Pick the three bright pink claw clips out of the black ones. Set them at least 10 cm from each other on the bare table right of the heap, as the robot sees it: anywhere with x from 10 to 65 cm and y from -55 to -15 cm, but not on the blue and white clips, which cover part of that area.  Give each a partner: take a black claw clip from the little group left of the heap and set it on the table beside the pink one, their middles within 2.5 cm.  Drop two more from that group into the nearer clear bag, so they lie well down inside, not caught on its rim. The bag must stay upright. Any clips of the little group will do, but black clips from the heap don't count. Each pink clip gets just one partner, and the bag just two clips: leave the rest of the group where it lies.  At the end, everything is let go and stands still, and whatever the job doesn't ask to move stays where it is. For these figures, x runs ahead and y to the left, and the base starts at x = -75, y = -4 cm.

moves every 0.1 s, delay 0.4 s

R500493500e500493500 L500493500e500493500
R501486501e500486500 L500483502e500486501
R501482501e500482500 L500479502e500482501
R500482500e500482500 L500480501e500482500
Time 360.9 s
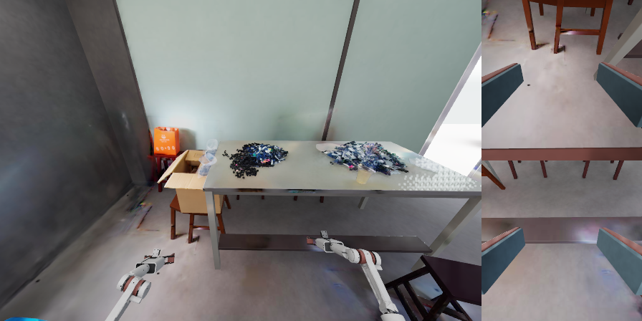C528 R601702399499568573600502499079e605657253 L400710381499568573600501501079e396659234 E500528

R500482500e500482500 L500480501e500482500
R500482500e499482500 L500480501e499482500
R501482500e500482500 L501481500e499482500
R501482500e500482500 L500482500e500482500
R500482501e500482500 L500482501e500482500
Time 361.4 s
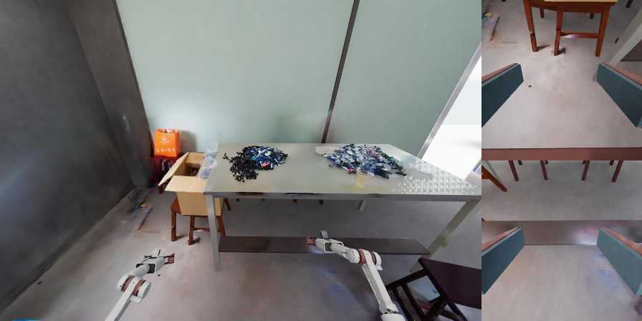C527 R600698402500568573600502498079e605654256 L400707384499568573600500501079e396656237 E500528

R500482501e500482500 L500481500e500482500
R501482500e500482500 L500481500e500482500
R501482500e499482500 L500481500e500482500
R501482501e500482500 L500481500e500482500
R500482501e500482500 L500482500e500482500
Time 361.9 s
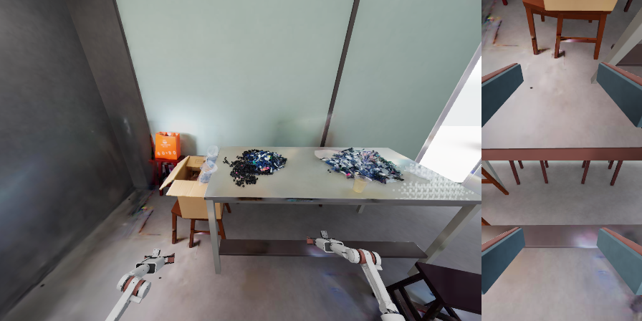C528 R599702402499568573600502499079e605657255 L399711383499568573600500501079e396660236 E500528

R500482500e500482500 L500482501e500482500
R500482500e500482500 L500482501e500482500
R501482500e500482500 L500481500e500482500
R501482500e500482500 L500481500e499482500
R501482501e500482500 L500482500e499482500
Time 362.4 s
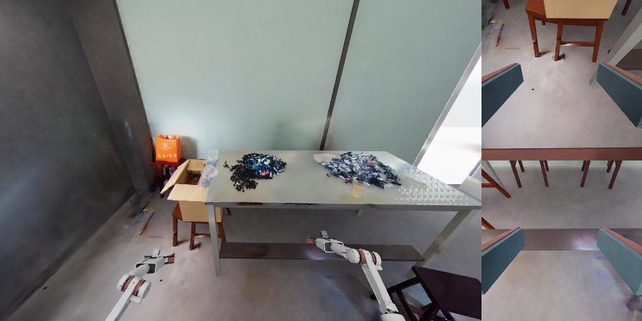C527 R601698402500568573600502498079e605654256 L401707385500568573600500500079e396656238 E500528

R500482501e500482500 L500481500e500482500
R500482500e499482500 L500481500e500482500
R501482500e499482500 L500481501e500482500
R501482500e500482500 L500482500e500482500
R500482501e500482500 L500482500e500482500
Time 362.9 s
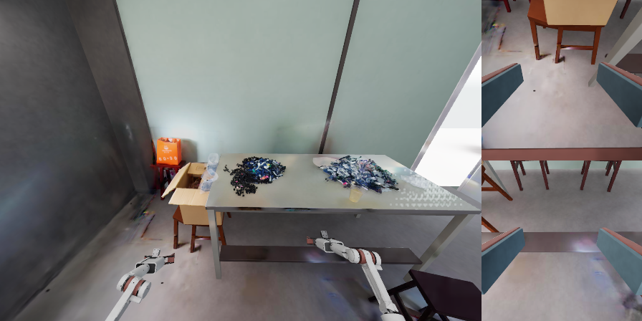C528 R603698401499568573600502499079e608654254 L403707382499568573600500501079e399656235 E500528

R500482501e500482500 L500481500e500482500
R501482500e500482500 L500481501e500482500
R501482500e500482500 L500482500e500482500
R501482500e500482500 L500481500e500482500
R500482500e500482500 L500481500e500482500
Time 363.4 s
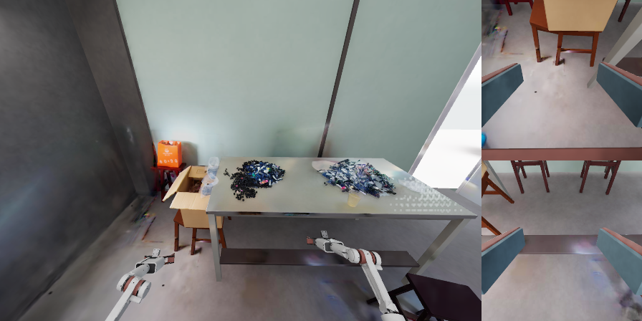C528 R603701402500568573600502499079e607656256 L402710384499568573600500501079e398659237 E500528

R500482501e500482500 L500482501e500482500
R500482501e500482500 L500482500e499482500
R501482500e500482500 L500481500e499482500
R501482500e500482500 L500481500e500482500
R501482500e500482500 L500482500e500482500
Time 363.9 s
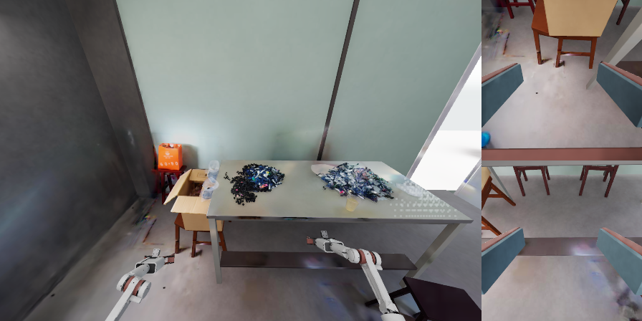C528 R603702402500568573600502498079e607657255 L402711384500568573600500500079e398660237 E500528

R500482500e499482500 L500482501e500482500
R500482501e499482500 L500481501e500482500
R500482501e500482500 L500481500e500482500
R501482500e500482500 L500481500e500482500
R500482500e500482500 L500482500e500482500
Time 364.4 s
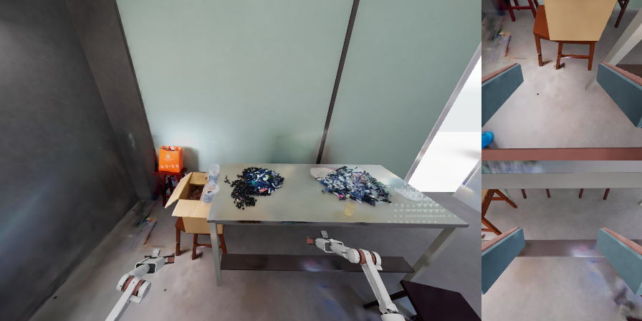C527 R604700403499568573600502499079e609656256 L403709384499568573600500501079e400658237 E500528

R500482500e500481500 L500482500e500481500
R500482500e500482500 L499481500e500481500
R500482500e500482500 L499481500e500482500
R501482501e500482500 L500481501e499482500
R501482501e500482500 L500482501e499482500
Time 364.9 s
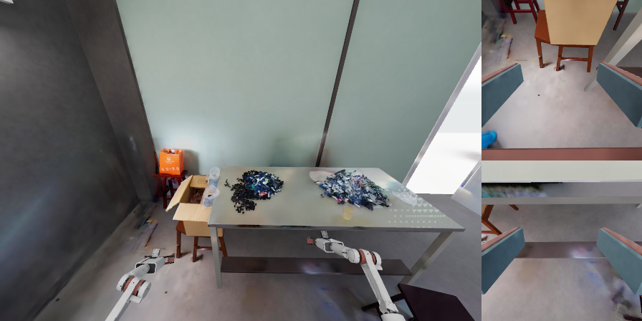C528 R600700403499568573600502499079e605655256 L400708384499568573600500501079e396658237 E500528

R500482500e500482500 L500482500e500482500
R500484500e500484500 L500484500e500484500
R501491500e500491500 L500490500e500491500
R500497500e500497500 L500496500e500497500
Re500500500 Le500500500
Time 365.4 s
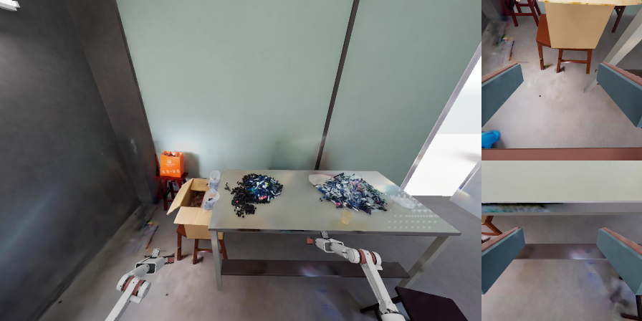C528 R605701402500568573600502498079e610657256 L405709384499568573600501501079e401659237 E500528

Re500500500 Le500500500
Re500500500 Le500500500
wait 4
R501496500 L497494497498498499500
R500492499 L495489494496496499500
R500484497 L491479489492491498494
R500478496 L487472483489488497494
R501473496 L484462481488486496489
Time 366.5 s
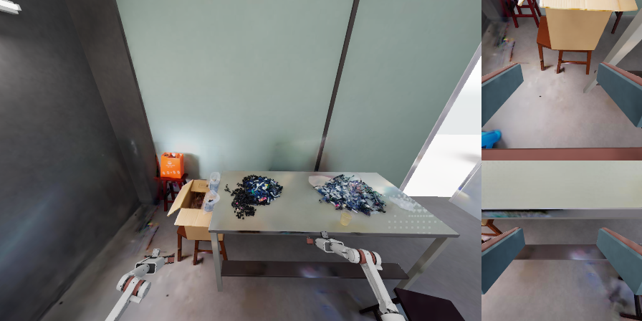C528 R604702401500568573600502498079e608658255 L403711383499569572600500501079e400661237 E500528

R500471495 L482459479486484495493
R500470495 L482457480486484495490
R500469495 L482457479486484495494
R501472496 L484460482488485496491
R501475497 L485464485489487497495
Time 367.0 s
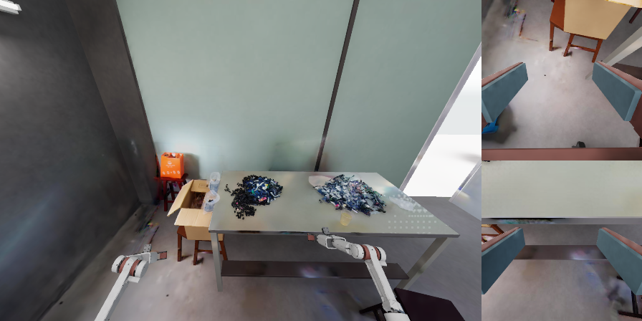C528 R603693399499568573600502499079e609658255 L397699373490583555598497521070e406660246 E500528

R500482498 L489474490492491498495
R500487499 L493482495496494498500
R501494499 L497492497498497499500
R501497500 L499497500
hold
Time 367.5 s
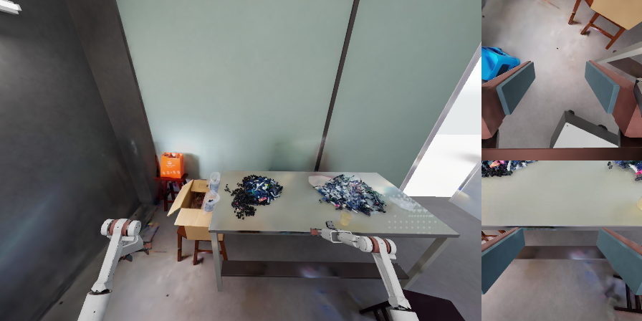C528 R603679397499568573600502499079e610658256 L388680362485594530589499546058e411656268 E500528

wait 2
B505500495
B510500491
B515500487
B518499486
B519499485
B519499485
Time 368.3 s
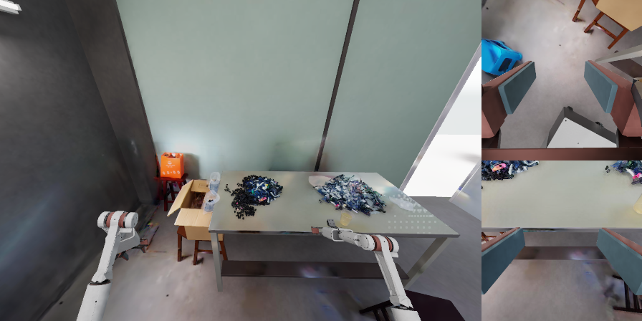C528 R604677396499568573600502499079e610658257 L387677361485595527587500550056e411654273 E500528

B519499485
B520499485
B520499485
B520499485
B519498485
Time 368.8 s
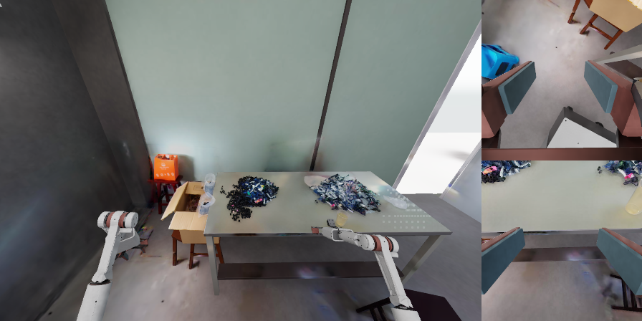C528 R604676397499568573600502499079e611657258 L387676362485595527586500550056e412653273 E500528

B519498485
B519498485
B519498485
B520499486
B520499485
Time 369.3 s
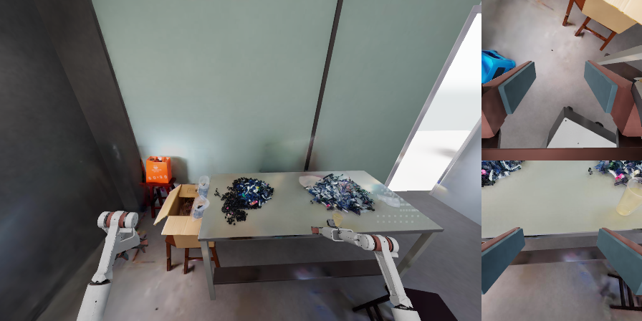C528 R600680396500568573600502498079e606660257 L383679362485595527587500550056e407657273 E500528

B520499485
B519498485
B519498485
B519498485
B519499485
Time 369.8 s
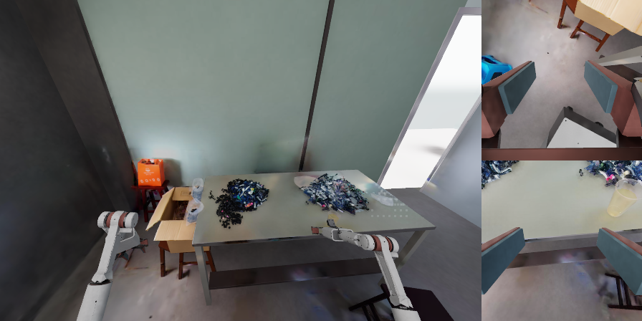C528 R606676392500568573600502498079e611657253 L389676358485595527587500550056e413653270 E500528

B519499485
B519499485
B520498485
B520498485
B520498485
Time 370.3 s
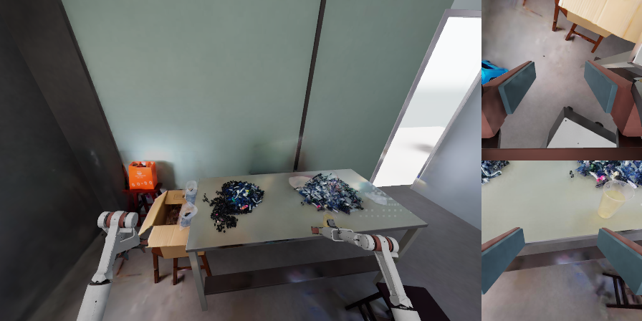C528 R601675395500568573600502498079e606655256 L384674362485595527587500549056e407652273 E500528

B520499485
B519499485
B519499485
B519498485
B519498485
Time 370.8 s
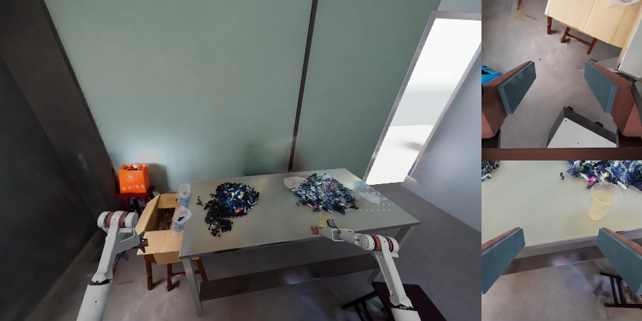C528 R602676397499568573600502499079e608656258 L385675362485595527587500550056e410653273 E500528

B519498485
B520499485
B520499486
B520499485
B520499485
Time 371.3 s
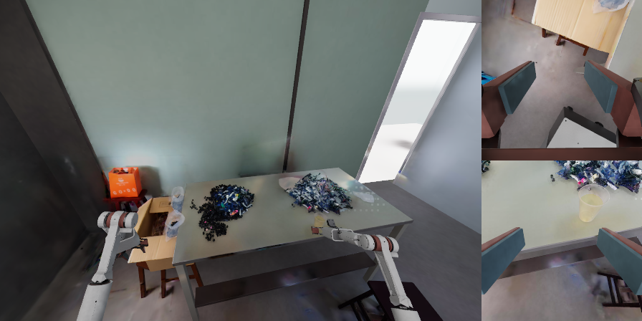C529 R603679395499568573600502499079e610659256 L387678359485595527586500550056e411656271 E500528

B519498485
B519498485
B519498485
B519499485
B520499485
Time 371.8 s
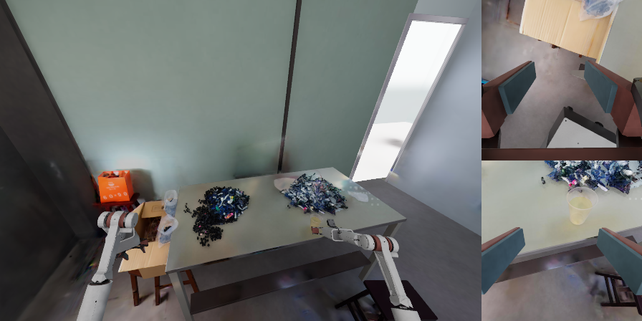C527 R602675397500568573600502498079e607655258 L384674363485595527587500550056e408652274 E500528

B520499485
B520499485
B520499485
B519499485
B519498485
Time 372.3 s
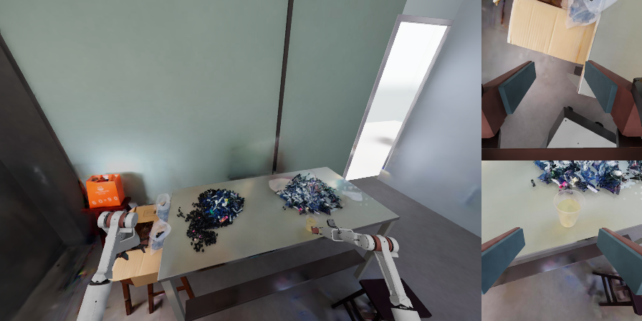C528 R602675395500568573600502497079e606655256 L384674363485595527587500549056e408651274 E500528

B519498485
B519498485
B520499485
B520499485
B520499485
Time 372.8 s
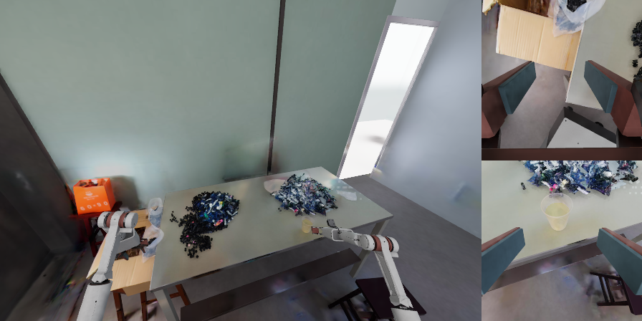C529 R602681400499568573600502499079e608662261 L385681365485595527586500550056e410658276 E500528

B520499485
B519499485
B519499485
B519499485
B520498485
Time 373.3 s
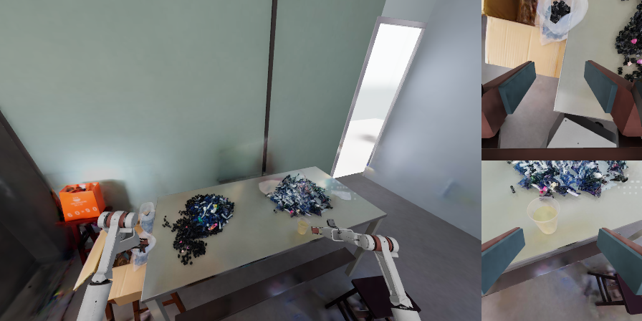C528 R604677399499568573600502499079e610658260 L387677364485595527586500550056e411654275 E500528

B520498485
B520498485
B520499486
B519499486
B519499485
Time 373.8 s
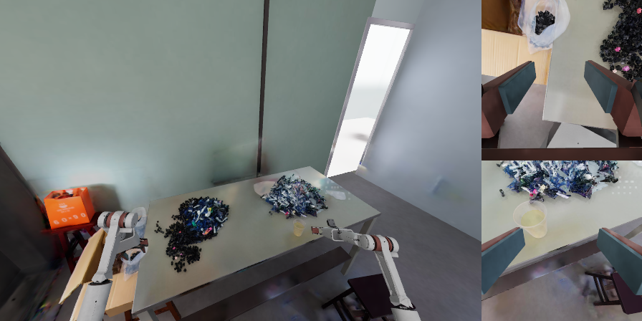C527 R603674396500568573600502498079e608655257 L385674363485595527587500550056e409651274 E500528

B519499485
B520499485
B520499485
B520499485
B520499485
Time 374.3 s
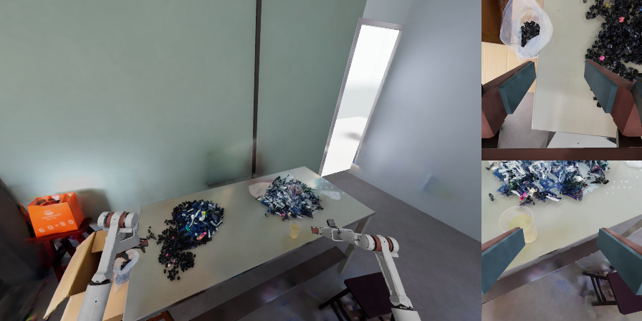C528 R603676397500568573600502498079e608657258 L386676363485595527587500550056e410653274 E500528

B519499485
B519499485
B519499485
B520498485
B520498485
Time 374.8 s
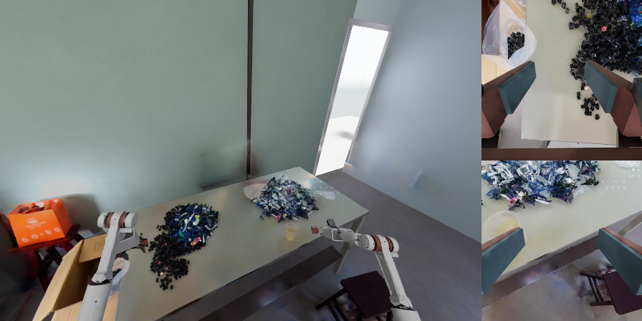C528 R602677397500568573600502498079e607658258 L384677364485595527587500549056e408654275 E500528

B520498485
B520499485
B520499485
B515499489
B510499493
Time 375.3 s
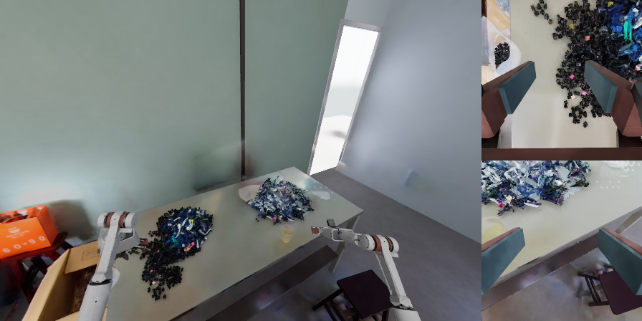C527 R605673398500568573600502498079e610653259 L388672364485595527587500550056e412650275 E500528

hold
hold
hold
hold
hold
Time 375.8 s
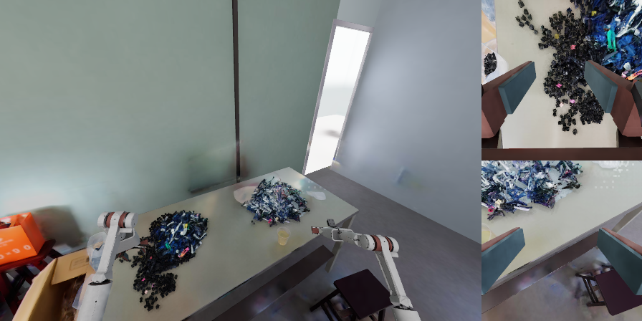C527 R602671398500568573600502498079e608652258 L385671363485595527587500550056e409648274 E501529

E672603
E672603
E630561
E560515
E514501
hold
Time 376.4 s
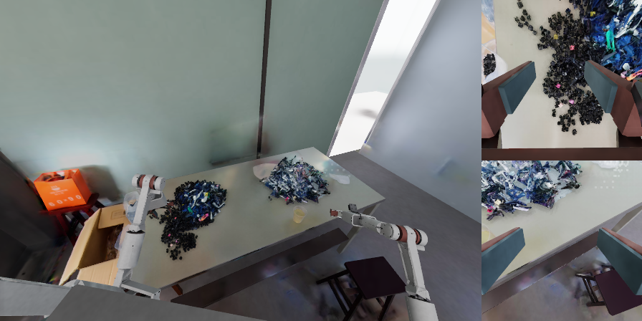C537 R619673378511568572599502483079e603654239 L399673377489595529593500536056e410650285 E511538

hold
L498500504
L496500508
L490500516
L486499523
L481499531498494499500
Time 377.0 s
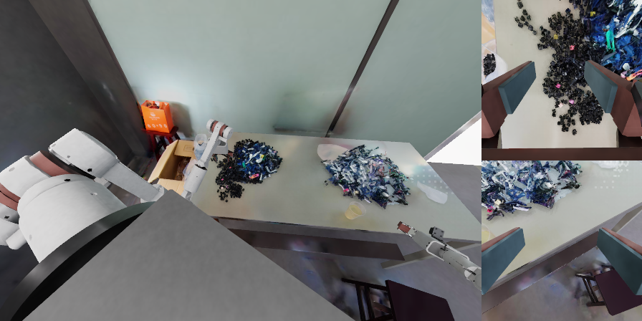C548 R672672310541568560581502442079e598653192 L474672405503595531600500492056e443649319 E534549

L478499536496488499500
L479501536493479498500
L481503533490472496500
L486511527489468495488
L488518522488466495488
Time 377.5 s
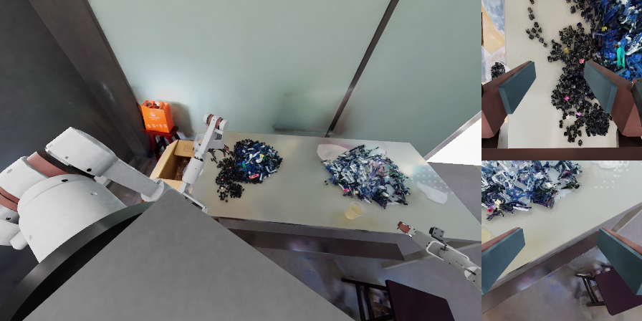C548 R672672310541568560581502442079e598653192 L467672416502596529600499498056e442646327 E534549

L492529515488469496492
L494536511490472496500
L496534505493481497500
L498529502496489499500
L499520501498495500500
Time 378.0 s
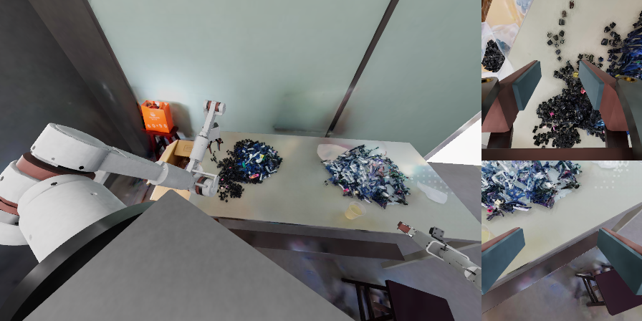C548 R672672310541568560581502442079e598653192 L459680430498600509586497551044e450634343 E534549

L500513499
L500506500
hold
hold
hold
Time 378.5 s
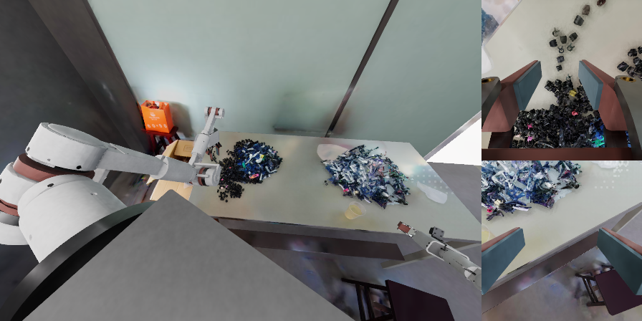C548 R672672310541568560581502442079e598653192 L457694433500600499570500572044e452630348 E534549

L503503495500500500474
L506506491500500500474
L506512490500500500482
L505516491
L503518494
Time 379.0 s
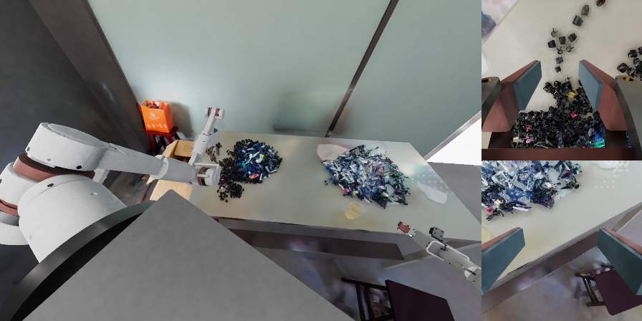C548 R672672310541568560581502442079e598653192 L457695432500600499570501572040e452630347 E534549

L501518498
L500514500
L500510499
L500504499500500500490
L499501499500500500490
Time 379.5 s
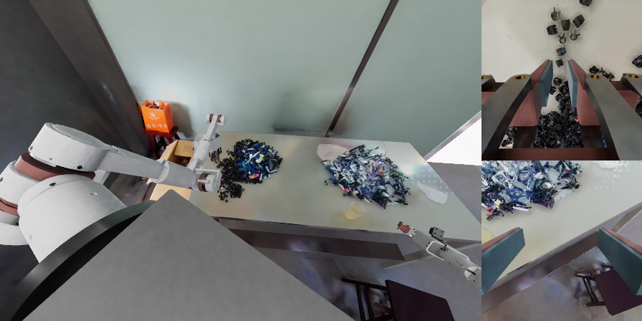C548 R672672310541568560581502442079e598653192 L460702429500600500570500572017e452633343 E534549

L500500500500500500494
hold
hold
hold
hold
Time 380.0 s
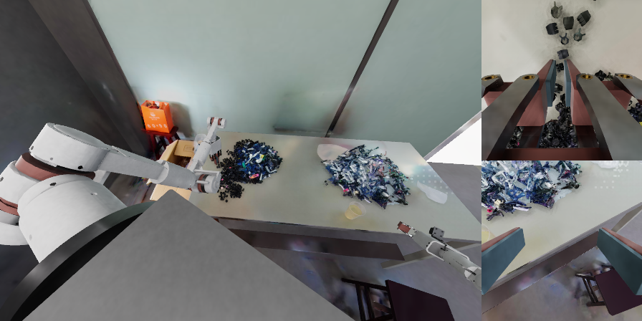C548 R672672310541568560581502442079e598653192 L459706429500600500570500572009e452634343 E534549

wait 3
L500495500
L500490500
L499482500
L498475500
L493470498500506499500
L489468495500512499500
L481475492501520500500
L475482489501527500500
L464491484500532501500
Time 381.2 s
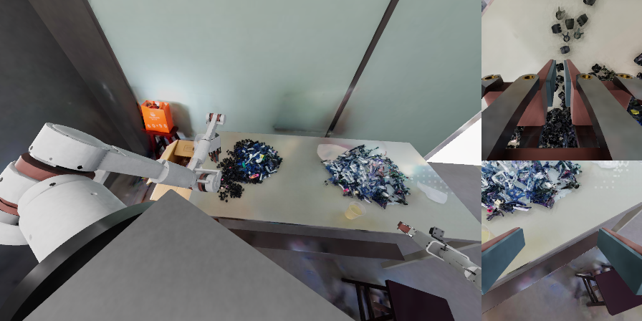C548 R672672310541568560581502442079e598653192 L459698428500600499571501570007e451634343 E534549

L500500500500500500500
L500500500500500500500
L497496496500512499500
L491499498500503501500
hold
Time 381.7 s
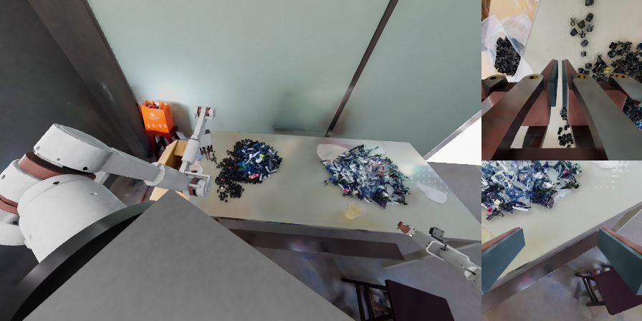C548 R672672310541568561581502442079e598653192 L448688423500600500591500541004e443637342 E534549

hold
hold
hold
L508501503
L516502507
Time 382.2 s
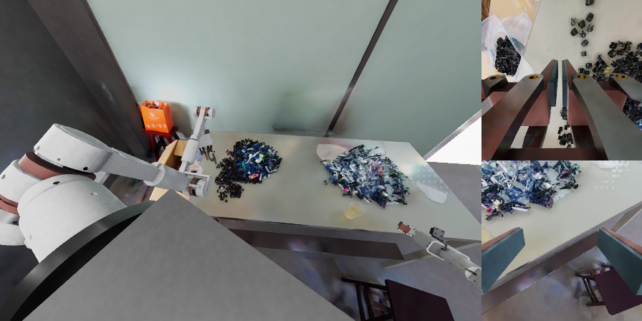C548 R672672310541568560581502442079e598653192 L448688423501600499593499536004e442637342 E534549

L519515508500497500525
L518527508501493500525
L510527502500494500518
L504522499
L500512499
L500503499
hold
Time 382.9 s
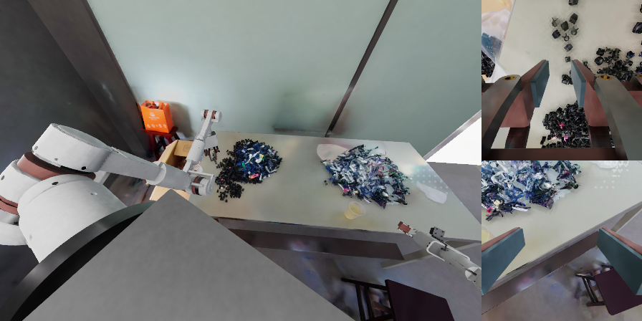C548 R672672310541568560581502442079e598653192 L456695427501600500591499542027e446636343 E534549

hold
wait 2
L502504501500505501490
L505508503500511501490
L504511502500512500492
L502512501500510500500
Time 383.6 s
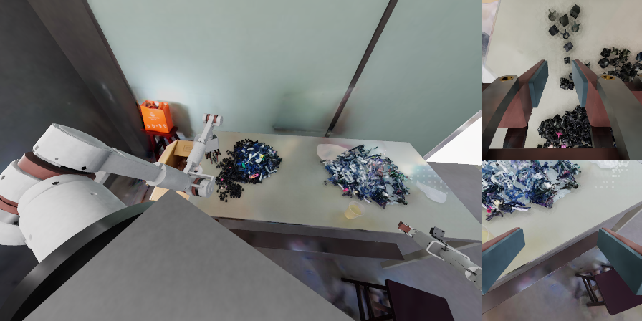C548 R672672310541568560581502442079e598653192 L456700426501600500590499543029e445637342 E534549

L500510500500505500500
L500508500
L500504500500500500488
L500501500500500500488
L500500500500500500494
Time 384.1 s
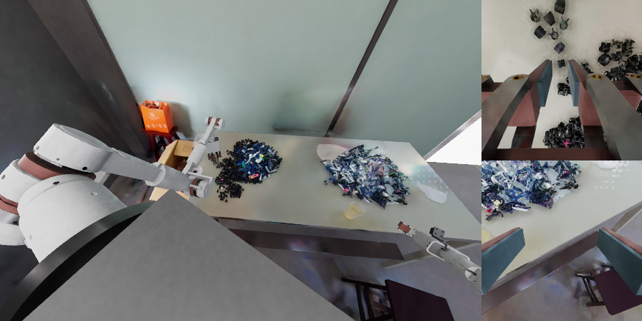C548 R672672310541568560581502442079e598653192 L458704427500600500596500528019e444637342 E534549

hold
hold
hold
hold
hold
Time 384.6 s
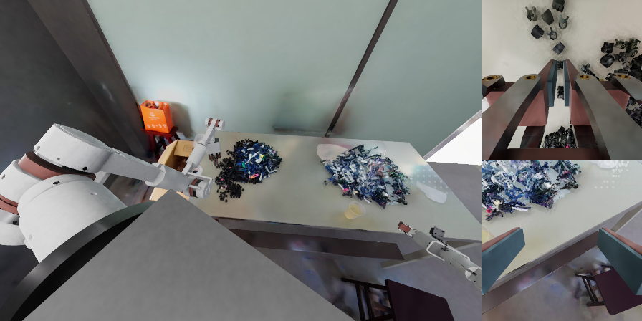C548 R672672310541568560581502442079e598653192 L458706427500600500596500528007e443637342 E534549

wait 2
L500492500
L500485500
L496472499500501500500
L493461498500502500500
L483464494500508500500
L473471489500514500500
L457484481501516500500
L446495476501517500500
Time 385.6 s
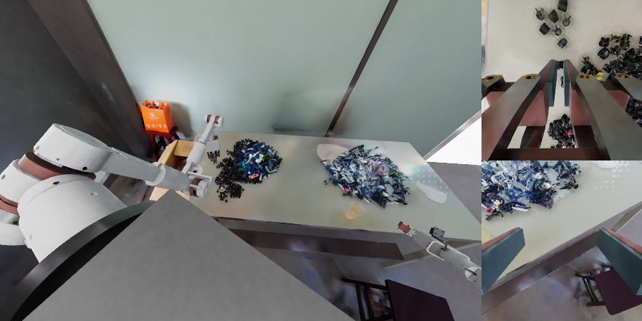C548 R672672310541568560581502442079e598653192 L457698426500600499596500526007e442637342 E534549

L445500475500514501500
L449500478500510501500
L463500484500505500500
L475500489
L489500495
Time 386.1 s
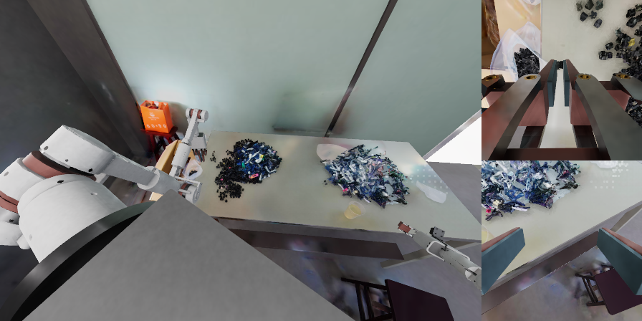C548 R672672310541568560581502442079e598653192 L438688417500600500600500499007e430642339 E534549

L497500498
hold
hold
L498507502
L497515504
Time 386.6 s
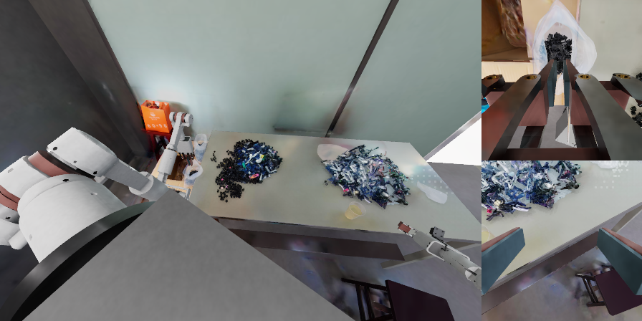C548 R672672310541568560581502442079e598653192 L424688411500600500600500493007e420645333 E534549

L497527503
L497536502
L498531499
L499522498
L500511499500500500513
L500503499500500500513
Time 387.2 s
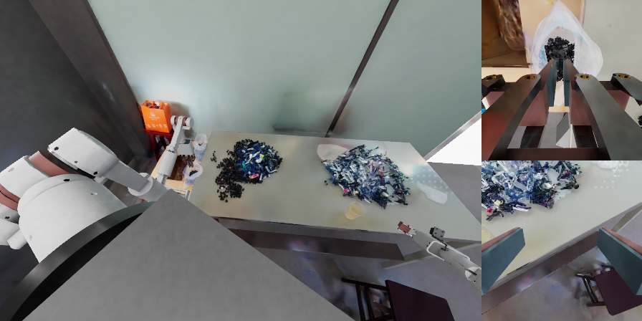C548 R672672310541568560581502442079e598653192 L423696413500600501600500493007e419646332 E534549

L500500500500500500509
hold
hold
hold
hold
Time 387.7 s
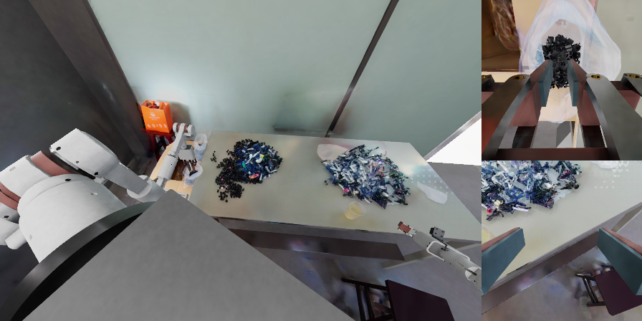C548 R672672310541568560581502442079e598653192 L422704413500600500600500493018e418647329 E534549

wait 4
L500491500
L500482500
L500472501
L501464502
L513470508500496500500
L524480514500492500500
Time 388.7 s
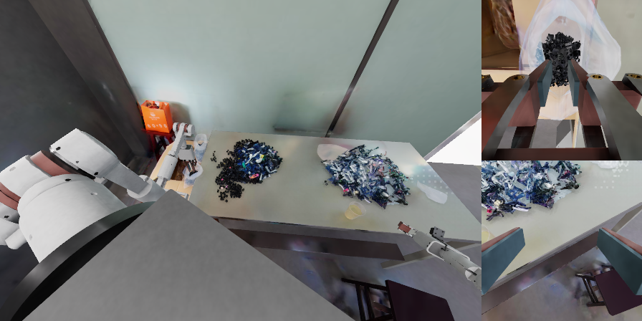C548 R672672310541568560581502442079e598653192 L422702412500600499600500493019e418647330 E534549

L541489523500488500511
L554495529501485500511
L558500530501486500508
L555504528500487500500
L541514521500490499500
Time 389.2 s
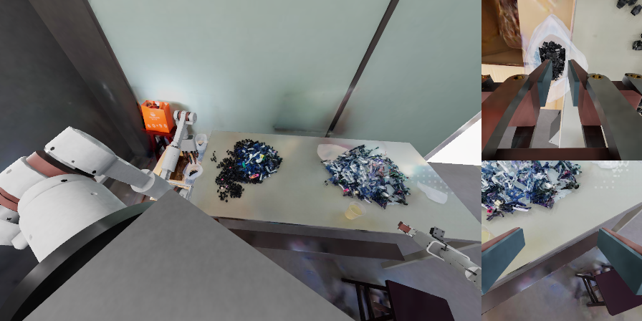C548 R672672310541568560581502442079e598653192 L429689416500600499600500502020e424643337 E534549

L528524514500493499500
L513525505499497500500
L504521501
L500511500
L500503500
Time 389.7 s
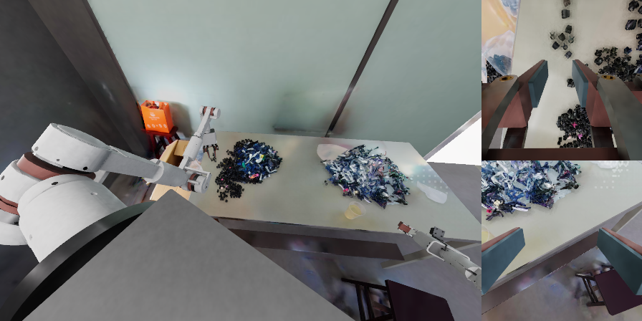C548 R672672310541568560581502442079e598653192 L455693430501600501597499525029e441635346 E534549

hold
hold
hold
hold
L500507501500500500491
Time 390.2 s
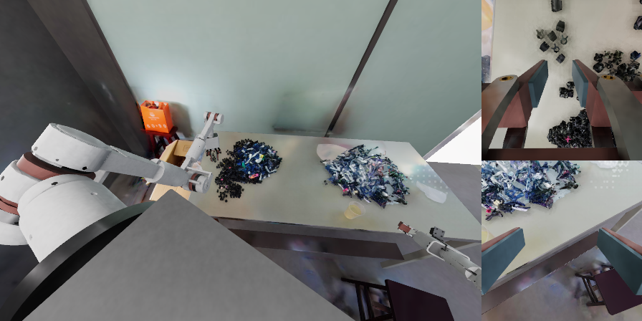C548 R672672310541568560581502442079e598653192 L457700431500600500596500527029e442635346 E534549

L500515501500500500491
L499515500500500500494
L499512499
L500506500500500500487
L500501500500500500487
L500500500500500500492
L500500500500500500495
L500500500500500500495
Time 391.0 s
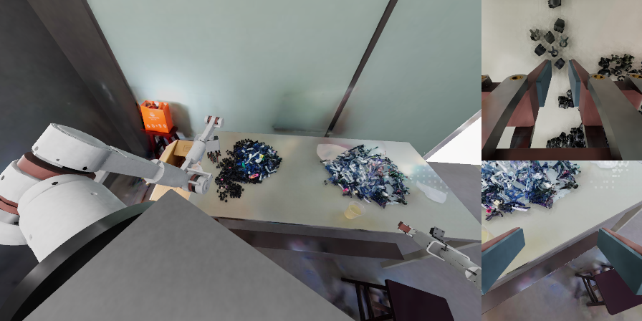C548 R672672310541568560581502442079e598653192 L457706431500600500596500527018e442635346 E534549

hold
hold
hold
hold
hold
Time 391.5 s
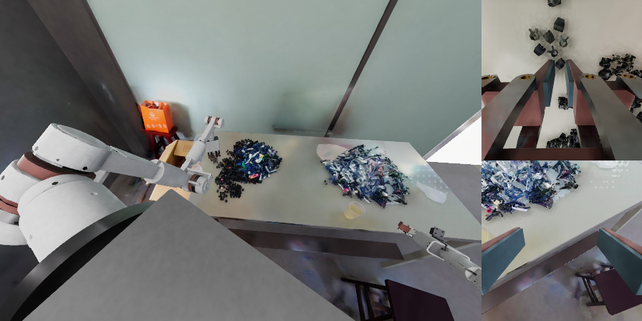C548 R672672310541568560581502442079e598653192 L457706431500600500596500527012e442635346 E534549

L500492500
L499485500
L496472499
L493461498500502500490
L484464494500508500490
L474471490501513500490
L458485482501516500490
L447494477500518500490
L446500476499514501490
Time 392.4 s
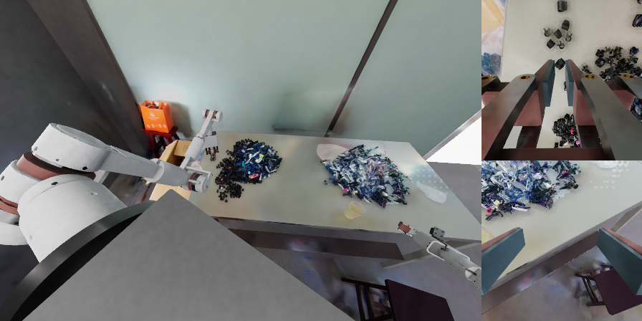C548 R672672310541568560581502442079e598653192 L454694430500600499597500523012e440635346 E534549

L449500479500510501490
L463500484500506500490
L476500489
L489499495
L496500499
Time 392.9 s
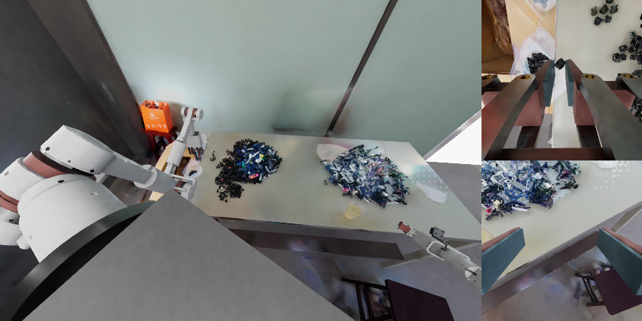C548 R672672310541568560581502442079e598653192 L432688420500600499600500496012e425641341 E534549

hold
hold
L500506500
L500514499
L500526498
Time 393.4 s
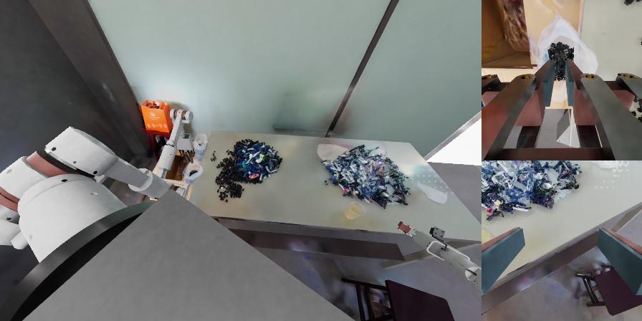C548 R672672310541568560581502442079e598653192 L423688416500600499600500493012e418643337 E534549

L500535498
L500530497
L500521498
L500510499500500500514
L499502499500500500508
L500500500500500500506
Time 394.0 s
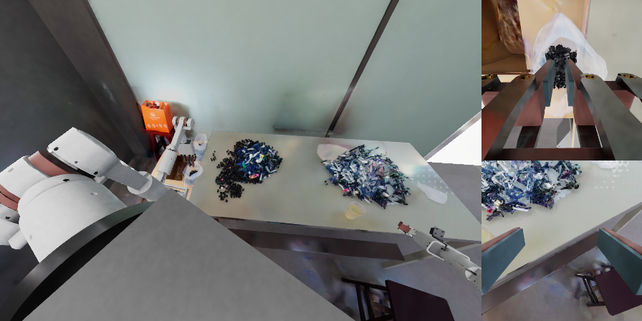C548 R672672310541568560581502442079e598653192 L423699416500600500600500493012e418645334 E534549

hold
hold
hold
hold
hold
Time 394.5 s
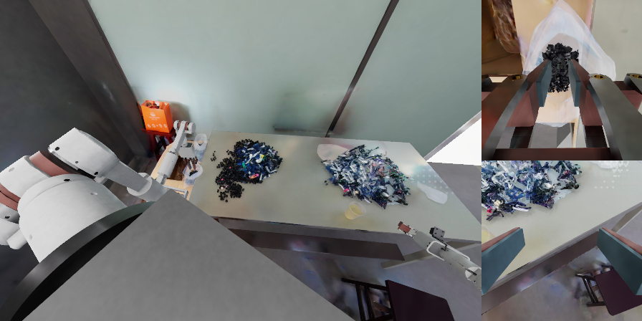C548 R672672310541568560581502442079e598653192 L423703416500600500600500492020e417645332 E534549

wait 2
L500491500
L500483500
L500472501
L500465501
L511471496500498500500
L521479489499495500500
L538488479495490498500
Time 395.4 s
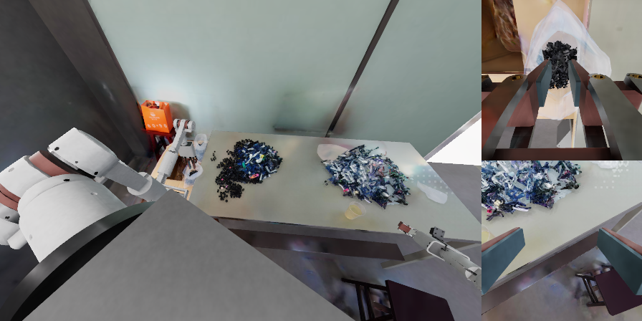C548 R672672310541568560581502442079e598653192 L423699415500600499600500492020e418645333 E534549

L550494472492484497500
L557498468490480496500
L559499467489478496500
L560500467488477496500
L560500467488477496500
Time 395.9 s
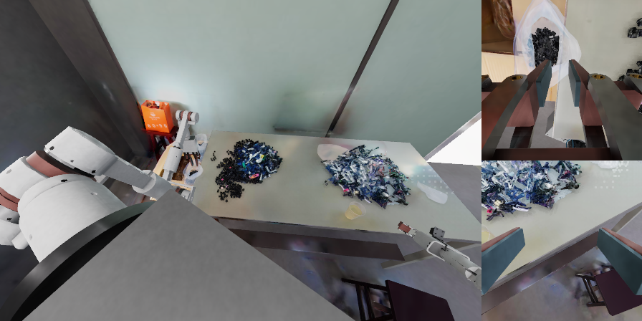C548 R672672310541568560581502442079e598653192 L434687408501600494600499505020e427644335 E534549

L558501467490480496509
L556503468491483497509
L543512476494489498507
L530521483497495498500e504506482
L514522490e490510488
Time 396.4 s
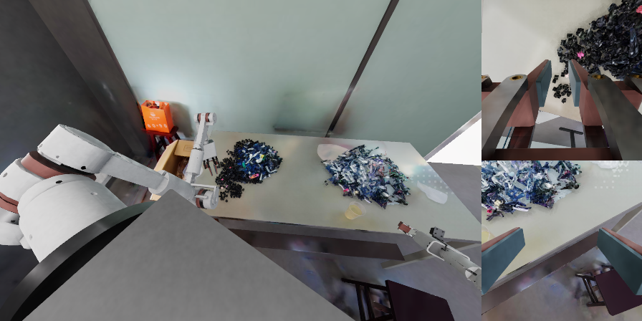C548 R672672310541568560581502442079e598653192 L464687391514596477589498546021e452641329 E534549

L503521495
L499511499
L499503499
L500500500
hold
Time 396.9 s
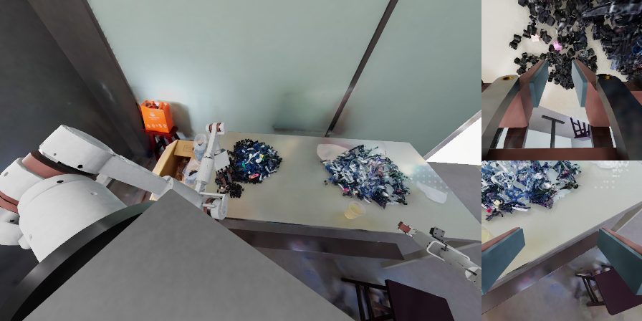C548 R672672310541568560581502442079e598653192 L480695382521594472581500558028e460642321 E534549

L500500500500506500493
L499500500499511500493
L498500500496521500495
L498500500495529500500e481495530
L497500501495534500500e480493533
L495501501494538501500
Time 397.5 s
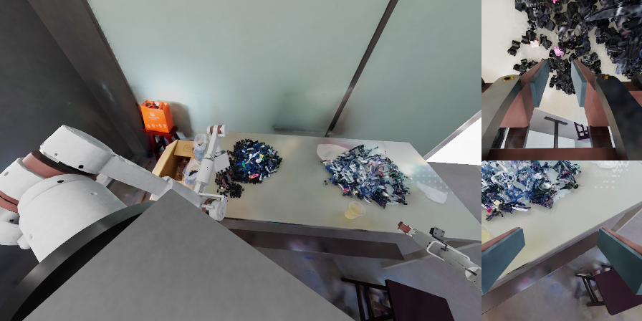C548 R672672310541568560581502442079e598653192 L480697381519594470584500554024e458642322 E534549

L496501502494537501500
L496501502494535500500
L497501501495529500500
L498501501496523500500
L498502501498513500500
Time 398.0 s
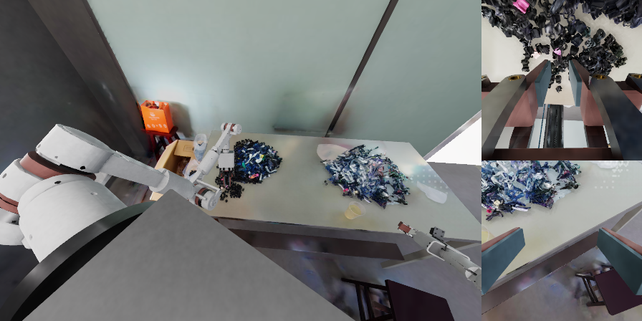C548 R672672310541568560581502442079e598653192 L479698381497590456600502497021e452639335 E534549

L498502501500505501500
L499502500
L500502500
hold
L500501500
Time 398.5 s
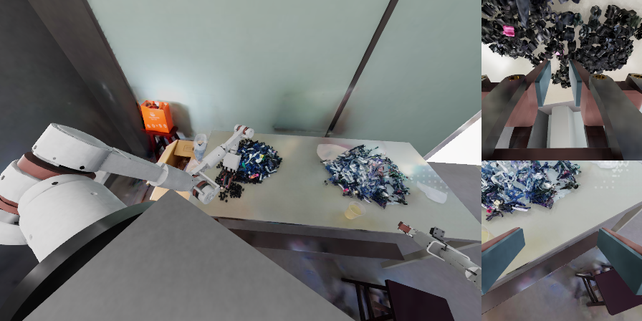C548 R672672310541568560581502442079e598653192 L478699381478587455590500456021e451635343 E534549

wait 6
L500499500
L500497500
L500495500504493500500
L500494500508487499500
L498496499513480499500
L496499498516474499500
L493502496518471499500
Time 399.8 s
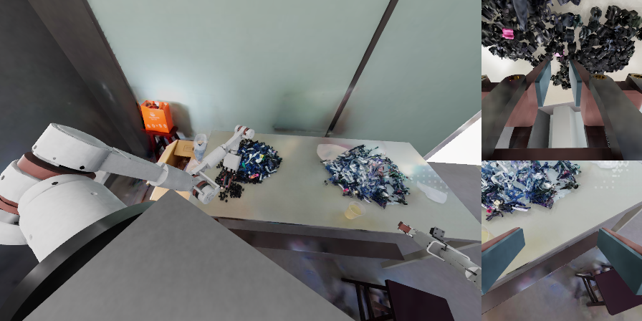C548 R672672310541568560581502442079e598653192 L478699381479587456590501457021e451636342 E534549

L492503495520470499500
L493504495518472499500
L493505494516474499500
L495506495512481499500e488511466
L497508495507488499500e484508479
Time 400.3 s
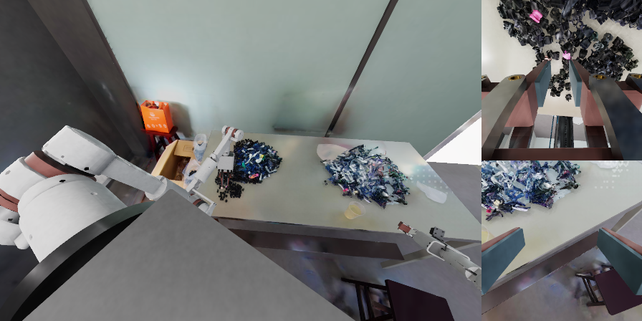C548 R672672310541568560581502442079e598653192 L476698382495597477600506502021e447645325 E534549

L498506499503495500500
L499504498
hold
Le494501502
Le494501502
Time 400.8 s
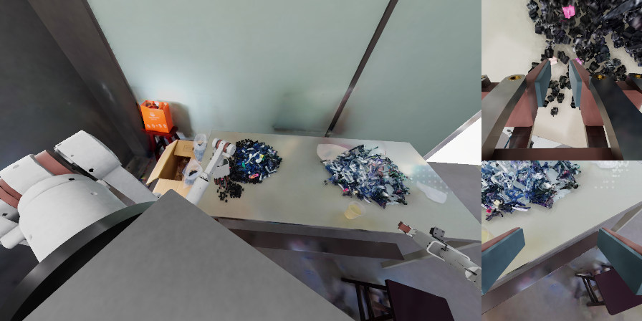C548 R672672310541568560581502442079e598653192 L474701380501600498592500538021e443652306 E534549

hold
hold
hold
L502501501
L503503502
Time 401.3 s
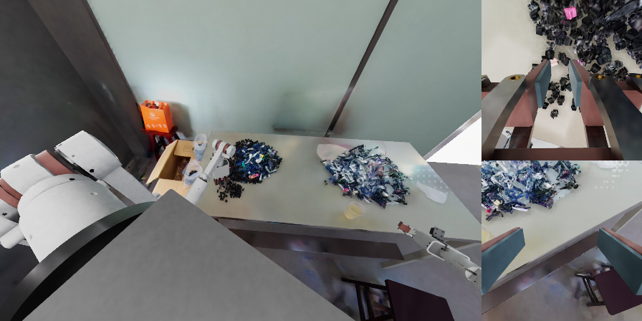C548 R672672310541568560581502442079e598653192 L473702380500600499592500539021e441652306 E534549

L505502502
L506500502e494500506
L506499502e492500508
L504500503
L505500503
L506499503
L504499502
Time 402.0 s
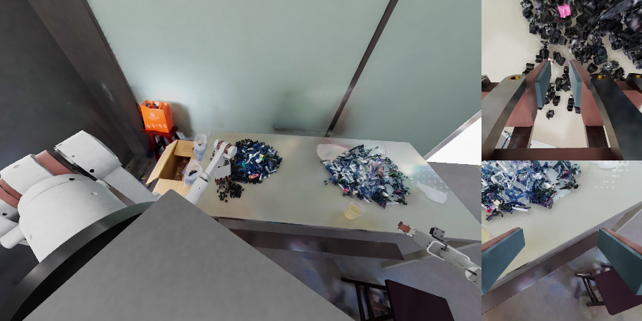C548 R672672310541568560581502442079e598653192 L475702381500600499592500539021e441652308 E534549

Le495500502
Le495500502
hold
hold
hold
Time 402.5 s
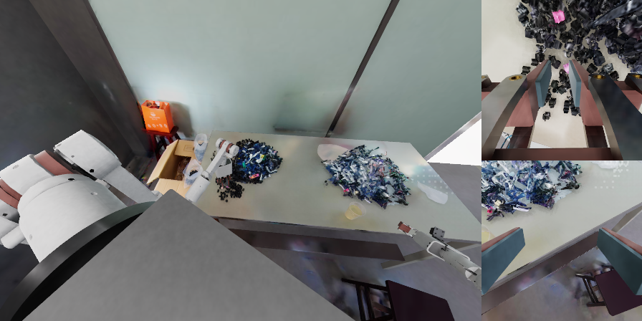C548 R672672310541568560581502442079e598653192 L477702382500600499592501539021e440652310 E534549

L500498500
L499497499
L499496499501504500500
L499495500502509500500
L500494500504520500509
L500494501506530501509
L502496501507534501507
L504498502507535500500
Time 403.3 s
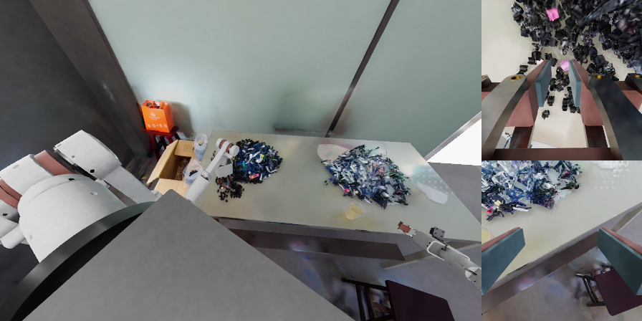C548 R672672310541568560581502442079e598653192 L478701382500600500594500534021e438652311 E534549

L504499501506527500500
L502500501504519501500
L501500500502510501500
hold
hold
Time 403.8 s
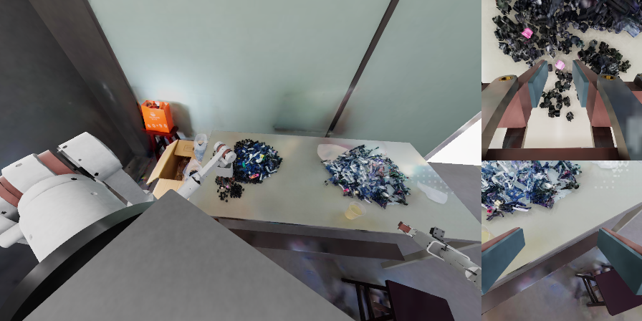C548 R672672310541568560581502442079e598653192 L479699383503599510598499479029e425653314 E534549

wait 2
L499500500499494500500
L497500499498488500500
L496501497496479499500
L495502496494471499500
L498503496493468499500
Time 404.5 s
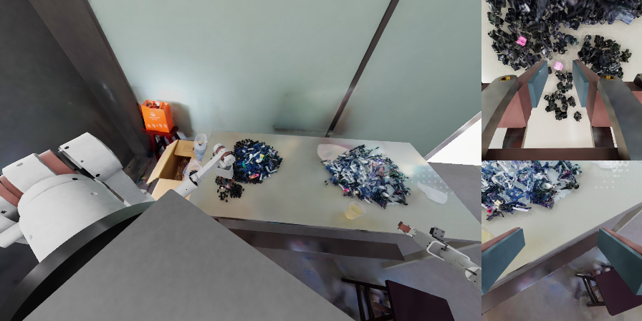C548 R672672310541568560581502442079e598653192 L480699383504599512595500468029e421653315 E534549

L500504498493468500500
L501503499495474500500
L502502500496480499500
L501502499498490499500
L501502500
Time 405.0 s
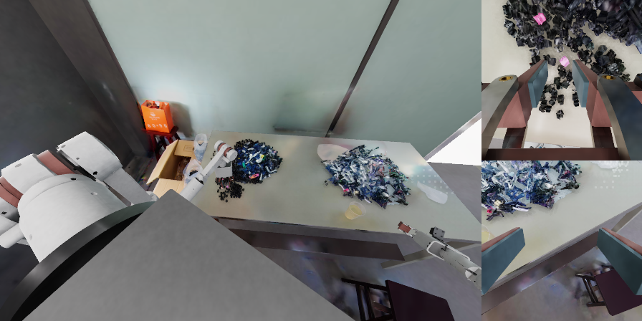C548 R672672310541568560581502442079e598653192 L477700381501600504599499515029e432653311 E534549

L500502500
L500503500
L498503499
L496504498e490501502
L495502498e488501502
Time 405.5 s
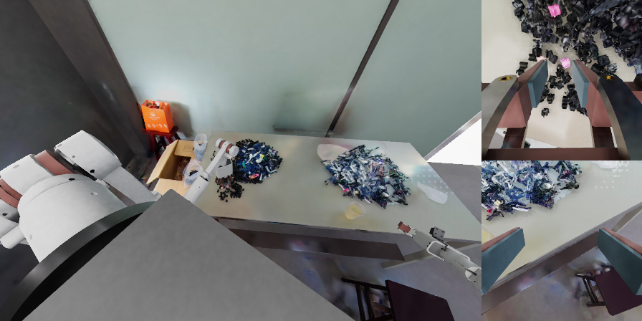C548 R672672310541568560581502442079e598653192 L478702381501600500592499538029e439652310 E534549

L493500498
L496500498
hold
hold
hold
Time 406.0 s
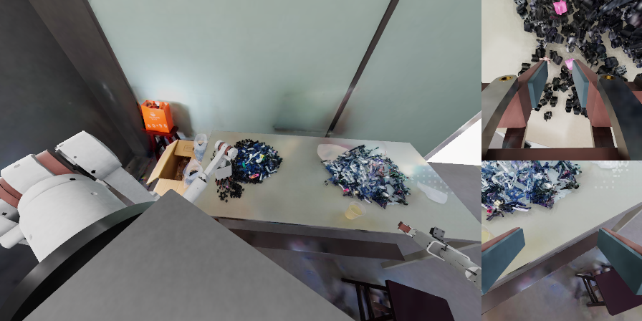C548 R672672310541568560581502442079e598653192 L476703380500600500592500538029e436653309 E534549

L500498501
L500497500
L500496500499501500500
L500495500498503500500
L500493501494512500500
L500492500491519500500
L501492503488524500500
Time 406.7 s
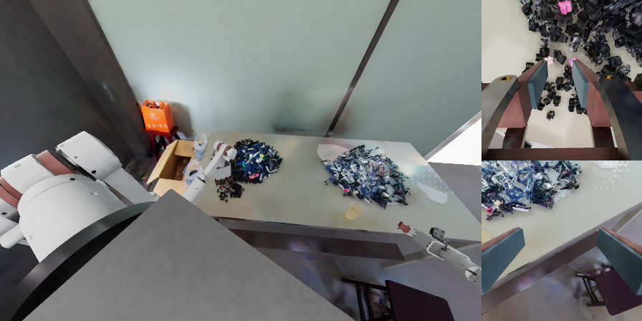C548 R672672310541568560581502442079e598653192 L475703380500600499593500538029e436653310 E534549

L502494503486529500500
L503494506485531500490
L504495507484532501490
L504496507486529501492
L504497506487527500500
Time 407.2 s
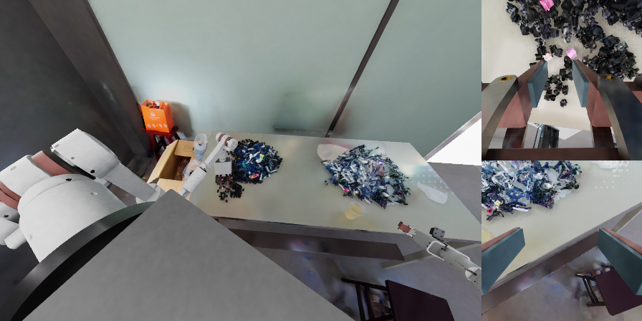C548 R672672310541568560581502442079e598653192 L476700379498599483600503506029e436649323 E534549

L502500504489521500500
L502501504492515501500
L501502503497508500500
L500504501
L500504500
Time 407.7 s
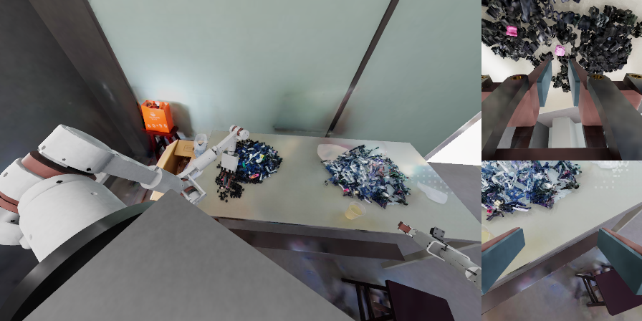C548 R672672310541568560581502442079e598653192 L478699381483591462588497452019e439639343 E534549

L500503500
hold
hold
hold
hold
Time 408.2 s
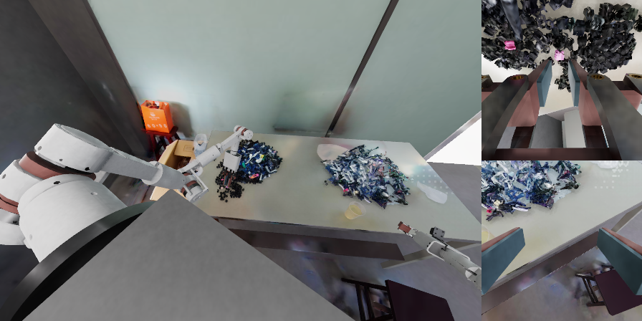C548 R672672310541568560581502442079e598653192 L478700382479589460583494444019e440635347 E534549

L499502499
L499505499
L499506500
L499507500
L499507500
L499506499
L500503500
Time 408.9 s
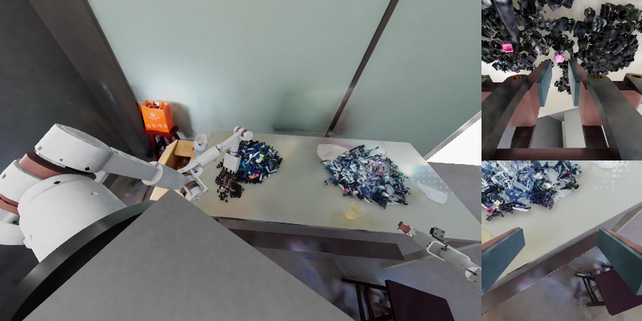C548 R672672310541568560581502442079e598653192 L478702382479589460582494444019e440635347 E534549

hold
hold
hold
hold
L500501500499500501489
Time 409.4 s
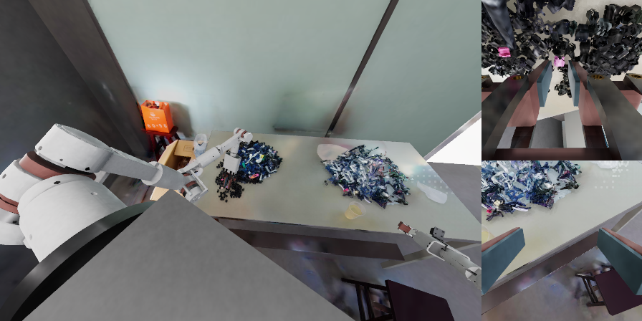C548 R672672310541568560581502442079e598653192 L478704382479589460582494444019e440635347 E534549

L500501500499500501489
L500500500500500500491
L497501502
hold
hold
hold
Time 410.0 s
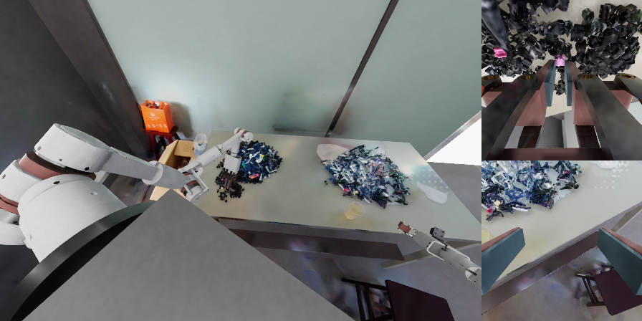C548 R672672310541568560581502442079e598653192 L479704381479588458582493443010e441635348 E534549

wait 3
L499497500
L498495500
L497491499
L497487499
L498486499
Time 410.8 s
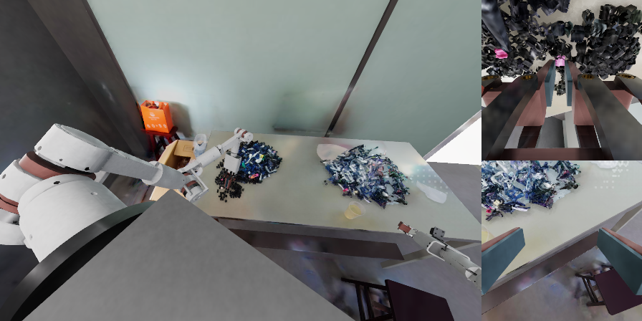C548 R672672310541568560581502442079e598653192 L479704381479589459582493443010e441635348 E534549

L498486499
L499492500
L500498500
hold
hold
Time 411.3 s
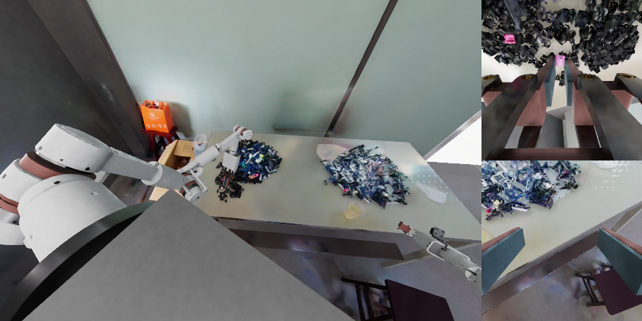C548 R672672310541568560581502442079e598653192 L477699381478589459582494443010e440636347 E534549

L500492500
L501485500
L510479499
L518475497
L534481494
L548489492501500501500
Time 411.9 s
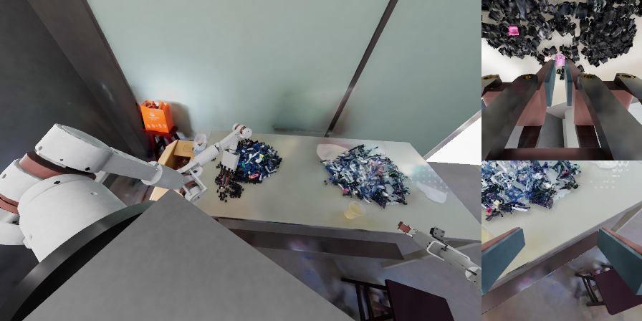C548 R672672310541568560581502442079e598653192 L476695381478589459582495443010e440635347 E534549

L557494489
L560497488502500501500
L556502488502500502500
L553506489
L538515492500501501500
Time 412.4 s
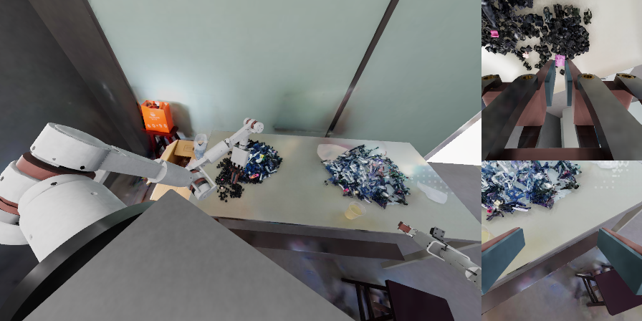C548 R672672310541568560581502442079e598653192 L492687378477589459583495444010e452631348 E534549

L525522495501501501500
L511521497
L503518498
L501509499e499497505
L500502500e498497505
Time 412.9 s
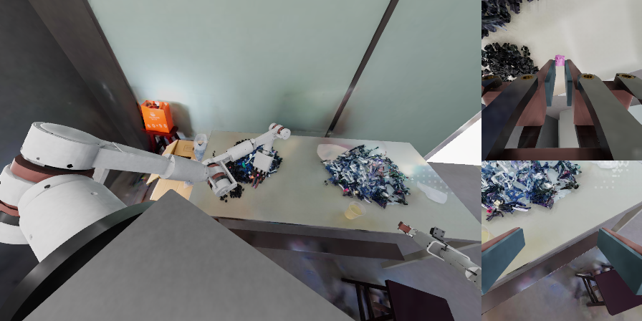C548 R672672310541568560581502442079e598653192 L518692373475589462583499444010e471621347 E534549

hold
hold
hold
hold
L500505500
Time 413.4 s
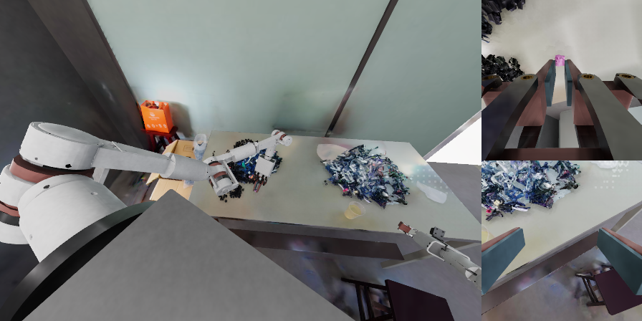C548 R672672310541568560581502442079e598653192 L519698371474589462582499443010e473619348 E534549

L500510501
L499510500
L500508500
L500507500
L499506500
L500503500500500500513e498497505
L500501500500500500513e498497505
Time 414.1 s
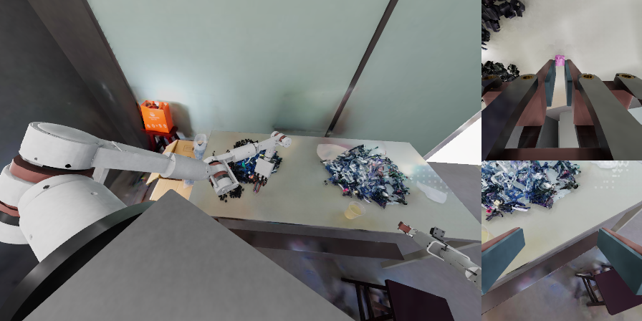C548 R672672310541568560581502442079e598653192 L519701372475589462583499444010e473618348 E534549

L499499502500500501510
hold
hold
hold
hold
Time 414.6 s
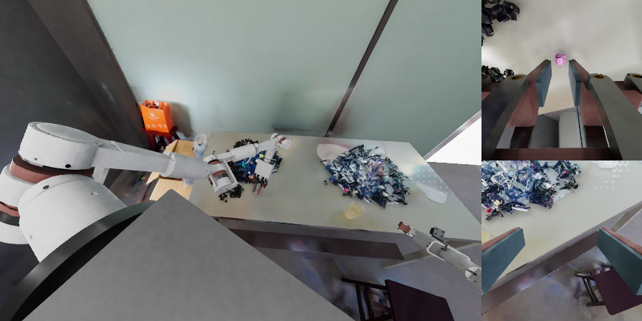C548 R672672310541568560581502442079e598653192 L519703372475589462582499443021e473618349 E534549

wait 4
L500491500
L500482500
L496471505
L492463510
L482470522
L474480531
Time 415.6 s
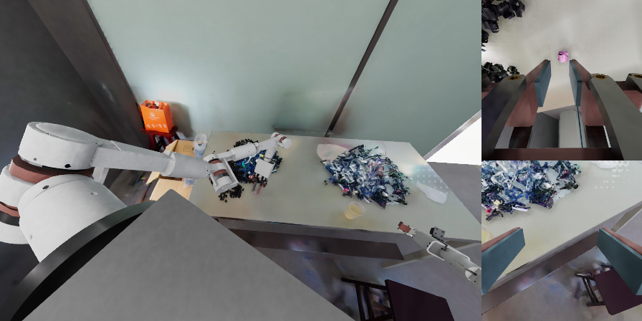C548 R672672310541568560581502442079e598653192 L519701372474589462582500443022e472617350 E534549

L464490542503497499507
L457497550505496498507
L453500552508494497505
L453500552510492496500
L453501552511491495500
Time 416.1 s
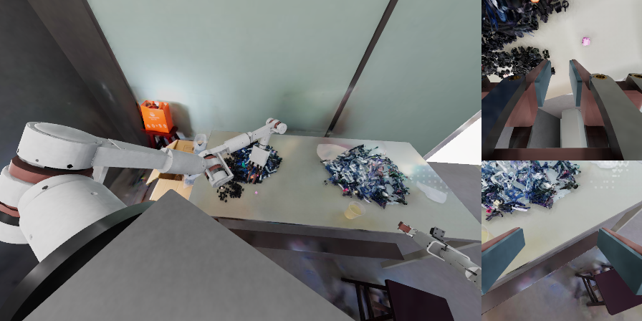C548 R672672310541568560581502442079e598653192 L511687383475589462583500444023e466617355 E534549

L453501552512490494500
L452501551512489495500
L452500552512489495500
L453500552512491495500
L452500551511492495500
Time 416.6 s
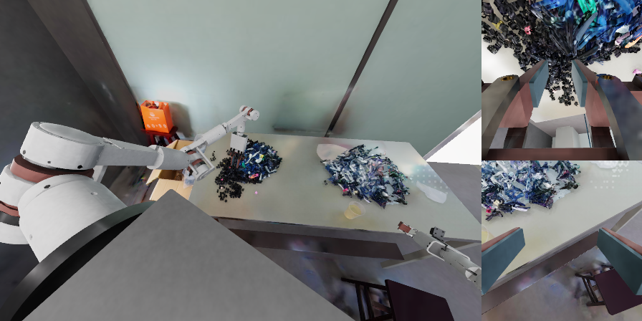C548 R672672310541568560581502442079e598653192 L488687410486596475589501455028e445619363 E534549

L454502548508493497500
L456505546506494498500
L468516534503497499500
L477525522
L489524510
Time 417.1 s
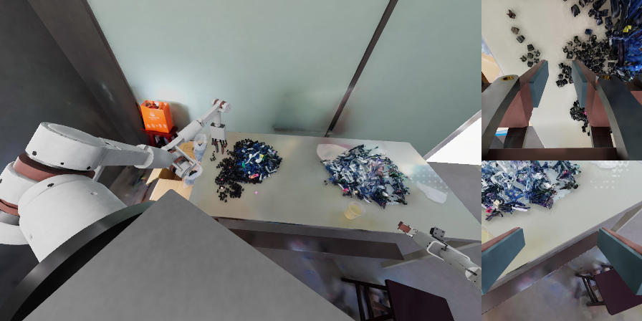C548 R672672310541568560581502442079e598653192 L464687437499600495596500471028e425620366 E534549

L497521503
L500512500
L500503499
hold
hold
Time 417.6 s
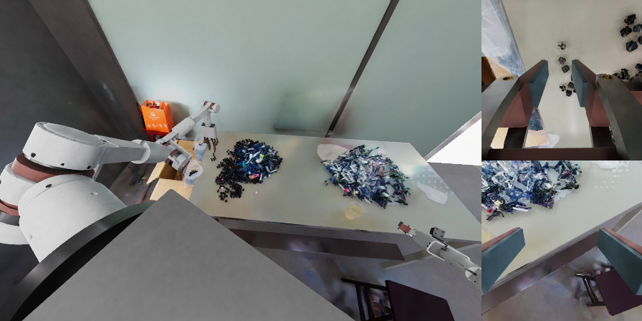C548 R672672310541568560581502442079e598653192 L451697451500600499597500475028e421616369 E534549

L501505501501494500491
L502510502501488500492
L502512501500488499494
L502513500500490499500
L501511500500495500500
L500508499
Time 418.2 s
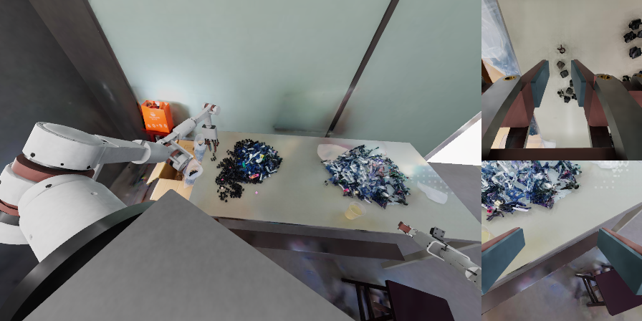C548 R672672310541568560581502442079e598653192 L452700451500600500598500481023e422616369 E534549

L500503500500500500487
L500501500500500500487
L500500500500500500492
hold
hold
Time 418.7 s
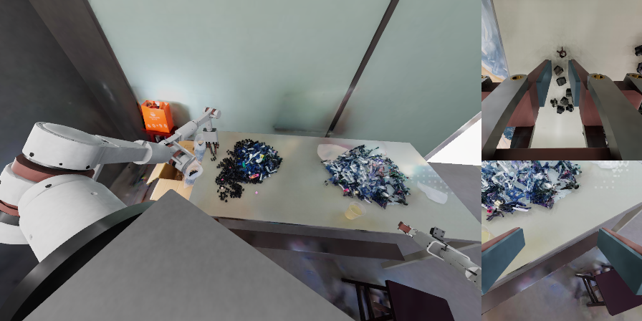C548 R672672310541568560581502442079e598653192 L452705451501600500600499493017e424616369 E534549

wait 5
L500493500
L500486500
L502473498
L504462495
L512465487
L519472479
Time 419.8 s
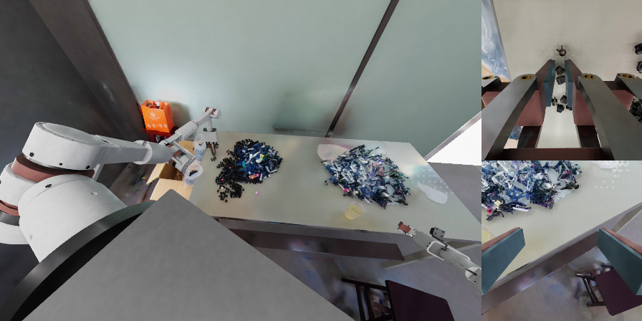C548 R672672310541568560581502442079e598653192 L453704451501600499600499492011e424617368 E534549

L528485466
L536495457500502500490
L540501450499505500490
L542501449500507500490
L542501449500508500490
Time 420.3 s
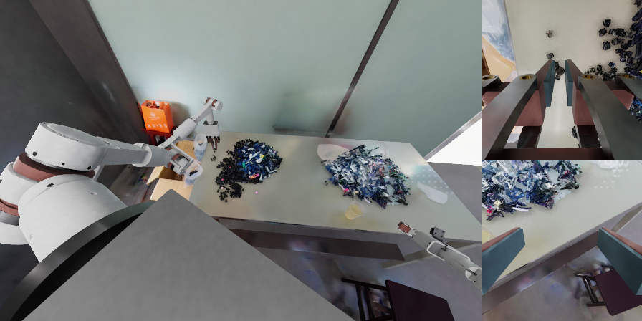C548 R672672310541568560581502442079e598653192 L458688444500600500600500493011e423621365 E534549

L542501448500509499490
L542501449500509499490
L542501449500510500490
L542500449500510500490
L542500448500509500490
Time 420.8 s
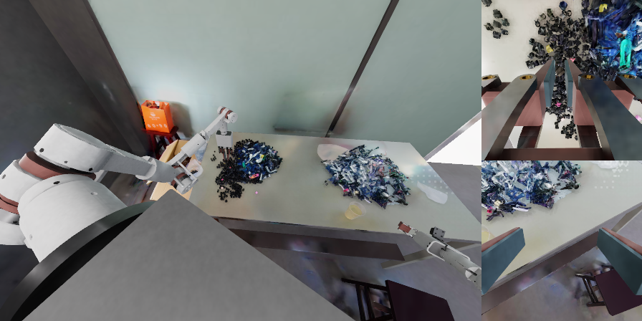C548 R672672310541568560581502442079e598653192 L479687418500600500598500482011e429633353 E534549

L542501448499508500490
L542500448499508500490
L539503452500506499490e526509473
L537507455500504499490e524508472
L527518466
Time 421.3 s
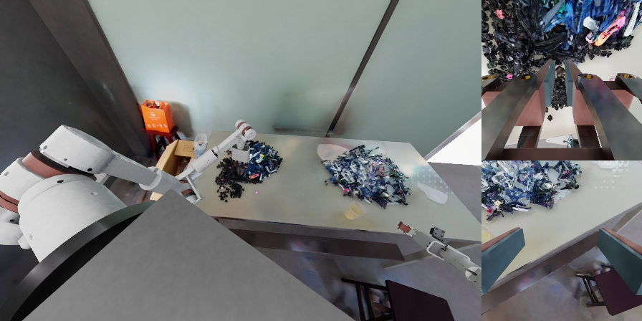C548 R672672310541568560581502442079e598653192 L501687392500600500594500466011e439640341 E534549

L518526478
L506526489
L502521495
L499511499
L499503499
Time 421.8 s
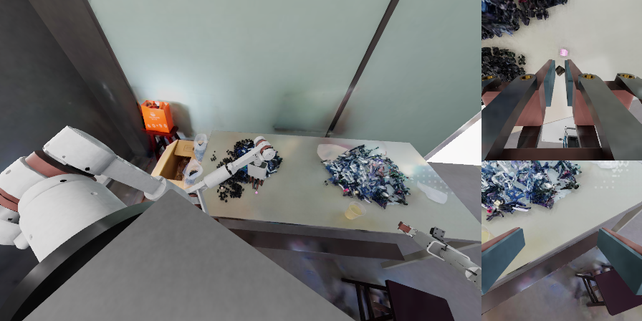C548 R672672310541568560581502442079e598653192 L519692370501600500591499459011e449644330 E534549

hold
hold
L502501508
L505502514
L508504522
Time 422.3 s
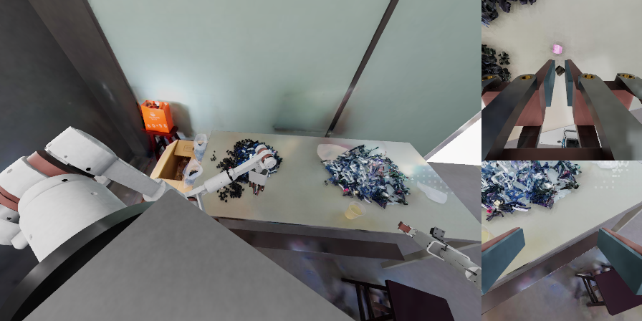C548 R672672310541568560581502442079e598653192 L520699368501600499591499459011e448645327 E534549

L510506527
L506508518
L502510507
L500510501
L500508500
L499504500500500500514
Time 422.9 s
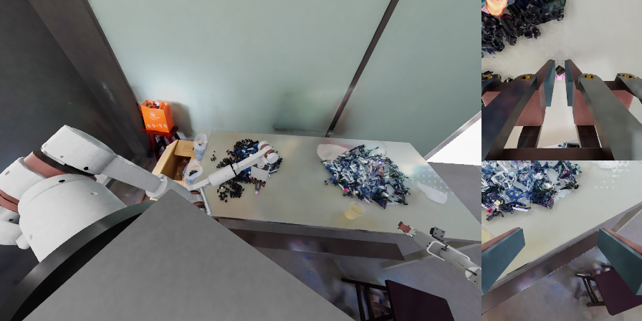C548 R672672310541568560581502442079e598653192 L523701377501600500591499459011e451642332 E534549

L499501500500500500509
L500500500500500500507
hold
hold
hold
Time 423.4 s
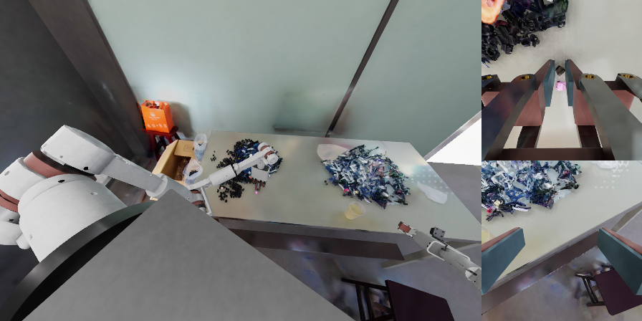C548 R672672310541568560581502442079e598653192 L523705378501600500591499459016e451642332 E534549

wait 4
L500495500
L500491500
L499483500
L499475501
L495471503
L490471504
L483477505502493501500
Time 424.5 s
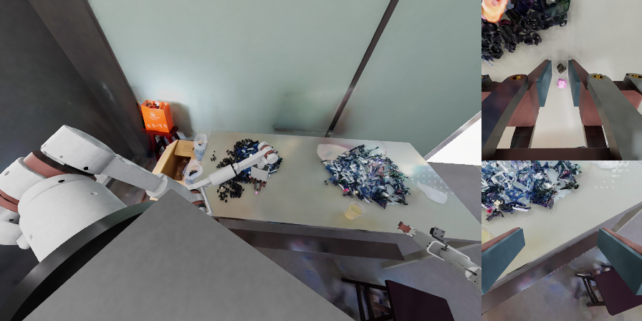C548 R672672310541568560581502442079e598653192 L523703378500600499591500459020e451642333 E534549

L478482507504486501500
L469490509506478501500
L462496510507472501500
L457499510508468502500
L455500511509465502500
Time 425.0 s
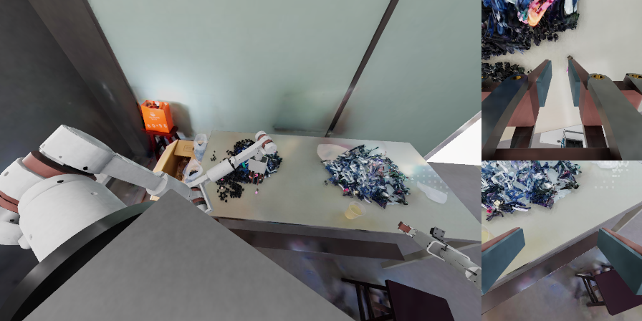C548 R672672310541568560581502442079e598653192 L517689380500600501594501466020e451641334 E534549

L455501511509463502500
L455501510509463502500
L456502510508466502513
L457503510508469502513
L464507508506475502509
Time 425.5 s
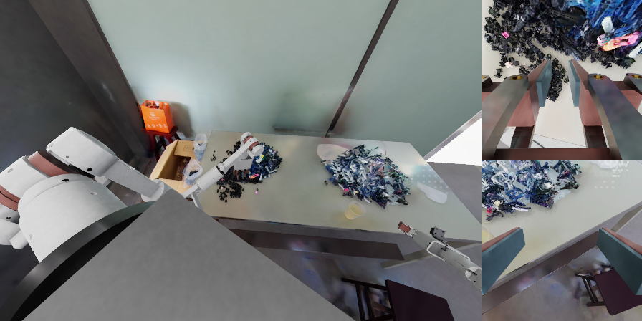C548 R672672310541568560581502442079e598653192 L496687387491599514597505524020e444647325 E534549

L471512506504481501500
L481517504502490500500
L488521502501497500500
L494517501
L497512499
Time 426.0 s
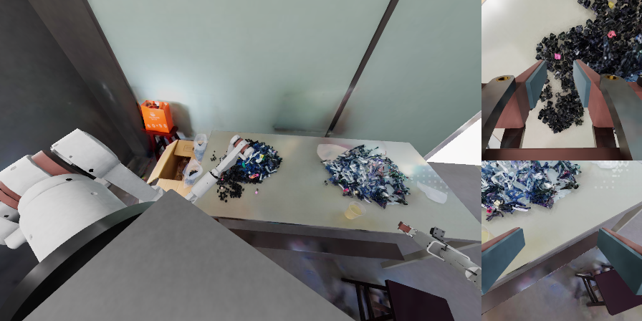C548 R672672310541568560581502442079e598653192 L474689392478596519569501573032e442650317 E534549

L499506499
hold
hold
hold
L493504500500500500469
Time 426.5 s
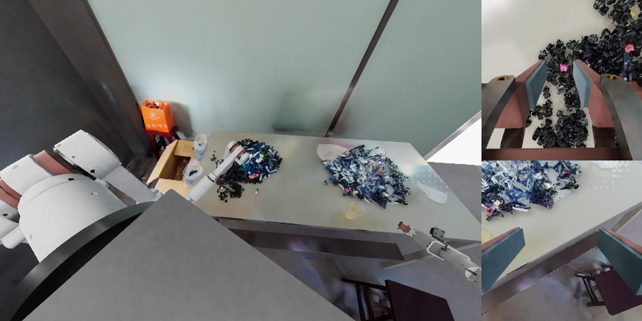C548 R672672310541568560581502442079e598653192 L470696393477595520564500577032e439652314 E534549

L487507499500500500469
L488510498500500500480
L493511499
L496509499
L498507500
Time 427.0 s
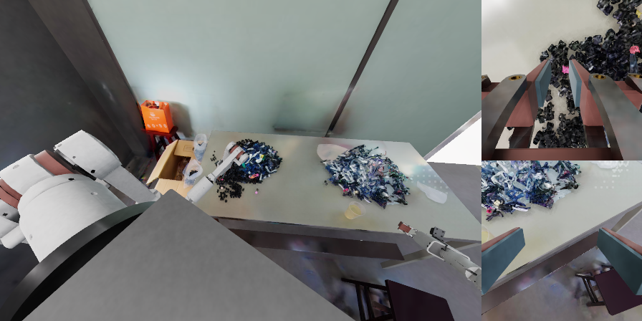C548 R672672310541568560581502442079e598653192 L468698393476595520564500577011e437652313 E534549

L499503499
L498501497
L497501496
L497501496
L497501496
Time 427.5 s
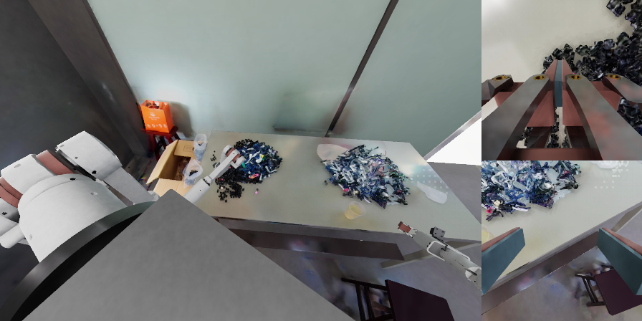C548 R672672310541568560581502442079e598653192 L466701393477595521564499577000e434653311 E534549

L497501496
L498501497
L499501498
hold
hold
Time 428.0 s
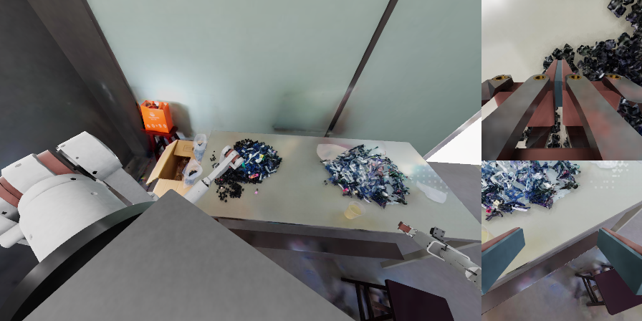C548 R672672310541568560581502442079e598653192 L465701392478595522564498577000e433653310 E534549

L499499498
L498498497
L498498498
L499497499
L500495499
L500493500
L503491502496500503500
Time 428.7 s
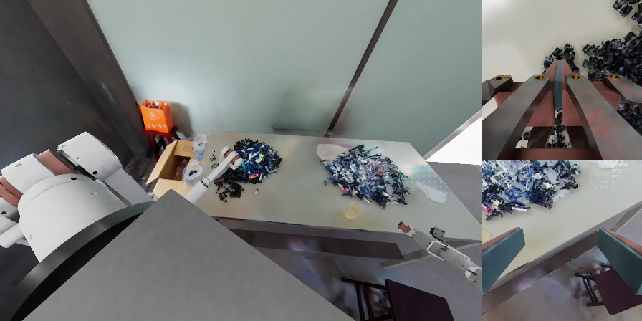C548 R672672310541568560581502442079e598653192 L464701391477595521564499577000e433653310 E534549

L506489503493500506500
L512494508487500511526
L515500510481500516526
L516500513482500515522
L515499511486500512505
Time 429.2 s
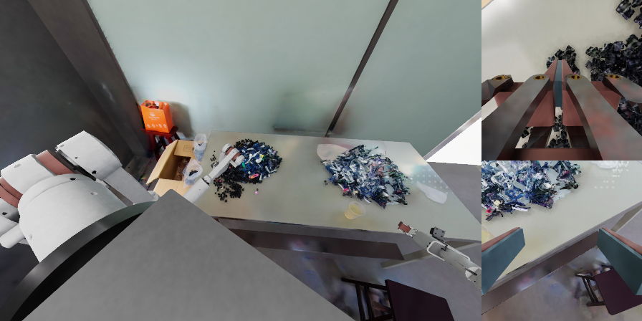C548 R672672310541568560581502442079e598653192 L464698390473595516564505577000e436652314 E534549

L508499506493500506500
L503498503
hold
hold
hold
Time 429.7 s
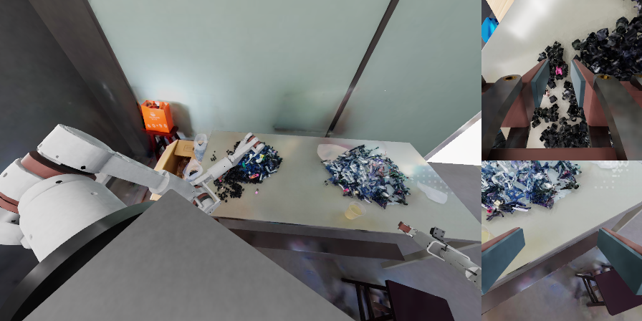C548 R672672310541568560581502442079e598653192 L470699394452587491559540571026e454639335 E534549

L496503498499497501487
L491506496498494501487
L494504498499496501491
hold
hold
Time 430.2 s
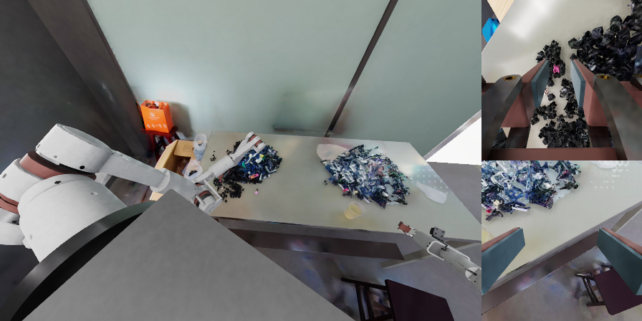C548 R672672310541568560581502442079e598653192 L470699395451587489558541571024e455638336 E534549

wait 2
L499501500
L497503500
L497504500
L497504500
L497503500
L497504499
L498503499
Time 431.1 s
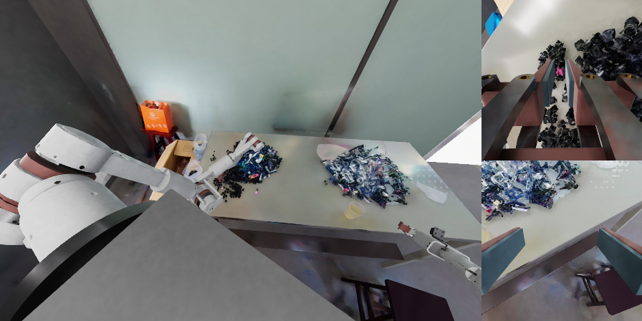C548 R672672310541568560581502442079e598653192 L468701394451586486554542573013e455638336 E534549

hold
hold
hold
L500501500
L499502499
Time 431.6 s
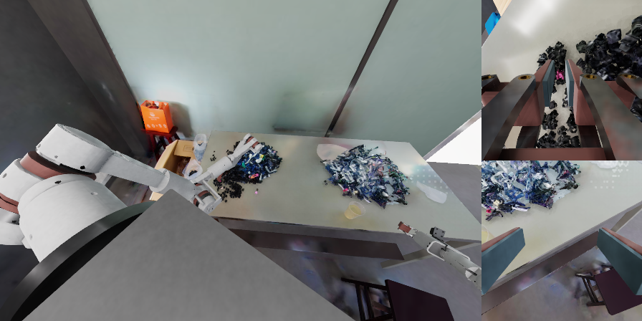C548 R672672310541568560581502442079e598653192 L467702393451586486554542573013e454638336 E534549

hold
hold
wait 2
L500500500500500500494
L500500500500500500494
hold
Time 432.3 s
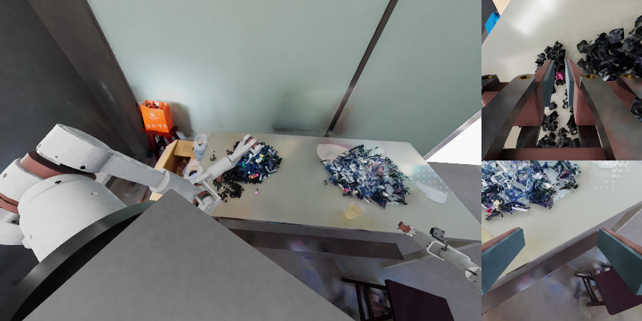C548 R672672310541568560581502442079e598653192 L467703393451586486554543573013e454639336 E534549

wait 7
L502498500
L503496501
L502494501
L502492501
L501489500
L501487501
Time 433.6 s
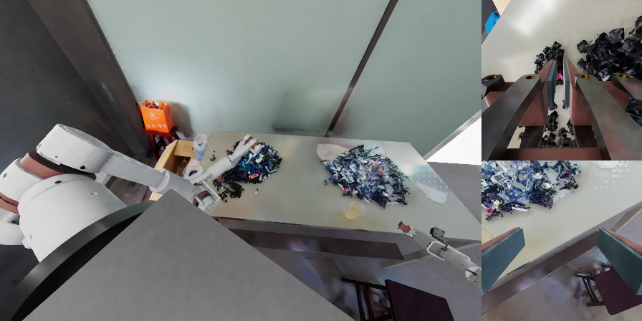C548 R672672310541568560581502442079e598653192 L467703393451586486554542573007e454638336 E534549

L501492501
L500498500
L500500500
hold
hold
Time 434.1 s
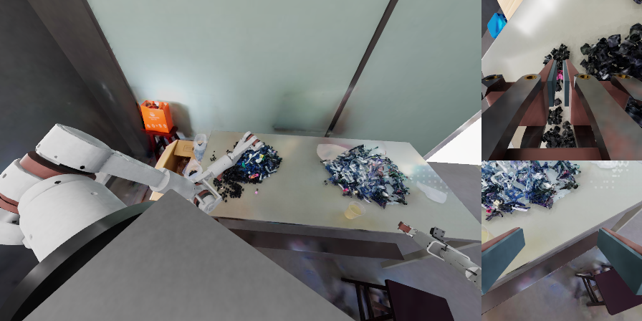C548 R672672310541568560581502442079e598653192 L467698393451586486554543573007e454638336 E534549

L501492500
L501484500
L509477497
L516473493
L532479486500501499500
L545488481500502498500
L554495476500509495500
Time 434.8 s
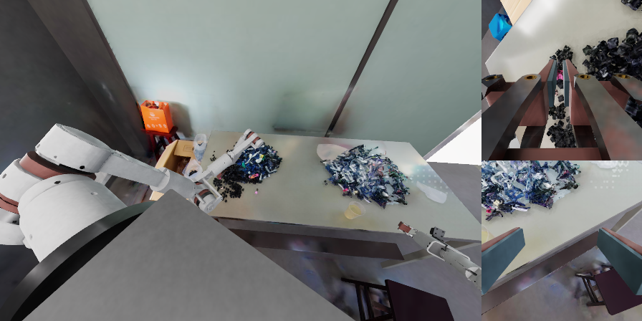C548 R672672310541568560581502442079e598653192 L468694393451586485554543572007e456637336 E534549

L558499474500515492500
L559500473501522489500e506507483
L559500473501527486500e497510485
L557501473501530485500
L558500473501531484500
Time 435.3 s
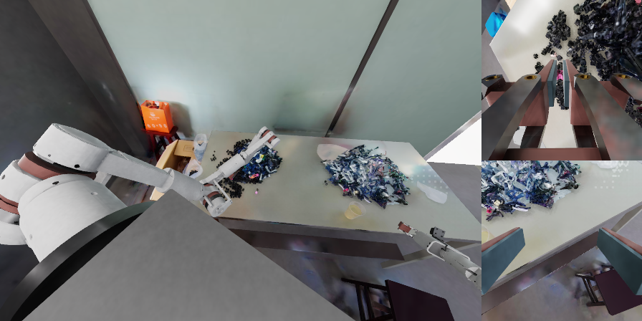C548 R672672310541568560581502442079e598653192 L488686384454588490562540567007e465635332 E534549

L558500472501529485500
L558500472501528486500e493504501
L554503474500523488500e494500507
L547507479501518491500
L535516484501511495500
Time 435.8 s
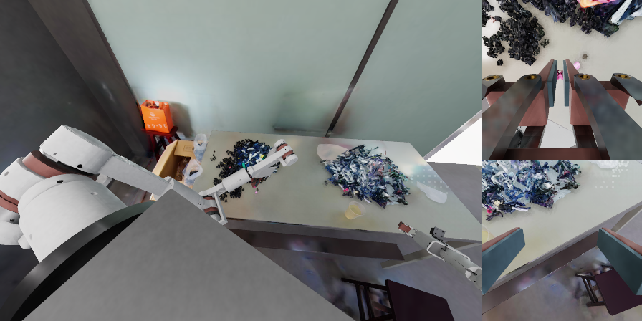C548 R672672310541568560581502442079e598653192 L519686371479597510595517526007e466639324 E534549

L522525489500505498500
L511524494e495499509
L503520498e492498514
L499510502
L499502501
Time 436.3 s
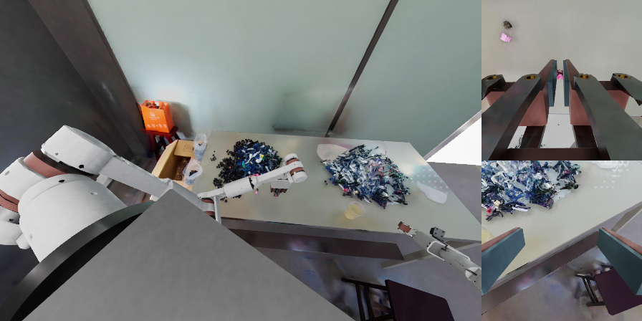C548 R672672310541568560581502442079e598653192 L544691360502599514600499494007e465640323 E534549

hold
hold
L499505499
L499510498
L499511499
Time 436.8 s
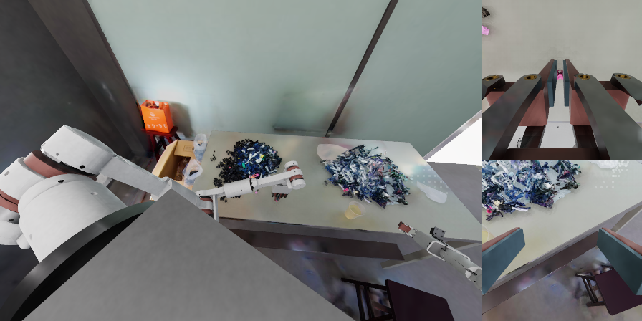C548 R672672310541568560581502442079e598653192 L546698358502599513600499492007e463640326 E534549

L499510500e496498510
L499508500e496496513
L499506502
L500503501501500501516
L500501500500500501516
L500500500500500500512
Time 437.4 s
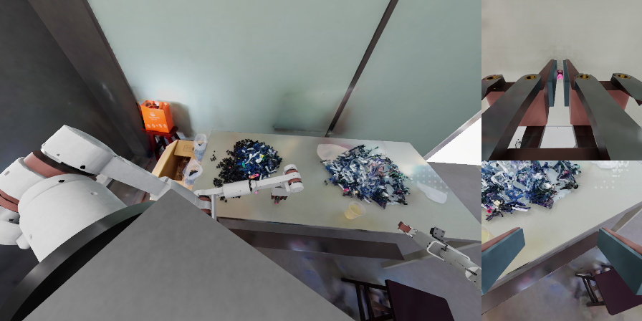C548 R672672310541568560581502442079e598653192 L546702358502599513600499493007e462640327 E534549

hold
hold
hold
hold
hold
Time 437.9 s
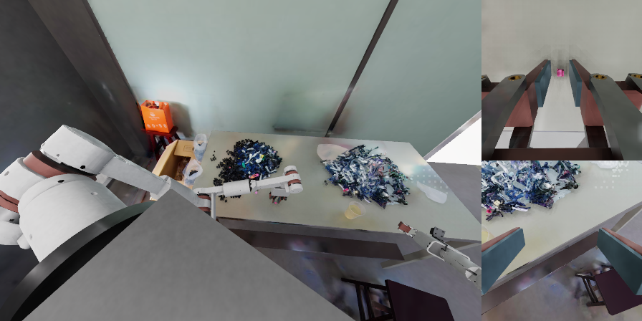C548 R672672310541568560581502442079e598653192 L546704358501599514600500492021e462640329 E534549

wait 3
L500491500
L500481500
L497469504
L493461509
L482468521e489493523
L472478531e478495526
L460490543
L454497549
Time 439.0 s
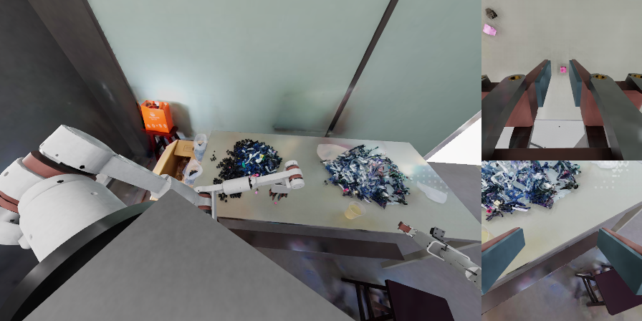C548 R672672310541568560581502442079e598653192 L544694359500599514600501493021e461639331 E534549

L450500552499501500508
L450500551498502501508
L450500551498502501505
L450499551498502501500e467493518
L449499551497503501500e470491517
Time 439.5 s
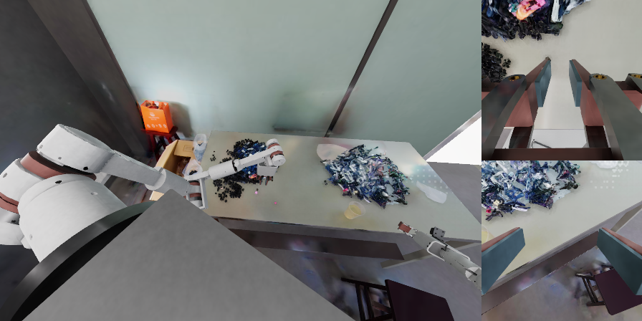C548 R672672310541568560581502442079e598653192 L526687378501599513600500491023e448637342 E534549

L451499550497503500500
L450499552497503501500
L450499551497503501500
L449498552497503501500
L449499551497503501500
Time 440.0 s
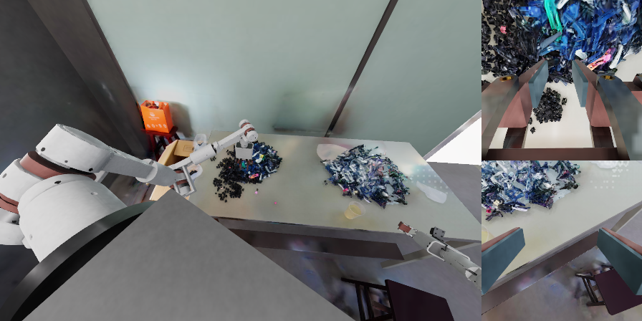C548 R672672310541568560581502442079e598653192 L501687404501600508599500485028e431632353 E534549

L450498552498502500500
L450498551498502500500
L452500548
L455503546499500501500
L467514534e507483512
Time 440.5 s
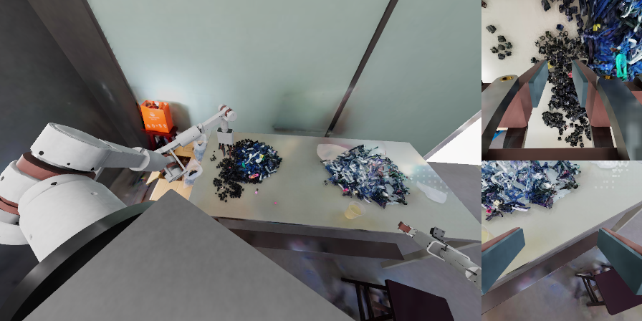C548 R672672310541568560581502442079e598653192 L475687430500600502597500477028e419621365 E534549

L478523523
L490525510
L496522503
L500512500
L500503499
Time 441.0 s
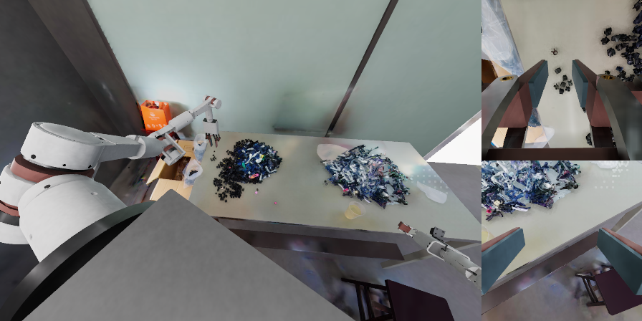C548 R672672310541568560581502442079e598653192 L454691453500600500597500476028e416610374 E534549

hold
hold
L500505500500500500490
L501511500500500500490
L501513500500500500493
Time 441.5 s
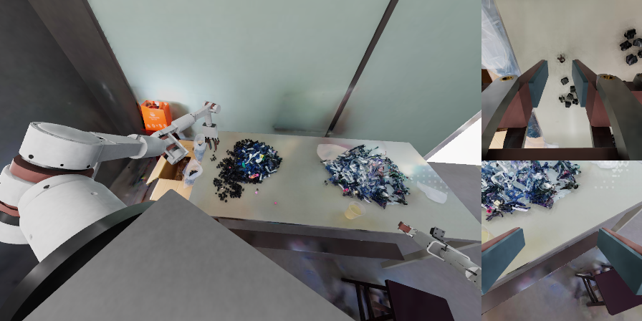C548 R672672310541568560581502442079e598653192 L452698454500600500597500476028e419609374 E534549

L500513500
L500510500
L500508500
L500504500500501500488
L500501499500501500488
L500500500500500500493
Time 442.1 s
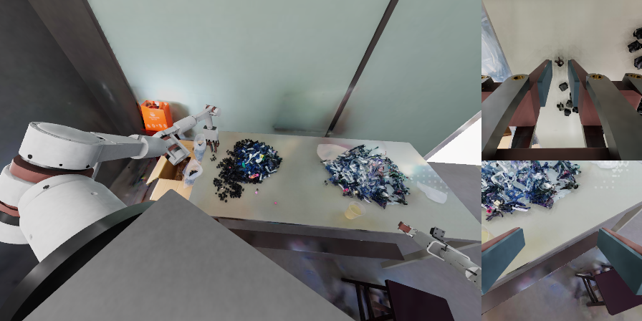C548 R672672310541568560581502442079e598653192 L453704454500600499597499476019e421609374 E534549

hold
hold
hold
hold
hold
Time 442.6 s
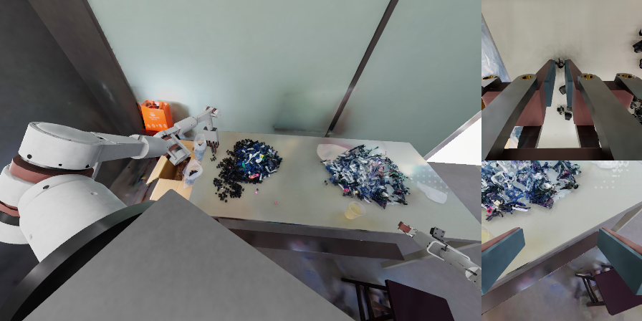C548 R672672310541568560581502442079e598653192 L453706454500600499597500475011e422609374 E534549

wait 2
L500492500
L500485500
L504472497
L505462494
L513465487
L520472479
L530486466
L538495457
L542501451
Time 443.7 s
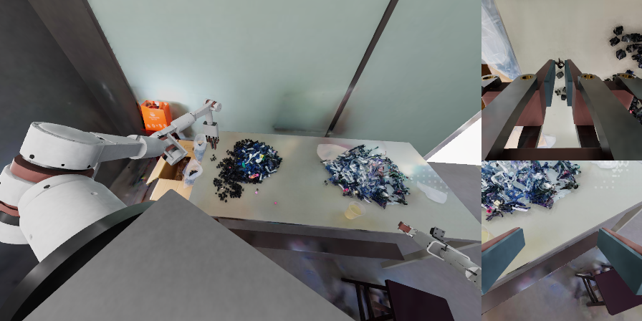C548 R672672310541568560581502442079e598653192 L454693452500600500597500476011e418611373 E534549

L545501451500502499490
L545501450500504499490
L545501450500504500504e522523479
L545501450500504500500e526522478
L547501448500504499490
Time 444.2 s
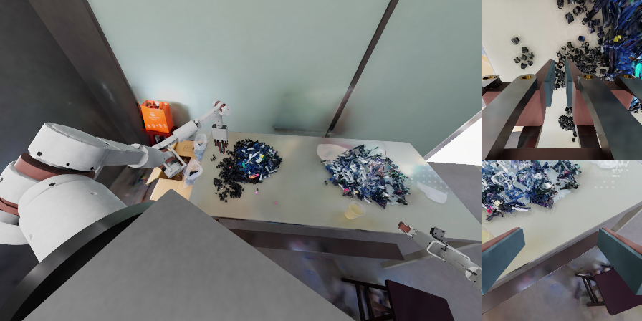C548 R672672310541568560581502442079e598653192 L472687432500600500597500476011e418620366 E534549

L546501449500505499490
L545501449499505500504
L545500449499504500500
L546500450500505500490
L546500450500505500490
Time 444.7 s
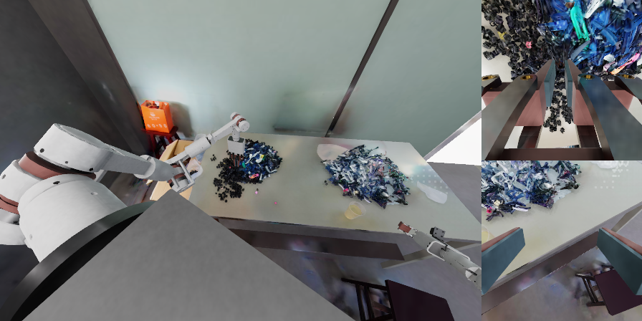C548 R672672310541568560581502442079e598653192 L495687406500600500595500469011e429631355 E534549

L546500449500504499504
L545499449500503499500e536507473
L545500448499503500490e538504472
L543503451
L539506455500502500504
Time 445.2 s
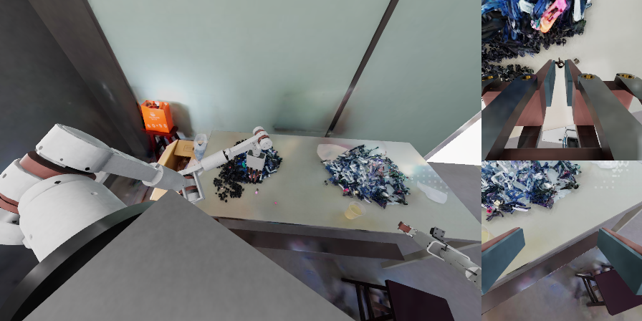C548 R672672310541568560581502442079e598653192 L519687380500600500593500462011e445636346 E534549

L528516467500501500490
L520525477
L508526489500500500504
L502522496e495500505
L500511499500500500490e496498508
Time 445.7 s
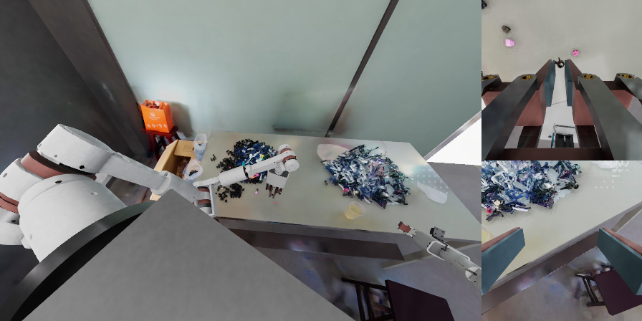C548 R672672310541568560581502442079e598653192 L540689356501600499591499459011e460637334 E534549

L498502501
hold
hold
L500506500
L498512500
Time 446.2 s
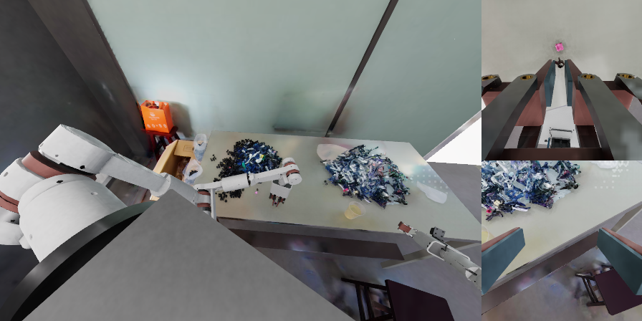C548 R672672310541568560581502442079e598653192 L543699351500600499591499459011e461638332 E534549

L499511500
L499510500
L499508500e498497507
L499507500e497497508
L499504502500500501514
L500501500500500501509
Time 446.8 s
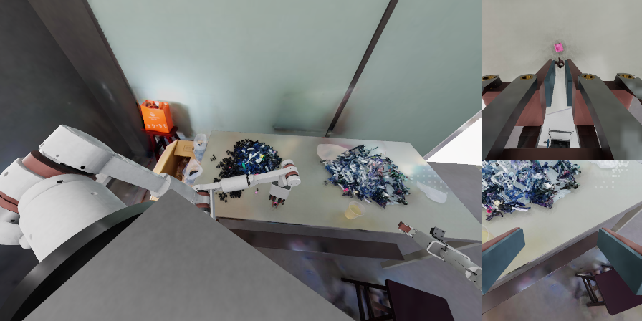C548 R672672310541568560581502442079e598653192 L544702351501600499591499459011e460639332 E534549

L500499500500500500507
hold
hold
hold
hold
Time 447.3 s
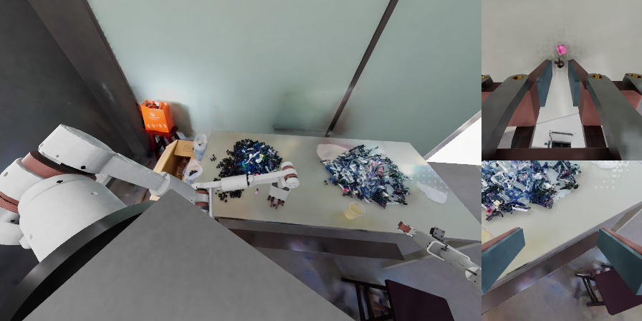C548 R672672310541568560581502442079e598653192 L543705352500600500591500459019e459638333 E534549

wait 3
L501492500
L500484500
L498471503
L495461507
L488466516
L481474524
L470486535502497497500
L463495544503495494500
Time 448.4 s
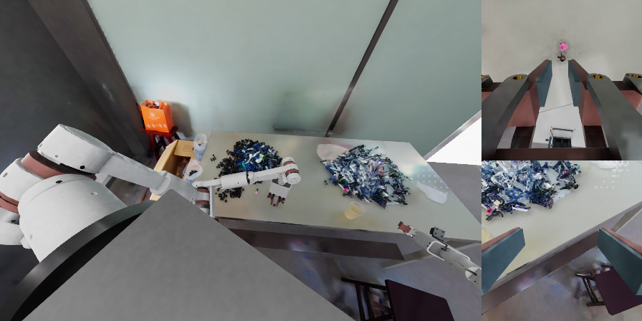C548 R672672310541568560581502442079e598653192 L542697352499600499591500459019e459637335 E534549

L456500548505493491500
L456500549507490488500
L454501547507488486500
L454501548508487485500
L454502548508487485513
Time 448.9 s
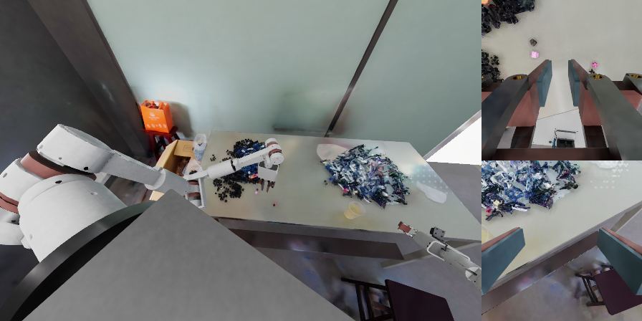C548 R672672310541568560581502442079e598653192 L529687369506600503593495463019e446638342 E534549

L454502547508487485513
L453502547508487486510e450507469
L452502546507488488500e458505469
L455504545505491490500
L457506544504493493500
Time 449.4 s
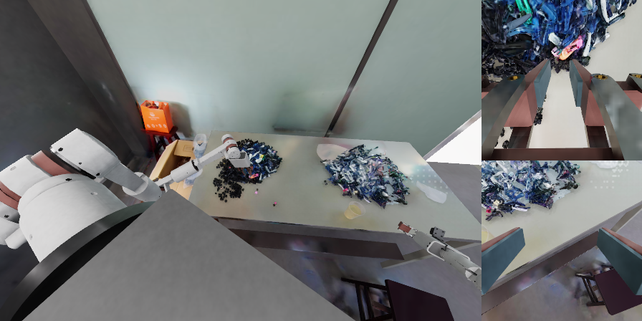C548 R672672310541568560581502442079e598653192 L507687395532593521594472482026e413644337 E534549

L466514534502496497500
L476521523
L487522511
L495520504e503504492
L499511500e504504493
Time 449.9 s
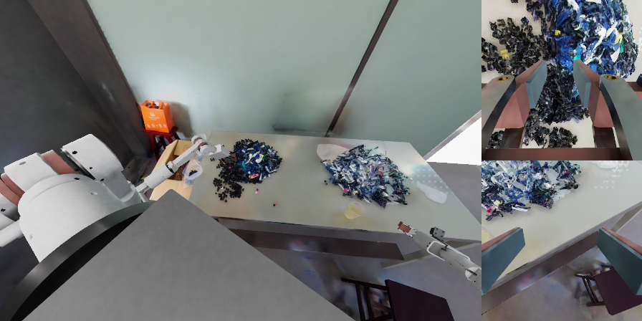C548 R672672310541568560581502442079e598653192 L486688419544582537589455494031e393645326 E534549

L500503500
hold
hold
hold
L503503499500500499477
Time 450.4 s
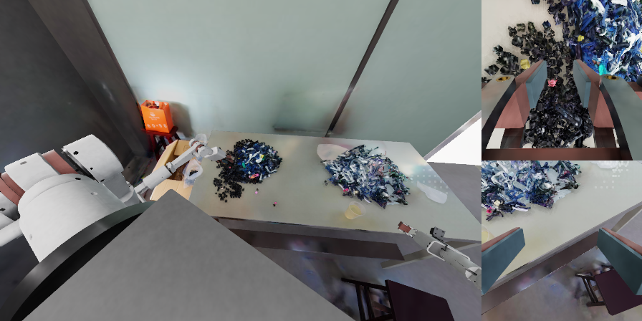C548 R672672310541568560581502442079e598653192 L481696423544582537589455494031e391644325 E534549

L507506498500500499477
L506509498500500500476
L505510499500500500492
L502508500
L501506499
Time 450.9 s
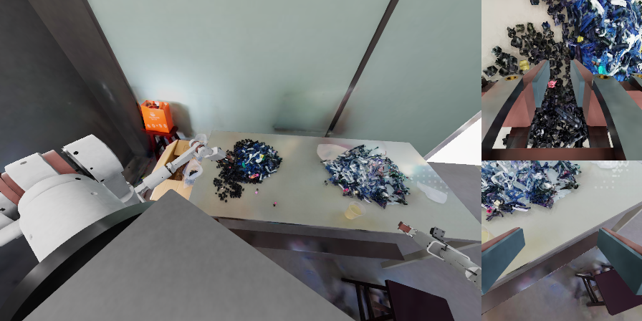C548 R672672310541568560581502442079e598653192 L482697423545581537589454494016e392645325 E534549

L500505500
L500504500
L500502500
hold
hold
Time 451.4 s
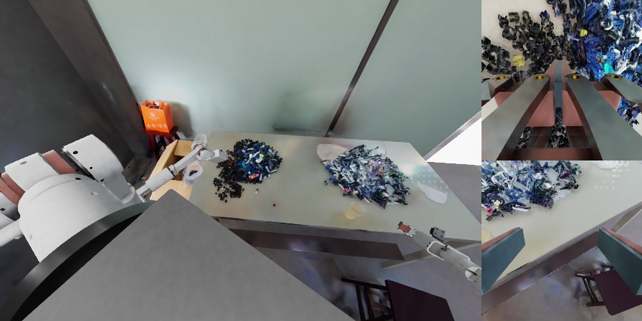C548 R672672310541568560581502442079e598653192 L483701423545581537589454494000e393646324 E534549

hold
L501502498
L501503496
L500502494
L500501494
L500501493
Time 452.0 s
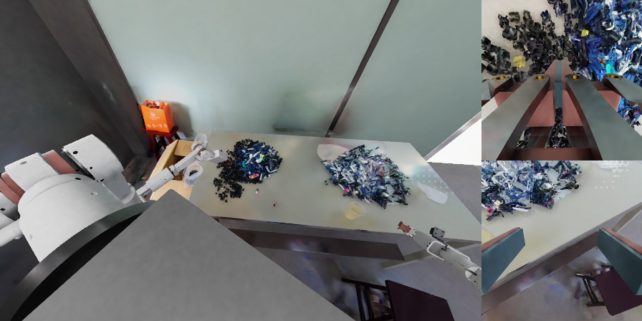C548 R672672310541568560581502442079e598653192 L483702423545581538588454494000e393646323 E534549

L500500493
L499499494
L499498494
L500498494
L500498493
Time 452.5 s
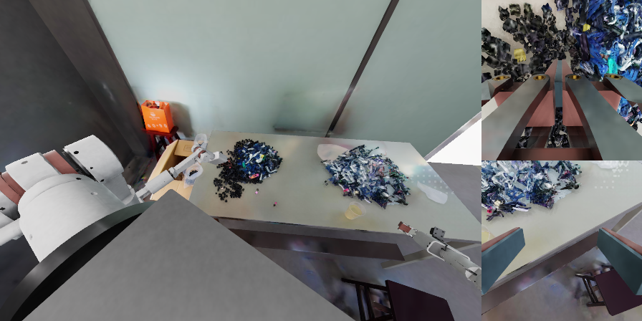C548 R672672310541568560581502442079e598653192 L483702421544581539589454494000e393647321 E534549

L500498493
L499499493
L500499496
L499498501
L500497502
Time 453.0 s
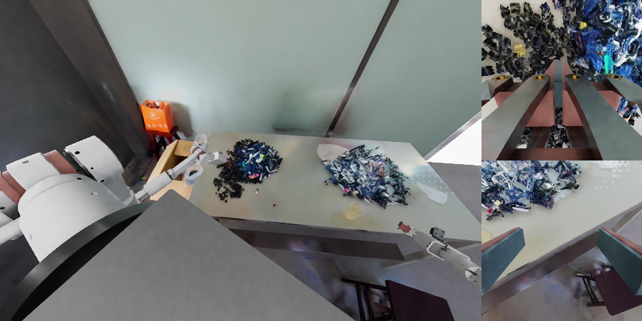C548 R672672310541568560581502442079e598653192 L483701419544581539589454493000e392647320 E534549

L501497502
L500497502496501502500
L500497501492501505500
L500495503485503510500
L500496503478506514500
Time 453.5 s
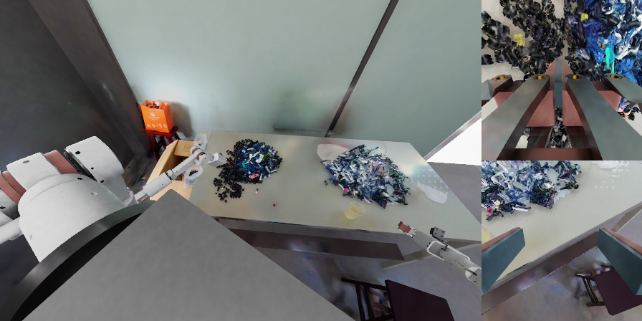C548 R672672310541568560581502442079e598653192 L483701417544581538589454494000e393646321 E534549

L500492506475507517518
L501490506472507519518
L501488506473507518527
L502487506475506517514
L503490503482505512509
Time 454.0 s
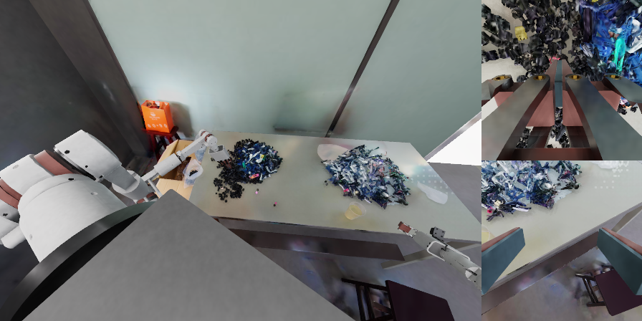C548 R672672310541568560581502442079e598653192 L482701416530595509595470499001e402637342 E534549

L504490502488503507500
L502494501494501504500
L502497500
hold
hold
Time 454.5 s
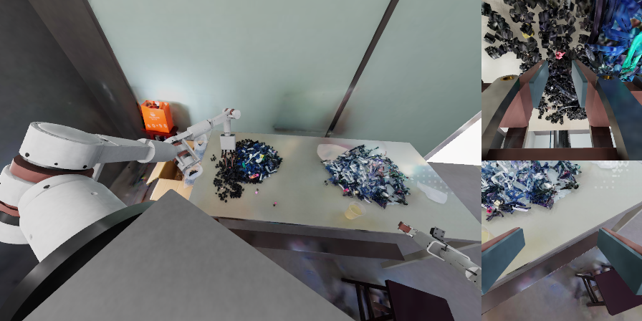C548 R672672310541568560581502442079e598653192 L481698417500594466600498494028e433613371 E534549

hold
hold
L500500502505499497485
L500500503510498493485
L498501504518496488476
L499500506524494484486
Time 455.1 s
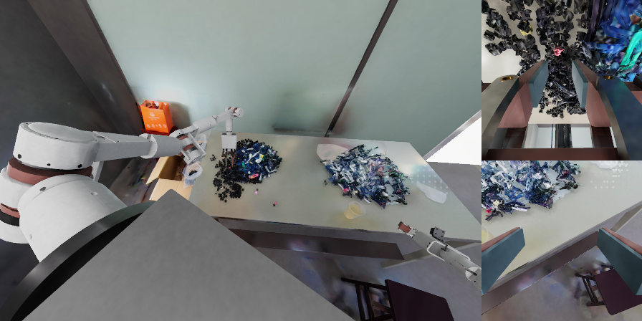C548 R672672310541568560581502442079e598653192 L481697416498593462600500493028e437609372 E534549

L496502505528493482495
L496502505530492481500
L495505500526494483500
L496507499523494484500
L496508498516496489500
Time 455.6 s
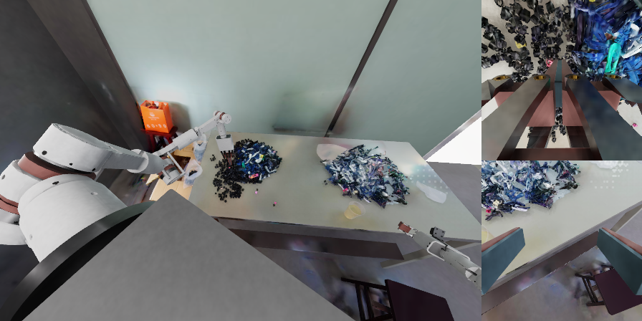C548 R672672310541568560581502442079e598653192 L483696420520598493598480498000e413627359 E534549

L497510494508498494500
L498507497503499498500e501508482
L499505498e504505492
L501502500
hold
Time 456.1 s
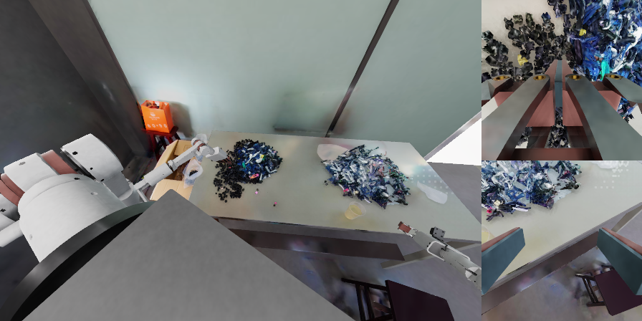C548 R672672310541568560581502442079e598653192 L482698422543583535589455495000e391643328 E534549

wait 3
L502502501
L504504502
L503505502
L502505501
L501504500
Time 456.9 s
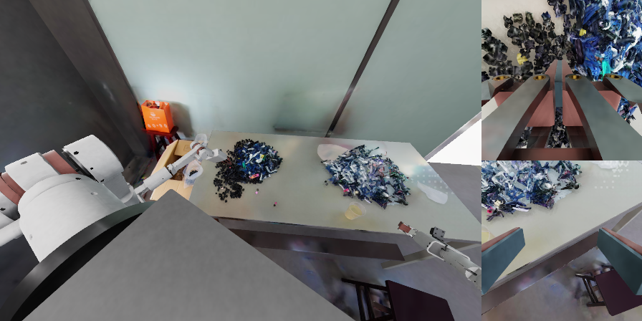C548 R672672310541568560581502442079e598653192 L482699422545582537589454494000e392645324 E534549

L500504500
L500502500
hold
hold
hold
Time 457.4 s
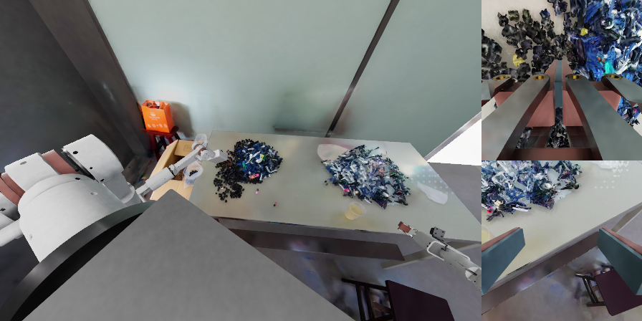C548 R672672310541568560581502442079e598653192 L484701423545581537589454494000e393645324 E534549

L501501499
L501503498
L500502496
L499501496
L500501496
L500500495
L500500497
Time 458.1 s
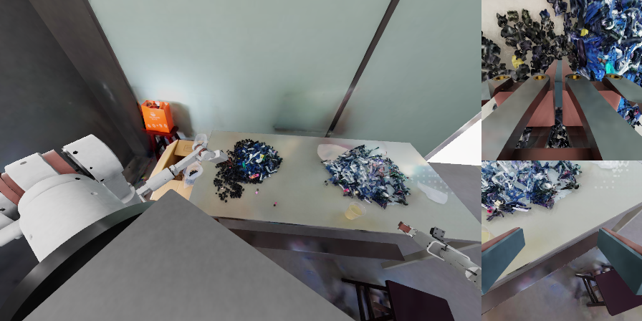C548 R672672310541568560581502442079e598653192 L484702423544581538589454494000e393646324 E534549

hold
hold
hold
L500499497
L499499495
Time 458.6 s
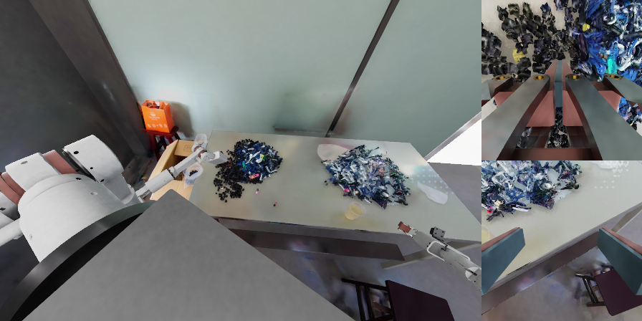C548 R672672310541568560581502442079e598653192 L483702421544581538589454494000e393646323 E534549

L499499494
L500498494
L500498494
L499499494
L499499493
L500498494
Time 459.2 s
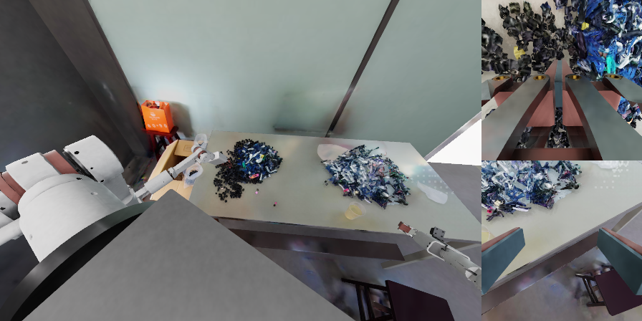C548 R672672310541568560581502442079e598653192 L483701420544581538589454494000e392646321 E534549

L500499497
hold
hold
hold
L500498501
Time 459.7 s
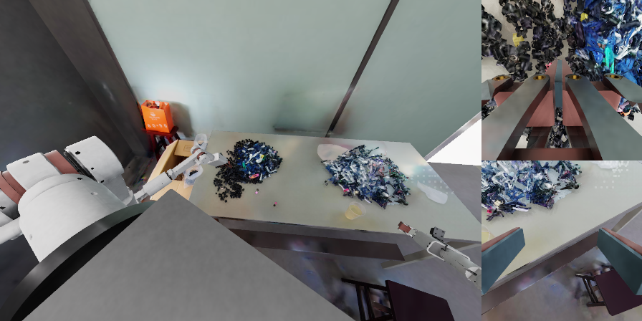C548 R672672310541568560581502442079e598653192 L483701417544581538589454494000e392647320 E534549

L500495501
L500494502498500505500
L499494502496501511500
L500492505492503521520
L499492507488504530520
L502492510490504525538
L502496509493504519523
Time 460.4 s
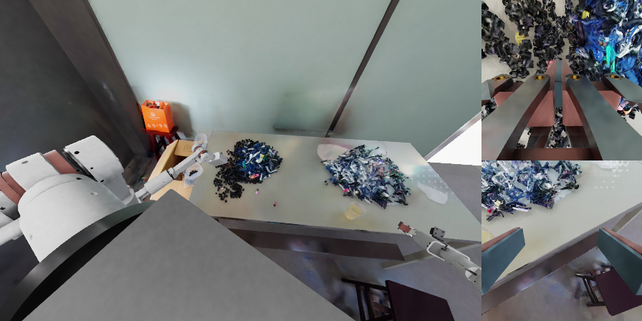C548 R672672310541568560581502442079e598653192 L483700416540585535591459495000e395645324 E534549

L500500504496502511514
L503498503
hold
hold
hold
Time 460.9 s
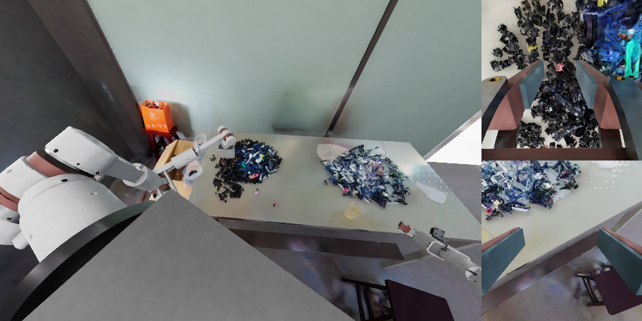C548 R672672310541568560581502442079e598653192 L481699418503598518600499493039e413637348 E534549

L501498503503499491461
L501497507507498483461
L498501508510496476472
L498503508513496470492
L494508502509497478500
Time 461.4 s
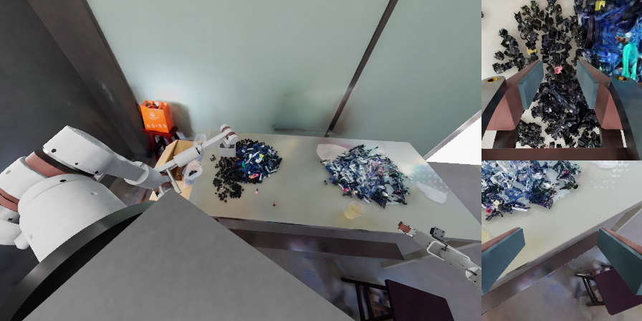C548 R672672310541568560581502442079e598653192 L482698419504598518600497493034e413636348 E534549

L494510497505497486500
L498508498503498493500
L498507498
L500503500
hold
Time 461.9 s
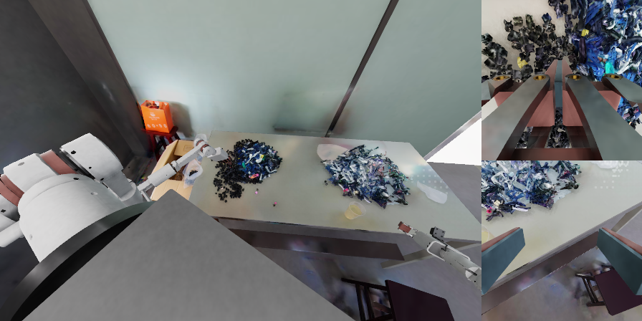C548 R672672310541568560581502442079e598653192 L482699423541584536591458495000e394644328 E534549

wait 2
L500501500
L500503499
L500504499
L500504499
L500503498
L500503497
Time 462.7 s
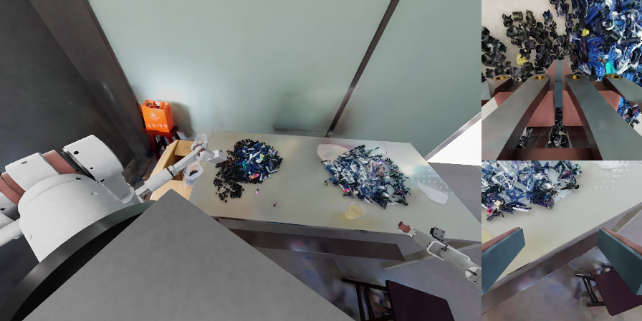C548 R672672310541568560581502442079e598653192 L483701422545581538589454495000e392646323 E534549

L500502497
L500502496
L500502498
L500501499
hold
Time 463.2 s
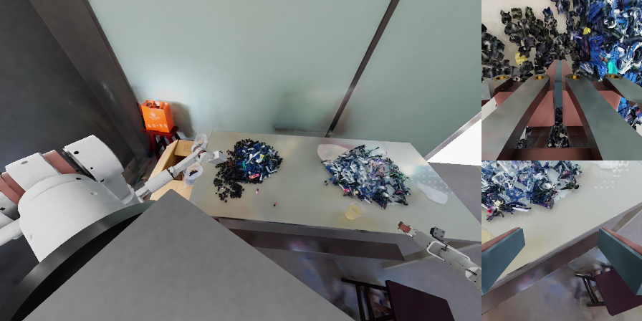C548 R672672310541568560581502442079e598653192 L483702422545581539588454494000e393646322 E534549

hold
L500500498
L499500496
L499500496
L500501496
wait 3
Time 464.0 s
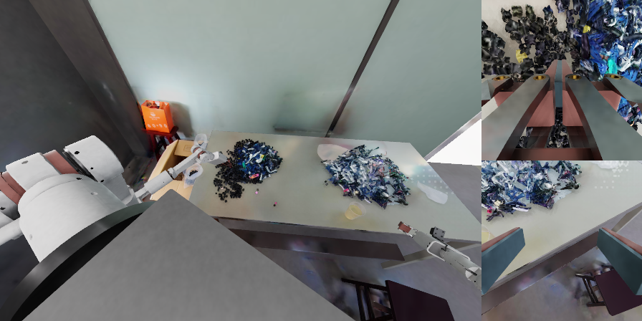C548 R672672310541568560581502442079e598653192 L483702421545580539589454494000e392646321 E534549

hold
L500500497499501500500
L500500495
L500499497
L500500499
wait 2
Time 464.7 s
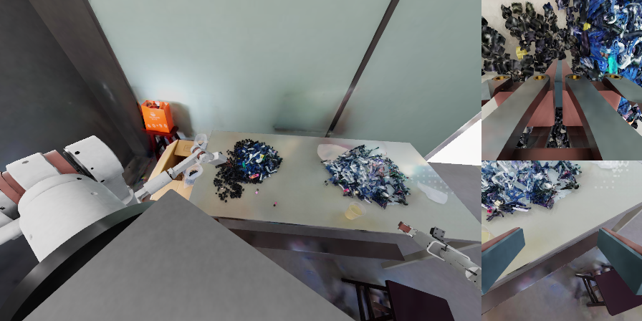C548 R672672310541568560581502442079e598653192 L483702420545580539588454493000e392646321 E534549

hold
L500499498
L500498496
L500498495
L499498496
L500499497
L500500498
hold
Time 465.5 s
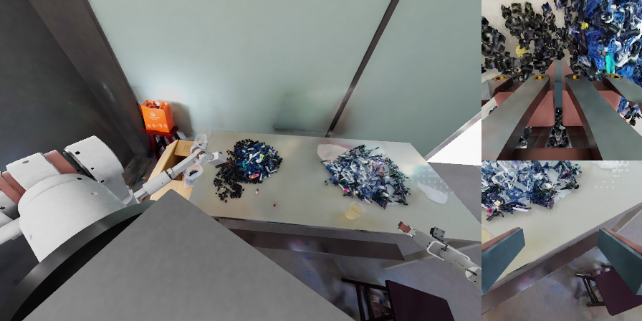C548 R672672310541568560581502442079e598653192 L482701420545580539589454493000e391646320 E534549

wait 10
L500500497
L500499496
L500498495
L500498495
L500500497
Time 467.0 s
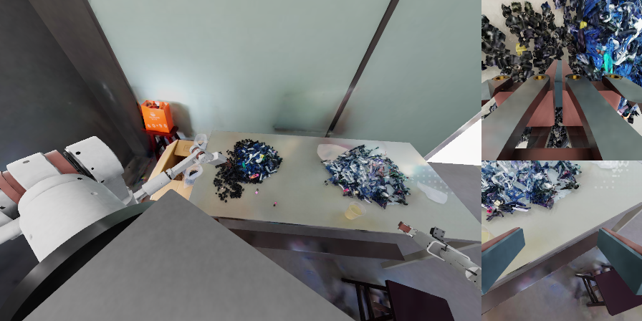C548 R672672310541568560581502442079e598653192 L482700419545580539588454493000e391646320 E534549

hold
hold
hold
L500500499
L501498500
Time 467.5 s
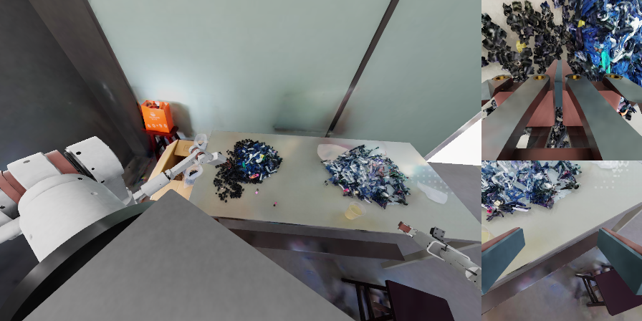C548 R672672310541568560581502442079e598653192 L482699418545580539588454493000e390646319 E534549

L500498501
L500498501
L501498502
L501497502
L500496502
L500496503
L500497503496500503500
L500497502492501506500
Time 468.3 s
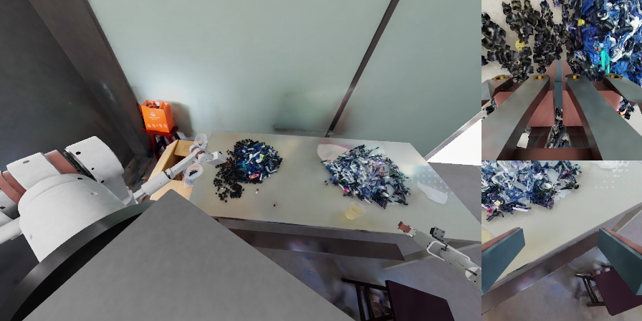C548 R672672310541568560581502442079e598653192 L482699417545581538589454494000e391646320 E534549

L501493504485504510514
L500492505478506514509
L501487509475507517520
L501487507473508519512
L501488504474507518517
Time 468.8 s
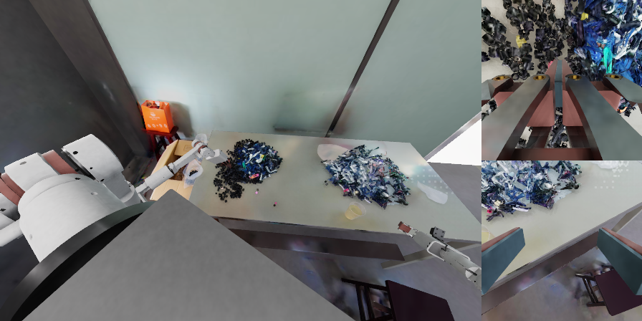C548 R672672310541568560581502442079e598653192 L482699416539588527592460497000e395643329 E534549

L501489501475506516510
L500492499482504511506
L501493500489503508500
L502497500494502504500
L503497500
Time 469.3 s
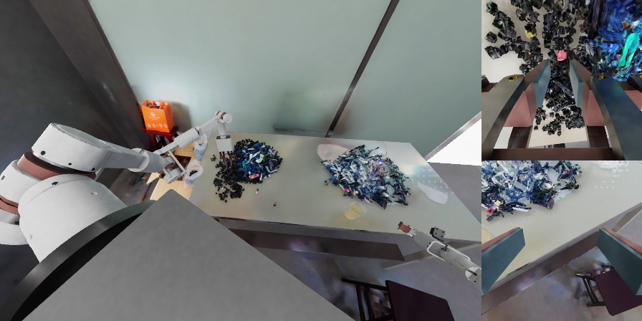C548 R672672310541568560581502442079e598653192 L480697416508597477600491497025e419622364 E534549

hold
hold
hold
hold
L500505503501500500492
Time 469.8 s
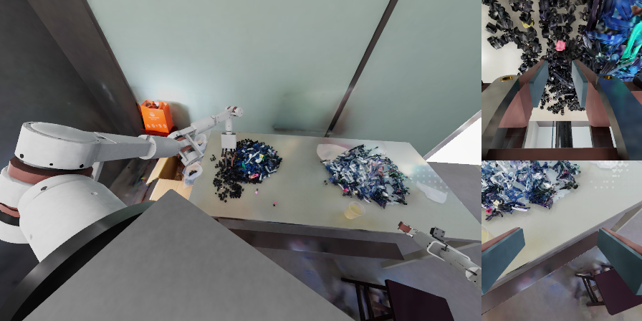C548 R672672310541568560581502442079e598653192 L481695415497592462600500493028e437609373 E534549

L501509505501500500492
L501511503500500500494
L501511501
L500506500
hold
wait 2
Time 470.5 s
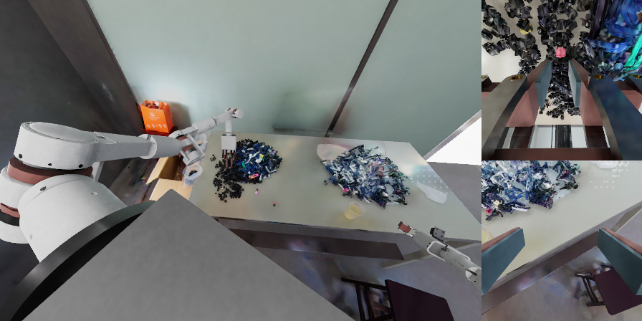C548 R672672310541568560581502442079e598653192 L481699416498593462600500494021e438608373 E534549

L501503502
L501506503
L501506501
L500506500
L500504500
hold
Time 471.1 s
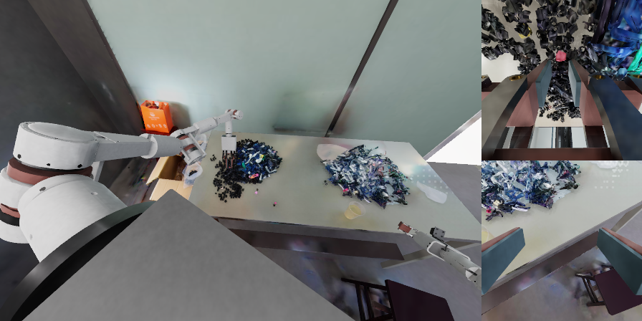C548 R672672310541568560581502442079e598653192 L481700416498593462600500493021e440607373 E534549

hold
hold
L501500500
L502501499
L502501499
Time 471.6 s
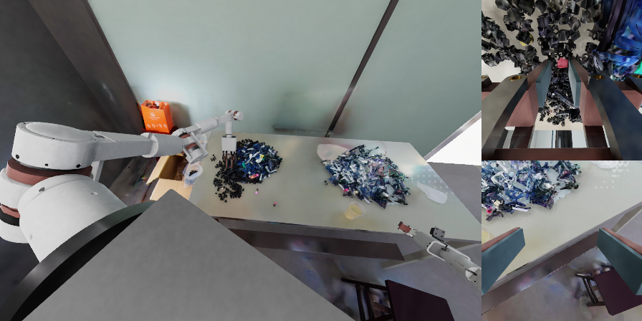C548 R672672310541568560581502442079e598653192 L481702417497593463600500493021e442606374 E534549

L502501499
L501500500500500500487
L501500500500500500487
L501500499500500500493
L499500499
hold
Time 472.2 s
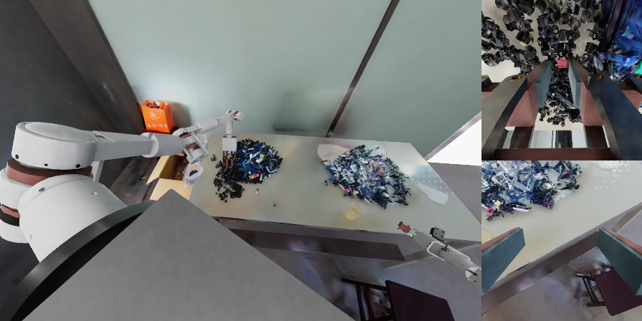C548 R672672310541568560581502442079e598653192 L481702417497593463600500493018e442606374 E534549

hold
hold
hold
hold
hold
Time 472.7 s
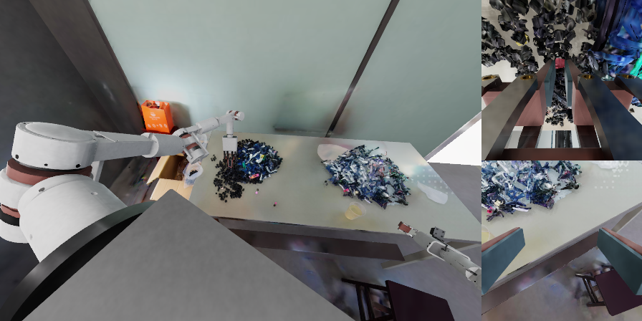C548 R672672310541568560581502442079e598653192 L482702417498593463600500493011e442606373 E534549

L499498500
L500495500
L500492500
L500490500
L499488500
L500486500
L500491501
L500498501
hold
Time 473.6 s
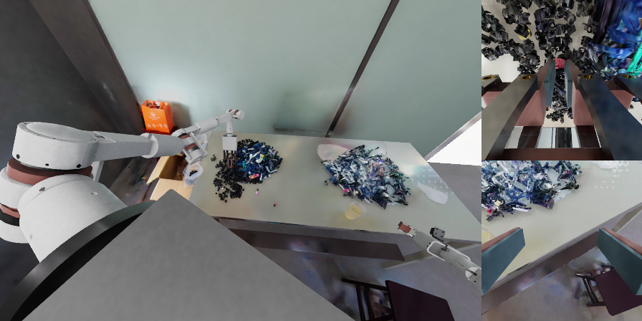C548 R672672310541568560581502442079e598653192 L482699416497593462600500493011e441607373 E534549

hold
L500491499
L500482499
L506478489
L511478477
L519488460
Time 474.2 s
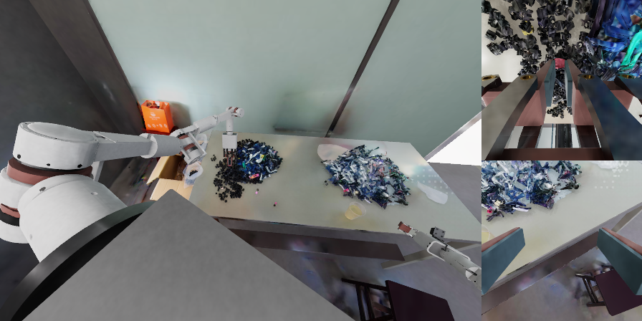C548 R672672310541568560581502442079e598653192 L482696416497593462600500493011e439608373 E534549

L525495449
L536500450
L545501456
L555501468
L563500480
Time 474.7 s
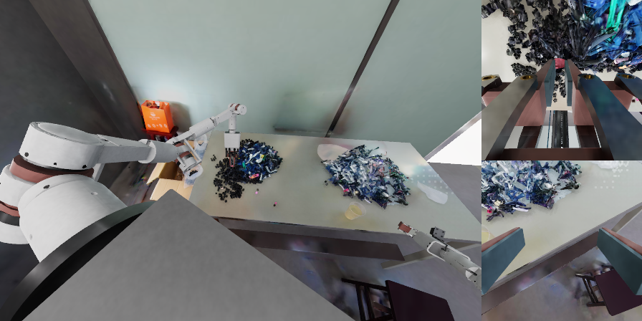C548 R672672310541568560581502442079e598653192 L488686404497593463600501494011e435615369 E534549

L567498491
L568497497
L566499499
L563501500
L547510499
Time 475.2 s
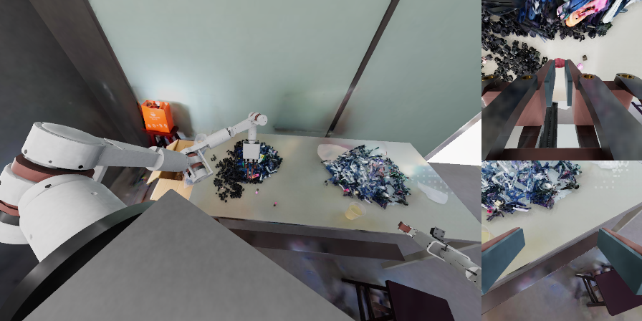C548 R672672310541568560581502442079e598653192 L515687387498592462600500494011e451617362 E534549

L532516498502500498500
L515514499500501501500
L505514500e506511501
L503517502
L500514502
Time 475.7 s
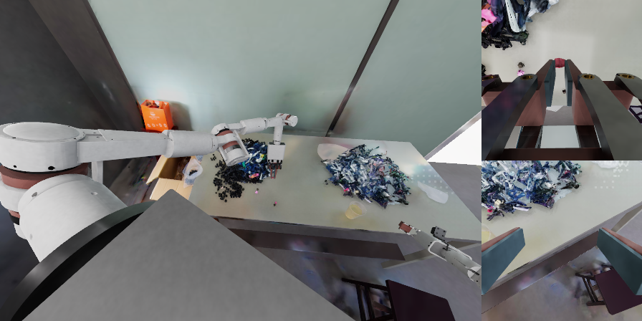C548 R672671309541568560581502442079e598654193 L545689387498593463600499493011e484591360 E534549

L501505502
Re498497498 L501502502
Re494488493 L501501501e497495499
Re489480489 Le496490498
Re488477488 L499499502e496492497
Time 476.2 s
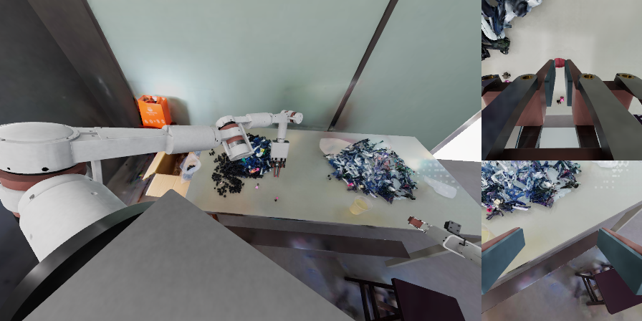C548 R672656308541569560582502442079e603649196 L547681384498593463600499492010e488580357 E534549

Re488478489 Le495494497
Re488478489 Le495494496
Re488478489 Le495495496
Re488478489 Le495495496
Re488478489 Le495495496
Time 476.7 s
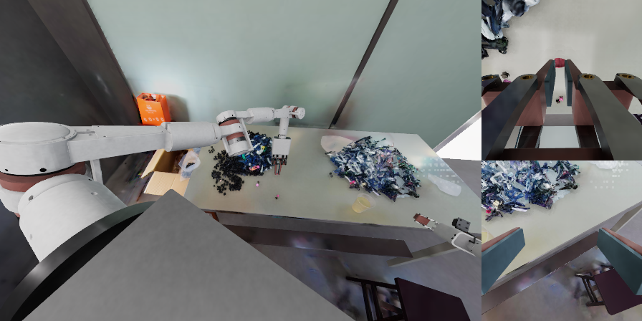C548 R675651307541568560581502442079e607648197 L550677383497593462600500492010e491577357 E534549

Re488478489 Le495495496
L499506500
L499510499
L499511498
L499510499
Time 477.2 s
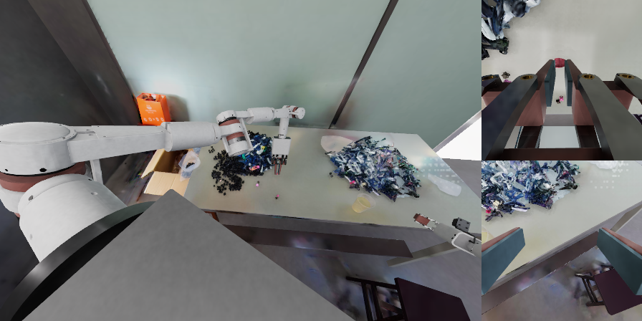C548 R675651307541568560581502442079e607648197 L550677384497593462600500492010e491577357 E534549

L500508500e497508501
L500507500
Re501505502 L499505502500500500512
L500501500499500500512
L500500501500500500510
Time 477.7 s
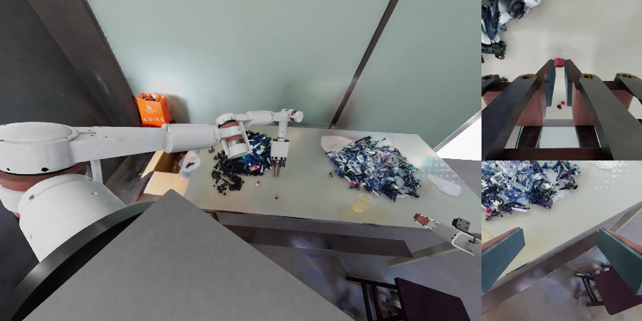C548 R675651307541568560581502442079e607649197 L549681383497593462600500493010e491579357 E534549

hold
hold
hold
hold
hold
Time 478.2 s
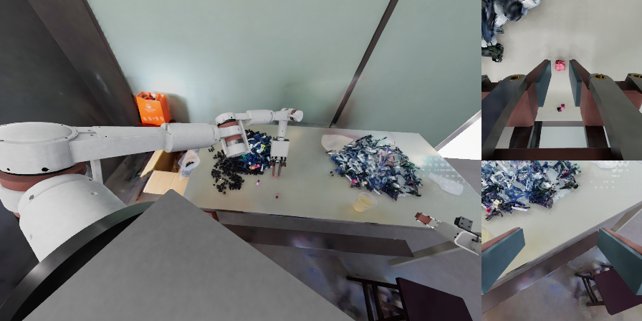C548 R671650305542568560581502442079e604649196 L545681381497592462600500493021e486580356 E534549

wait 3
L500492500
L500484500
L496472503e464525522
Re502503503 L490462505e455532528
L475473516e458523524
L467481521
L457490528501498500500
L447498534502497500500
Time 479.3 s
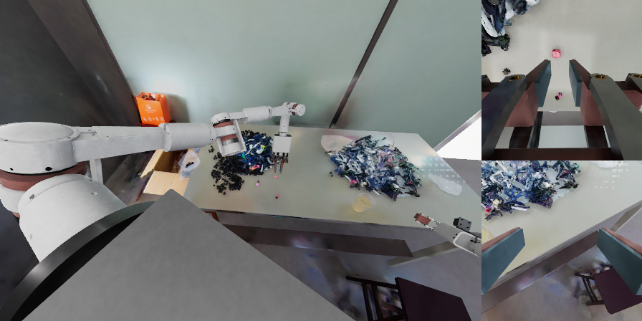C548 R675650307541568560581502442079e608648198 L549672384497592462600500493021e484582362 E534549

L442502537505495501508
L443502536507494501508e447521511
L442502536508493501505e447521507
L443502535508491501500
L442502536510491501500
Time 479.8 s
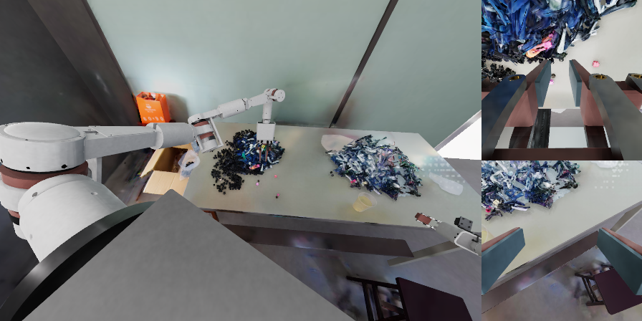C548 R675649307541568560581502442079e608648198 L528663398498594465600500495023e460589373 E534549

L442502536511491501500
L442502535510490501500
L442502535510490502500
L442501536509492502500
L442501535508493501500e463503495
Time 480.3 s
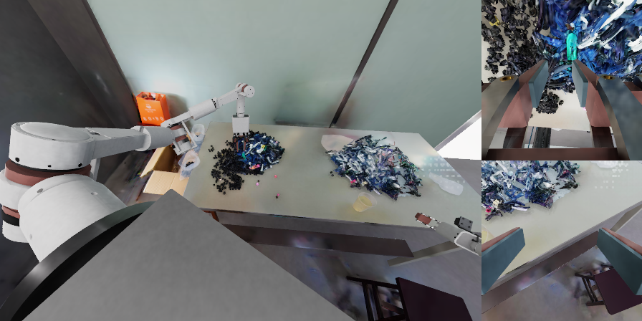C548 R675649307541568560581502442079e608648198 L498663416501598480600501510028e433597377 E534549

L445504533506494501500e470504494
L450508529504496500500
L464518521
L474527514
L487526506
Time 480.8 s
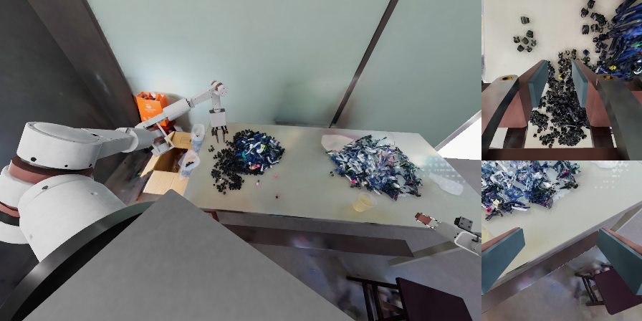C548 R675649307541568560581502442079e608648198 L469664435501600497597500524028e410598376 E534549

L495522501
L499512500
L500504499
hold
hold
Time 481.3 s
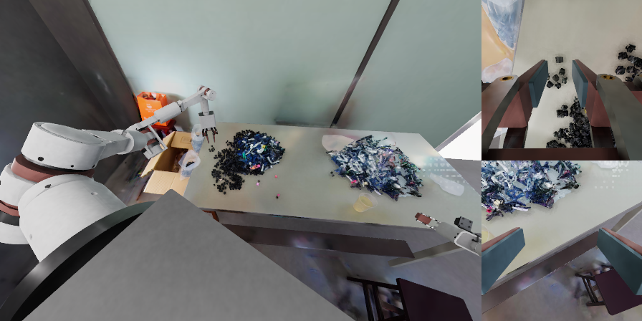C548 R675649307541568560581502442079e608648198 L455673444501600500596499527028e403600374 E534549

L500506501500500501492
L499511502500500501492
L500514501499500500494
L500514500
L500511499
L500508500
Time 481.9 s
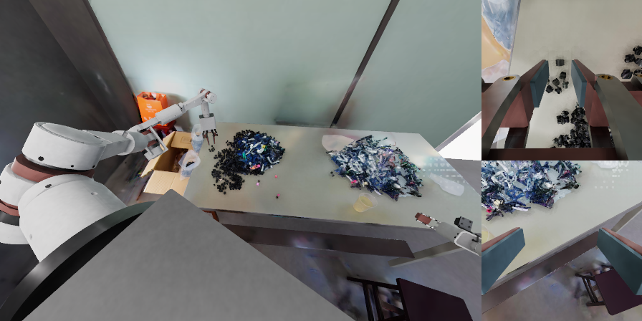C548 R675649307541568560581502442079e608648198 L455677444500600500596500527024e404601373 E534549

L500505500500500500486
L500502500500500500486
L500500500500500500492
hold
hold
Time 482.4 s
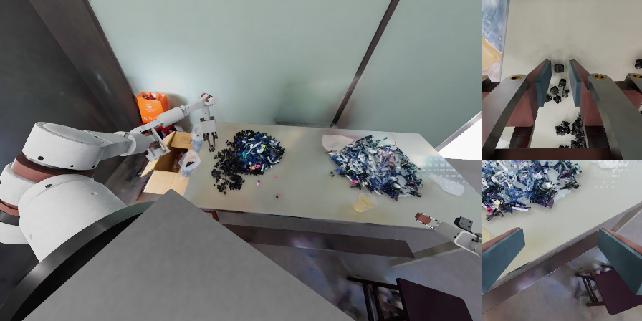C548 R675649307541568560581502442079e608648198 L455682444501600499596500527018e405602373 E534549

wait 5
L500493500
L500486500
L504473497
L508461495
L518464489
L527472483
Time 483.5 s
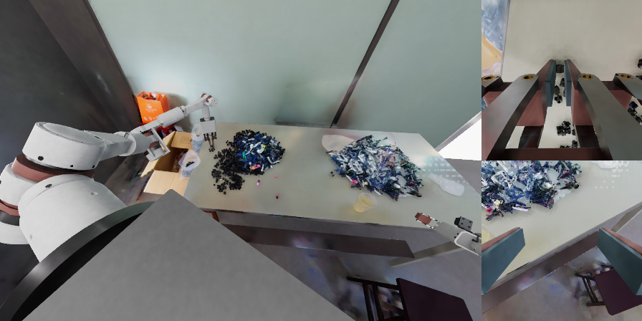C548 R675649307541568560581502442079e608648198 L454681444500600499596500527009e405602373 E534549

L540485473501502500500
L550495466500505500500
L556499462500509499500
L556501461500512499500e533519494
L556501460500515500500e537517493
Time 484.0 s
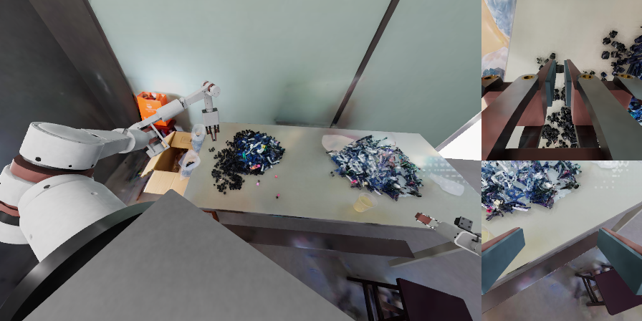C548 R675649307541568560581502442079e608648198 L463665438500600500596500528009e407600374 E534549

L558501460500517500500
L557501460500519500500
L557500460500520500500
L556499460500519500500
L556499460500518499500
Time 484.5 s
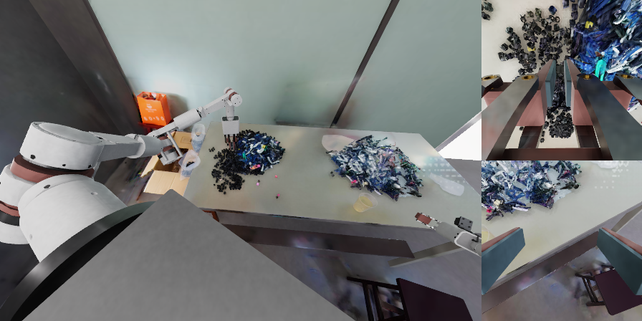C548 R675649307541568560581502442079e608648198 L492665418500600499600500508009e422606372 E534549

L557500461500516499500e547505487
L557500460500515500500e550503485
L555503461499511500500
L550505464500508500500
L537515473500504500500
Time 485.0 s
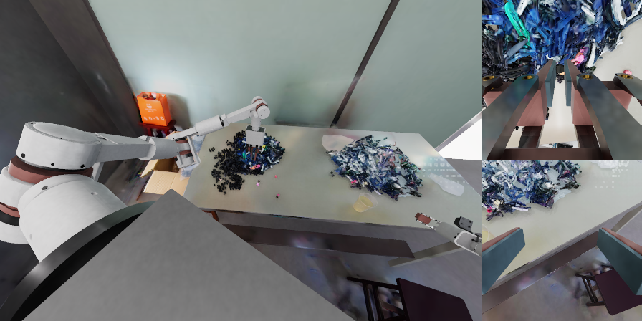C548 R675649307541568560581502442079e608648198 L521664397500600499596499473009e442608370 E534549

L526525482
L512526490
L503523495
L499513499
L499504500
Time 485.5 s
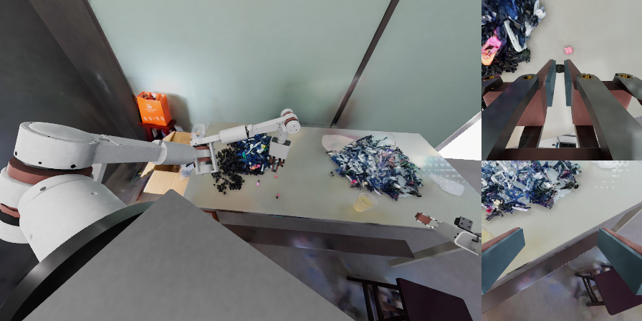C548 R675649307541568560581502442079e608648198 L545669380501600499591499459009e462609362 E534549

Le501504497
Le502504496
hold
hold
hold
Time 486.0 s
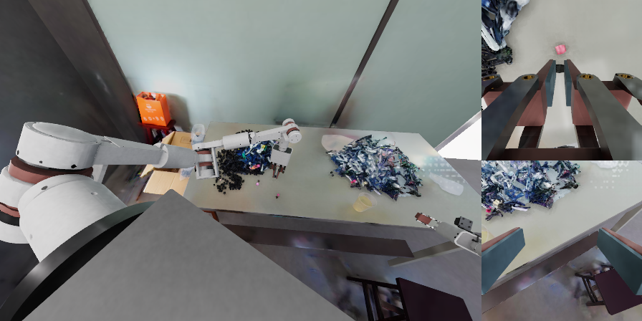C548 R675649307541568560581502442079e608648198 L547676379500600499591499459009e464611359 E534549

hold
L500506497
L500511495
L499512497
L500512499
L500510500
L499507499
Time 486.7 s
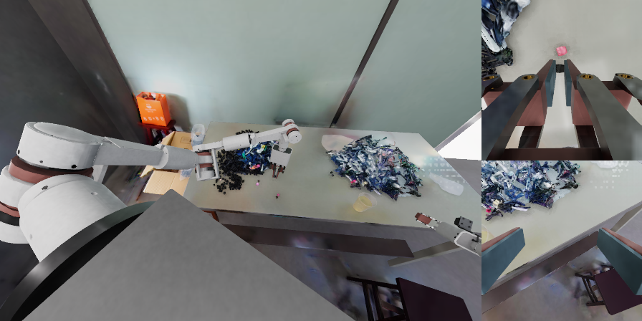C548 R675649307541568560581502442079e608648198 L547677378500600499591500459009e464613358 E534549

L500504500500501500510
L500502500500501500510
L500500500500500500508
hold
hold
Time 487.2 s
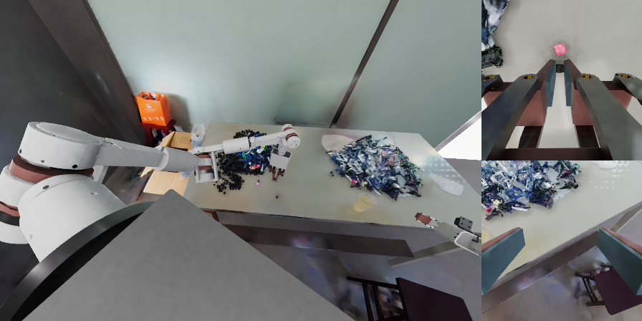C548 R675649307541568560581502442079e608648198 L547682378500600499591499459010e463614357 E534549

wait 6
L500493500
L500487500
L500472501504495499509
L500460501508491498509
L502457501515484496532
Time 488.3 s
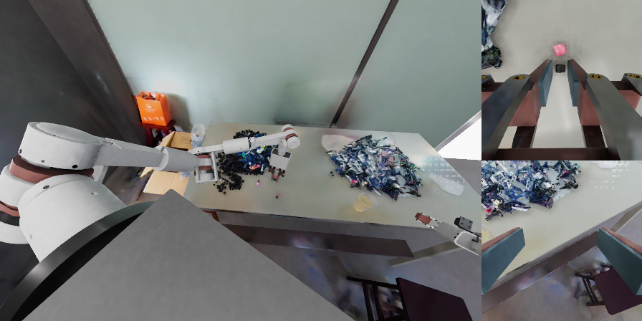C548 R675649307541568560581502442079e608648198 L547682378500600499591500459018e463614357 E534549

L501457502521478494527
L501468499516483495526e508512485
L502480498510489497511e511512484
L501492498505494499506
L501499498
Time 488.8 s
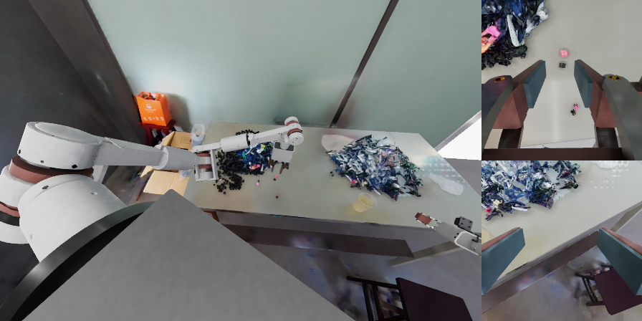C548 R675649307541568560581502442079e608648198 L547664379502599517598502479042e464614358 E534549

hold
hold
hold
hold
hold
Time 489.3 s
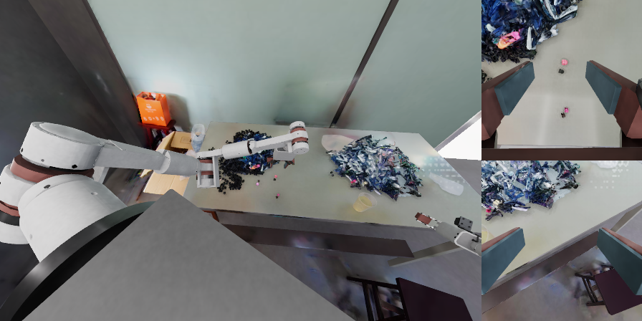C548 R675649307541568560581502442079e608648198 L547657379502595530600500493059e467617353 E534549

hold
hold
hold
hold
hold
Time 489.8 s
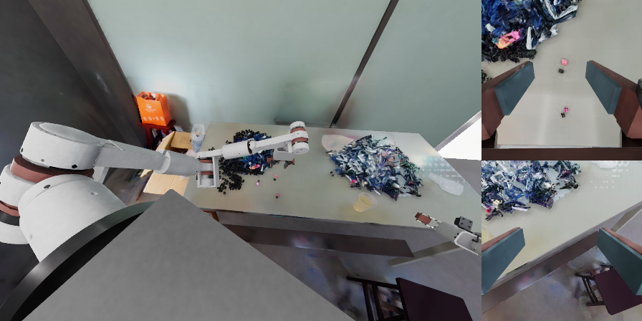C548 R675649307541568560581502442079e608648198 L547657379502595530600500493059e467617353 E534549

hold
hold
hold
hold
hold
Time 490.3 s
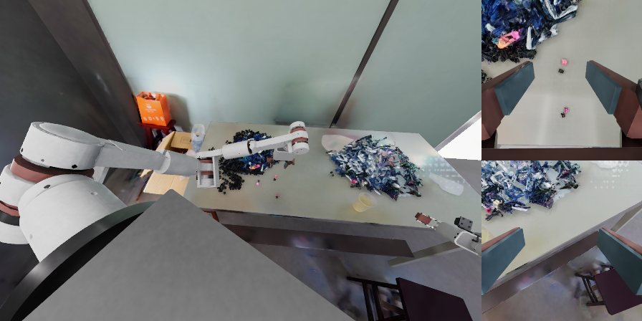C548 R675649307541568560581502442079e608648198 L547657379502595530600500493059e467617353 E534549

done
